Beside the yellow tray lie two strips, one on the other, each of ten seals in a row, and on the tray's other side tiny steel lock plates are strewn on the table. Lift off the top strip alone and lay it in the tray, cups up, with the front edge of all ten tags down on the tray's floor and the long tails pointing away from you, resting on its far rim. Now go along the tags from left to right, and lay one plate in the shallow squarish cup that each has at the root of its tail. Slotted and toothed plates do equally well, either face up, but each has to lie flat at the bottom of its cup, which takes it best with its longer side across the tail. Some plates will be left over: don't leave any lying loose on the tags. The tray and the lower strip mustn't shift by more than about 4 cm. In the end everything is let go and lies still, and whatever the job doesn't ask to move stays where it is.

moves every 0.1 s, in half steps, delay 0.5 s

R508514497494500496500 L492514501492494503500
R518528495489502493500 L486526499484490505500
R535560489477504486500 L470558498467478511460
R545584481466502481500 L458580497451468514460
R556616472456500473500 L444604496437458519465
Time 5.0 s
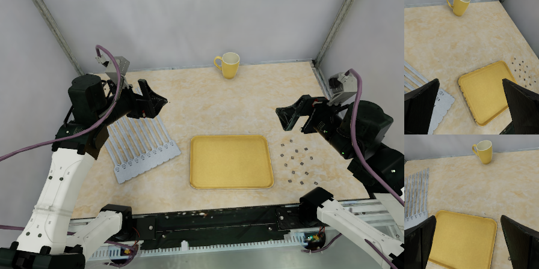C559 R554632350466519592592527529090 L459634360555527579581461457089

R559636463448496470500 L435610493429452521491
R557648458443492468500 L431618489427450522495
R555652456441490468500 L429624485426448524500
R551650458444488470500 L427630484424446524500
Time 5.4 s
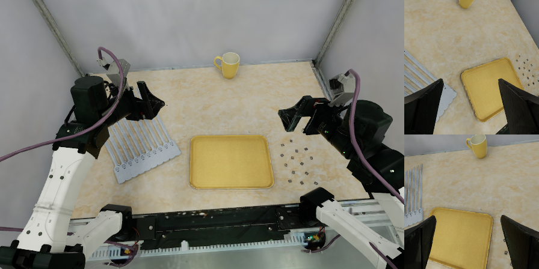C559 R558636350470526592594526523090 L456640360549536579585460466064

R549648460448488472500 L425630486426444524500
R546632466456490475500 L429622487434448523500
R542616473464490477500 L433612489442452523500
R533592481474490480500 L447590492459462519500
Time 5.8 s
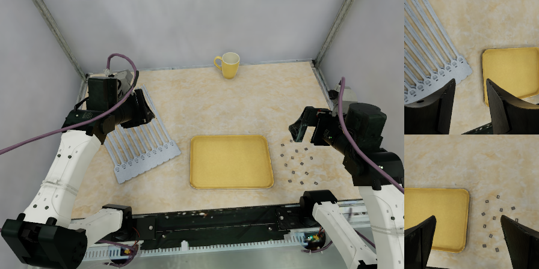C559 R571655347483551584598518509090 L448659359528568568593463499043

R529576490483492483500 L460576495469468514500
R524552500493494487500 L474552498483478509500
R521534508501498488500 L480544498490484507500
R515514513505498490500 L486528497496490504500
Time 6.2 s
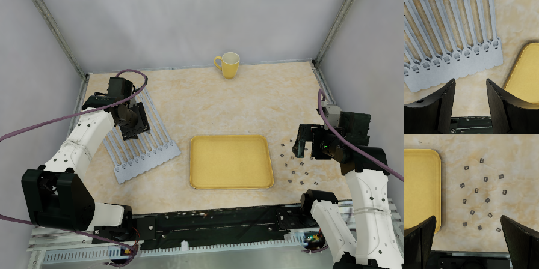C559 R579678341490575566600508505090 L439682356506592539593481532043

R511502513507498491500 L490516499498492504500
R509496513508498493500 L492506501498494504500
R509496511506498494500 L492504501498494504500
R507498508506498494500 L494504498498496502500
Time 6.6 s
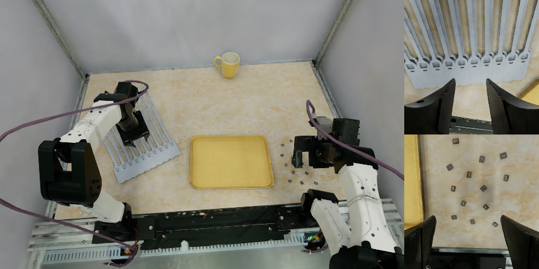C559 R582691338492583555600505507090 L434694355496597523589493545043

R507498508504498496500 L494504498
R506498506504498496500 L494504496
R506498506 L494504496
R506496506504498496500 L494504496
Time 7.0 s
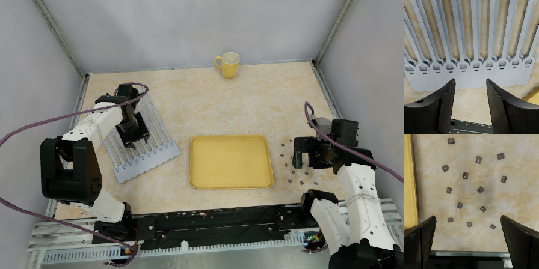C559 R583693338493583555600503507090 L433696355494597522588494547043

R506496506504500496500 L494504494496496502500
R504496506504500496500 L494504494496496502500
R504496506504500496500 L494504494496496502500
R504496506 L494504494496496502500
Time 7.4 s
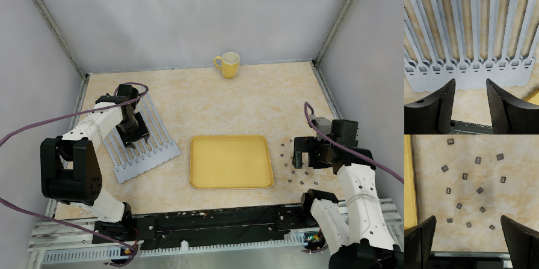C559 R583693338493583555600503508090 L433696356494597523588494547043

R504496506 L494504494496496502500
R504496506 L494504494
R504496506 L496504494
R502498506 L498502494
R502498504 L500500494
L500500496
L500500496
L500500496
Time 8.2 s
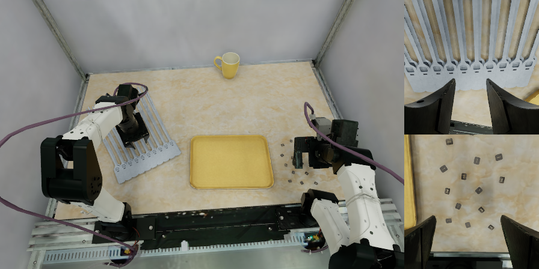C559 R583693339494583556600502508090 L433697356493597522587495548043

L500500496
L500500496
L500500496
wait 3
L498512502
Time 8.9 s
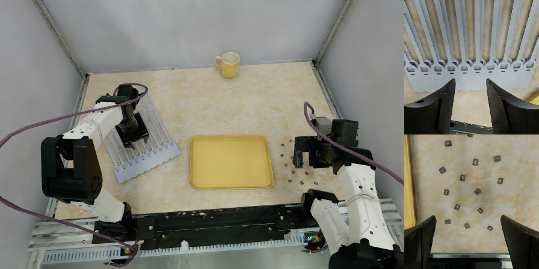C559 R584693339495583556600501507090 L432697356493597522587495549043

L499526508498500502500
L497544512
L497556518
L497550518502500502500
L500538520506500502500
L499520518508502501500
L501510516508502501500
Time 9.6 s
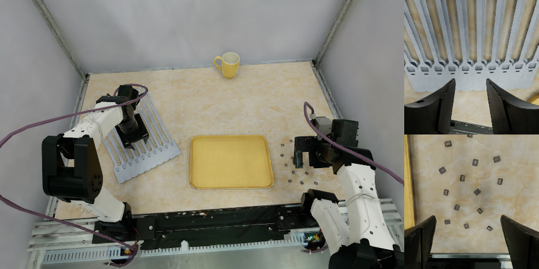C559 R584693339495582556600501508090 L432699355492598520587497549043

L501504512506502502500
L501502510
L501502508
L502502506
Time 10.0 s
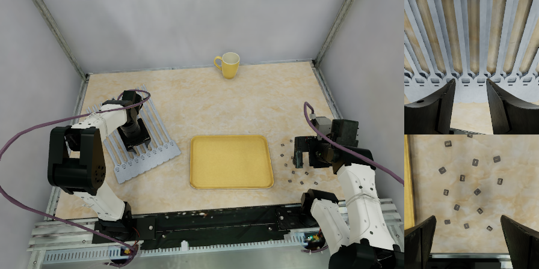C559 R584693339495582556600501508090 L432706356491598517587499549043

L502502506
L502502506
L502502506
L502502506
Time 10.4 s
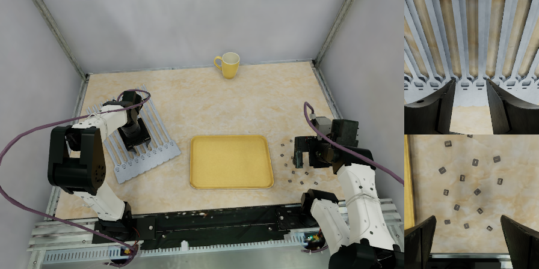C559 R584693339495582556600501508090 L431707357491598519587499549043

L502502506
L500502504
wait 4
L502510498
L504520498
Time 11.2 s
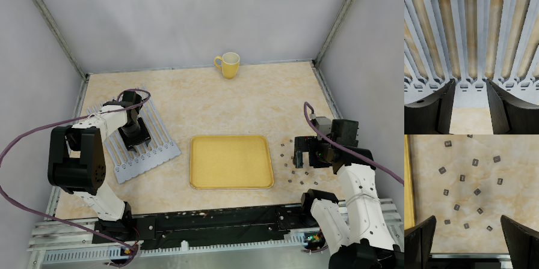C559 R584693339495582556600501508090 L431707357491598520587498549043

L504526498
L504518502
L504508506
L505498508
L504498506
L504498504
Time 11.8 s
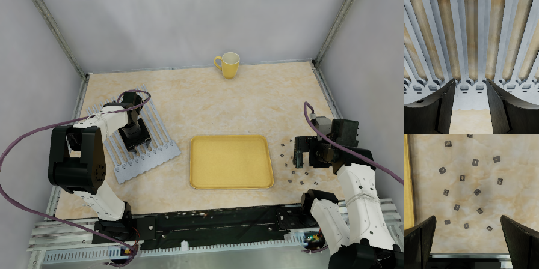C559 R584693339495582556600501508090 L431709357491598519587498550043

L504498502
hold
hold
hold
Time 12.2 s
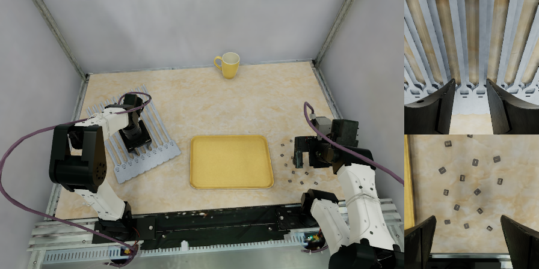C559 R584693339495582556600501508090 L431710357491598519587499550043

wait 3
L502500500502502500460
L500500500502502500460
L498500500502502500468
L498500500502502500468
L498500500502500498468
hold
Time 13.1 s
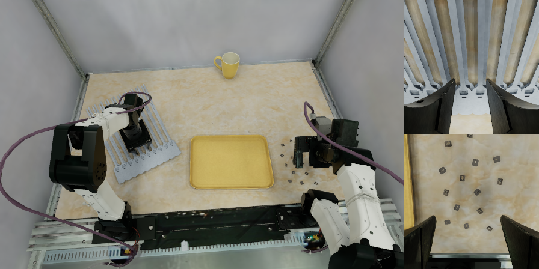C559 R584693339495582556600501508090 L432710357491598520587498549038

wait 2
L500490500502502500490
L500478500504502502490
L502466500508502503490
L502452500512502505490
L504450498512502505490
L504454496508500505490
L500470494
L499482492
L498484496
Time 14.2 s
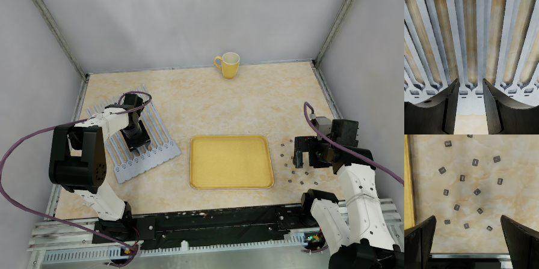C559 R584693339495582556600501508090 L432709358490597521587498549033

L500484500
L500484500
L500484500
L500484500
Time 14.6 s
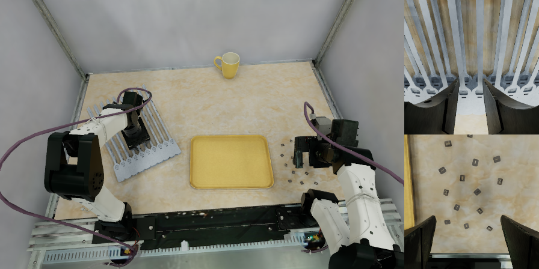C559 R584693339495582556600501508090 L432705357489596526588497548033

L500484500
L500484500
L500484502
L500486504
L500488506
L501490508
L501490510
L501490510
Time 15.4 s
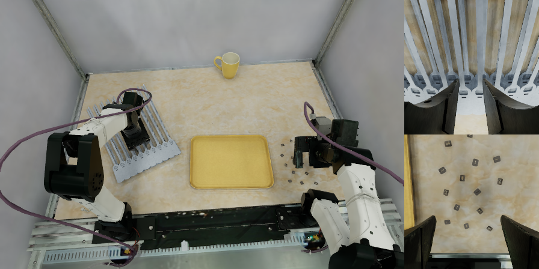C559 R584693339495582556600501508090 L432704356488596525588498548033

L503490510
L501490510
L503490510
L501490510
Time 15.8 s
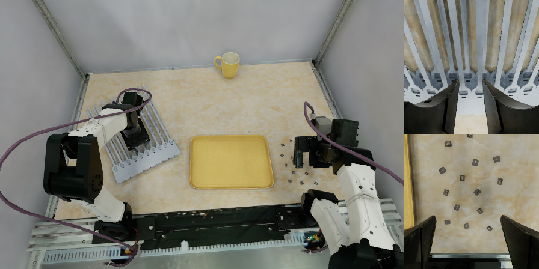C559 R584693339495582556600501508090 L432704356488596524587499548033

L501490510
L501490510
L501490510
L501490510
L501490510
L501492510
L501492510
L500496506
L500498504
L500498504
L500498504
L504484504508500503490
L506470504512502505490
L530452502517504507490
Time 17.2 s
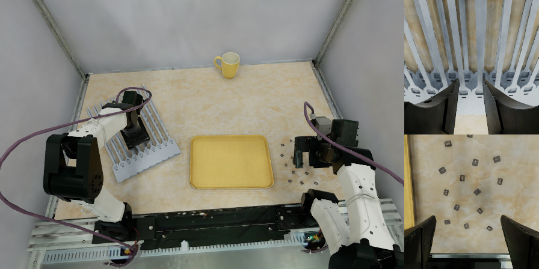C559 R584693339495582556600501508090 L432703357488596525587498548033

L548442496515508507490
L582448492513512507490
L606452490510514505490
L621466487508516505490
L625476484506514504490
L625488486504512504490
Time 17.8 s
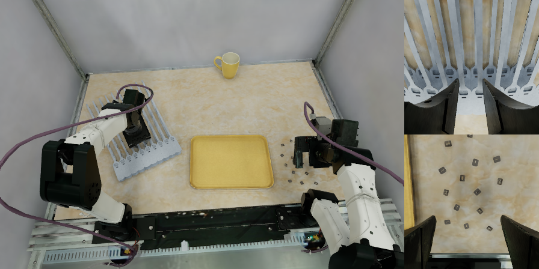C559 R584693339495582556600501508090 L435698357487594532589497546033

L625502488502512504490
L627516488498512506490
L627522488498514506490
L628524492498514506490
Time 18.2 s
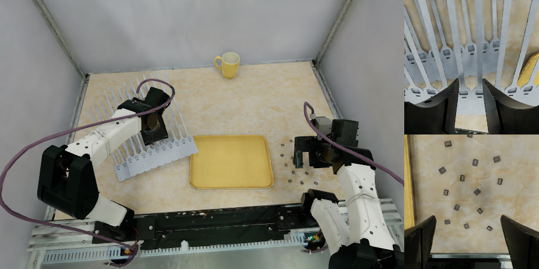C559 R584693339495582556600501508090 L453689356490591541594495534033

L628526492498514504490
L622532493496514504490
L616536491496514504490
L600542492494512506490
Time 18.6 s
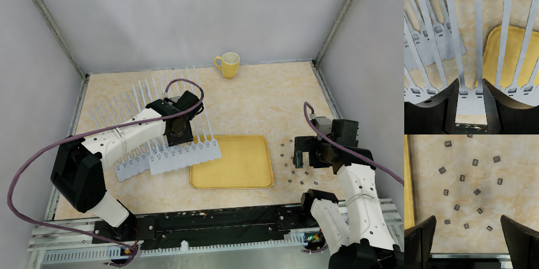C559 R584693339495582556600501508090 L476687353496590544597494522033

L588544493492512507490
L568546495490510507490
L554550494488508507490
L534550493486506505490
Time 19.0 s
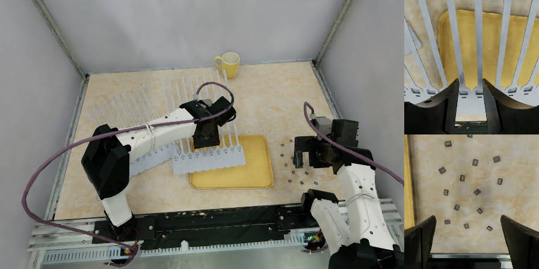C559 R584693339495582556600501508090 L498688351501590544599493511033

L521550490484504505490
L511542491486504503490
L505532492490502503490
L504526494492502503490
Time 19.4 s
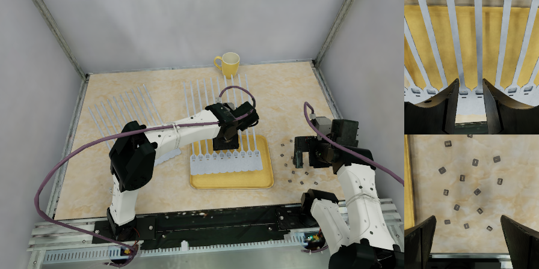C559 R584693339495582556600501508090 L513692350504590543600494504033

L502524496492502503490
L502524496492502503490
L502524496492502503490
L502524496494502502490
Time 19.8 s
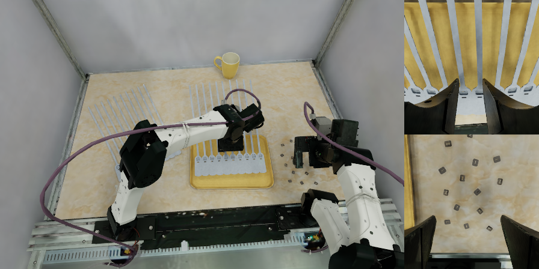C559 R584693339495582556600501508090 L516695350504592540600495502033

L502524496494502504490
L502522498494502504490
L502520498494502502490
L500518498
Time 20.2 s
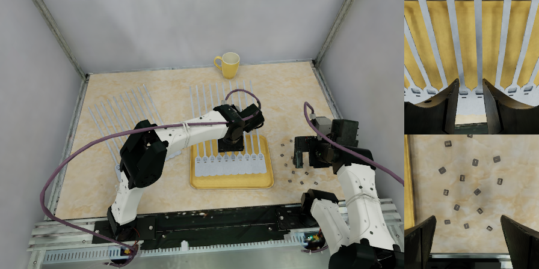C559 R584693339495582556600501508090 L516695350504592539600495502033

L500518498
L498518498
L498518498
L498518498
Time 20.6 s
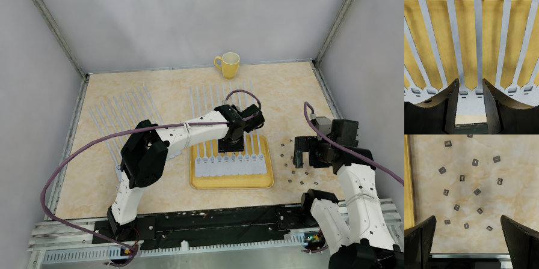C559 R584693339495582556600501508090 L516696350504592539600495502033

L498518498
L498518498
L498518500
L498516500
L498510502
L498504502
L496502502
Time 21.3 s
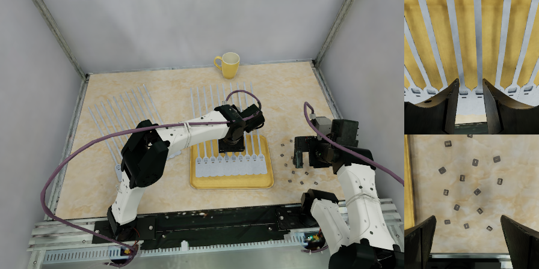C559 R584693339495582556600501508090 L517696349504592538600495502033

L496502502
L496502502
L496502502
L498512502498500502490
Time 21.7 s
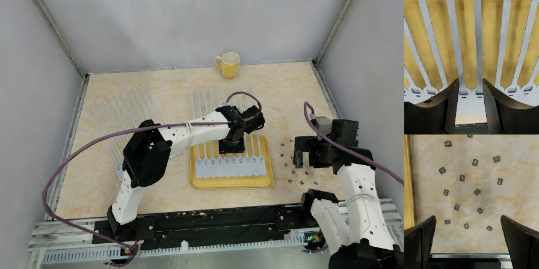C559 R584693339495582556600501508090 L517698349503593537600496502033

L498520502496500502490
L500532500490502501490
L502540500486502501490
L504544500486502499490
L502544502488502499490
L504536504492500497490
L502532504494502498490
L500530502
L496530500
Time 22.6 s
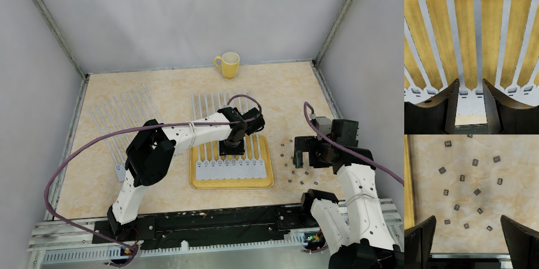C559 R584693339495582556600501508090 L517702348503595532600497501033

L494524498
L492520499
L490516499
L490516499
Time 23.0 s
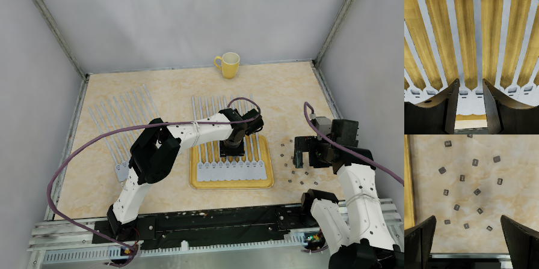C559 R584693339495582556600501508090 L518706348504596528600496500033

L490516497
L490516497
L490516497
L490516497
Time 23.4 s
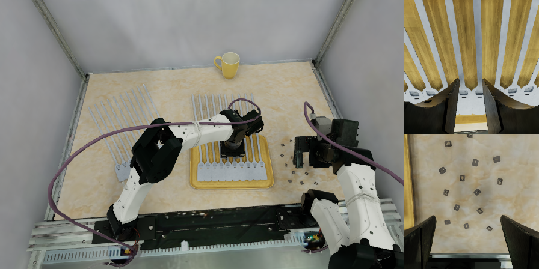C559 R584693339495582556600501508090 L519708348505596528600495500033

L490516497
L490514499
L492510499
L494506498
L496504498
L496504498
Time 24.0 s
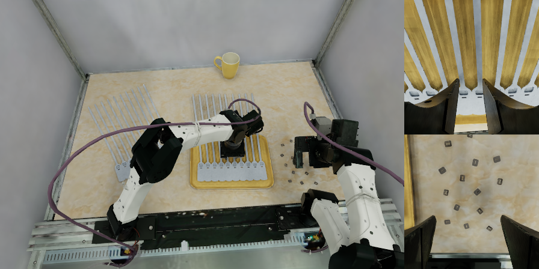C559 R584693339495582556600501508090 L519708348504596528600495500033

L496504498
L496504498
L496504498
L496502498
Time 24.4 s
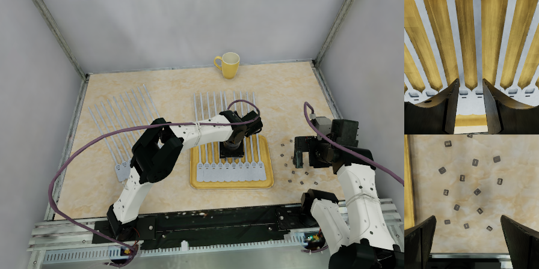C559 R584693339495582556600501508090 L518709348504596527600496500032

L496502498
hold
hold
hold
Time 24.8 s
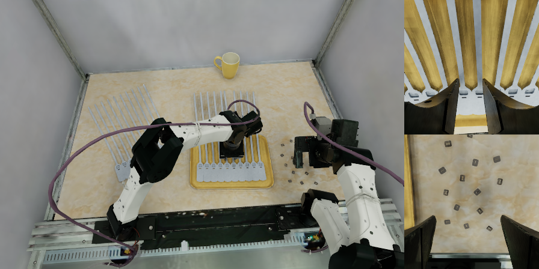C559 R584693339495582556600501508090 L518709348504596528600496500032

hold
hold
R491502519496498498500 L500500500500500500514
R485506535490494497500 L500500500500500500510
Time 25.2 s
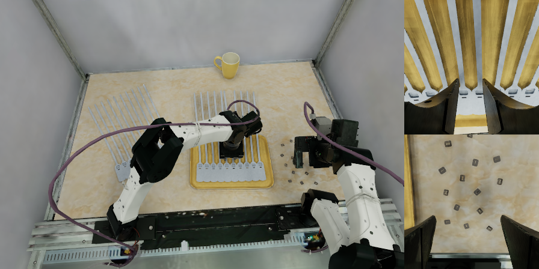C559 R584693339495582556600501508090 L518710348504596527600496500032

R470512575479490494460 L500500500500500500510
R464516609475490492460
R460522633475492490460 L502496500
R461530639479494488476 L502492500
R467534617487496489481 L502482500
R473538594491498493492 L502470500
R486538557496500494500 L500454502
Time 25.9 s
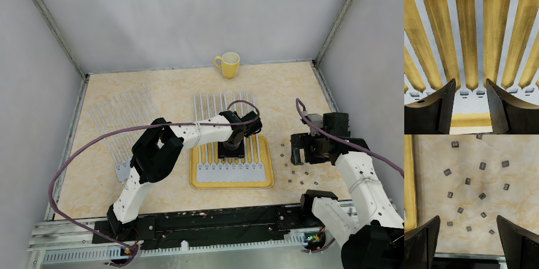C559 R580695344492588547599500515065 L518710348504596527600496500042

R492534533 L500436504
R495518516 L482404505506500496500
R495506510 L462380505510498495500
R494502504 L422362504514498495500
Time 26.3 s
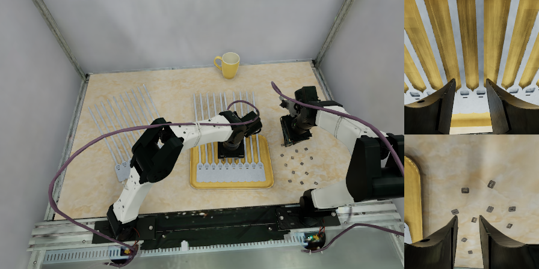C559 R574702362494595531598499522028 L517710348503596527600497500042

R496504498 L392350504520496494500
R496504498 L359368499522496498500
R498504496 L345394498524496502500
R498504496 L339422498525498506540
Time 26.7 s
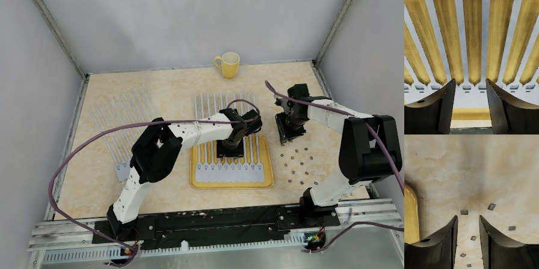C559 R573707368496596529597498523028 L515707347500597525600500500042

R498504496 L342434500525498506540
R498504496 L342442504527498506535
R498504496 L346444508528498504509
R498504496 L346450508528500504506
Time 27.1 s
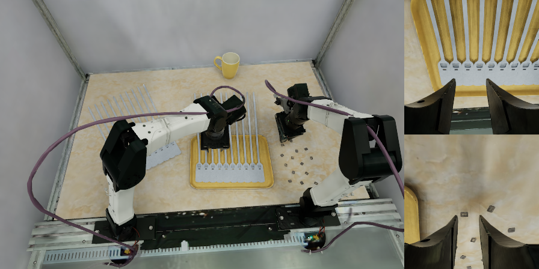C559 R573707368496595530597497523028 L500689347503595531600496503042

R498504496 L348454510528502504500
R498504496 L362460511528504504500
R500504496 L378466509526506504500
R500502496 L406472509522510502500
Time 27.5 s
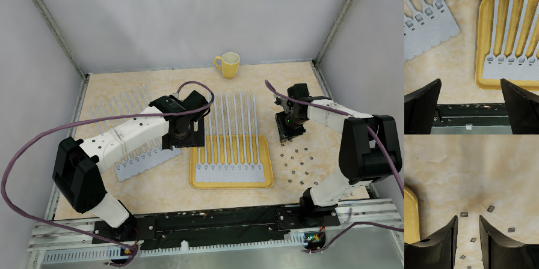C559 R573707368496595530597497522028 L474681345499593537600499506086

L425478510520512502500
L449480512516512501500
L467482513516512501500
L487480515514512499500
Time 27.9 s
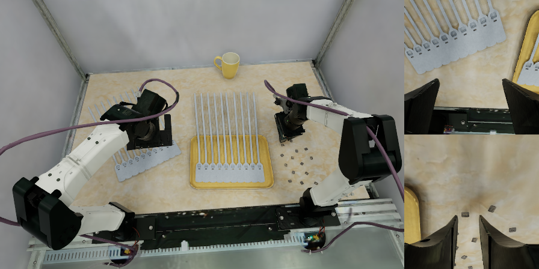C559 R573707368496595530598497522028 L448677344495589546599500512089

L501482516514510497500
L507482515512506497500
L507482515512504497500
L505482516512502497500
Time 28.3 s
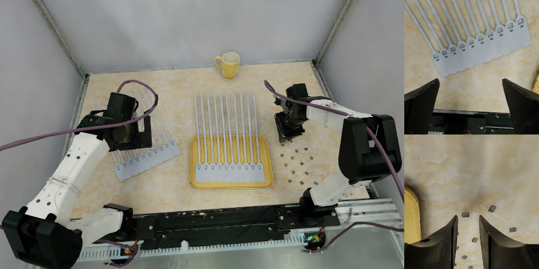C559 R572707368496595530598497522028 L434676343493586550599501512089

L505482514512502497500
L505482514512502497500
L505482516512502497500
L505482516512502497500
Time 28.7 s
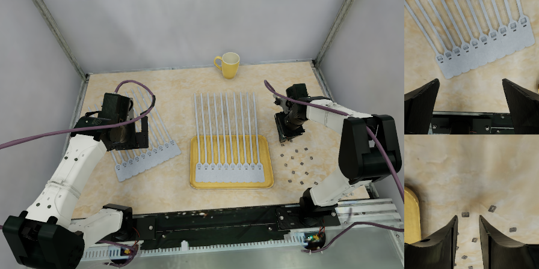C559 R572707368496595530598497522028 L432675344494586550600501509089

L505482516512502497500
L505482514512502497500
L505482514512500497500
L503482514512500497500
L503484512510500497500
L503484512510500499500
L503486510510500499500
L503484510510500499500
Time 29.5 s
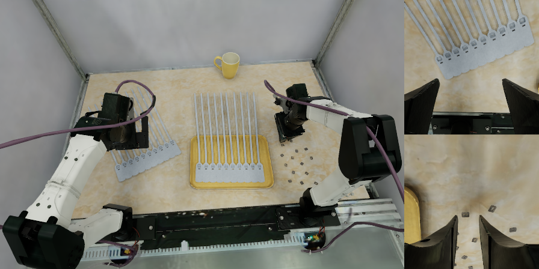C559 R572707368496595530598497522028 L433675344495586551600501508089

L503486510510500497500
L503486510508500497500
L503486510508500497500
L503486510508500499500
L503486510508500499500
L503486510508500499500
L503486510508500499500
L503486510508500497500
R498506496496500500500 L503488508508500497500
R498512494494502500500 L503488508508500497500
R495516492492502501500 L503488508508500499500
R495516492492502501500 L503488508508500499500
R495518492492502501500 L502490506506500500500
R498516494492504501500 L502490506506500498500
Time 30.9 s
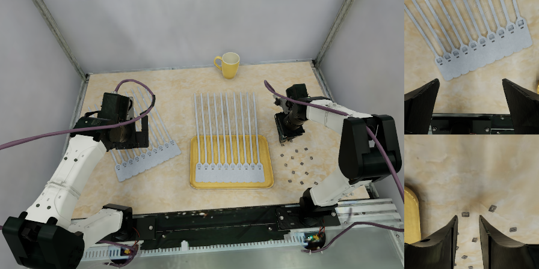C559 R572707368497595530598497522028 L433675344495585552600500508089

R498518494492504501500 L502490506506500498500
R500518494492504501500 L502490506506500498500
R500516494492504501500 L502490506506500500500
R500514494492504501500 L502490506506500500500
R500514494492504501500 L502490506506500500500
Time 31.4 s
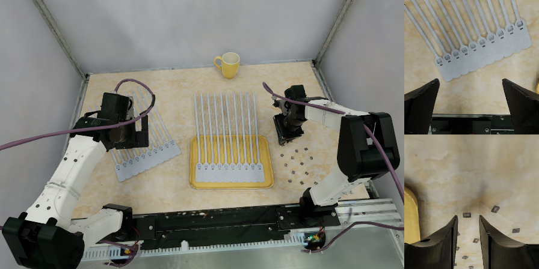C559 R572709367497596527597497522028 L433675345496585553600500508089

R500500500500500500500 L500490506
L500492506
L500492504
L502494504
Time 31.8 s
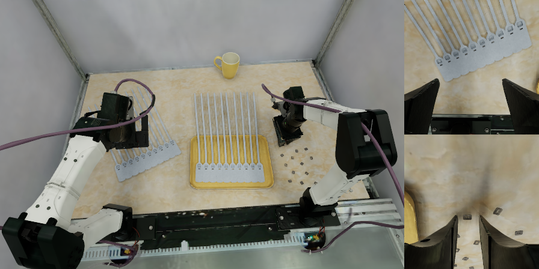C559 R572711366497597524597497522028 L433674345496585553600500508089

R500504498498500500472 L502494504
R500506496498500500472 L502494504
R500506496498500500483 L500494504
R498506496498500500491 L500496504
R498506496496500502491 L500494504
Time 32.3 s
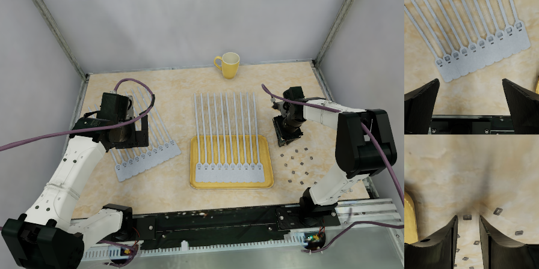C559 R572711366497597524597497522028 L433674345496584554600500508089

R498506496496500502491 L502494504
R498506496 L502496504
R498506496 L502496504
R498506496 L500494504
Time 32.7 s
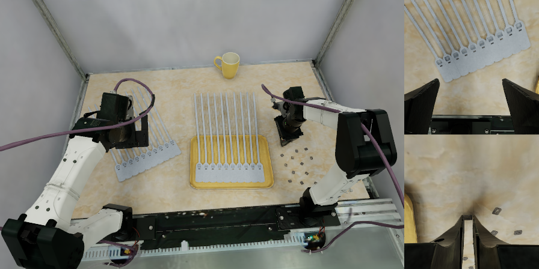C559 R573711366498597524597497522010 L433674345496584554600500508089

R498506496 L500496502
R498506496 L500496502
R500506496 L502496502
R500506496 L502496502
R500506496 L502496502
R500506496 L500496502
R498506496 L500496502
R498506496 L500496502
R498506498 L502496504
R500506498 L500496502
R498506496 L500496502
R500506496 L500496502
R500506496 L502496502
R500506496 L502498502
R498506496 L500498502
R500506496 L500498502
R500506496
R498498500500500502490
R498490504504500502491
R490474501
R482456499
R443438488504504502491
R409420487508508503490
R371412490514514505491
R357416487516520505491
R350434481514528503490
R350446477514532503491
R348458480512534501491
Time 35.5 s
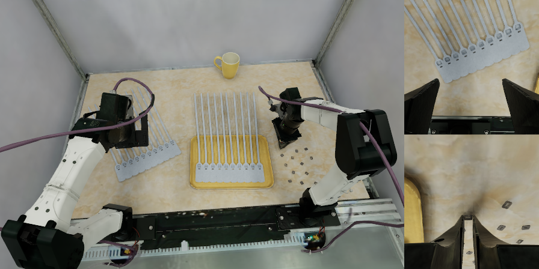C559 R568710362497598519597498525010 L433673345496583555600500508089

R348470480512534501491
R348478480510534501490
R348480480512534503491
R356480483512534503490
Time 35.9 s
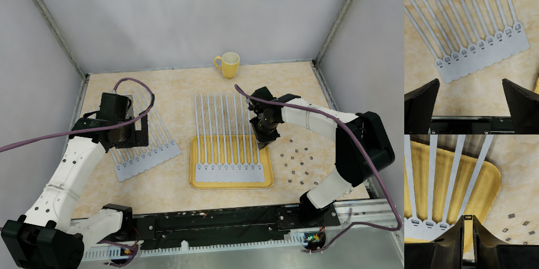C559 R544701357496597522597499526010 L433673345496583555600500508089

R365484486514532505491
R389488490512528503490
R409492493512526503490
R438492501512522503491
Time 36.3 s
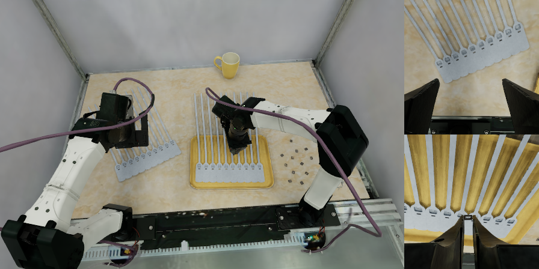C559 R519700349498597523598497520010 L433673345496583555600500508089

R454494506512518503491
R475490512512514503490
R481488517510510503490
R485486519510508503490
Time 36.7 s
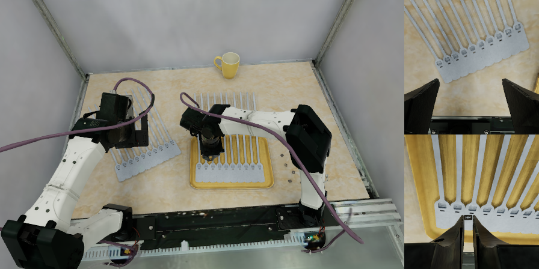C559 R498701344500597525599497512010 L433673345496583555600500508089

R485488519510506505491
R485490519510506505490
R485490519512506505490
R483492517512506505490
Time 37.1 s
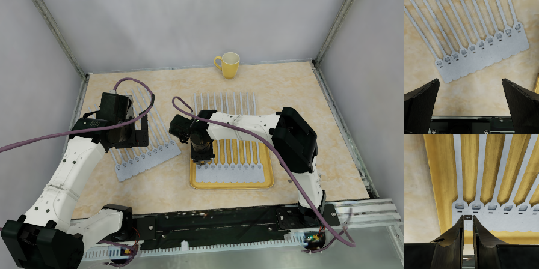C559 R492704341502597525600496506010 L433673345496583555600500508089

R485494517512504505491
R485496517510504505490
R487498517510504503490
R489498517510504503490
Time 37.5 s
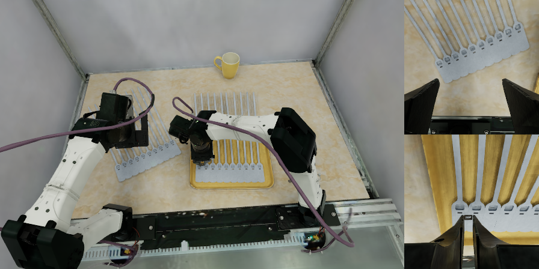C559 R492705341503597525600496505010 L433673345496583555600500508089

R491498517510504503491
R491494517510504503491
R491494515510504503490
R493494515510504501491
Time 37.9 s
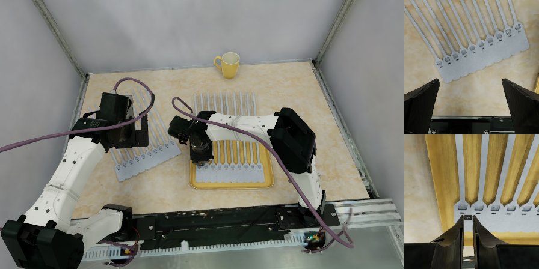C559 R491705341502597526600497505010 L433673345496583555600500508089

R493494515510504501491
R493494517510504501491
R493494517510504503490
R493492517510504503490
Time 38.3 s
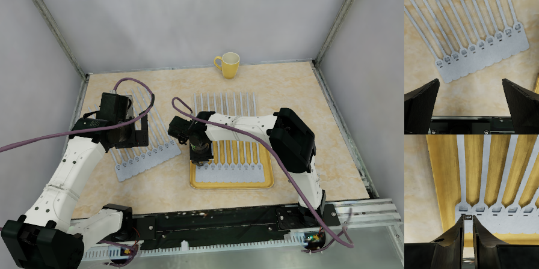C559 R491705341502597526600497505010 L433673345496583555600500508089

R493492517510504503490
R495492516508504501491
R495492516508504501490
R495492516510504503491
R495492516510504503490
R495492516508504501490
R495492516508504501490
R495492514508504501490
R495492516508504501490
R495492516510504501490
R495492516508504501490
R495492516508504501490
R495492514508504501491
R495492514508504501491
R495492516510504503490
R495490516510504503490
R493498515508506501490
R491512511508510501490
R489518509508512501491
R489516509510512501491
R491506513510508503490
R493498515510506503490
R495496516510506503490
R495494516510506503490
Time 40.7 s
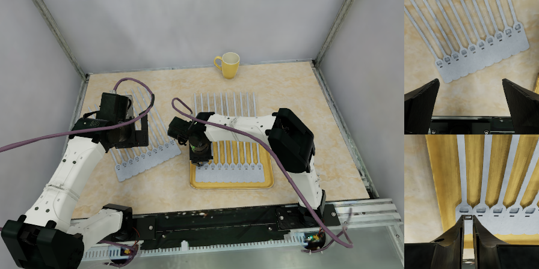C559 R490706341502597526600497503010 L433673345496583555600500508089

R497494516510506501490
R497494516510504501490
R497494516510504501491
R497494516510504501490
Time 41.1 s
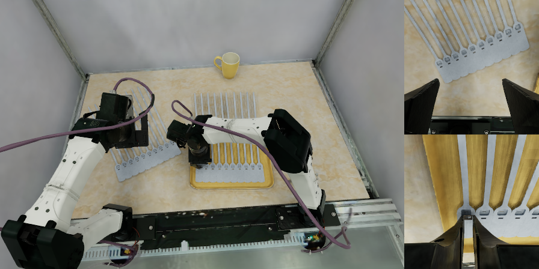C559 R490709340503597526600497501010 L433673345496583555600500508089

R497494516510504501491
R497494516510504501490
R497494516510504501490
R497494514508504501490
R497494510506502502491
R496494506
R496494504
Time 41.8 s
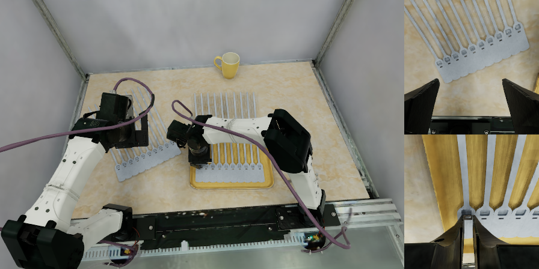C559 R490709340503596526600497501010 L433673345496583555600500508089

R496494502
R496496502
R496496502
R496496502
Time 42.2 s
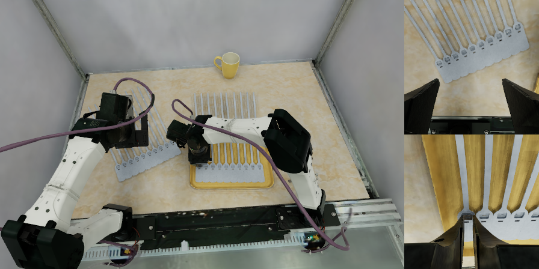C559 R490709342504596529600496499010 L433673345496583555600500508089

R496496502
R496494502
R496496500
R498496502
R496496500
R496496500
R496498500
R496500500
R496500500
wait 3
R500500500500500500514
R502500500500500500510
R502500500500500500508
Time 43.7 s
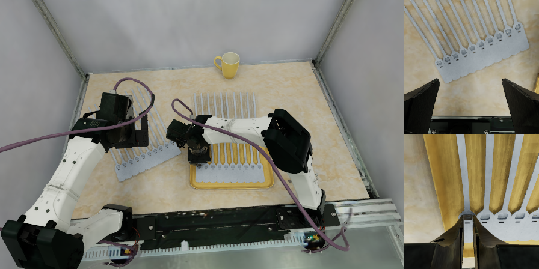C559 R489708342503595530600497499010 L433673345496583555600500508089

hold
hold
hold
R500492502
R498484502502500504500
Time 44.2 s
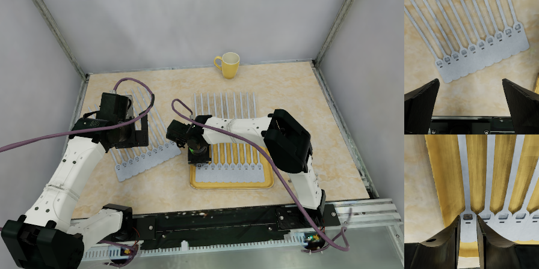C559 R489708342503595530600497499020 L433673345496583555600500508089

R508470501502502504500
R520458500502504504500
R556446500502512504500
R592434501502520506500
R631434502502528506508
R651440506504534506508
R659456504504538504506
R658470500504536502500
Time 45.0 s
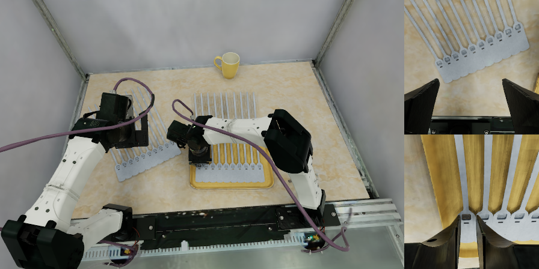C559 R490708342503595530600497499020 L433673345496583555600500508089

R658480498502536502500
R658484498502536502500
R658488498502536502500
R660492496502534502500
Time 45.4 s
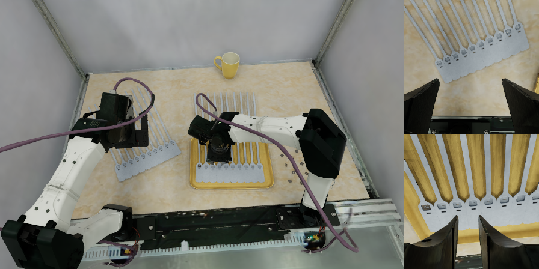C559 R510701341506595530599498486027 L433673345496583555600500508089

R660500490500530500500
R659504486498524498500
R655510482496520500500
R649514479494518500500
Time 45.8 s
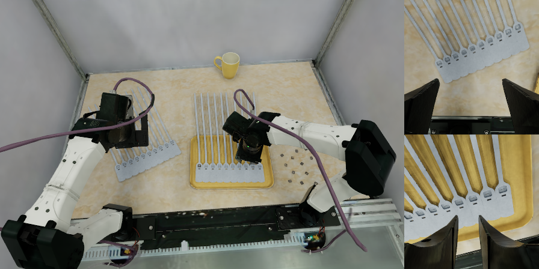C559 R535699340511595531594500466027 L433673345496583555600500508089

R631520480492512503500
R611522487494506504500
R584526496498498506500
R566528503503494508500
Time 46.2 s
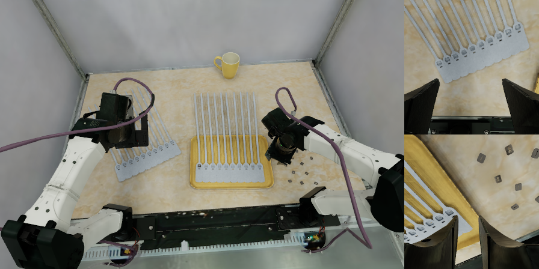C559 R561699341518593531583503444027 L433673345496583555600500508089

R537526509505488508500
R519522517507486508500
R503514518506484506500
R497508516506486506500
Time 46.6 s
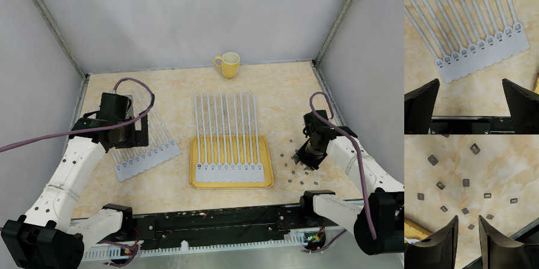C559 R585702338524594523570499429027 L433673345496583555600500508089

R495500514506490506500
R495498512504492506500
R493498511504494506500
R493500509504494506500
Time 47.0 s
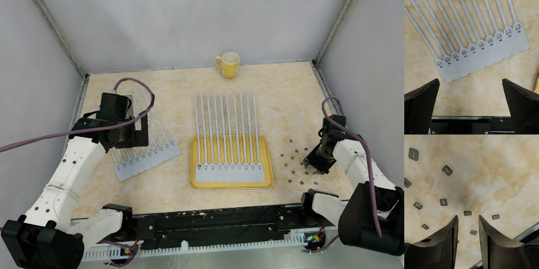C559 R593706336524595522569500427027 L433673345496583555600500508089

R493500509504494506500
R495500508502494506500
R495498508502494506500
R493498509502494506500
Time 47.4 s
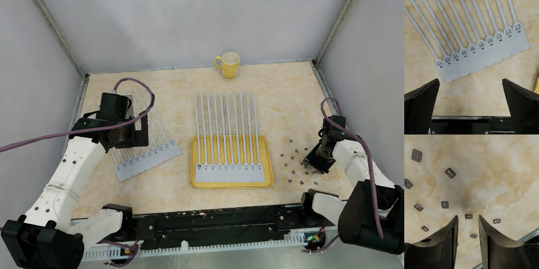C559 R593707337523594523571500429027 L433673345496583555600500508089

R493498509504494506500
R493498509504494506500
R495498508504494506500
R495498508504494506500
R493498509504494506500
R493498509504494506500
R493498509504494506500
R495498508504494506500
R495498508504494506500
R493498509504494506500
R493498509504496506500
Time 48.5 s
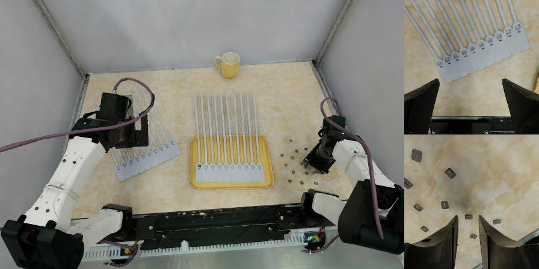C559 R593707337523594524571500430027 L433673345496583555600500508089

R493498509504496506500
R495498508504496506500
R495498508504496506500
R495498508504496506500
R493498509504496506500
R493498509504496506500
R495498508502496506500
R494498506502496504500
R496498506502496504500
R496498506502496504500
R496498506502496504500
R496498506502496504500
R492502505498494504500
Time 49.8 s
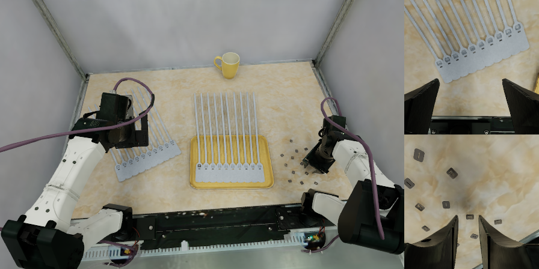C559 R593707337522595524571501430027 L433673345496583555600500508089

R490508503496492504500
R488512501492490505500
R488510501494490504500
R488512501492492505500
R490512499492494507500
R492514499492494507500
R492512499492494507500
R492510499494494504500
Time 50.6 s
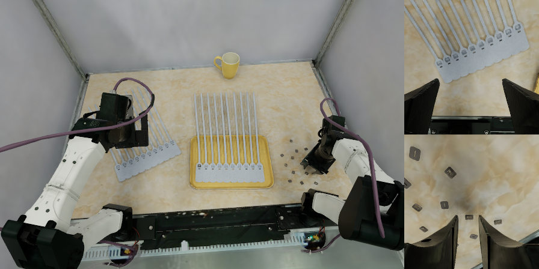C559 R592709337521595521572500430027 L433673345496583555600500508089

R492510497492496507500
R500500500500500500500
hold
R500498500
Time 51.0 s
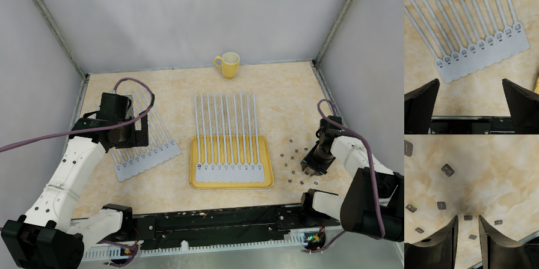C559 R592711336520597517573497431027 L433673345496583555600500508089

hold
R500500498498500500473
R500504494496500500473
R500504494496500500484
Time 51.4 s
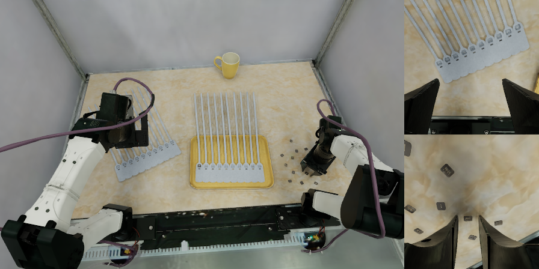C559 R591711336519597516573496432027 L433673345496583555600500508089

R500504494496500500491
R500504494496500500491
R500504494496500500491
R500504494
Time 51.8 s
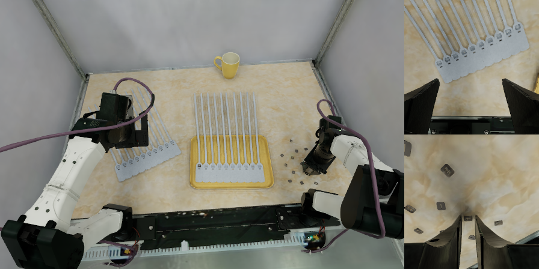C559 R591711336519597516573496432014 L433673345496583555600500508089

R500504494
R500504494
R500504494
R500494500502500500491
R500486506508500497491
R492472507508498497491
R485456507508496499491
R446444508506488500490
R415432515504484500490
R375430524506476500490
R359438521506480500490
R351452515504482500490
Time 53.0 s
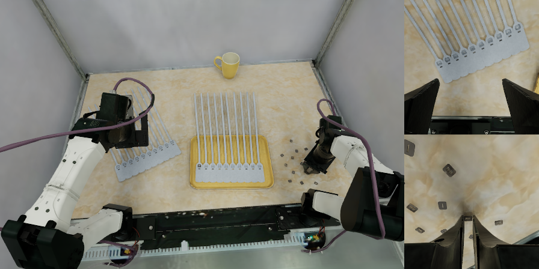C559 R591710336520596517574497432010 L433673345496583555600500508089

R351464515502486498490
R351468521504486500490
R348470528506486500490
R344474528508484501490
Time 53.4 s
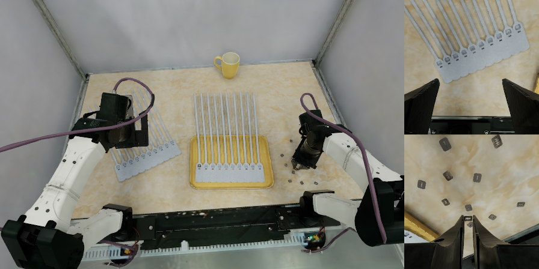C559 R576703338516596522585498447010 L433673345496583555600500508089

R340476528508480503490
R340482526508478503490
R338484529508476503490
R346486528508476505490
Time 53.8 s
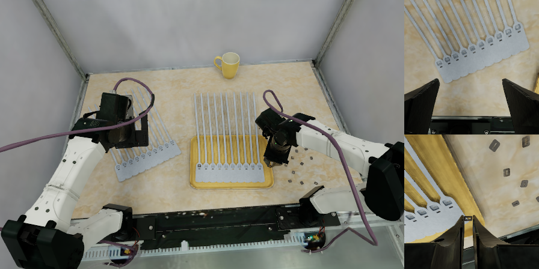C559 R551700339513596523593496463010 L433673345496583555600500508089

R356488525508476505490
R381492519506480504490
R399492516506482504490
R429494510506486502490
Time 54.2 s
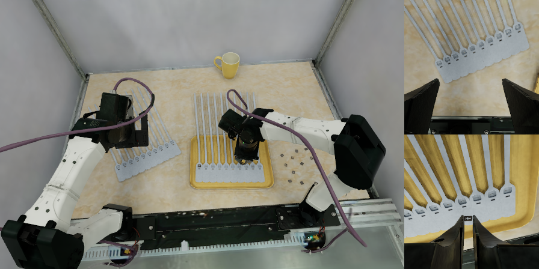C559 R526700341510596525597495478010 L433673345496583555600500508089

R450496506506488502490
R470492504504492502490
R479490508504494502490
R479488510506496504490
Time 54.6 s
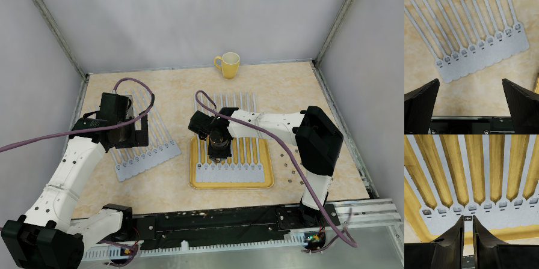C559 R505702343506596528599497490010 L433673345496583555600500508089

R479490508506496504490
R479490508506496506490
R481492508506496506490
R483494507504498504490
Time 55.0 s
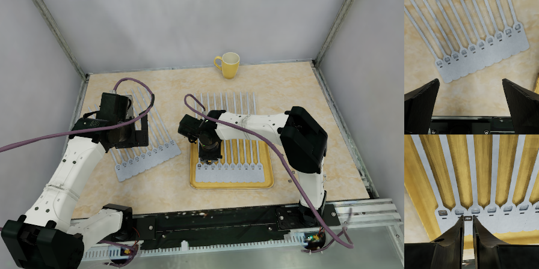C559 R499705343506596528600496494010 L433673345496583555600500508089

R484496505
R488498503
R486496503
R486492503504498504490
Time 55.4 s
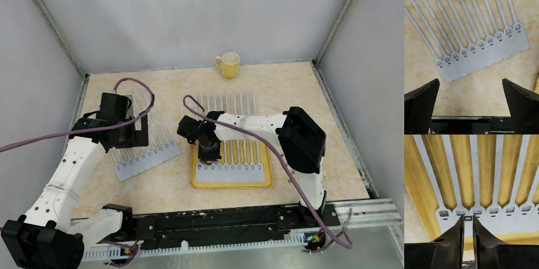C559 R498705342505596528600496495010 L433673345496583555600500508089

R488492505504498504490
R488492505
R492492505
R492492503
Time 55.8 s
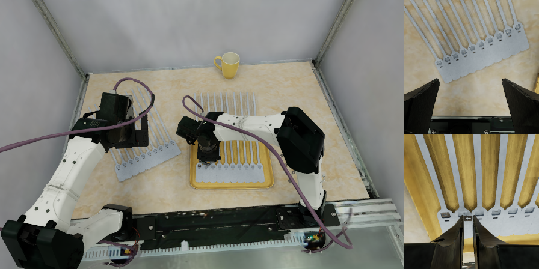C559 R498706342505596528600496495010 L433673345496583555600500508089

R494492502
R494492502
R494492502
R494492502
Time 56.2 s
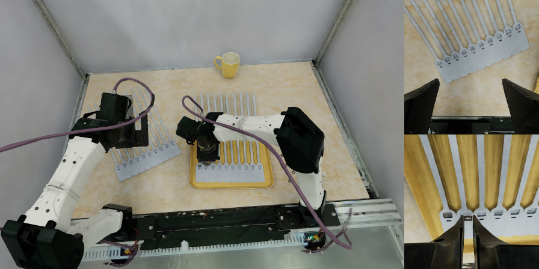C559 R497706343504596529600497495010 L433673345496583555600500508089

R494492502
R494492502
R494492504
R494492504
R496492504
R494492504
R494492504
R494492504
R494492504
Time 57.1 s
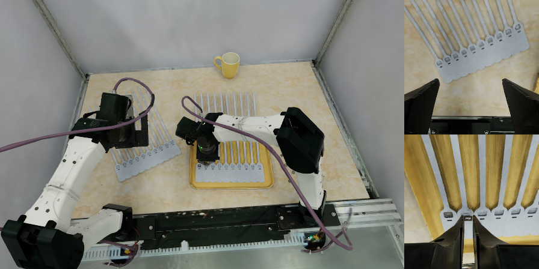C559 R497706342504596529600497495010 L433673345496583555600500508089

R494492504
R494492502
R494492502
R494492504
R494492504
R494492504
R494492502
R494498502
R494508500500498502491
R492514499500496502490
R494514498
R498514496
R504514496
R506514496
R508514493
R508514493
R508514493
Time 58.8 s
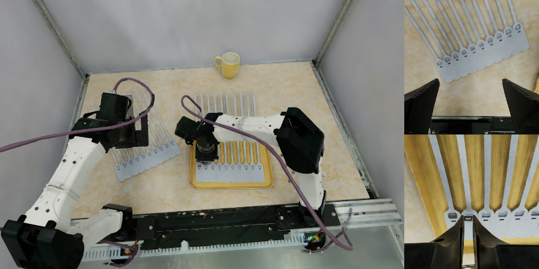C559 R495706343502595531600499496010 L433673345496583555600500508089

R508514493
R510514493
R508512493
R508512493
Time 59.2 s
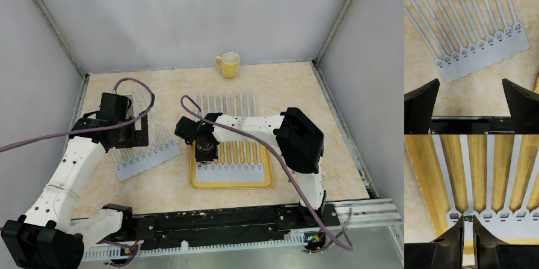C559 R495706343501595531600500496010 L433673345496583555600500508089

R510510493
R510510493
R510510493
R508510493
R508510493
R508510493
R508508493
R508508493
R508508493
R508508493
R508508493
R506508496
R506508496
R506506496
R504506496
R504506496
R506506496
R506506494496500496491
R506506494
R506504494
R504502494
R504500494
R504500496
R504500496
R504500496
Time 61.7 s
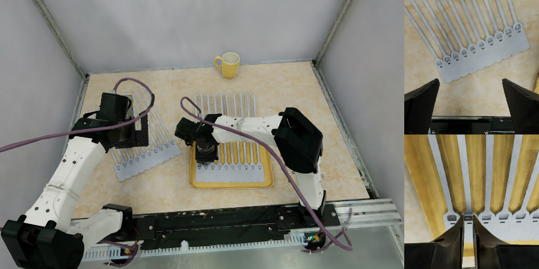C559 R495708343503595530600498497010 L433673345496583555600500508089

R504500496
R504500494
R504500496
R504498496
R502498496
R502498496
R502498496
R502498496
R502498496
R500498496
R500498498
R498498498
R496498498
R496498498
R496496500
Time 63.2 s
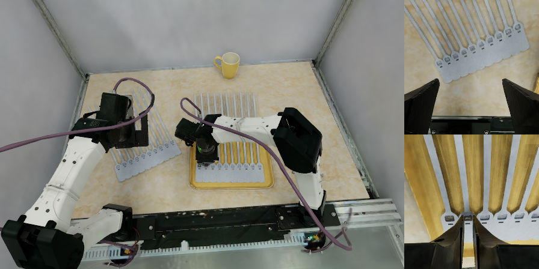C559 R496708343504595530600497497010 L433673345496583555600500508089

R496496500
R496496500
R494496500
R494498500
R492500501
R492500501
R492498501
R492496503
R492496503
R492494503
R492496503
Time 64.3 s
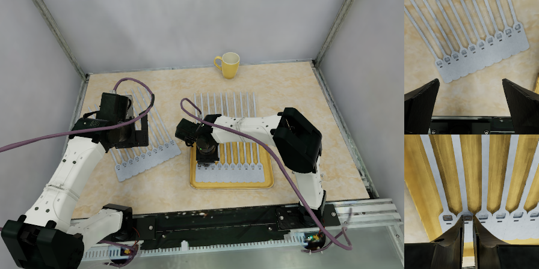C559 R496709342505596529600496497010 L433673345496583555600500508089

R492496503
R492496503
R492496503
R492496503
R492496503
R492496503
R492494503
R492496503
R494496502
R496498502
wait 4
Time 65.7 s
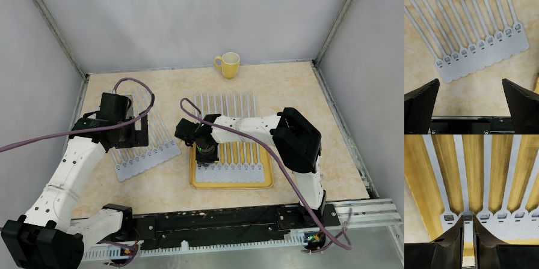C559 R496708342504596529600497497010 L433673345496583555600500508089

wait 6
R500500500500500500514
R500500500500500500510
R500500500500500500508
hold
hold
hold
R498492502502500502500
R496484502502500504500
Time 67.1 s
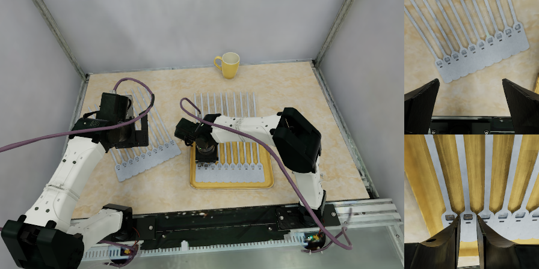C559 R496708342504596529600497497020 L433673345496583555600500508089

R506470504
R514458505502496504500
R551446512502488502500
R588434517502478502500
R632436524504470500508
R660452526504464496508
R664474523502456494507
R660490524502450494500
R656502522502448496500
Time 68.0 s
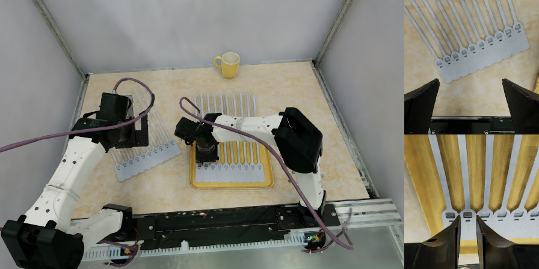C559 R497706343502596529600498500020 L433673345496583555600500508089

R656506522504446496500
R648510523504444498500
R644516523504442498500
R630526520504444498500
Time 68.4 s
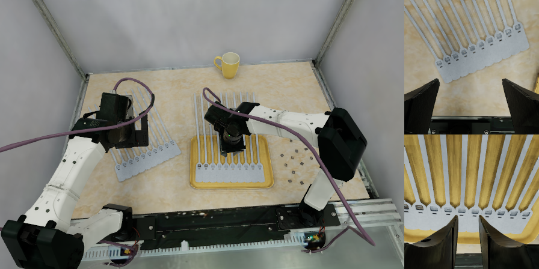C559 R520698348499595530599497512027 L433673345496583555600500508089

R617532515504446498500
R589536509504450500500
R569538509506454502500
R540536505506464502500
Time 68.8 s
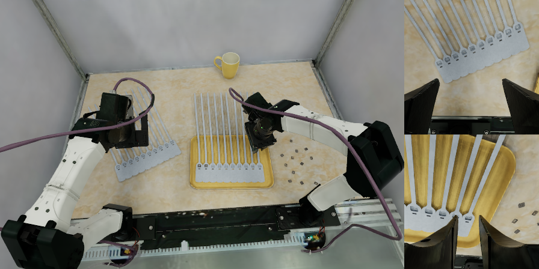C559 R545698353496596529596495529028 L433673345496583555600500508089

R522536502506472504500
R506526500504482504500
R500520496502488504500
R500516494500492502500
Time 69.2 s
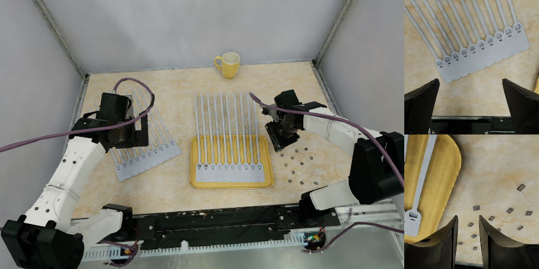C559 R565702356493596527589494544028 L433673345496583555600500508089

R501516492
R501516490
R501516488
R501514490
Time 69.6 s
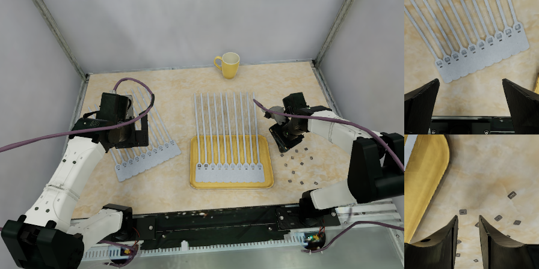C559 R569705357490595528584493555028 L433673345496583555600500508089

R501514490
R501514488
R499514490
R499514488
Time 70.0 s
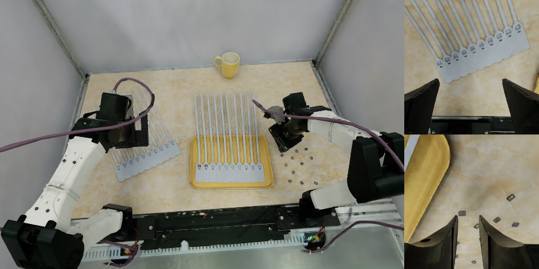C559 R569705358489595528582493556028 L433673345496583555600500508089

R501514488
R501514490
R501514490
R501514490
R501514490
R501514490
R499514490
R499514488
R501514488
R501514488
R501512490
R501512490
R501512490
R501512490
R501512490
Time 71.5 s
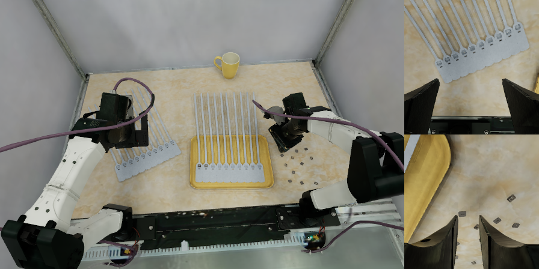C559 R569705358489595528582493557028 L433673345496583555600500508089

R501512490
R501510490
R500504494
hold
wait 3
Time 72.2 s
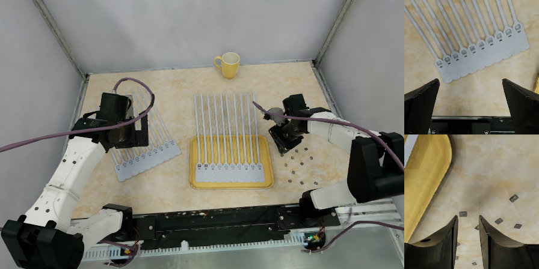C559 R569707357488595528582494557028 L433673345496583555600500508089

R496504498500500502500
R494508494496502502500
R492512495
R492512495494504500500
R493516492492504501500
R495518490490504499500
R495518490490504499500
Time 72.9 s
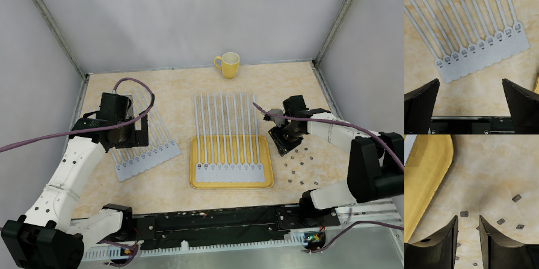C559 R569707356488596527582494557028 L433673345496583555600500508089

R495516490492502499500
R495514492492502499500
R495514492492502499500
R495516490492504499500
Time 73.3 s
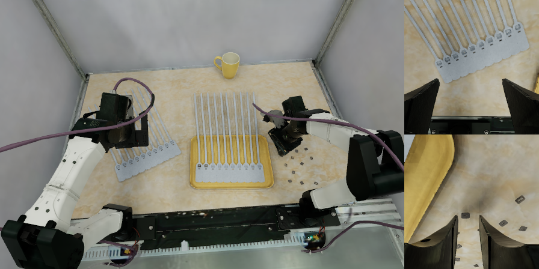C559 R569709356488596525582495557028 L433673345496583555600500508089

R500500500500500500500
hold
R500498500
hold
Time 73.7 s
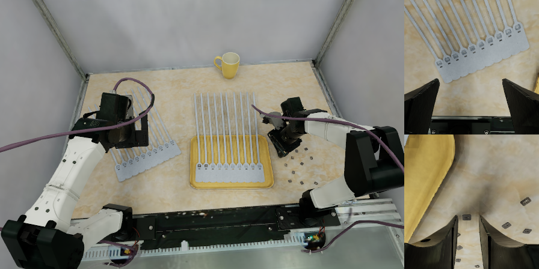C559 R569711355488597522582497557028 L433673345496583555600500508089

R500502498498500500472
R500504496496500500472
R502504496498500498483
R502504496496500498490
R502504496496500498490
R502504496496500498490
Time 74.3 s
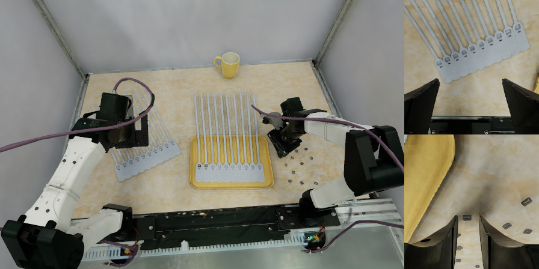C559 R569711355488597521582497557022 L433673345496583555600500508089

R502504496
R502504496
R502504496
R502504496
R500496500500500500490
R500488504504500500490
R494472502504502500490
R488456501504504502490
R452436496506514502490
R417418496508524501490
R377418495508538503490
R361428491506554504490
R356450483504566502490
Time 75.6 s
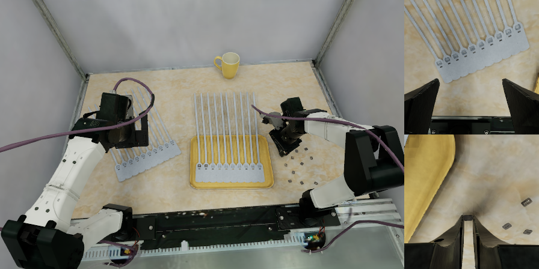C559 R569711354488597521582497557011 L433673345496583555600500508089

R356468481502572500490
R358482481502574500490
R358484485506576500490
R367486490510572501490
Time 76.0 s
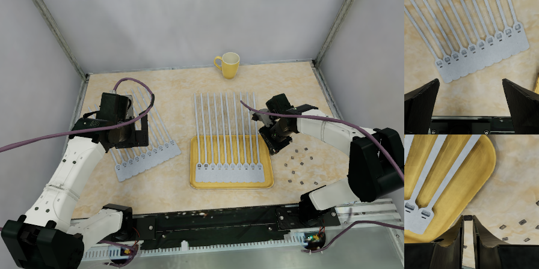C559 R554703353487596523583498555011 L433673345496583555600500508089

R375488494510568501490
R402494498510560501490
R420496498510552499490
R448500500510540499490
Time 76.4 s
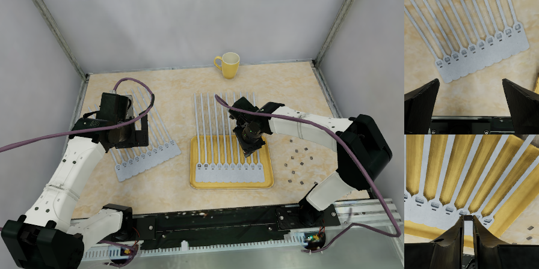C559 R530700348492597524593499536011 L433673345496583555600500508089

R464498501510532497490
R482496505510522497490
R491492509510516499490
R495490510512512499490
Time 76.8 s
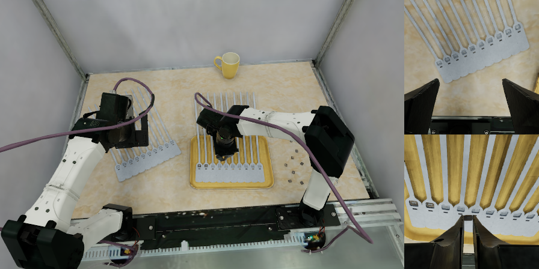C559 R509702344498597525599499512011 L433673345496583555600500508089

R495492510512508499490
R495494508510506499490
R495498508510506499490
R497500508510506497490
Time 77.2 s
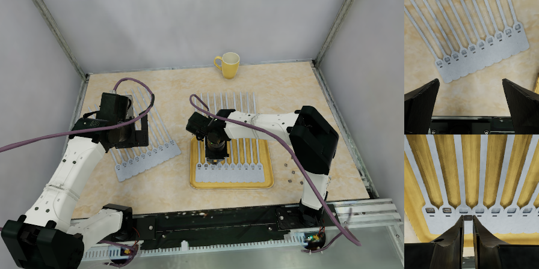C559 R504705342502597525600498500011 L433673345496583555600500508089

R496502506510506497490
R498504504510506497490
R498504506510504497490
R502502506510504497490
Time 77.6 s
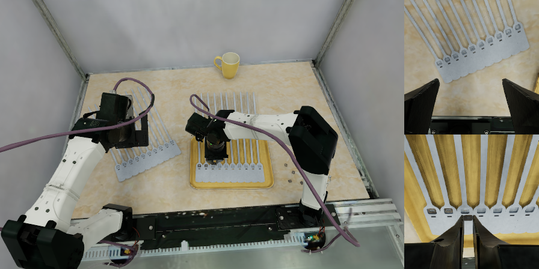C559 R503705342502597526600499498011 L433673345496583555600500508089

R504502506508504495490
R506502506508504495490
R506500506508504495490
R506500506508504495490
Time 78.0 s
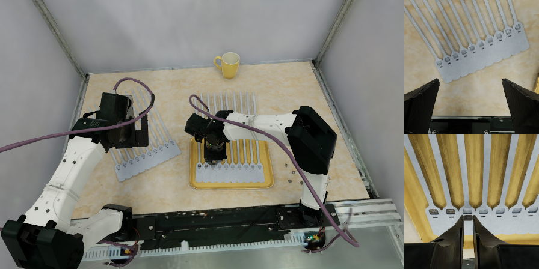C559 R502705342501596526600499498011 L433673345496583555600500508089

R506500506508504495490
R506500506508504495490
R506500506508504495490
R506500506508504495490
R504500504506504496490
R504500502
hold
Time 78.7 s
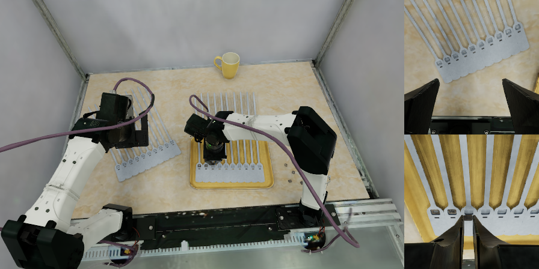C559 R502705342501596527600500498011 L433673345496583555600500508089

hold
hold
hold
hold
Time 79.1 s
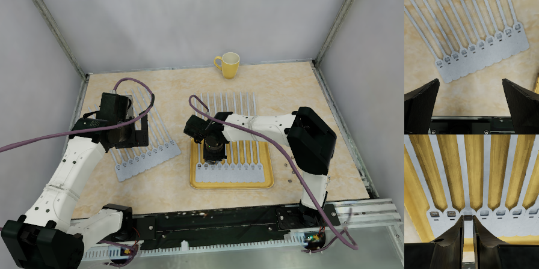C559 R502705343502596529600499497011 L433673345496583555600500508089

hold
hold
hold
hold
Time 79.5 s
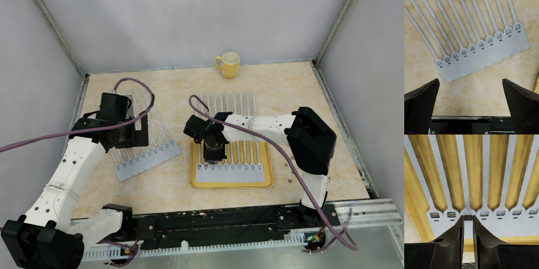C559 R502705343503595530600498496011 L433673345496583555600500508089

hold
hold
hold
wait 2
R496504500
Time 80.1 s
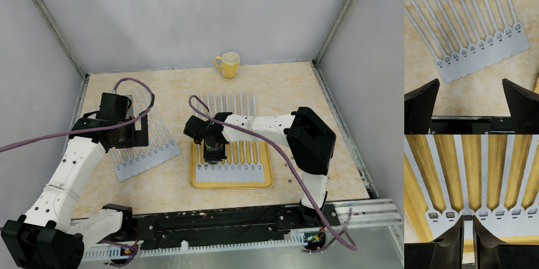C559 R502706343504595530600498496011 L433673345496583555600500508089

R496512496
R494518494500498500490
R494516496
R496512498
R496508502
R496504502
R496504502
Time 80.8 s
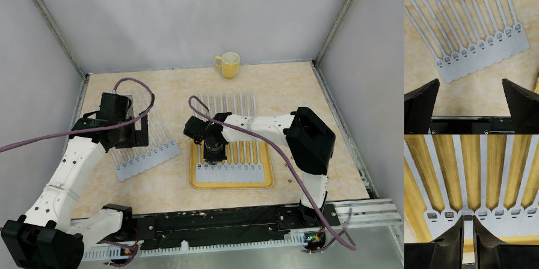C559 R503706342504595530600497496011 L433673345496583555600500508089

R496504502
R496504502
R496504502
R498504502
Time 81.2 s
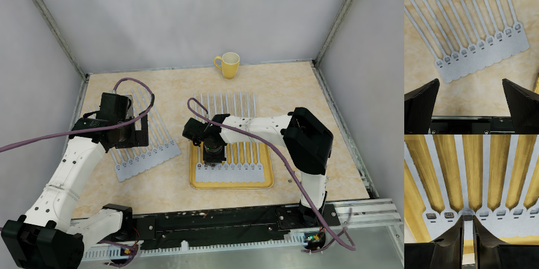C559 R502707342505595529600496497011 L433673345496583555600500508089

R500504502
hold
hold
hold
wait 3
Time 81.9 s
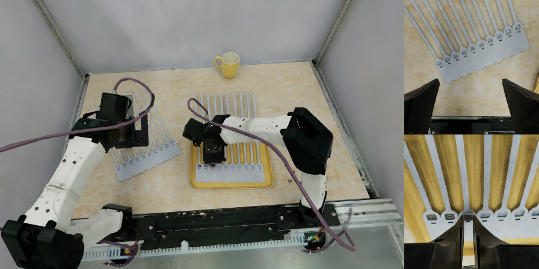C559 R502708342504595530600497497011 L433673345496583555600500508089

hold
R500498500500500500514
R500500500500500500509
R500500500500500500508
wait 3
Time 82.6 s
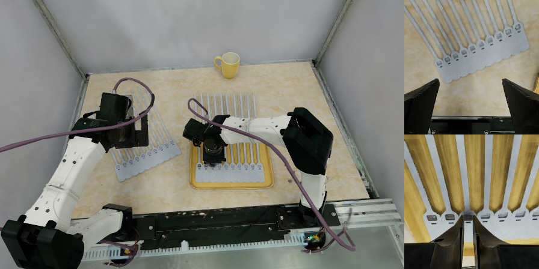C559 R502708342504595530600497497011 L433673345496583555600500508089

R500492500500500502500
R498484502502500504500
R508470505
R519458507502498504500
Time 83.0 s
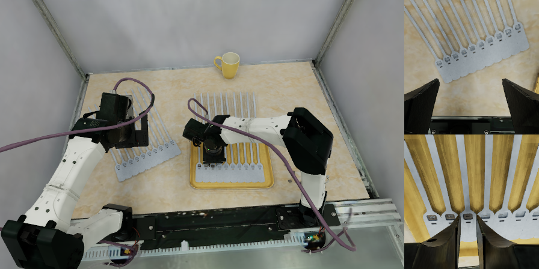C559 R502708342504595530600497497020 L433673345496583555600500508089

R559446515502492502500
R598438523502488500500
R639442531500482498508
R653450534500476498508
R659466530498470496506
R653476528496466498500
R645484529496462500500
R641488531496460502500
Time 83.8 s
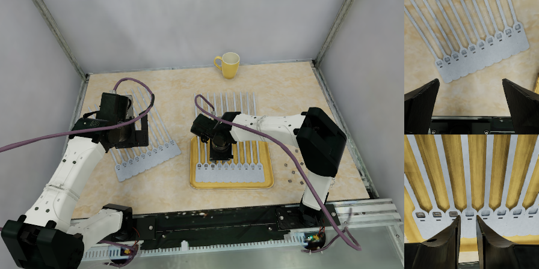C559 R511704344503595531600497497021 L433673345496583555600500508089

R639494533498458502500
R637496536500456504500
R635502536500454504500
R633506538502452504500
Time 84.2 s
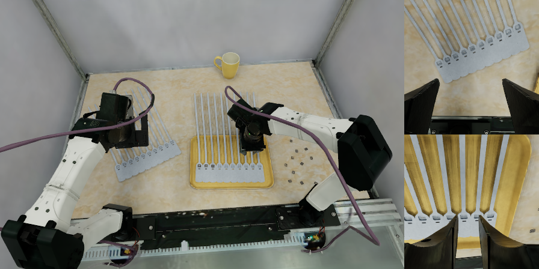C559 R538699350506595531600493502027 L433673345496583555600500508089

R619510541504452506500
R610516542504452506500
R585526538504456506500
R567530537504460506500
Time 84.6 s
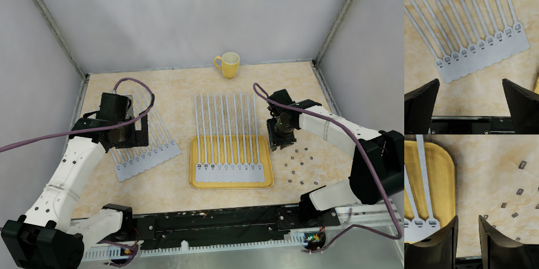C559 R565699355505596528599492510027 L433673345496583555600500508089

R537524537509466507500
R519522535511472507500
R502512530511480507500
R494506525509484507500
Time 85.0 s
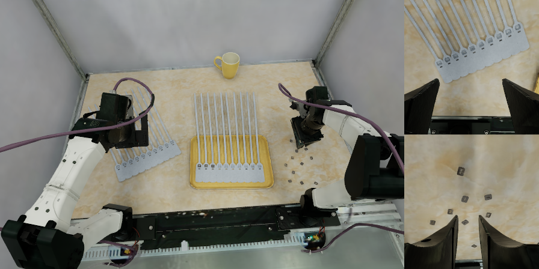C559 R588702359503596527598491520027 L433673345496583555600500508089

R489502517507488510500
R489500513507490510500
R487500513505492510500
R487500511505494510500
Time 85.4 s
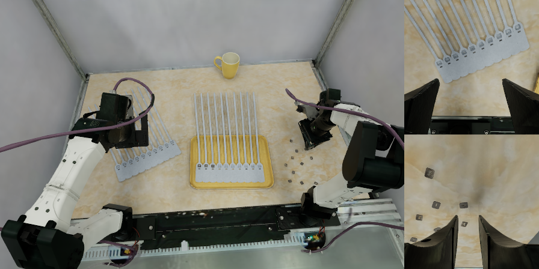C559 R596706361501597526595491530027 L433673345496583555600500508089

R489500511505494510500
R489500511505494510500
R489500511505494510500
R489500511505494510500
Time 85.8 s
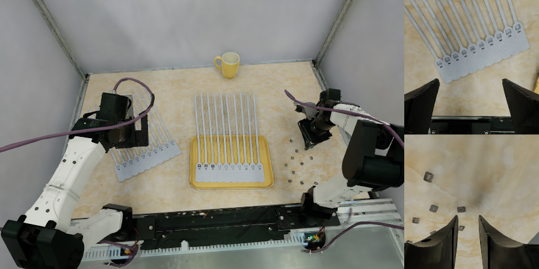C559 R596707362500596527594491534027 L433673345496583555600500508089

R489500511505494508500
R491500509505496508500
R492500507502496506500
R494500504
R494500504
R494500504
R496500504
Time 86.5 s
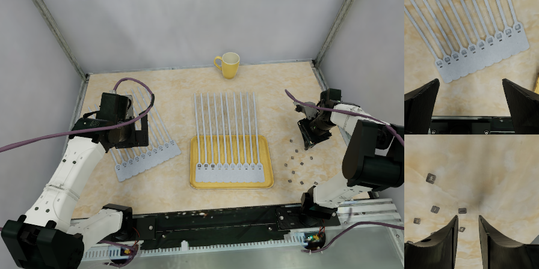C559 R596707363498596528593492535027 L433673345496583555600500508089

R496500504
R496498504
R496498504
R496498504
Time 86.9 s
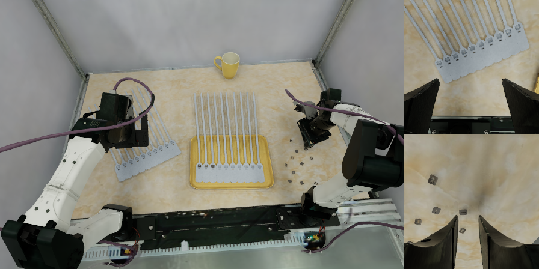C559 R595707363497596528593493536027 L433673345496583555600500508089

R496498504
R496498504
R496498504
R498498504
R500498504
hold
R500498504
R496502502500502500500
R492506503498502502500
R490510503496504502500
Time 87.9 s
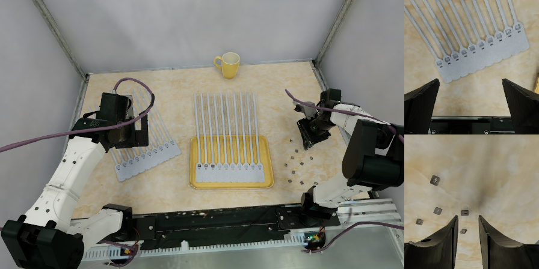C559 R595707363495596528593494536027 L433673345496583555600500508089

R490510501496504502500
R490510501496504502500
R490510503496504502500
R492512501496504502500
R492512501496504502500
R492510501496504502500
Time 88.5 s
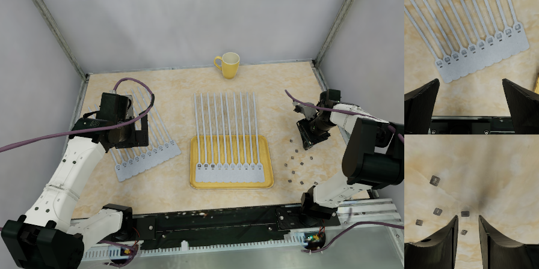C559 R595709362495596527593495536027 L433673345496583555600500508089

R492510499
R500500500500500500500
hold
hold
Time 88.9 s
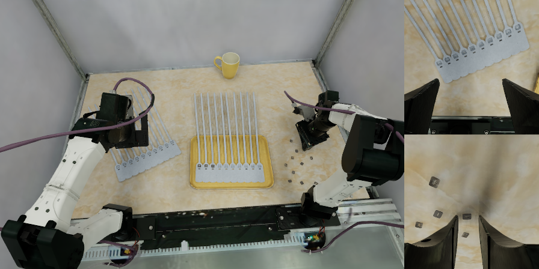C559 R595711362494597524593497536027 L433673345496583555600500508089

hold
R498504498498500500473
R498506496498500500473
R498506498498500500484
R498506496496500500490
R498506496496500500490
R498506496496500500490
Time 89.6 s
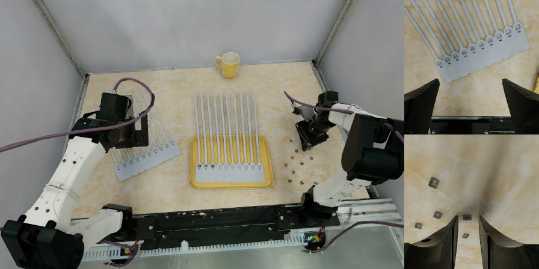C559 R595711362494597523593497536022 L433673345496583555600500508089

R500506496
R500506496
R498506496
R498506496
R498498498500500500490
R500490502504500500490
R492474501504502500490
R482456497
R441440490504508500490
R402424483504514500490
R364426478506522500490
R351434469504532500490
R347450466502540500490
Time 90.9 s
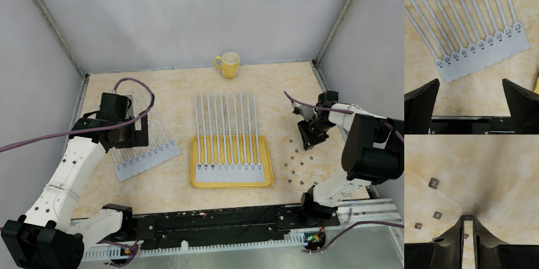C559 R594711362494597524593497536011 L433673345496583555600500508089

R349460465502546498490
R351468469504550498490
R352474473506552498490
R352484475506552498490
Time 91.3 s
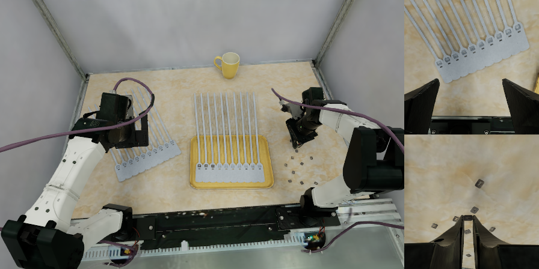C559 R578703360492596525592498538011 L433673345496583555600500508089

R352492475506552498490
R360494479508550497490
R368494482510548497490
R393496488512544497490
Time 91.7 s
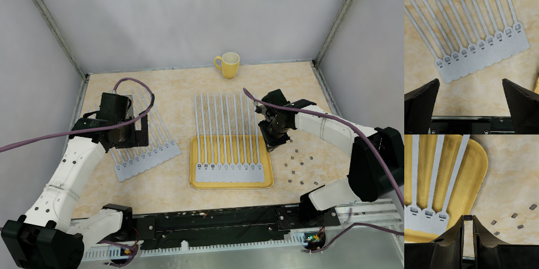C559 R551699353493597525595499531011 L433673345496583555600500508089

R413498491512538497490
R443500494512532495490
R464502499510526495490
R484500503510518495490
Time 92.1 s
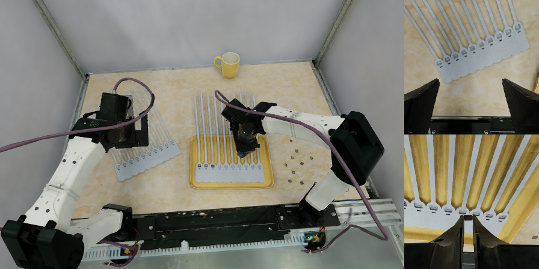C559 R526700347497597524598499518011 L433673345496583555600500508089

R494498506510514495490
R499494508512510495490
R499496508512508495490
R498498506510506495490
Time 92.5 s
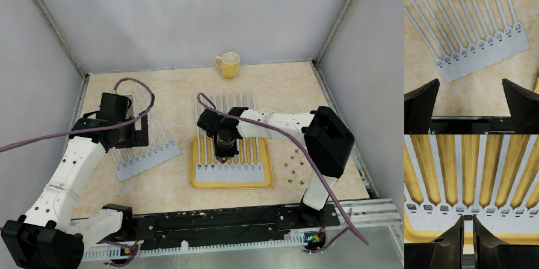C559 R511703343500597525600498505011 L433673345496583555600500508089

R498502506510506495490
R498502506510506495490
R498504506510504497490
R500502506510504497490
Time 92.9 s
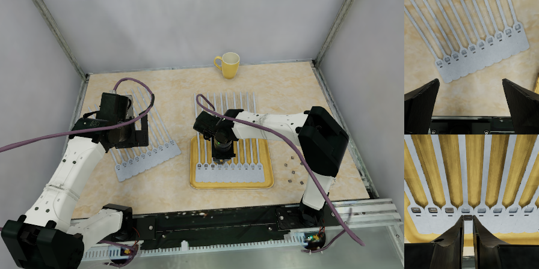C559 R509704343502597525600498501011 L433673345496583555600500508089

R502504506510504495490
R504504506510504495490
R506504504510504493490
R508504503508506493490
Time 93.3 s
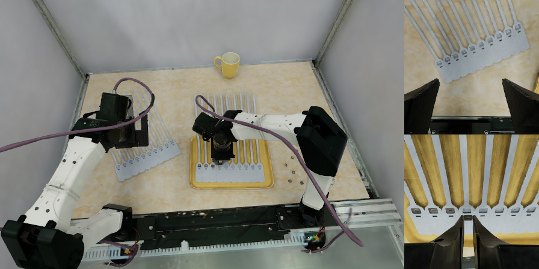C559 R509705342502597525600498500011 L433673345496583555600500508089

R510504503508506493490
R510504505508506493490
R510502505508504493490
R510502503508504493490
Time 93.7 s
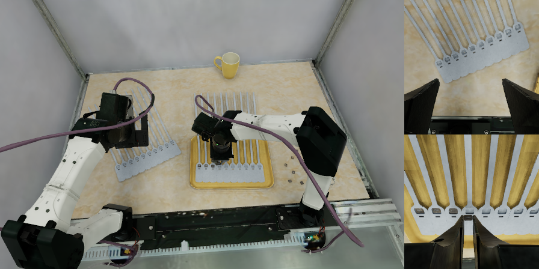C559 R508705342501597526600499501011 L433673345496583555600500508089

R510504503508504493490
R510502505508504493490
R510504505508504493490
R510502503508504493490
R510502505508504493490
R510502503508504493490
R510504503508504493490
R510502503508504493490
R510502503508504493490
R510502503508504493490
R510502503508504493490
R510502503508504493490
R510502503508504493490
R510504501506504494490
R508502501
R506502502
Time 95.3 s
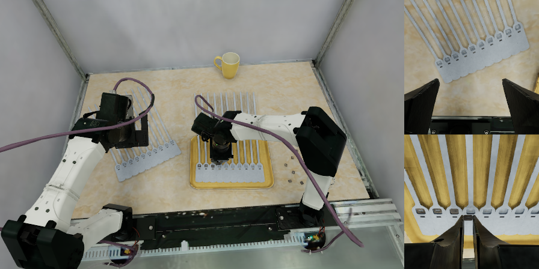C559 R507705342501596527600499500011 L433673345496583555600500508089

R506502500
R506502500
R506502498
R506508498
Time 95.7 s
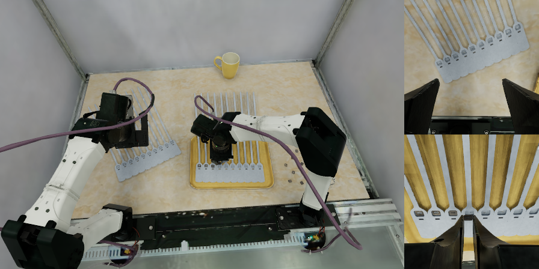C559 R508705343503596529600497499011 L433673345496583555600500508089

R504516494500498496490
R503522492
R502518494
R500510498
R498502502
hold
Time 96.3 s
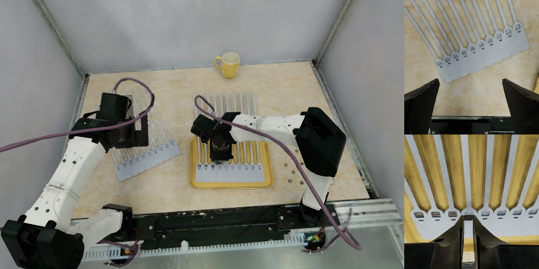C559 R508705343503595530600497498011 L433673345496583555600500508089

hold
hold
hold
R498500502
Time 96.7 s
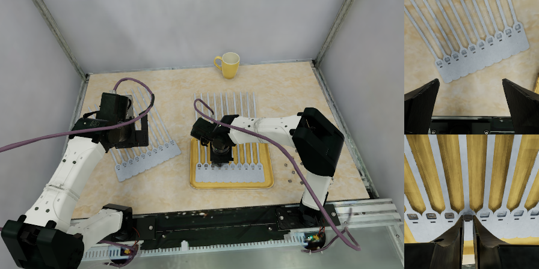C559 R508708342505596529600495499011 L433673345496583555600500508089

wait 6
R498500500
hold
hold
hold
hold
hold
R498500502
hold
hold
hold
hold
hold
R500498500500500500514
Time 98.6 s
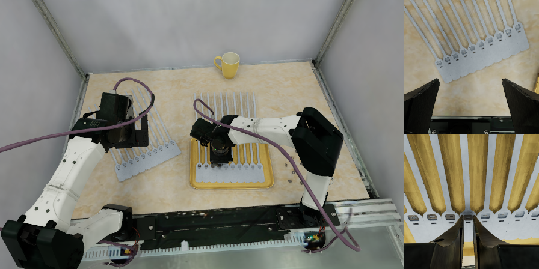C559 R508708342505595530600495499011 L433673345496583555600500508089

R500500500500500500509
R500500500500500500508
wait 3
R498492502502500502500
R496484502502500504500
R506470504502498504500
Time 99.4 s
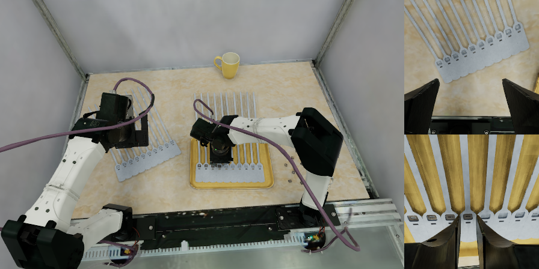C559 R508708342505595530600495499020 L433673345496583555600500508089

R516456503502494504500
R555444506502484502500
R593434509502472500500
R641442507502460496508
R665456503499450492508
R668476497495442490506
R660488498495434492500
R656498498496430494500
R652504498496428494500
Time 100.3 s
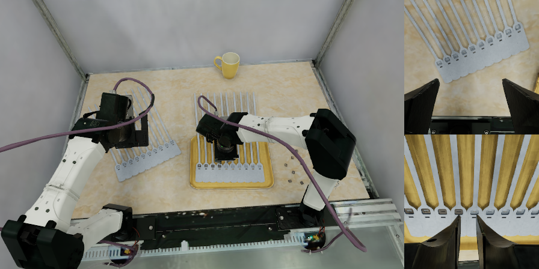C559 R515702344502595533600497504021 L433673345496583555600500508089

R644508501498426496500
R639514503498422498500
R625522502498424498500
R610526502500424500500
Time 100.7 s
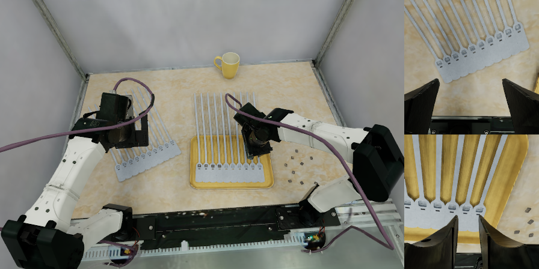C559 R543698346501595533597492522027 L433673345496583555600500508089

R581532504502430504500
R559534506504436506500
R529534510505448508500
R509536509505460508500
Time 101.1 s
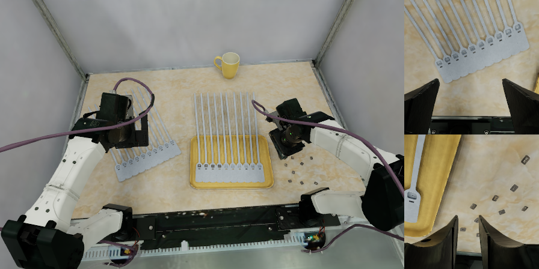C559 R570699347498595530590489542027 L433673345496583555600500508089

R493526509505470510500
R488516505505480510500
R486508505505486510500
R486506503505490510500
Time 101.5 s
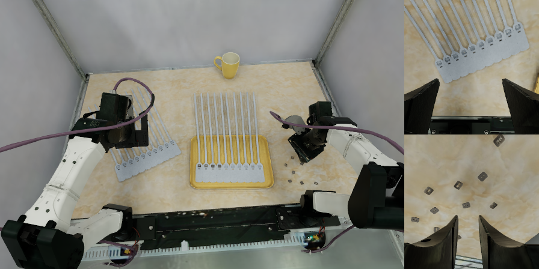C559 R587703346494596527579488560027 L433673345496583555600500508089

R484506501503492510500
R484508499503492512500
R484508497501494512500
R486508497501494512500
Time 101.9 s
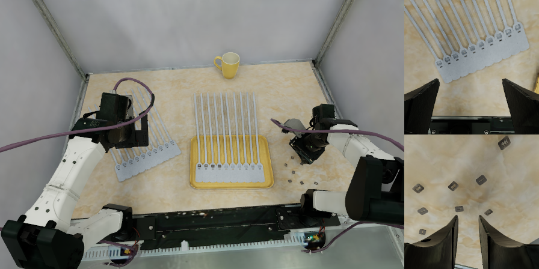C559 R588706347492596526571488569027 L433673345496583555600500508089

R486508495501494510500
R486508497501494510500
R484506497501494510500
R484506497501494510500
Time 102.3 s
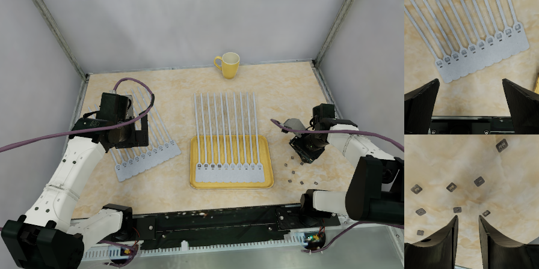C559 R589706348491596527571487570027 L433673345496583555600500508089

R486506497501494510500
R486506497501494510500
R486506495501494510500
R486506497501494510500
R486506497501494510500
R486506497501494510500
R486506497501494510500
R486506497501494510500
R486506495501494510500
R490506497501496508500
R494502498
R496500500
hold
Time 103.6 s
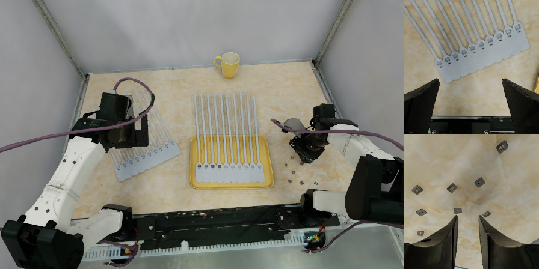C559 R588706348490596527570488570027 L433673345496583555600500508089

hold
hold
R496504498498500500500
R494510496496502502500
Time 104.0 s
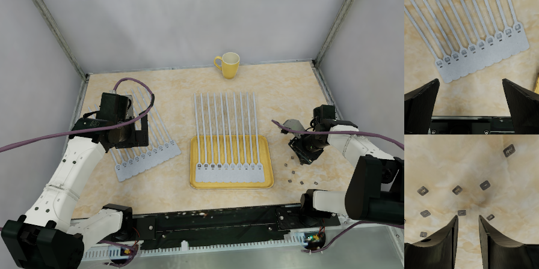C559 R587707347487596526569490571027 L433673345496583555600500508089

R490514495492502503500
R492514495492504503500
R491514493492504503500
R491514493492504503500
R493514492490504503500
R493516490490502503500
R493514490490502503500
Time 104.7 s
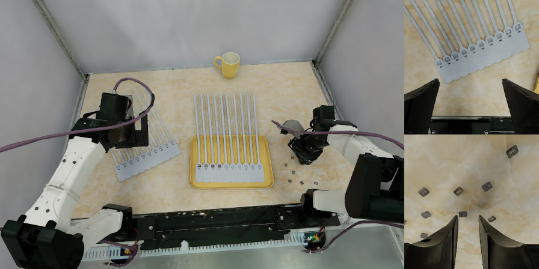C559 R587708347486596525569492572027 L433673345496583555600500508089

R493512492492502503500
R500500500500500500500
hold
R500498500
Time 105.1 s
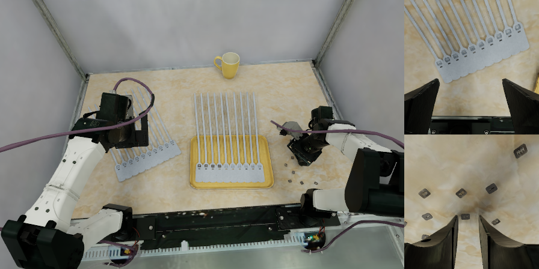C559 R586710346485597521570495572027 L433673345496583555600500508089

hold
R500502498498500500473
R500504496496500500473
R500504498496500500483
R500504496496500500490
R500504496496500500490
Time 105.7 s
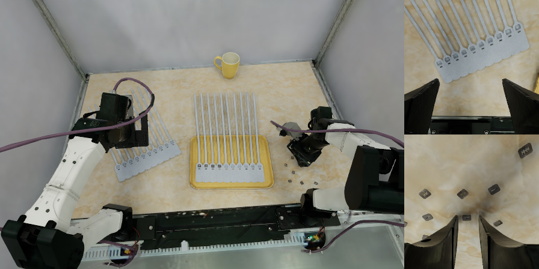C559 R586711346485597520570496572027 L433673345496583555600500508089

R500504496496500500490
R500504496
R500504496
R500504496
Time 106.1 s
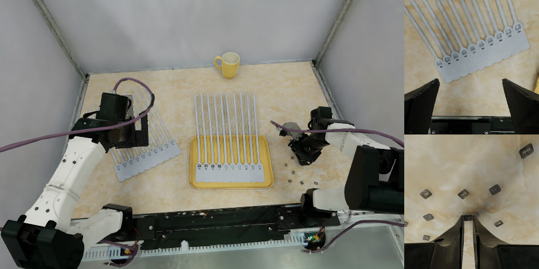C559 R586711345485597520570496572011 L433673345496583555600500508089

R500504496
R500496502502500500490
R500486506506500498490
R492470507506502498490
R486454505506504500490
R448438504506518500490
R414424503504534502490
R374426506502550502490
R360436503502568502490
R352454499500582502490
R352468499500592500490
R352478505502596500490
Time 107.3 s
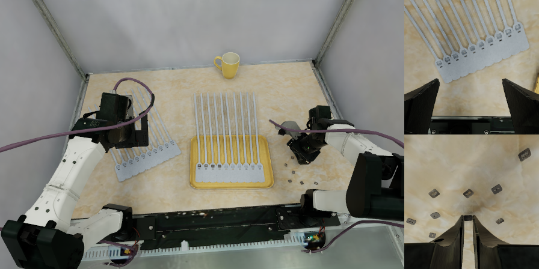C559 R582707346484596522570495572011 L433673345496583555600500508089

R350482512506598500490
R359486515510592501490
R369490516512588501490
R393494514512576501490
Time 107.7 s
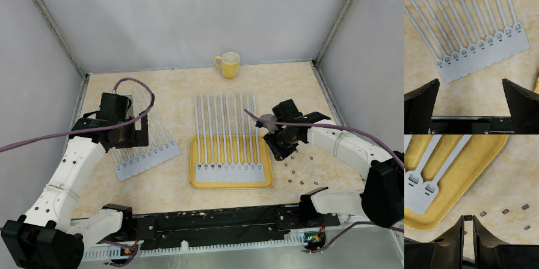C559 R557700345486596524580497560011 L433673345496583555600500508089

R411498513512566499490
R439500511512550499490
R459500511512538497490
R481496512512526497490
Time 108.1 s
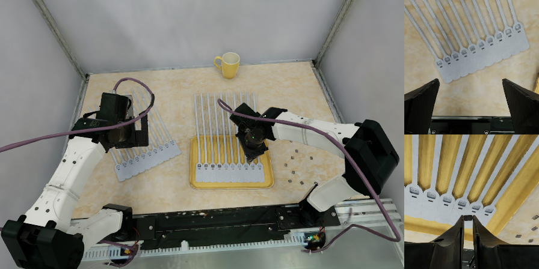C559 R532700343496597524595497530011 L433673345496583555600500508089

R489492515512518497490
R493492515512512497490
R493494515512510497490
R493496513512508495490
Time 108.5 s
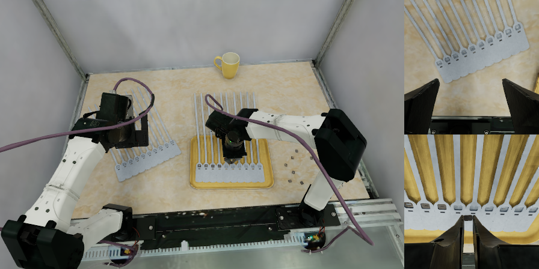C559 R518703342501597525600497505011 L433673345496583555600500508089

R493498513512506495490
R495500512512506495490
R495500512512506497490
R495498514512506497490
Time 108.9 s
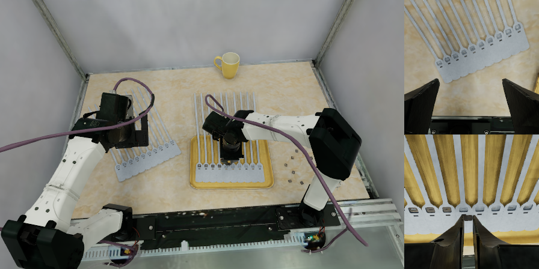C559 R516704342503597525600497499011 L433673345496583555600500508089

R497500512512506495490
R501500512512504495490
R501500510510504495490
R503500512510504495490
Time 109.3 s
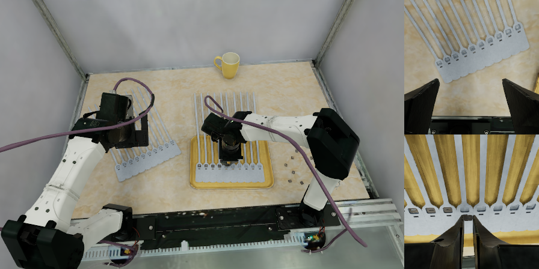C559 R516705341504597525600497498011 L433673345496583555600500508089

R505500510510504493490
R505500510510504493490
R507500510510504493490
R507500510510504493490
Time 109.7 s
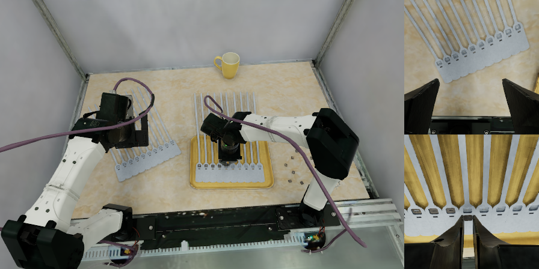C559 R515705342503597526600498497011 L433673345496583555600500508089

R507500510510504493490
R507500510510504493490
R507500510510504493490
R507500508508504493490
R504500506506504496490
R504500504
hold
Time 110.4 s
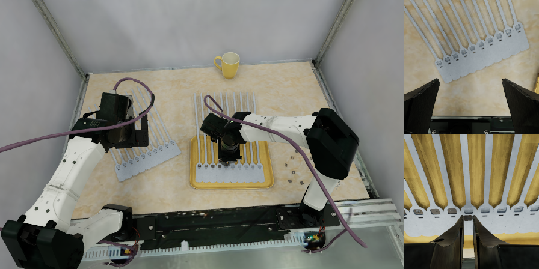C559 R514705342502596526600498497011 L433673345496583555600500508089

hold
hold
hold
R500504498
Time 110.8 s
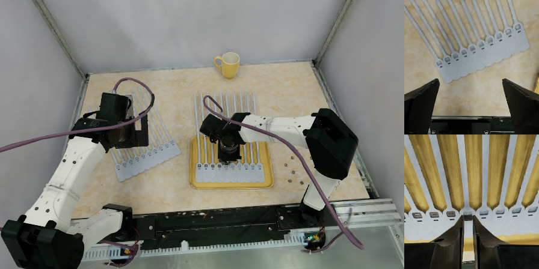C559 R515706343504595529600497496011 L433673345496583555600500508089

R498514496
R498520494
R498518496
R500512498
R498504500
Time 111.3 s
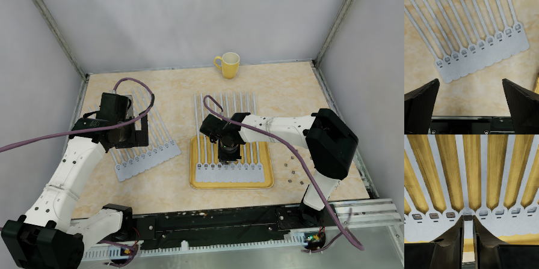C559 R515705343505595530600496495011 L433673345496583555600500508089

hold
hold
hold
R500500500500498500514
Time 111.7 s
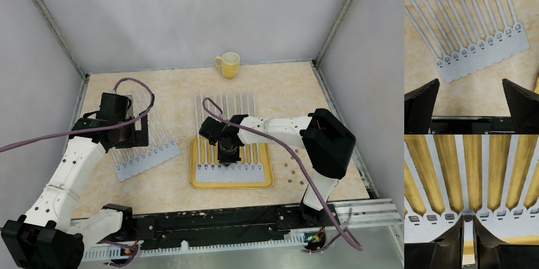C559 R515708342506595530600495495011 L433673345496583555600500508089

R500500500500500500509
R500498500500500500508
hold
hold
hold
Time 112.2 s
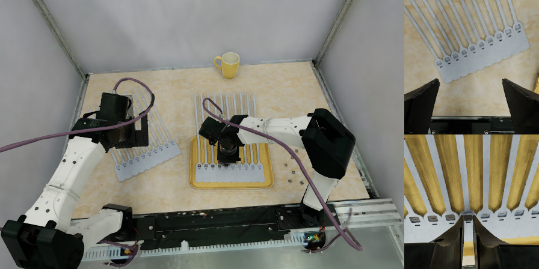C559 R515708342506595530600496495011 L433673345496583555600500508089

R498490502502500502500
R496482504502500506500
R508468501502502506500
R518454499502504506500
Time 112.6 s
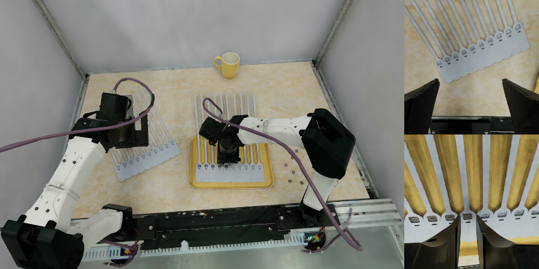C559 R515708342506595530600496495020 L433673345496583555600500508089

R562444491504512504500
R605440484504520502500
R651450476502528500508
R673458477502532498508
R679474474502534496506
R678484468502532496500
R678496466500528494500
R678502464499524492500
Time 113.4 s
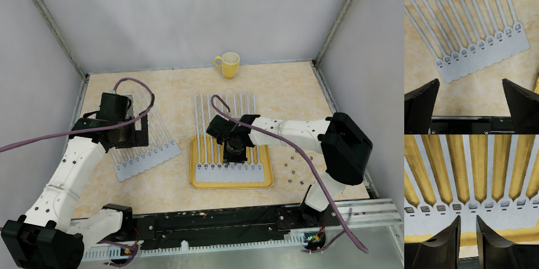C559 R522702341504595532600499491021 L433673345496583555600500508089

R673508461497520492500
R667516457496516494500
R649524456492510497500
R629528460492502501500
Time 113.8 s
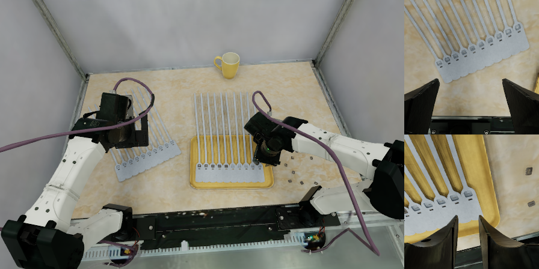C559 R549698338510594533595501469027 L433673345496583555600500508089

R596532473494490502500
R573534490500484504500
R543532507504478504500
R525528518508478503500
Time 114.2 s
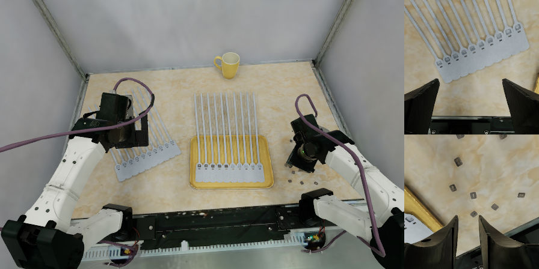C559 R579699334522592532584499446027 L433673345496583555600500508089

R510516523510478503500
R504506522510484503500
R500496522512486503500
R498496520510490503500
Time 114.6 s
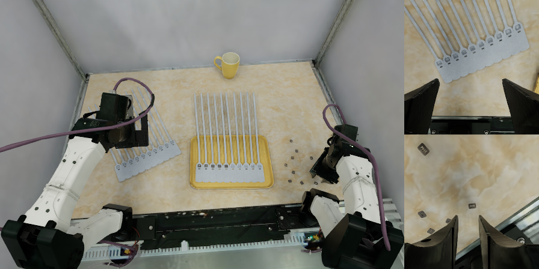C559 R597704326526594524577496436027 L433673345496583555600500508089

R497496516508492503500
R497496516508492503500
R497496514508492503500
R497498514508492503500
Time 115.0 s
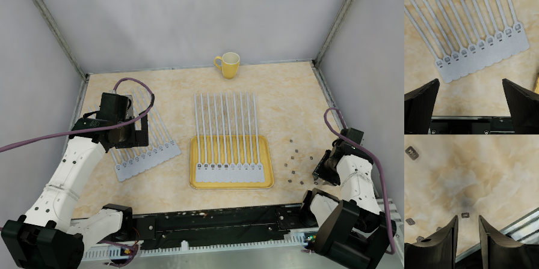C559 R599708327523594525580496441027 L433673345496583555600500508089

R497498514508494503500
R497498514508494503500
R495498514506494504500
R495498512506494504500
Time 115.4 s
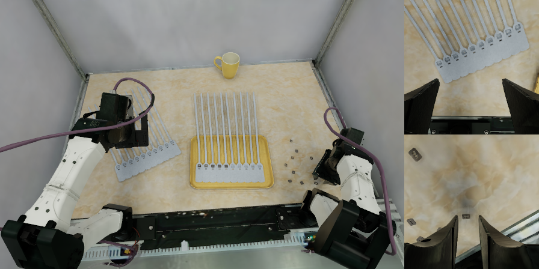C559 R599708327523594526581496442027 L433673345496583555600500508089

R497498512506494504500
R497498512506496504500
R497498512506494504500
R497498512506494504500
R497498512506496504500
R497496512506494504500
R497498512506494504500
R497496512506496504500
R497498512506494504500
R497496512506494504500
R497498512506494504500
R497496512506494504500
R497498512506494504500
R497498512506494504500
R497498512506494504500
R497498512506494504500
R497498512506494504500
R497498512506496504500
R497498508506496502500
R498498506
R498498504
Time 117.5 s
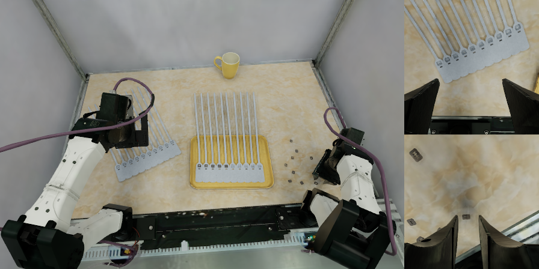C559 R599708327523594526582496442027 L433673345496583555600500508089

hold
hold
R502490506508500497500
R505482512513500493500
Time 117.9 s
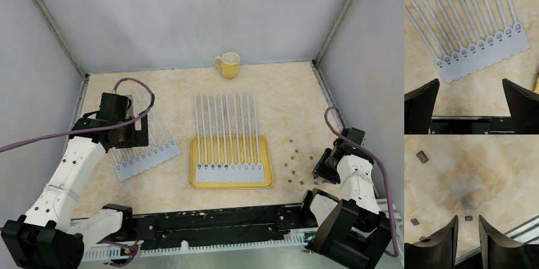C559 R599707328521593529583499444027 L433673345496583555600500508089

R503480508508500495500
R500482500498498500500
R498502496492500505500
R498512496492500505500
R498506500
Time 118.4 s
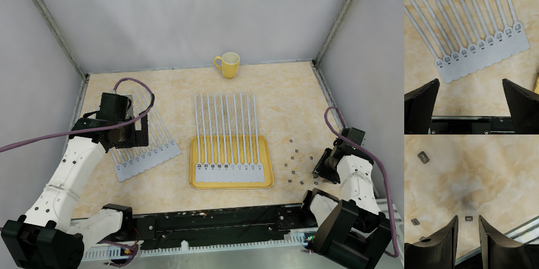C559 R599707329522593530583499444027 L433673345496583555600500508089

hold
R500498504
hold
hold
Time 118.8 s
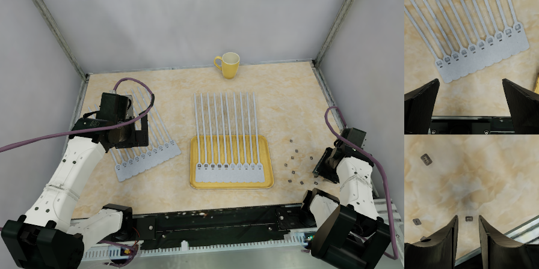C559 R599707329522593531583499444027 L433673345496583555600500508089

R502490506506500498500
R505482512512500495500
R502480506508500497500
R500482500498500500500
R498500496492500505500
R498510494492500505500
R500506498
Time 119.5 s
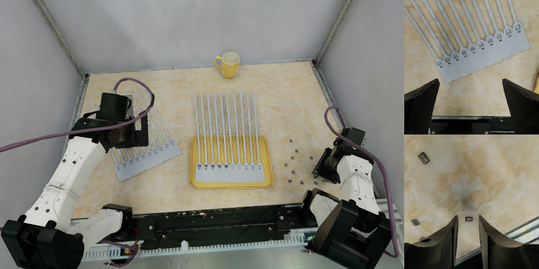C559 R599707329522593530583499444027 L433673345496583555600500508089

hold
hold
hold
hold
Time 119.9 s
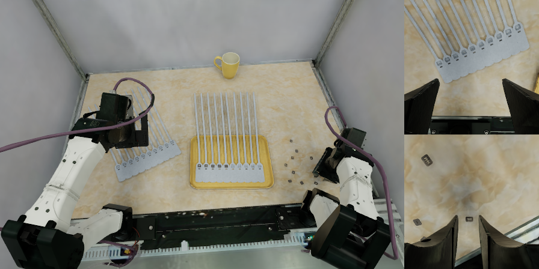C559 R599707329522593531583499444027 L433673345496583555600500508089

R502490506506500496500
R505482510512500493500
R502480506506498496500
R500482500498498500500
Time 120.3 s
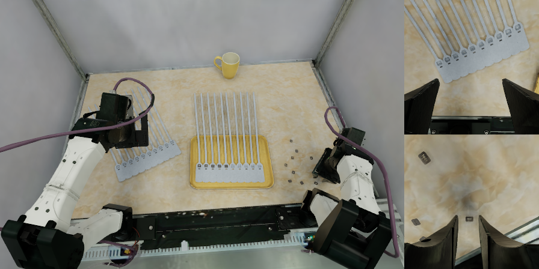C559 R599707329521593530583499444027 L433673345496583555600500508089

R498502494490498505500
R496512494490498505500
R498506498494498502500
hold
R502496504
R500498502
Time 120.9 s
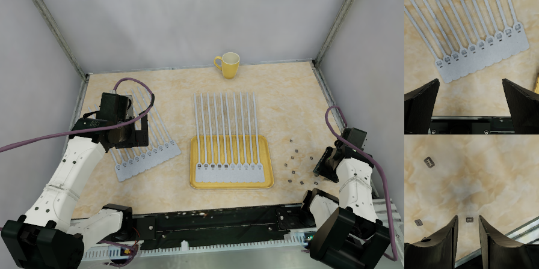C559 R599706330523592533583499444027 L433673345496583555600500508089

R500498502
hold
hold
hold
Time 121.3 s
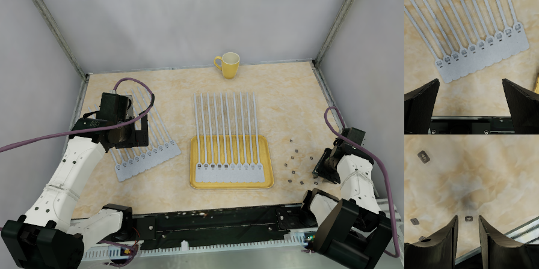C559 R599707329521593529584499445027 L433673345496583555600500508089

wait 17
R504490506508500497500
R507480512513500493500
R504480506508502497500
R502482498498502500500
R499502492490502505500
R497516490490504505500
R495520488492502505500
R497514492494502502500
R497512492
R497512492
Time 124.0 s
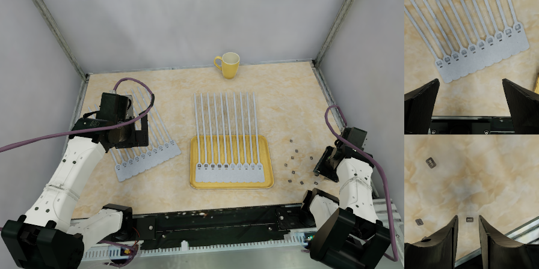C559 R600705330523591534584499445027 L433673345496583555600500508089

R497512492
R497512492
R497512492
R497512492
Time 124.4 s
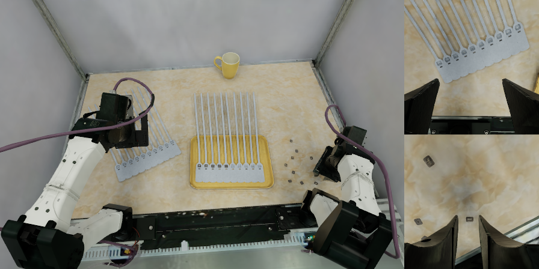C559 R599706330521593531584499445027 L433673345496583555600500508089

R497512492
R497510492
R497508492
R500504494
R500502496
R500502496
R500502496
R500502496
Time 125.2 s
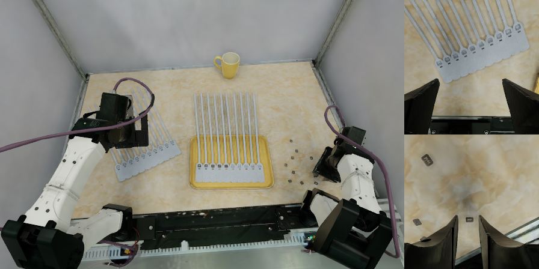C559 R599707330521593530584499445027 L433673345496583555600500508089

R500502496
R500502496
R500502496
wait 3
R502492502506502498500
R505484508512502495500
R502482504506502498500
R500484496498500502500
R497502492490500505500
R498512494492500505500
R500506500
R502502502
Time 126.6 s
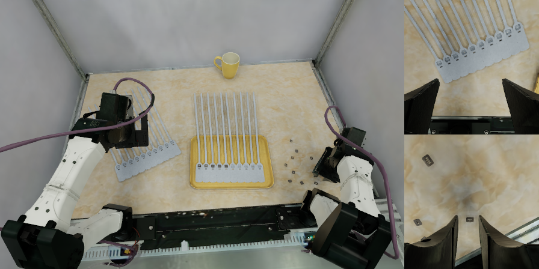C559 R599706330522592533583500445027 L433673345496583555600500508089

R504498504
R502498506
R502498506
R502498506
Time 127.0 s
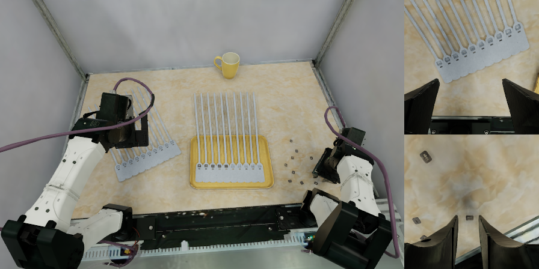C559 R598707329520593529583499445027 L433673345496583555600500508089

R504498506
R504498506
R502498506
R502498504
R502498504
R502498504
R502498504
R502498504
R502498504
R502498504
R502498504
R502498504
R502498504
R500498504
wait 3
R501492508506498498500
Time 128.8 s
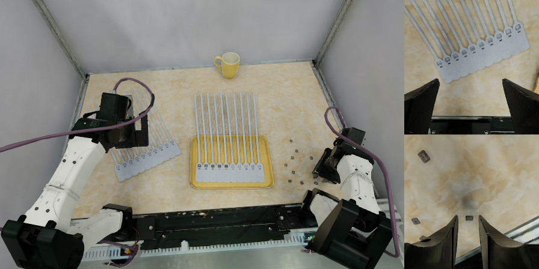C559 R599707329521593529583499444027 L433673345496583555600500508089

R505482512512498493500
R502482506508498495500
R500484500498498500500
R498502494492498505500
R497514492490498505500
R498510496492498503500
R500504498
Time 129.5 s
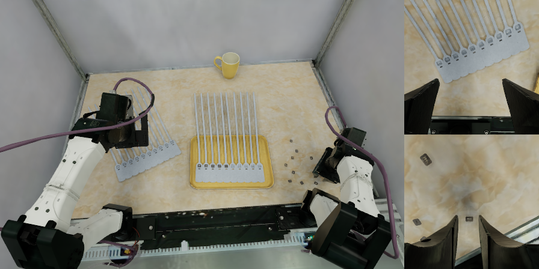C559 R599706329522592532583500444027 L433673345496583555600500508089

hold
hold
hold
R502492506506498498500
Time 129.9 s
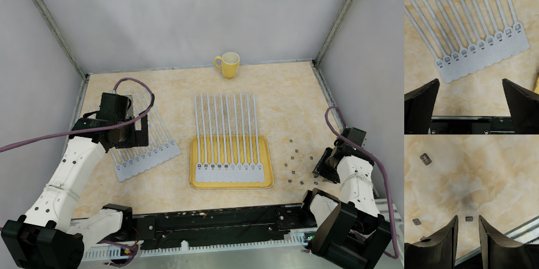C559 R599707329521593530583499444027 L433673345496583555600500508089

R505484510512498493500
R502482506506498496500
R498484500498496500500
R498502494492498505500
R498512494492498505500
R498506498
hold
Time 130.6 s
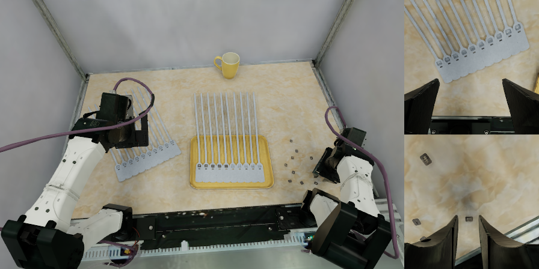C559 R599706329522592532583499444027 L433673345496583555600500508089

hold
hold
R498506498496498502500
R496510496492498505500
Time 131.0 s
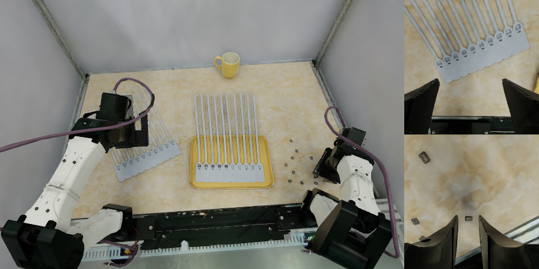C559 R599707329521593530583499445027 L433673345496583555600500508089

R494516494488498505500
R491516493488498507500
R493514492490500507500
R491512493490500505500
R491514493490500505500
R491514491488500507500
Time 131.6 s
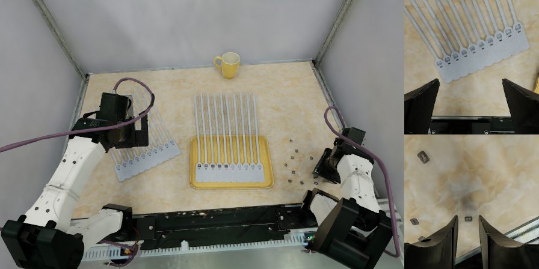C559 R599708328520594528584498445027 L433673345496583555600500508089

R491514491488500507500
R491512489488500507500
R500500500500500500500
R500500500500500500500
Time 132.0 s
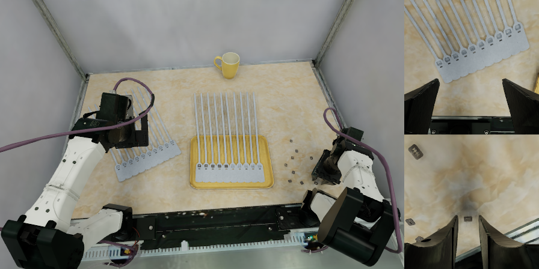C559 R598710327517596522584498445027 L433673345496583555600500508089

R500498500
hold
R498502496496500502473
R495504492494500502473
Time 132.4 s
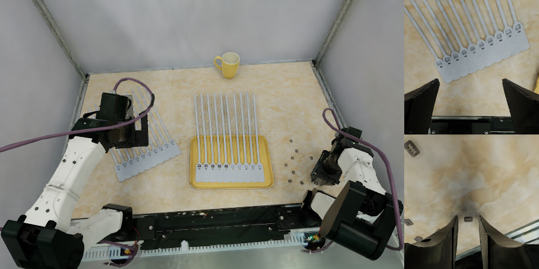C559 R598711327515597519584497446027 L433673345496583555600500508089

R497504492494500502483
R495504492494500502491
R495504492494500504491
R495504492494500504491
R495504492494500504491
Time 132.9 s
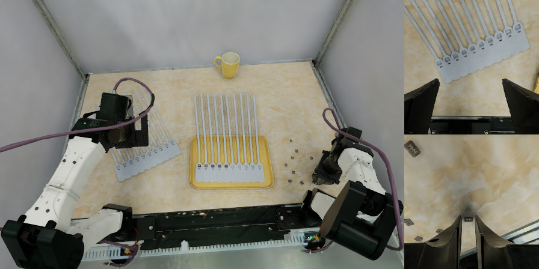C559 R598711327515597519584497446014 L433673345496583555600500508089

R496504494
R496504494
R496504494
R498494500502500500491
R503486508510500495491
R495472508508498495491
R488458507506498498491
R451446512502492500491
R419434518498488502491
R384434527500482500491
R369442524498486498491
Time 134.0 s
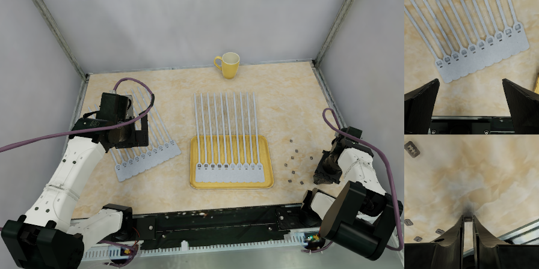C559 R598710327516596521584497446010 L433673345496583555600500508089

R365458522498492496491
R366468526498496494491
R368476534500500494491
R365478542504498494491
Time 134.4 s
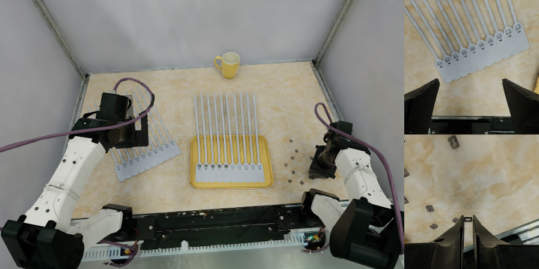C559 R589704331513596526590499457010 L433673345496583555600500508089

R361478551510496495491
R356482555514492499491
R364488555514490499491
R373492550514490501491
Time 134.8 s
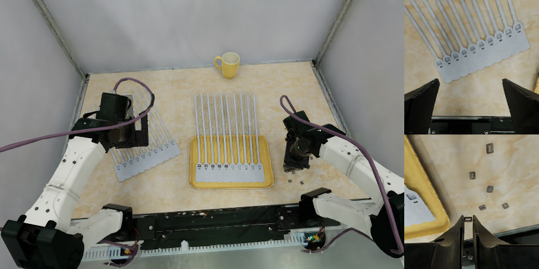C559 R565700334507596525597498477010 L433673345496583555600500508089

R393496544512492501491
R409498537512494501491
R436500527512496499491
R452500522510498499491
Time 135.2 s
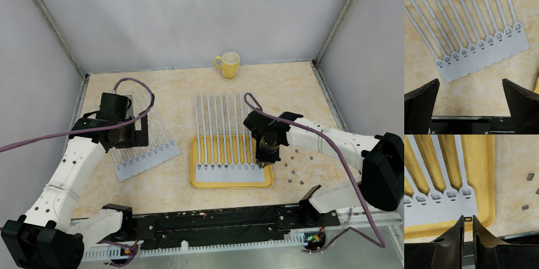C559 R543700338507597524599495489010 L433673345496583555600500508089

R471498516510502499491
R481496515510504499491
R485494515510506499491
R489496513510506499491
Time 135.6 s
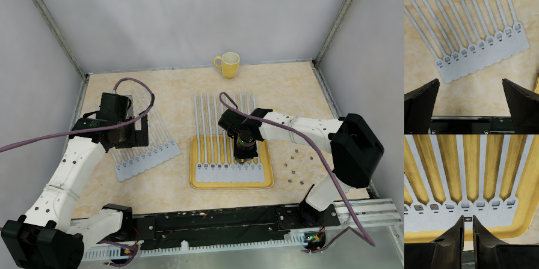C559 R527702342505597526600496497010 L433673345496583555600500508089

R491500511508506499491
R493500509508504497491
R494504506506504498491
R498506504506504496491
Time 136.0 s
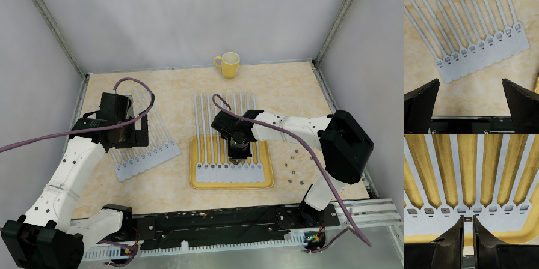C559 R523704343504596527600496499010 L433673345496583555600500508089

R500506504506504496491
R502506502506504494491
R504506500504504494491
R506506500504504494491
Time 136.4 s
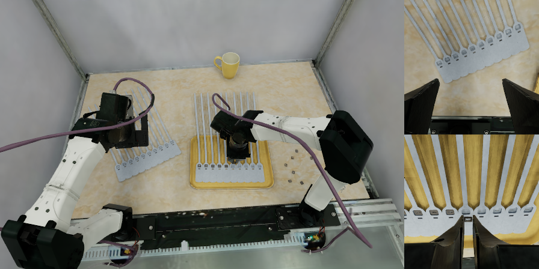C559 R522704343502596528600498499010 L433673345496583555600500508089

R508506501504506494491
R508504501504506494491
R508504499504506494491
R508504499503504492491
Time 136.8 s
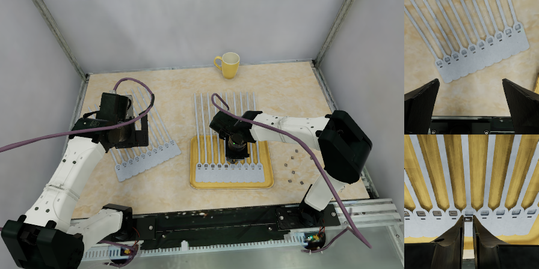C559 R521704344501596529600499499010 L433673345496583555600500508089

R510504499503504492491
R510504499503504492491
R510504501503504492491
R510504501503504492491
R510504501503504492491
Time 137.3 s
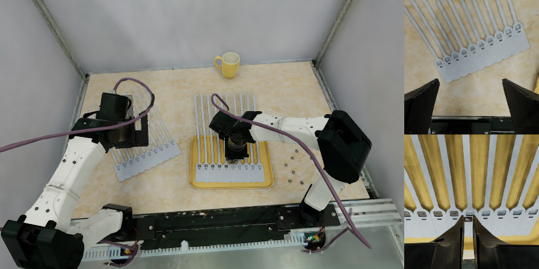C559 R520704344501596529600499499010 L433673345496583555600500508089

R510504501503504492491
R510504501504504494491
R508502499504504494491
R508502499502502496491
R506502498
R506502498
R508502497
R508502497
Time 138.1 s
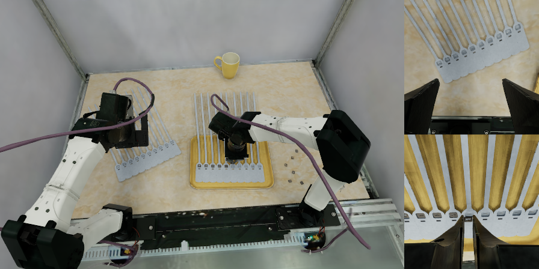C559 R521705344503595530600498498010 L433673345496583555600500508089

R508502497
R508502497
R508502497
R506502498
R506500498
R504500498
R504500496
R504506494
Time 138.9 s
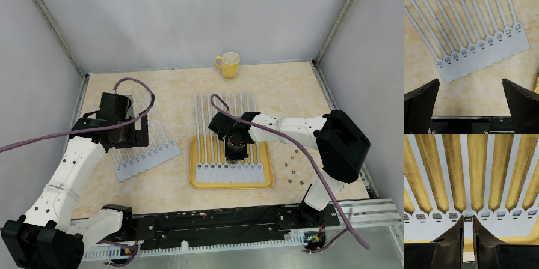C559 R521705344503595530600497498010 L433673345496583555600500508089

R501518492
R501522490500498496491
R498518494
R494510500
R494502504
R496500504
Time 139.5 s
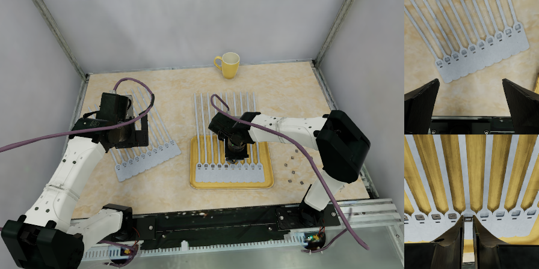C559 R521705344504595530600497497010 L433673345496583555600500508089

R496502504
R496502504
R496500502
R496502502
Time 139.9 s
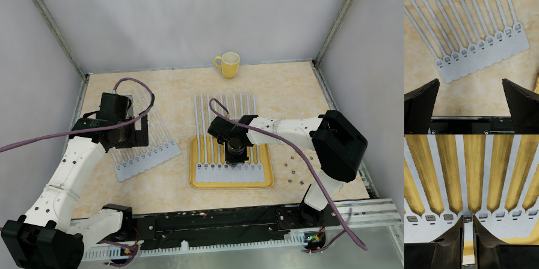C559 R522708342506595530600494498010 L433673345496583555600500508089

hold
hold
hold
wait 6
R500500500500500500514
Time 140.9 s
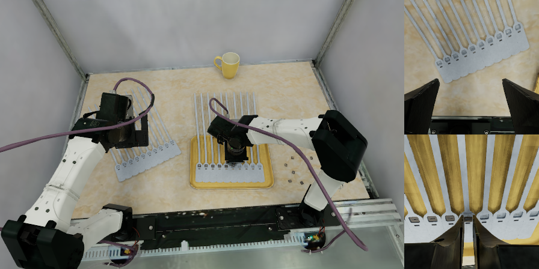C559 R521708343505595530600495498010 L433673345496583555600500508089

R500500500500500500510
R500500500500500500508
hold
hold
hold
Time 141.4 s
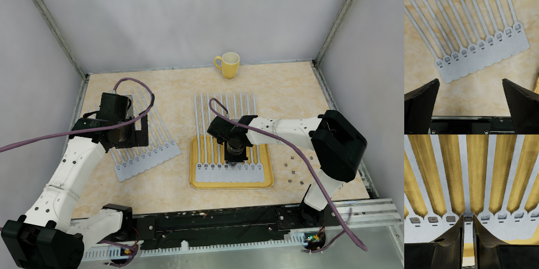C559 R521708343505595531600495498011 L433673345496583555600500508089

R498492502502500502500
R496484502504500506500
R504470504504494504500
R512454505502488504500
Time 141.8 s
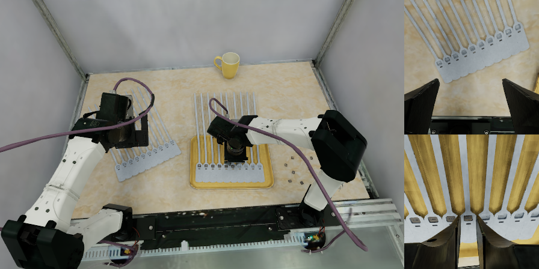C559 R521708343505595531600495498020 L433673345496583555600500508089

R541442511502466502500
R569434515502446498500
R598442517500426494508
R611456510497410490508
R615474503495396488506
R613484503495388488500
R607490506495384490500
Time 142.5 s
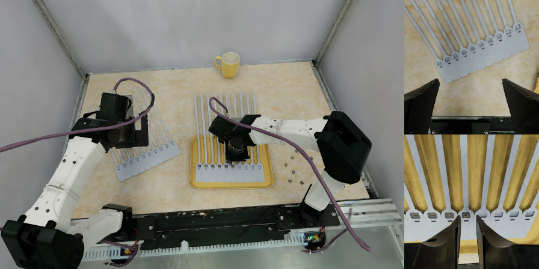C559 R523705344503594533600496504020 L433673345496583555600500508089

R601494510498382494500
R597500511498380494500
R595504509498378496500
R585510506498384496500
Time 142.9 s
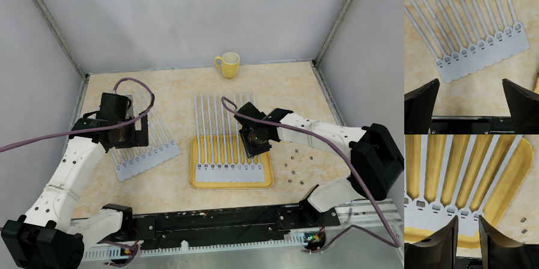C559 R541699347496595532593491536027 L433673345496583555600500508089

R575514504498390500500
R556522502498402502500
R542526503498412504500
R520532498498432506500
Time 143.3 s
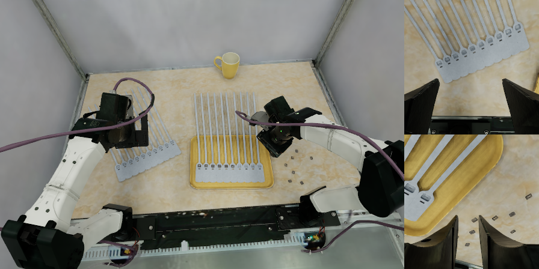C559 R561700350489596526567488573027 L433673345496583555600500508089

R504532498499448508500
R488520499501466512500
R483506507503478514500
R483498509503486514500
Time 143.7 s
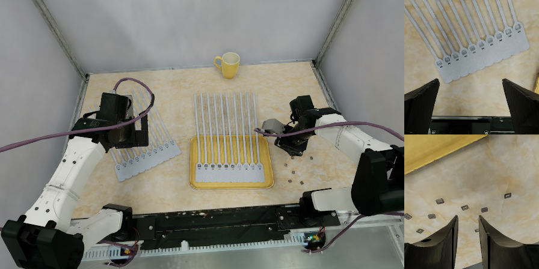C559 R576702352485597519532487594027 L433673345496583555600500508089

R483496507503490514500
R484496505503492512500
R482496505503494512500
R484496505503494512500
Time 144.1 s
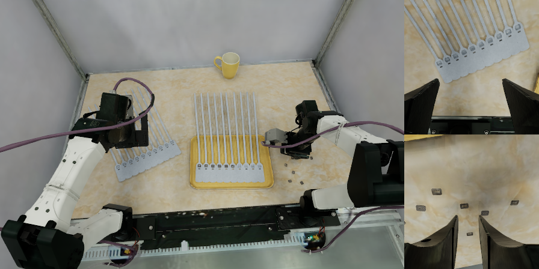C559 R580707351483598512511490599027 L433673345496583555600500508089

R484496503503494512500
R486496503501494512500
R484496503501494512500
R484496503501494512500
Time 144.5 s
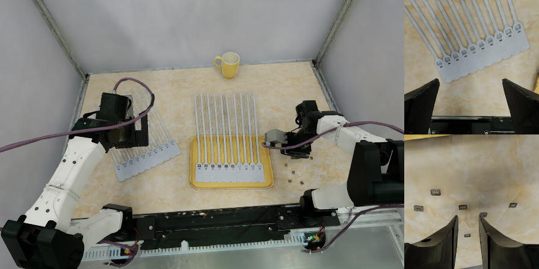C559 R580708351482598512508489599027 L433673345496583555600500508089

R484496501501496512500
R484496503501496512500
R484496503501496512500
R484496503501496512500
R484496503501496512500
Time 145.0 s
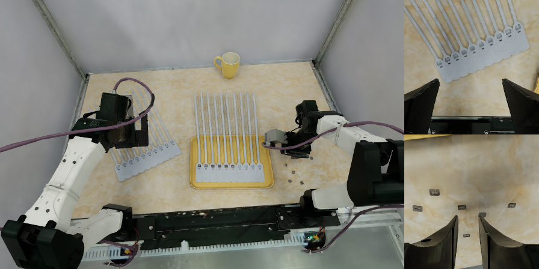C559 R580708352482598512507489599027 L433673345496583555600500508089

R484496503501496512500
R486496503501496512500
R490496503503496508500
R494496502502498506500
R494496502
R496496502
R496496502
R498496502
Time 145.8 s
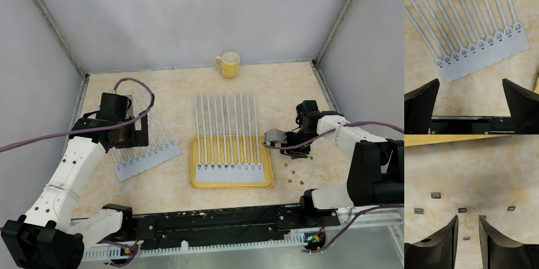C559 R578708352479597512507489599027 L433673345496583555600500508089

R498496502
R496500498498500502500
R492504497496502502500
R489508493492502503500
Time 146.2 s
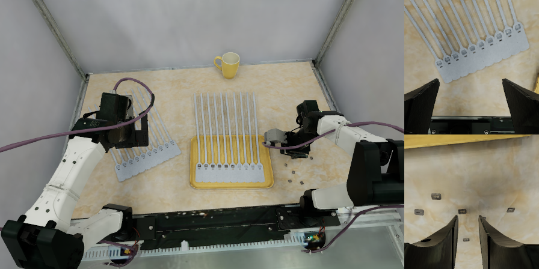C559 R578708352477597512507489599027 L433673345496583555600500508089

R493512492492502503500
R493512492490502501500
R493512492492502501500
R493510492492502501500
R493508492492502501500
R495510492492504501500
R495510492492504501500
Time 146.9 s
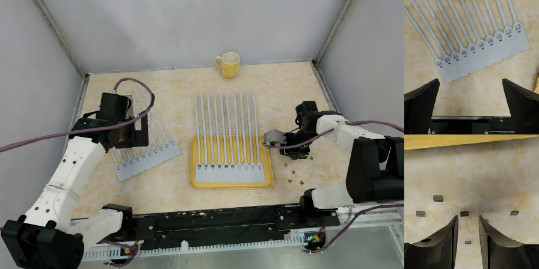C559 R578709351477597509507492599027 L433673345496583555600500508089

R500500500500500500500
hold
R500498500
R500496500
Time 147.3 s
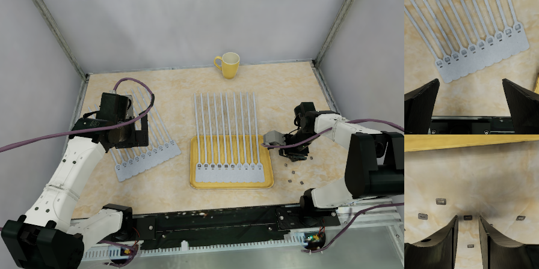C559 R578711350477597505506496600027 L433673345496583555600500508089

R500494498
R500492498
R500492498
R500496498498500500473
R500498496496500500473
R500498496498500500484
R500498496498500500491
R500498496498500500491
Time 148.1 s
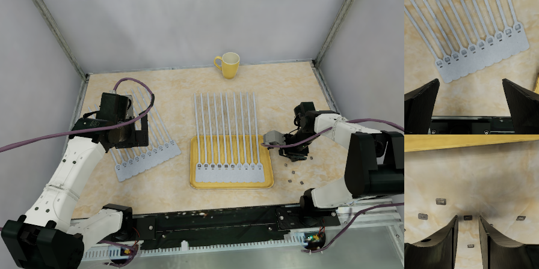C559 R578711350477597505507496600027 L433673345496583555600500508089

R500498496498500500491
R500498496
R500498496
R500498496
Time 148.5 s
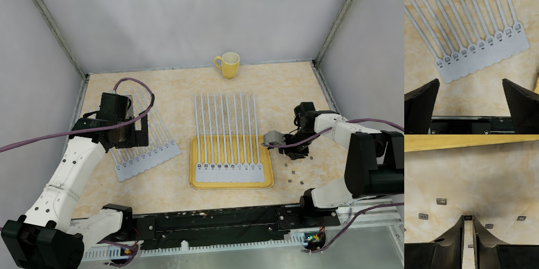C559 R578711350477597505507497600010 L433673345496583555600500508089

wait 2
R500490504504500500491
R499482508508500501491
R495464508508504501491
R488448507508510501491
R466434507508532501491
R442426508508552503490
R422436502506576506491
R418446498504594504490
R416460498504608504490
R414466503506614504490
R413470511512620505490
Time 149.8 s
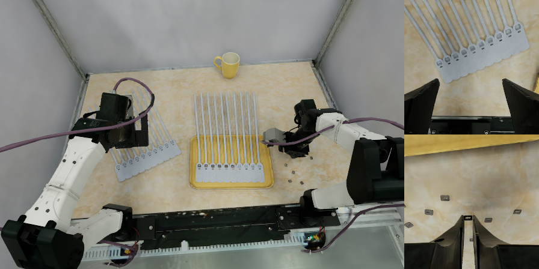C559 R575706350477597507511495599010 L433673345496583555600500508089

R409474521517622507490
R406482525517622507490
R404490527517622507490
R406494527519616509490
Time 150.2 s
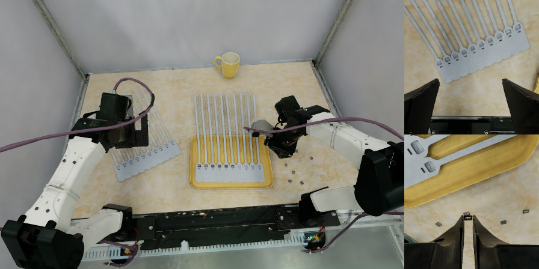C559 R561700346480597512543497590010 L433673345496583555600500508089

R412496527521608508490
R424496528523594508490
R432498529523584506490
R448502528521566506490
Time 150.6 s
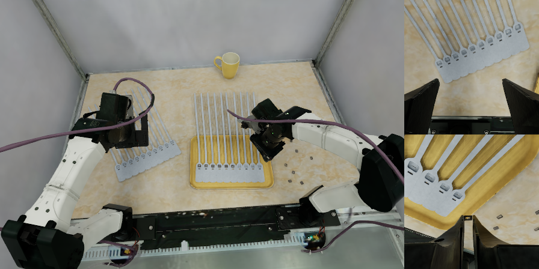C559 R548698343490598519580497561011 L433673345496583555600500508089

R460504525518550505490
R476502524518534503490
R480500526518522503490
R482498527518516503490
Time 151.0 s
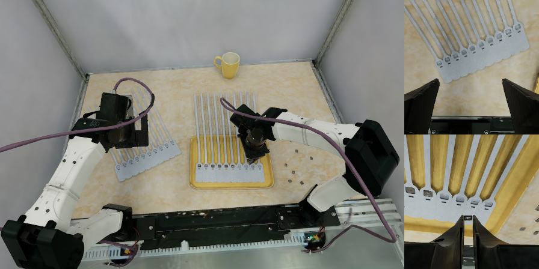C559 R535700341500597523598495521011 L433673345496583555600500508089

R484500527516510503490
R486502525516508501490
R488504523516506501490
R488504521516506501490
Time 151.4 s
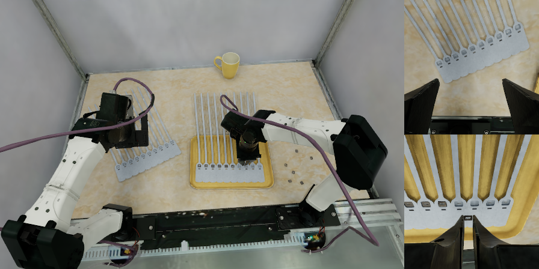C559 R531703341505597524600495501011 L433673345496583555600500508089

R490506521514506501490
R494508521514506499490
R495508518514506499490
R497506518514504497490
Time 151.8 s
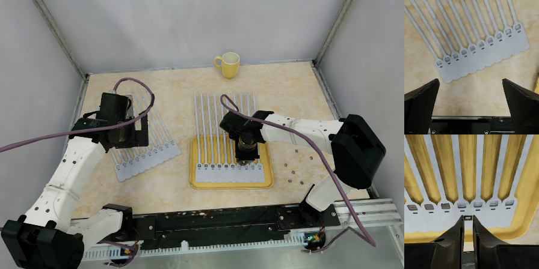C559 R529703341505597525600496498010 L433673345496583555600500508089

R499506518514504497490
R501506516512504497490
R501506518512506497490
R501506516512504497490
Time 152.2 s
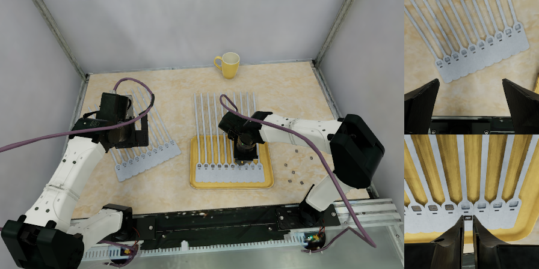C559 R528704341504597526600497497010 L433673345496583555600500508089

R501506516512504497490
R501506516512504497490
R501504518512504497490
R501504516512504497490
R503504514510504497490
R503504512510504497490
R503506510508504497490
R503506510508504497490
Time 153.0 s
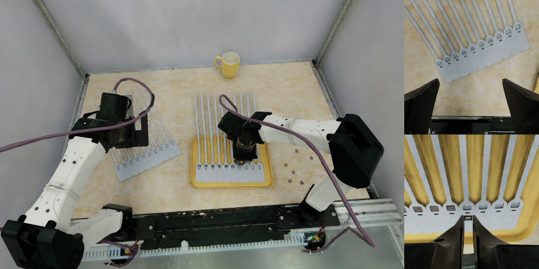C559 R528704342504596526600497497010 L433673345496583555600500508089

R503506510508504497490
R503506510508504497490
R503504510508504497490
R503504510508504497490
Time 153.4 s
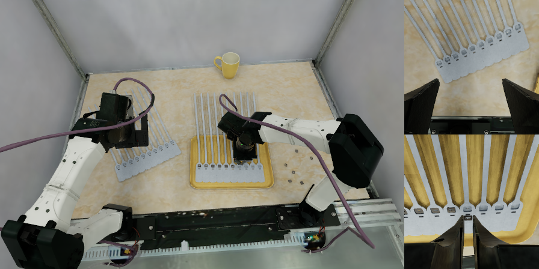C559 R527704342504596528600497496010 L433673345496583555600500508089

R505504508508502497490
R505506508508502497490
R505506508508502497490
R503504510508502497490
R503502510508502497490
R503502510508502497490
R503502510508502497490
R503502510508502497490
R501508508508502497490
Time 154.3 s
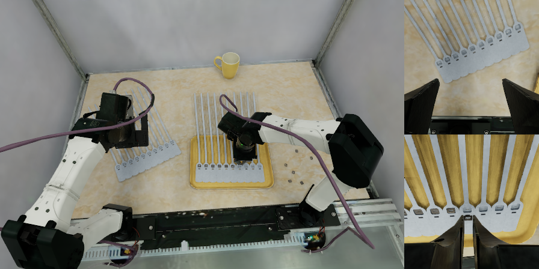C559 R528704342504596528600497496011 L433673345496583555600500508089

R498522502
R498528498502500498490
R498524498
R498512502
R496504504
R498502504
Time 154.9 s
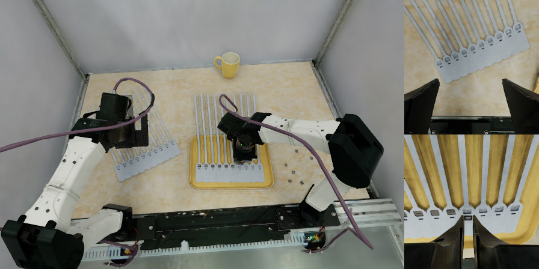C559 R528705343504595529600497496011 L433673345496583555600500508089

hold
hold
hold
R500500500500500500514
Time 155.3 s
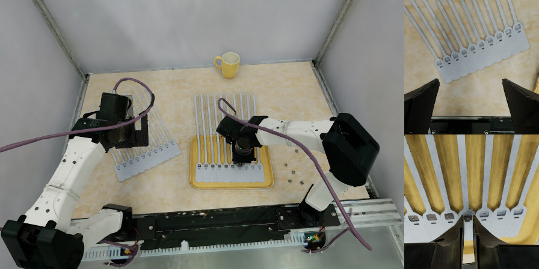C559 R528708342506596529600495497011 L433673345496583555600500508089

R500500500500500500510
R500498500500500500508
hold
hold
hold
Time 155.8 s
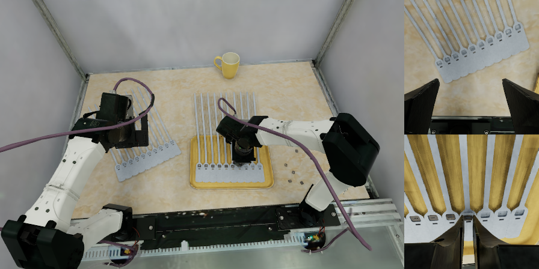C559 R527708342505595529600496497011 L433673345496583555600500508089

R498490502502500502500
R496482504504500506500
R504466504504492504500
R512450505504486504500
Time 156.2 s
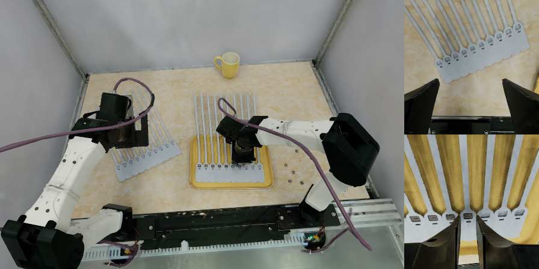C559 R527708342505595529600496497020 L433673345496583555600500508089

R537440505504462502500
R561438507504438498500
R585450506502416494508
R598468496499400488508
R602486490497388484506
R596494491497382486500
R592502491497378488500
R590508493499376490500
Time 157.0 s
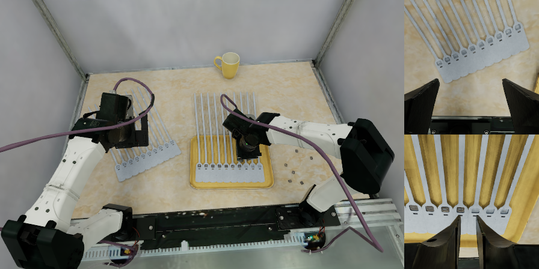C559 R532700344499594534599497511021 L433673345496583555600500508089

R580514492499380492500
R572520492500384494500
R554526494500396496500
R542532495500406500500
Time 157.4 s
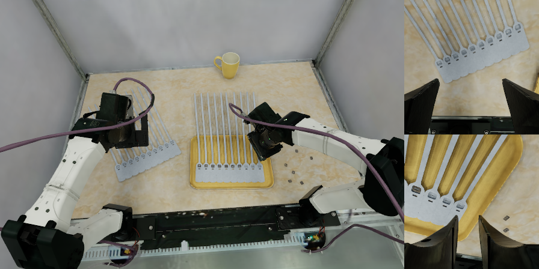C559 R549698345491595531585491551027 L433673345496583555600500508089

R520532494500426504500
R506532498500444506500
R490522501501462508500
R484512503503476510500
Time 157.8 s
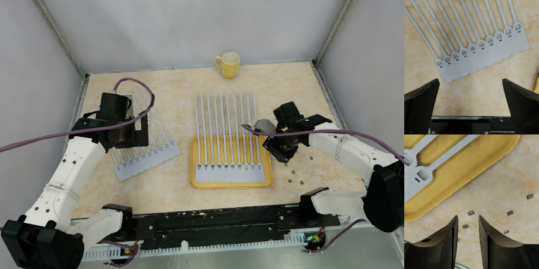C559 R565701345484596524552488584027 L433673345496583555600500508089

R482504505503484510500
R484500505503490512500
R484498503503492512500
R484500501501494510500
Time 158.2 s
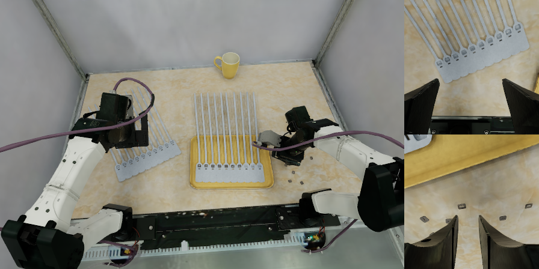C559 R571706344481597516525488596027 L433673345496583555600500508089

R486500501501494510500
R486498501501494510500
R486498501501496510500
R486498501501494510500
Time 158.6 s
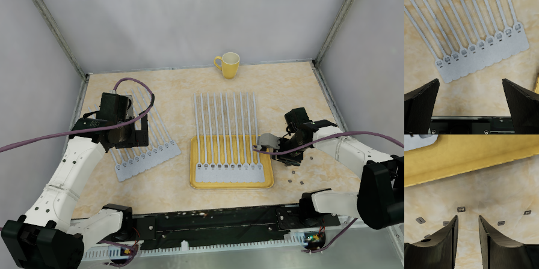C559 R571707345480597516519488597027 L433673345496583555600500508089

R486498501501494510500
R486498501501496510500
R486498501501496510500
R486498501501496510500
R486498501501496510500
R486498501501496510500
R486498501501496510500
R486498501501496510500
R486498501501496510500
R486498501501496510500
R488498501501496510500
R490500501501496508500
R494500500
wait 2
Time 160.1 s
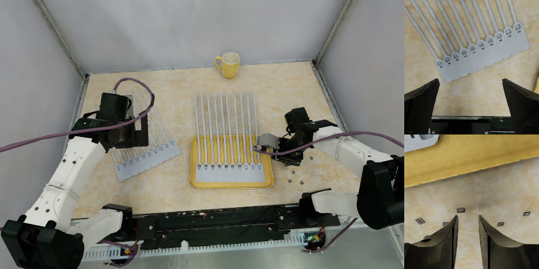C559 R571707345479597516518488598027 L433673345496583555600500508089

hold
hold
hold
hold
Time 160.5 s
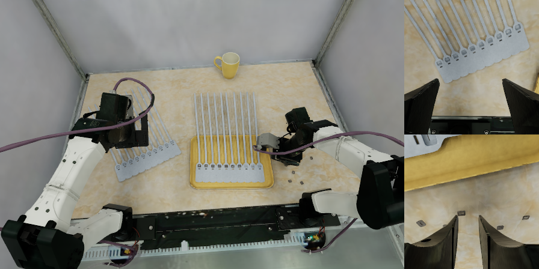C559 R569707345476596516517488598027 L433673345496583555600500508089

R502504498498502498500
R504508494494506498500
R505514492490508499500
R505518490488506497500
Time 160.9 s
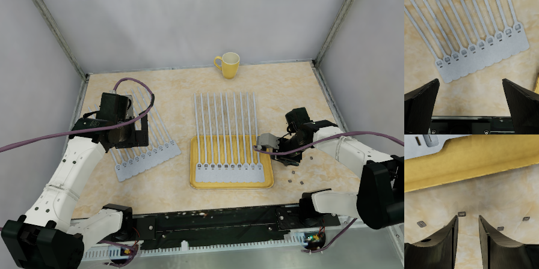C559 R569707345475596515516489598027 L433673345496583555600500508089

R505522488486506497500
R503520488486506497500
R503518488488506497500
R503518488488504497500
R503516488488506497500
R503518488488506497500
R503518486488504497500
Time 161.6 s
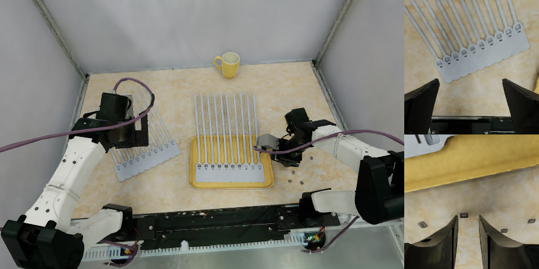C559 R570709344476596512517492598027 L433673345496583555600500508089

R500500500500500500500
hold
R500498500
hold
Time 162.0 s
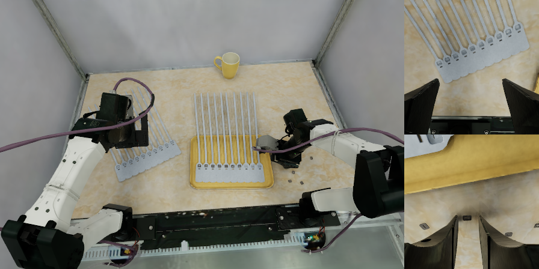C559 R570711343477597508517496598027 L433673345496583555600500508089

R500502498498500500473
R502504494496500498473
R502504494496500498484
R502504496496500498491
R502504496496500498491
R502504494496500498491
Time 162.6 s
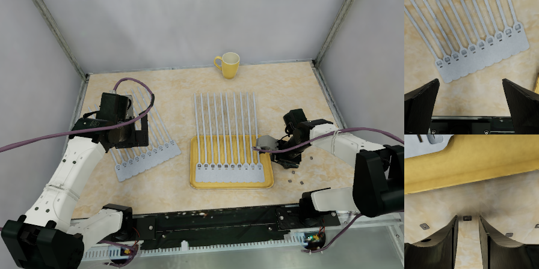C559 R570711343477597508517496598022 L433673345496583555600500508089

R502504494
R502504494
R502504496
R502504496
R502504494
R502504496
R502504496
R502504496
R502504496
R502504496
R502496500502502500490
R500488504506502502490
R494468504506506502490
R490450505506512502490
R472434506504536502490
R453422510504560504490
R437428515504584504490
R435440511502602504490
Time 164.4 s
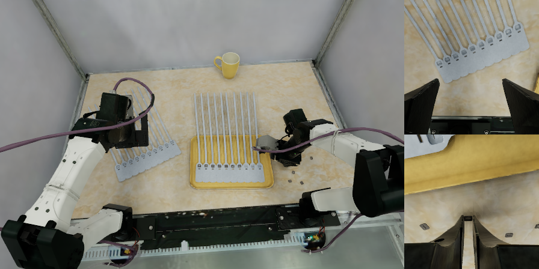C559 R570711343477597508517496598010 L433673345496583555600500508089

R435456511502616504490
R433464513502622504490
R429474517504624504490
R428480526508626503490
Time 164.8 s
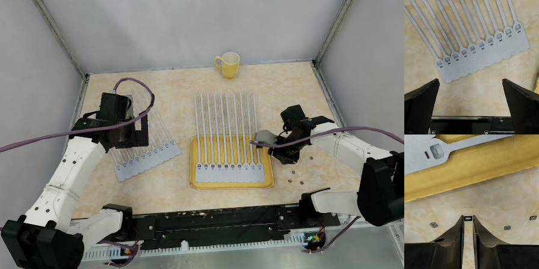C559 R565704343476596513529494596011 L433673345496583555600500508089

R428484528512622503490
R430486531514616505490
R438490531516602505490
R446492530516590505490
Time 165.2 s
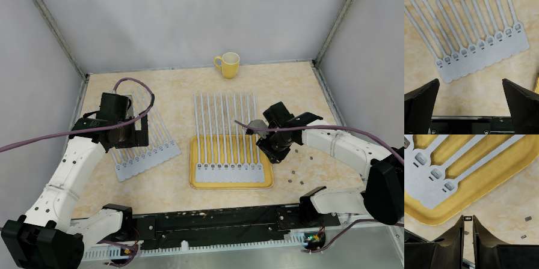C559 R554700342483597519567497574011 L433673345496583555600500508089

R458496527516570503490
R466498525516554503490
R476496524516536501490
R482492525516524501490
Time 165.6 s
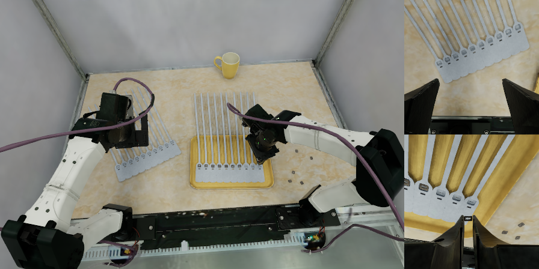C559 R543701341496597523594496534011 L433673345496583555600500508089

R484492527516516501490
R486492525516512501490
R488494523514510499490
R490496521514508499490
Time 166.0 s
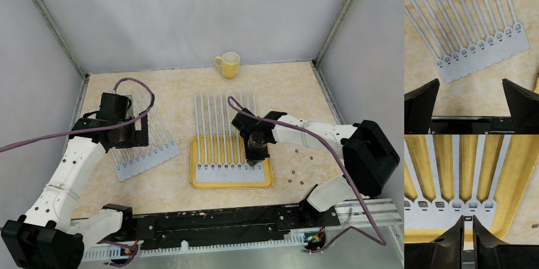C559 R537704341503597523600496505011 L433673345496583555600500508089

R494498521514506497490
R493500519514506497490
R495500516512506497490
R497502516512506497490
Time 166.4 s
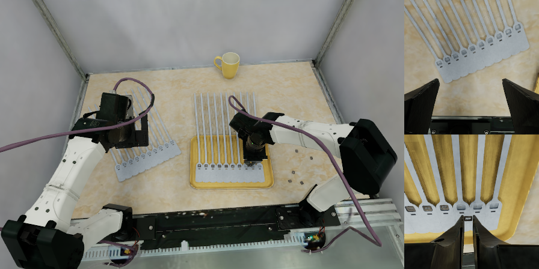C559 R536704341504597524600497499011 L433673345496583555600500508089

R501502514510506495490
R501500514510506495490
R503500512510506495490
R503498512510504495490
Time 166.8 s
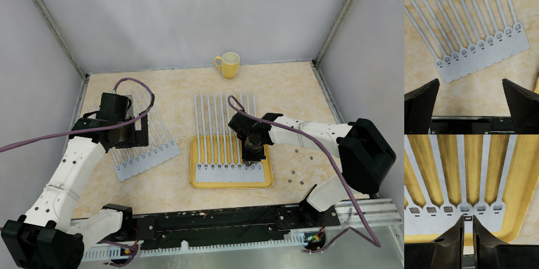C559 R535705341503597526600498498011 L433673345496583555600500508089

R503498512510504495490
R505498512510504495490
R505498512510504495490
R505498512510504495490
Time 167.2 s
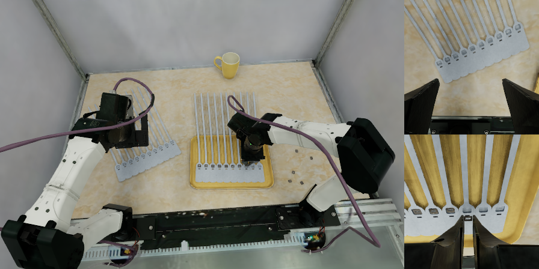C559 R534705342503597526600498498011 L433673345496583555600500508089

R505498512510504495490
R505498512510504495490
R503498510510504495490
R503498508506504496490
R502498506
R502498506
R502498504
hold
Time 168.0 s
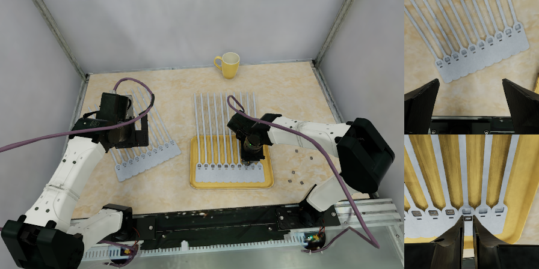C559 R534705342504596528600497497011 L433673345496583555600500508089

hold
hold
hold
hold
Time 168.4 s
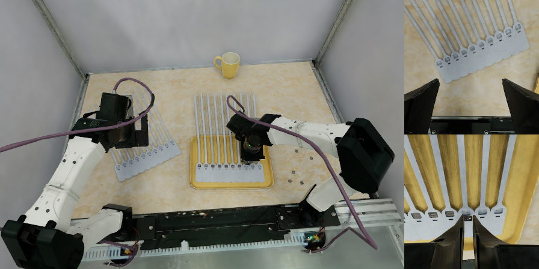C559 R534705343505595529600496496011 L433673345496583555600500508089

R498504502
R496516498502500500490
R494520498
R494516498
R494510498
R496506498
R496504498
R498504498
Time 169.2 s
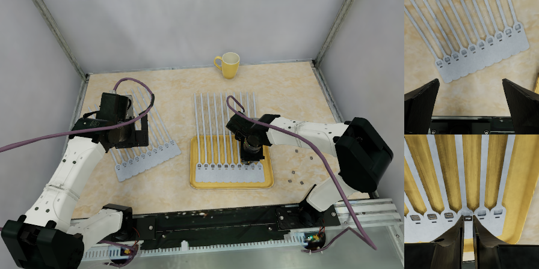C559 R535706343506595530600495496011 L433673345496583555600500508089

R498504496
R498504496
R498504496
R500506498
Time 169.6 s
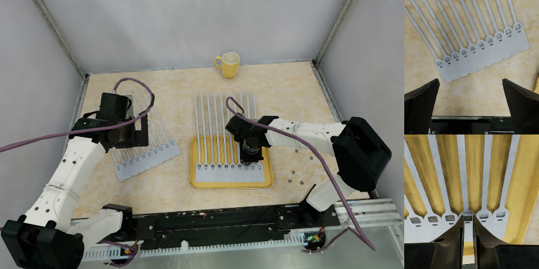C559 R534707343506595530600496495011 L433673345496583555600500508089

R500506498
R500504498
R500504498
R500504498
R500504498
R500504498
R500504498
R500504498
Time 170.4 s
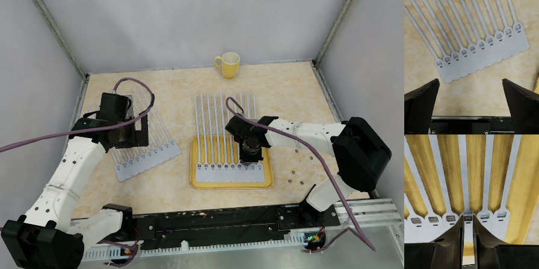C559 R534707343505595531600496495011 L433673345496583555600500508089

hold
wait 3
R500500498
hold
hold
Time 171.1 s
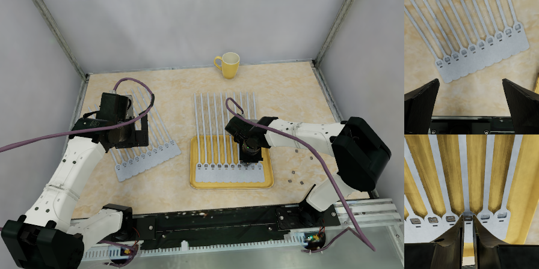C559 R534708343505595530600496496011 L433673345496583555600500508089

hold
hold
hold
R500500500500500500514
R500500500500500500509
R500500500500500500508
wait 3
R498492502502500502500
R496484504504500506500
R505468510504492504500
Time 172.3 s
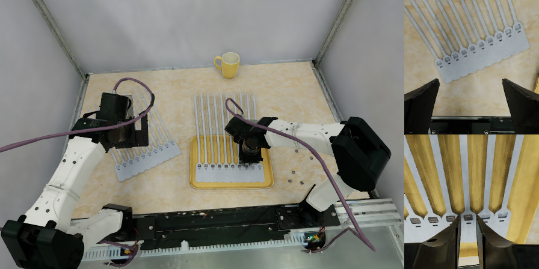C559 R534708343505595530600496496020 L433673345496583555600500508089

R513452513504486504500
R540440531504460502500
R568434545502438498500
R589442557500416494509
R595454557497396492509
R592468555495384492506
R591476557496376494500
R585482562498372496500
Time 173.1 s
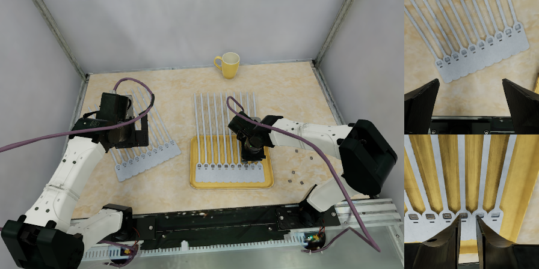C559 R537704345503594533600496503020 L433673345496583555600500508089

R582484570500370498500
R574494571500374498500
R569502567500378500500
R555510558502392502500
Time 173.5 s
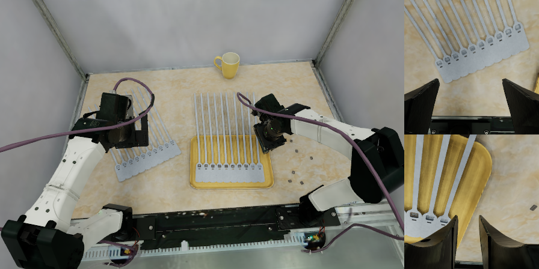C559 R555701354497596529592491539028 L433673345496583555600500508089

R542514551502406506500
R521514540505428508500
R507514534505448510500
R492502527507466512500
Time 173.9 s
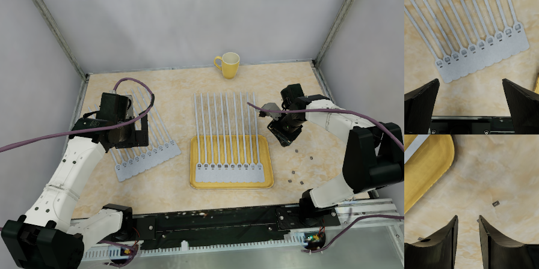C559 R572702363488597521561491579028 L433673345496583555600500508089

R488492525509478513500
R486486523509486513500
R486486521507492513500
R485486519507494512500
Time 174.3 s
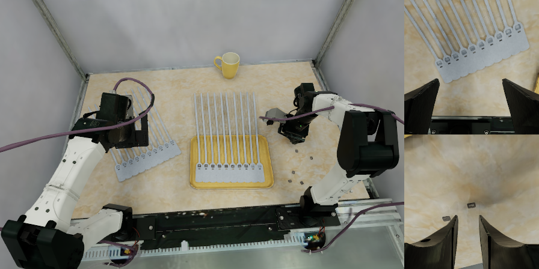C559 R582707368484598512527493596028 L433673345496583555600500508089

R485486519505496512500
R487486517505496512500
R487486517505496512500
R487486517505496512500
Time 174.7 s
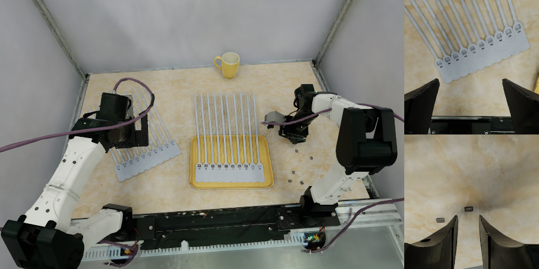C559 R582709369483598510517493598028 L433673345496583555600500508089

R485486517505496512500
R487486517505496512500
R487486517505496512500
R487486517505498512500
R487486517505498512500
R487486517505498512500
R487486517505498512500
R487486517505498512500
R487486517505498512500
R487486517505498512500
R491488515505498508500
R494494506502498506500
R496498500
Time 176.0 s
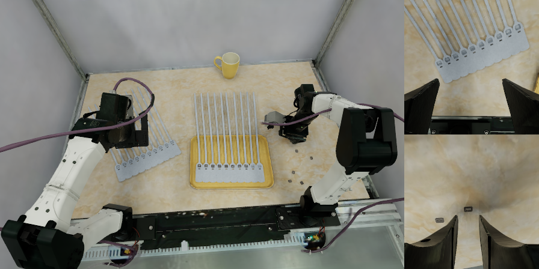C559 R582709369482598510516493598028 L433673345496583555600500508089

R496498500
hold
hold
R496502496496498500500
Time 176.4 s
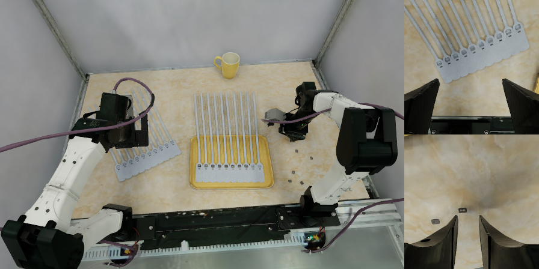C559 R581707371479597513516491598028 L433673345496583555600500508089

R493506492494500500500
R491510489492500501500
R491510485490502501500
R491512483488502501500
R491514483488502501500
R491516483488502501500
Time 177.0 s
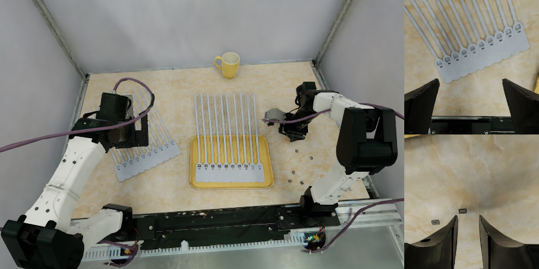C559 R580707371478597513516491598028 L433673345496583555600500508089

R493514485490502501500
R493512485490502501500
R493512485490502501500
R493514485490502501500
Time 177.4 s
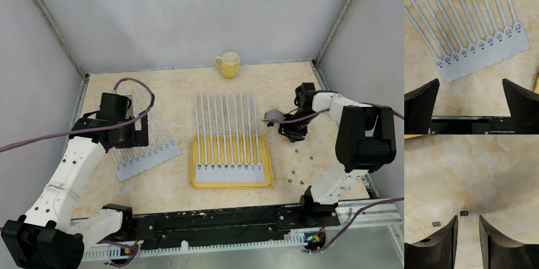C559 R580709370478597510516493598028 L433673345496583555600500508089

R500500500500500500500
hold
hold
hold
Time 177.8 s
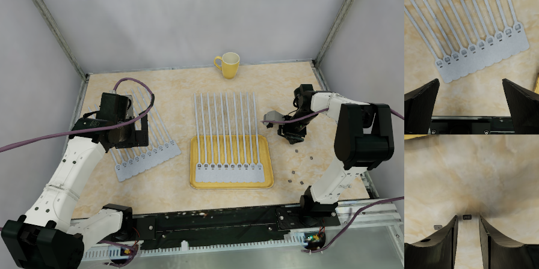C559 R580711370478597507516496599028 L433673345496583555600500508089

R500502498498500500472
R500506496498500500472
R500506498498500500484
R500506498498500500491
R500506498498500500491
R500506498498500500491
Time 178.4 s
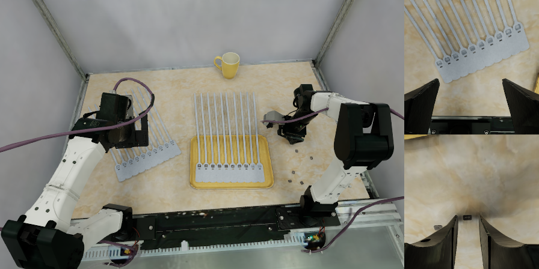C559 R580711370478597507516497599022 L433673345496583555600500508089

R500506498
R500506498
R500506498
R500506498
R500498500502500500491
R500490504504500500491
R496470500504506500491
R490452497504510502491
R469434482506534502491
R445418468506558504491
R424422450506582504491
R421440434502598504491
R426470421498610504491
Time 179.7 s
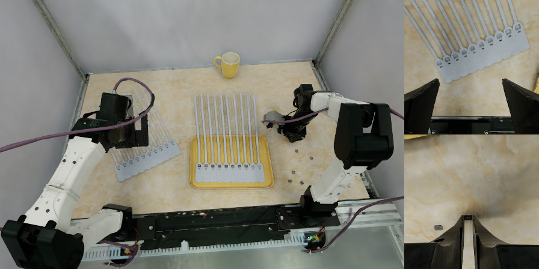C559 R580711370478597507516497599010 L433673345496583555600500508089

R429490417494618504490
R432498425498622504490
R431500437504626504490
R436504445508622503490
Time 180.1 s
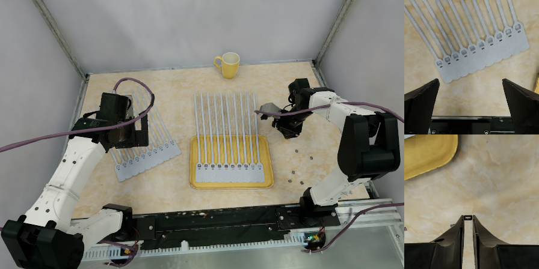C559 R571700368477596517536492593010 L433673345496583555600500508089

R442508450510618503490
R453512461510604501490
R463514469512592501490
R478518478510574499490
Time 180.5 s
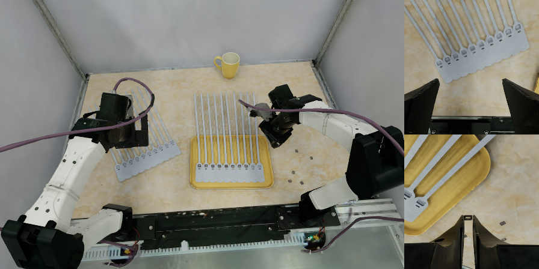C559 R556698355485597521573497568010 L433673345496583555600500508089

R490526481508558495490
R503528488508540493490
R512526493507526491490
R514520499508518493490
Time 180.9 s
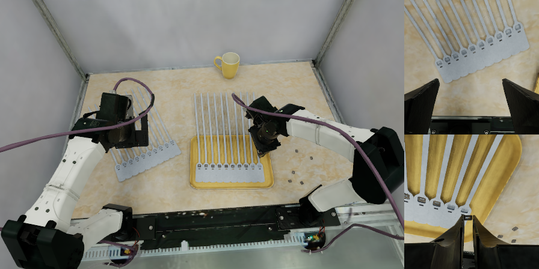C559 R544699347494596526596498529010 L433673345496583555600500508089

R512518503510512493490
R512518501508508493490
R512520499507506491490
R514518501507506491490
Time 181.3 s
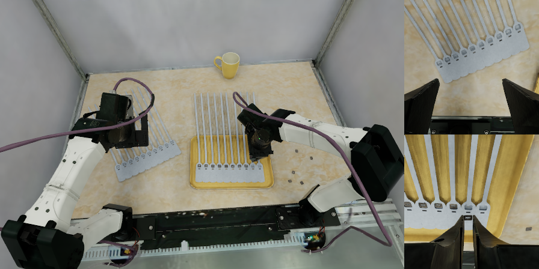C559 R540701343500596527600499506010 L433673345496583555600500508089

R512518501507506491490
R514516501508506493490
R514514499508506493490
R516512499508506493490
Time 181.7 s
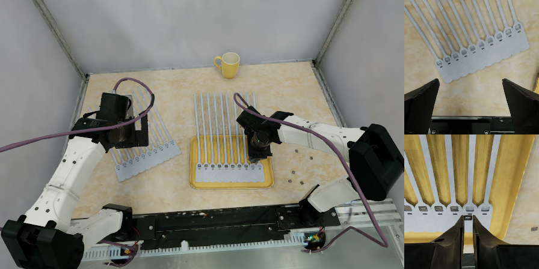C559 R539703343500596527600499502010 L433673345496583555600500508089

R514510501507506491490
R514508501507504491490
R516508501507504491490
R516506503508504493490
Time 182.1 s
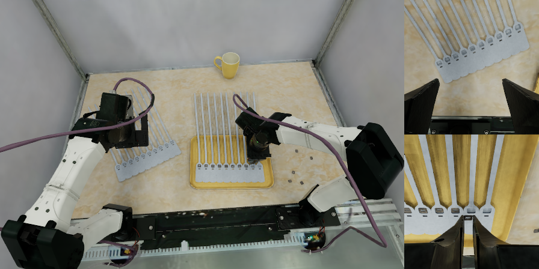C559 R539704343500596527600499502010 L433673345496583555600500508089

R516506503508506493490
R516506503508506493490
R516506503507506491490
R516506503507504491490
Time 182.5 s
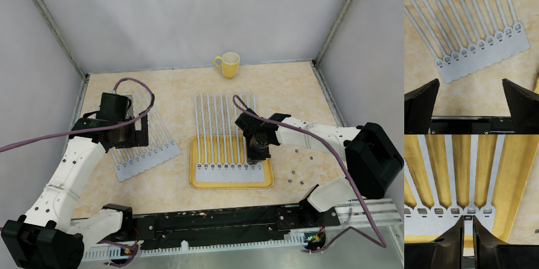C559 R539705343501596527600499502010 L433673345496583555600500508089

R516506503507504491490
R516506503507504491490
R516506503508504493490
R516506503508504493490
R516506501508504493490
R512504501508504493490
R512502501508504495490
R512502501506504496490
R512502503506504496490
R512502503506504496490
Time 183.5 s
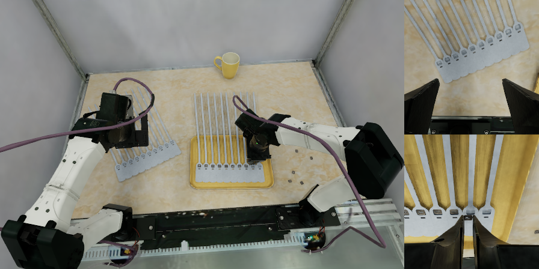C559 R539705343501596527600498501010 L433673345496583555600500508089

R512502503506504496490
R512502503506504496490
R512502503506504496490
R510500501506504496490
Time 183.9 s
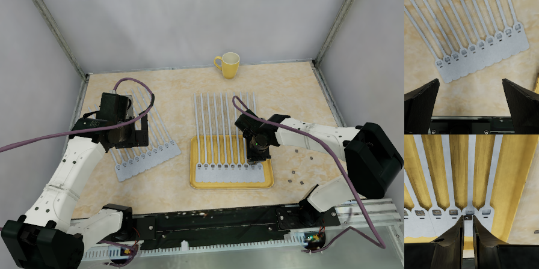C559 R539705343502596528600498501010 L433673345496583555600500508089

R506498502
R502496502
R500496502
R500496500
R500496500
R498500498
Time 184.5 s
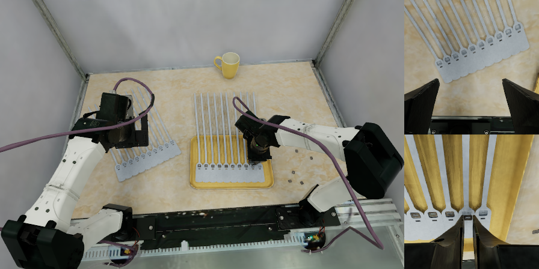C559 R540706343504596529600495500010 L433673345496583555600500508089

R496510496502504502490
R494514494
R494512496
R496506500
R496502502
hold
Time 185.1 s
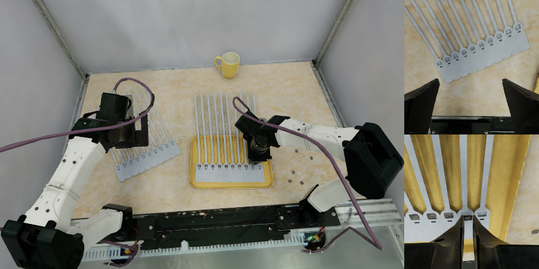C559 R541706343505595530600495499010 L433673345496583555600500508089

hold
hold
hold
hold
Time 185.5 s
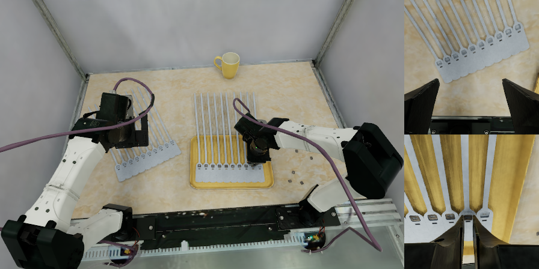C559 R540708342505595530600496498010 L433673345496583555600500508089

hold
hold
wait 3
R500500500500500500514
R500500500500500500510
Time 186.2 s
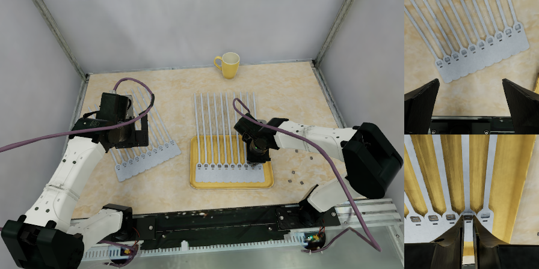C559 R540708342505595531600496497010 L433673345496583555600500508089

R500500500500500500508
hold
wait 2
R498492502502500502500
R496484504506500506500
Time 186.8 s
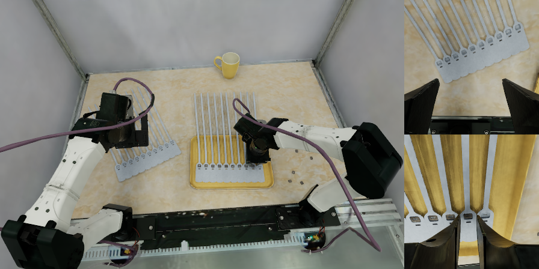C559 R540708342505595531600496497020 L433673345496583555600500508089

R502468502506500506500
R506454502506498506500
R539440489506492504508
R573434478504486502508
R612448463504480500506
R640474447500472496500
R637508435493466492500
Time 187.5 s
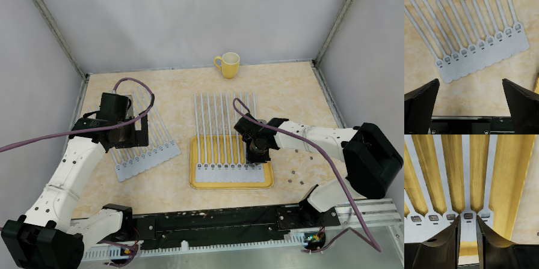C559 R540707343504595532600497497020 L433673345496583555600500508089

R620526439491462493500
R584540449492462495500
R561546459492464499500
R528542472494468500500
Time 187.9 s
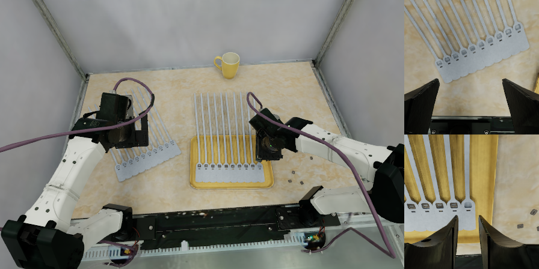C559 R550698342500592539600500498027 L433673345496583555600500508089

R507534487498472504500
R492518501502478506500
R489504509505484508500
R489496511505488508500
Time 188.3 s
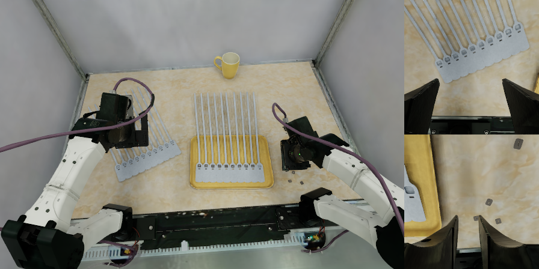C559 R570702335502592538600496505027 L433673345496583555600500508089

R489494509505492508500
R488496507505492508500
R488496507505492508500
R490496507505494508500
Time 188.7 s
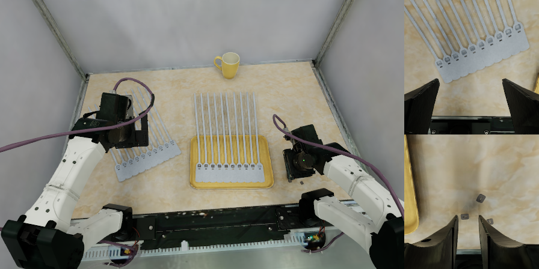C559 R574708330500594534599495514027 L433673345496583555600500508089

R490496507503494508500
R490496505503494508500
R490496505503494508500
R490496505502494506500
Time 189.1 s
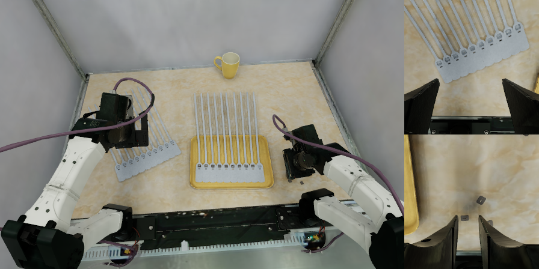C559 R573708331499594535599495515027 L433673345496583555600500508089

R490496505502494506500
R490496505502494506500
R490496505502494506500
R490496505502494506500
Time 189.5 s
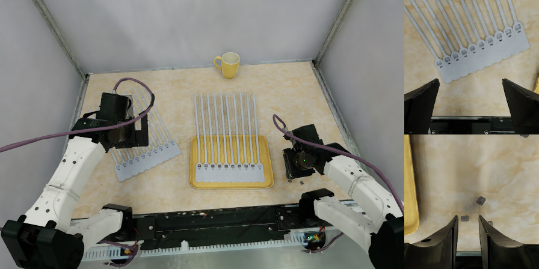C559 R573707331499594535599496515027 L433673345496583555600500508089

R490496505502494506500
R490496505502494506500
R492496505502494506500
R492496505502494506500
R494496504502496506500
R494496504
R494496504
R494496504
R496496504
R496496504
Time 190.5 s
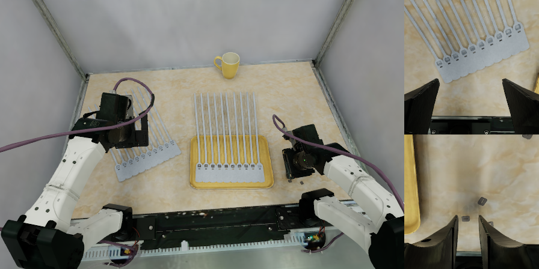C559 R573707331497594535598496517027 L433673345496583555600500508089

R494502500498498502500
R492506497496498502500
R489510493492498503500
R489512491490498503500
R489514489488498501500
R493514488488500501500
R495514488488502501500
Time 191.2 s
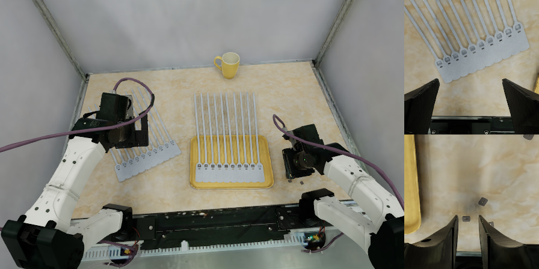C559 R573708331497594535598497517027 L433673345496583555600500508089

R495512490488502501500
R495512490488502501500
R495512488488502501500
R500500500500500500500
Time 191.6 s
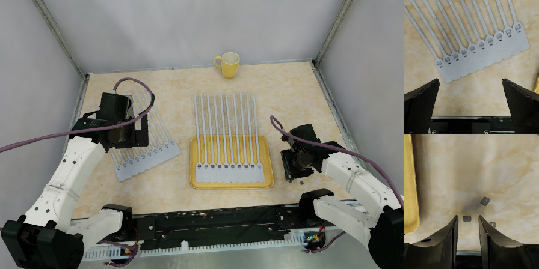C559 R573709330497595530598497519027 L433673345496583555600500508089

hold
R500498500
hold
R500500496496500500473
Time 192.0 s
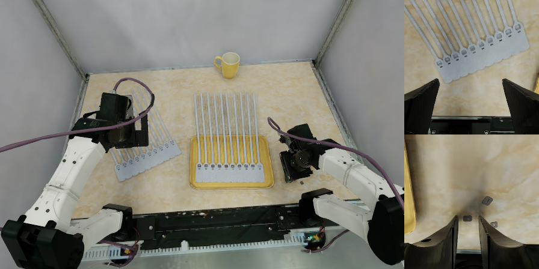C559 R573711329499597524598496520027 L433673345496583555600500508089

R502504494494500498473
R502504494494500498484
R500502494496500500490
R500502494496500500490
R500502494496500500490
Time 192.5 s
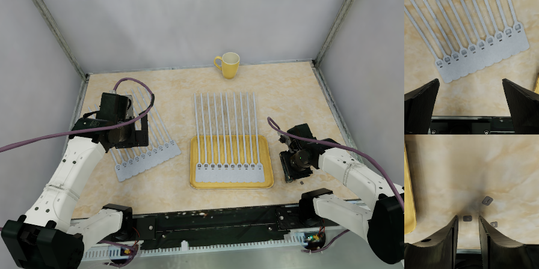C559 R573711329499597524598496520022 L433673345496583555600500508089

R502502494
R500502494
R500502494
R500502494
R498494502504500502490
R497486508510500503490
R495468510510502503490
R491450511508502503490
R466430525504508502490
R439410543502516502490
R411424563504526502490
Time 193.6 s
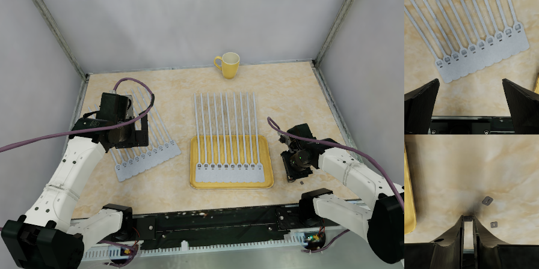C559 R573711329499597524598496520011 L433673345496583555600500508089

R401450568504536500490
R412486557502538498490
R422498556508538501490
R442500549512534503490
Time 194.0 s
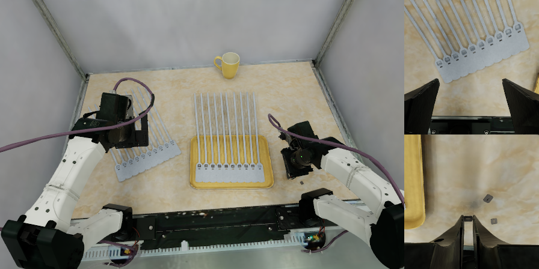C559 R570705331497596529598497521011 L433673345496583555600500508089

R455502542514526505490
R470498532512518505490
R478494528512514505490
R486494521510510503490
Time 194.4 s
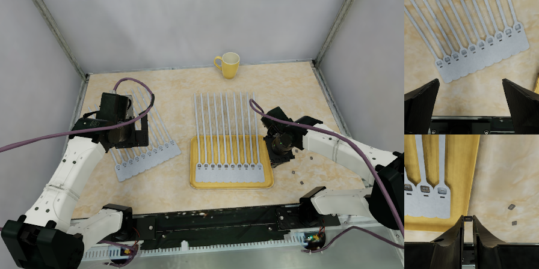C559 R555701339501597525599495514011 L433673345496583555600500508089

R487496517508508501490
R491498513506506500490
R493502509506504498490
R494502506506504498490
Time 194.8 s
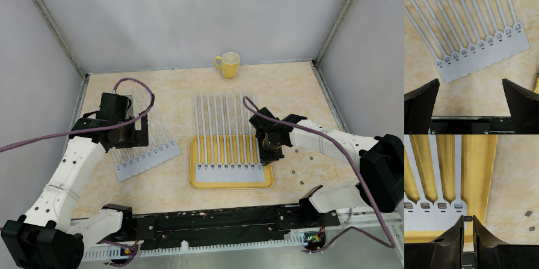C559 R549703342503596527600496504011 L433673345496583555600500508089

R496504506504504500490
R500504506504506498490
R502508504502506498490
R504506502502506496490
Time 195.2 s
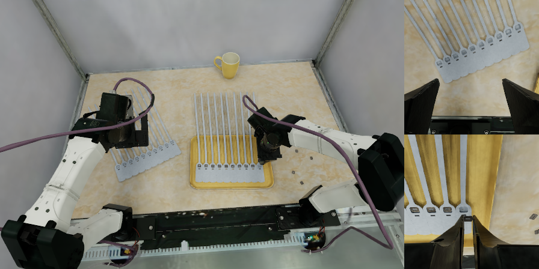C559 R548704343502596529600497502011 L433673345496583555600500508089

R506506500
R506504500
R506504500
R506504500
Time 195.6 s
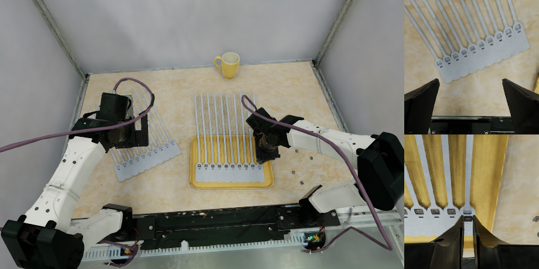C559 R546704343501595530600498502011 L433673345496583555600500508089

R506504500
R506504500
R506504500
R504502500
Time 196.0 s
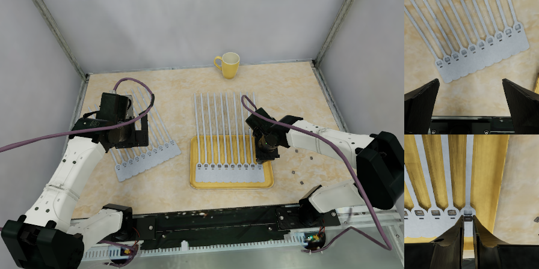C559 R546704344502595530600498502011 L433673345496583555600500508089

hold
hold
hold
R500506498
R498518496
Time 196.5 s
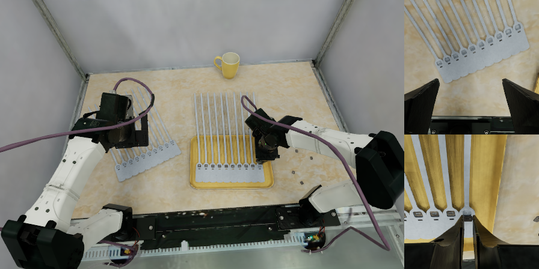C559 R547705344503595531600496500011 L433673345496583555600500508089

R496524496498498498490
R496518498
R494508502
R496500504
R498498502
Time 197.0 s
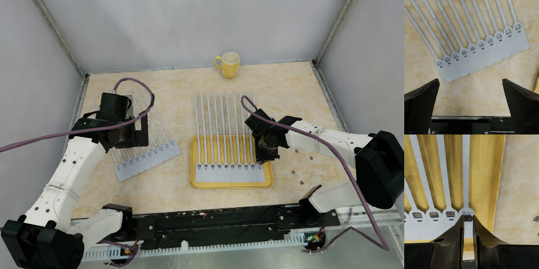C559 R547705343504595531600496500011 L433673345496583555600500508089

hold
hold
R498498502
R498500502
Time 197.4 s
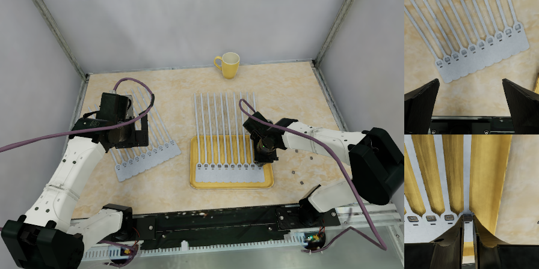C559 R546708343505595530600495501011 L433673345496583555600500508089

hold
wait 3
R500500500500500500514
R500500500500500500509
R500500500500500500508
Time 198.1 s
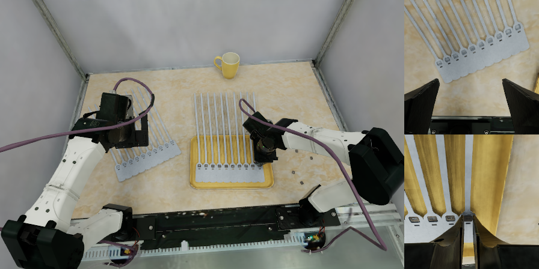C559 R546708343504595530600495501011 L433673345496583555600500508089

hold
hold
hold
R498492502502500502500
R496484506506500506500
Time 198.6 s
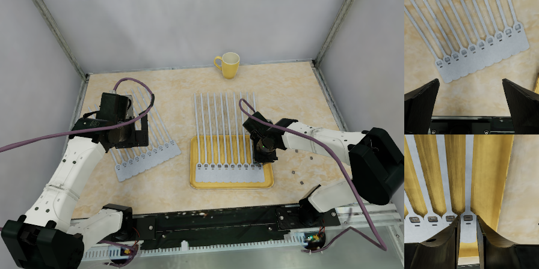C559 R546708343504595530600495501020 L433673345496583555600500508089

R492470507506500506500
R490456505506500506500
R468438506510500505540
R448422508512500505540
R433420515515500507540
R435430515514502505532
R459450509508506501527
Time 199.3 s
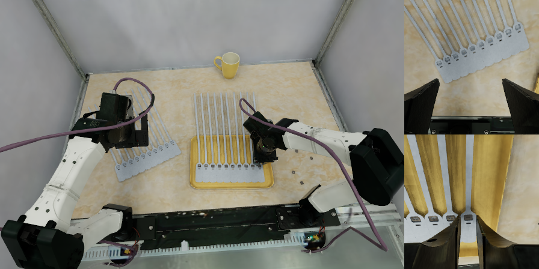C559 R546708343504595531600496501020 L433673345496583555600500508089

R474464506506506498513
R488472505504506498500
R494474506
R495478508
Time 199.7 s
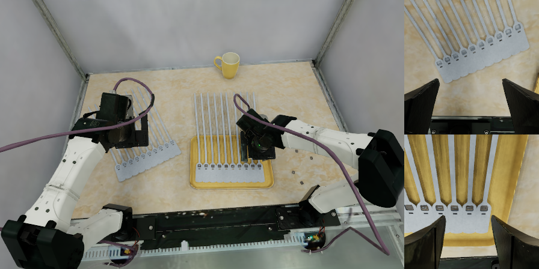C559 R538699344500593537600499504069 L433673345496583555600500508089

R495478508
R495478508
R493478509
R493478509
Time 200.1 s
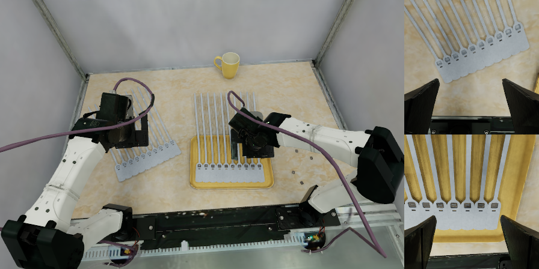C559 R534696344501592539600498502089 L433673345496583555600500508089

R493478509
R493478509
R493478509
R493482509
R498492504
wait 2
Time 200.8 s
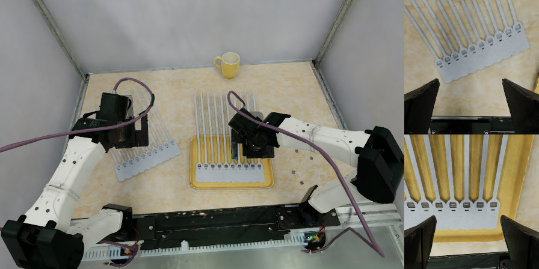C559 R534696344502592539600497501089 L433673345496583555600500508089

hold
hold
hold
hold
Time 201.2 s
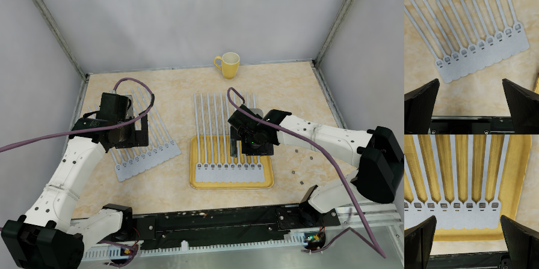C559 R533694345501591540600499501089 L433673345496583555600500508089

hold
hold
hold
hold
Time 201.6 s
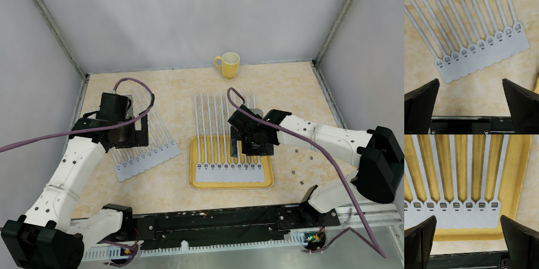C559 R533694345501592540600498501089 L433673345496583555600500508089

hold
hold
hold
hold
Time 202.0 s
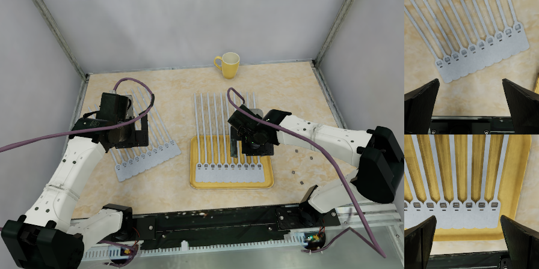C559 R533694345501592540600498501089 L433673345496583555600500508089

done
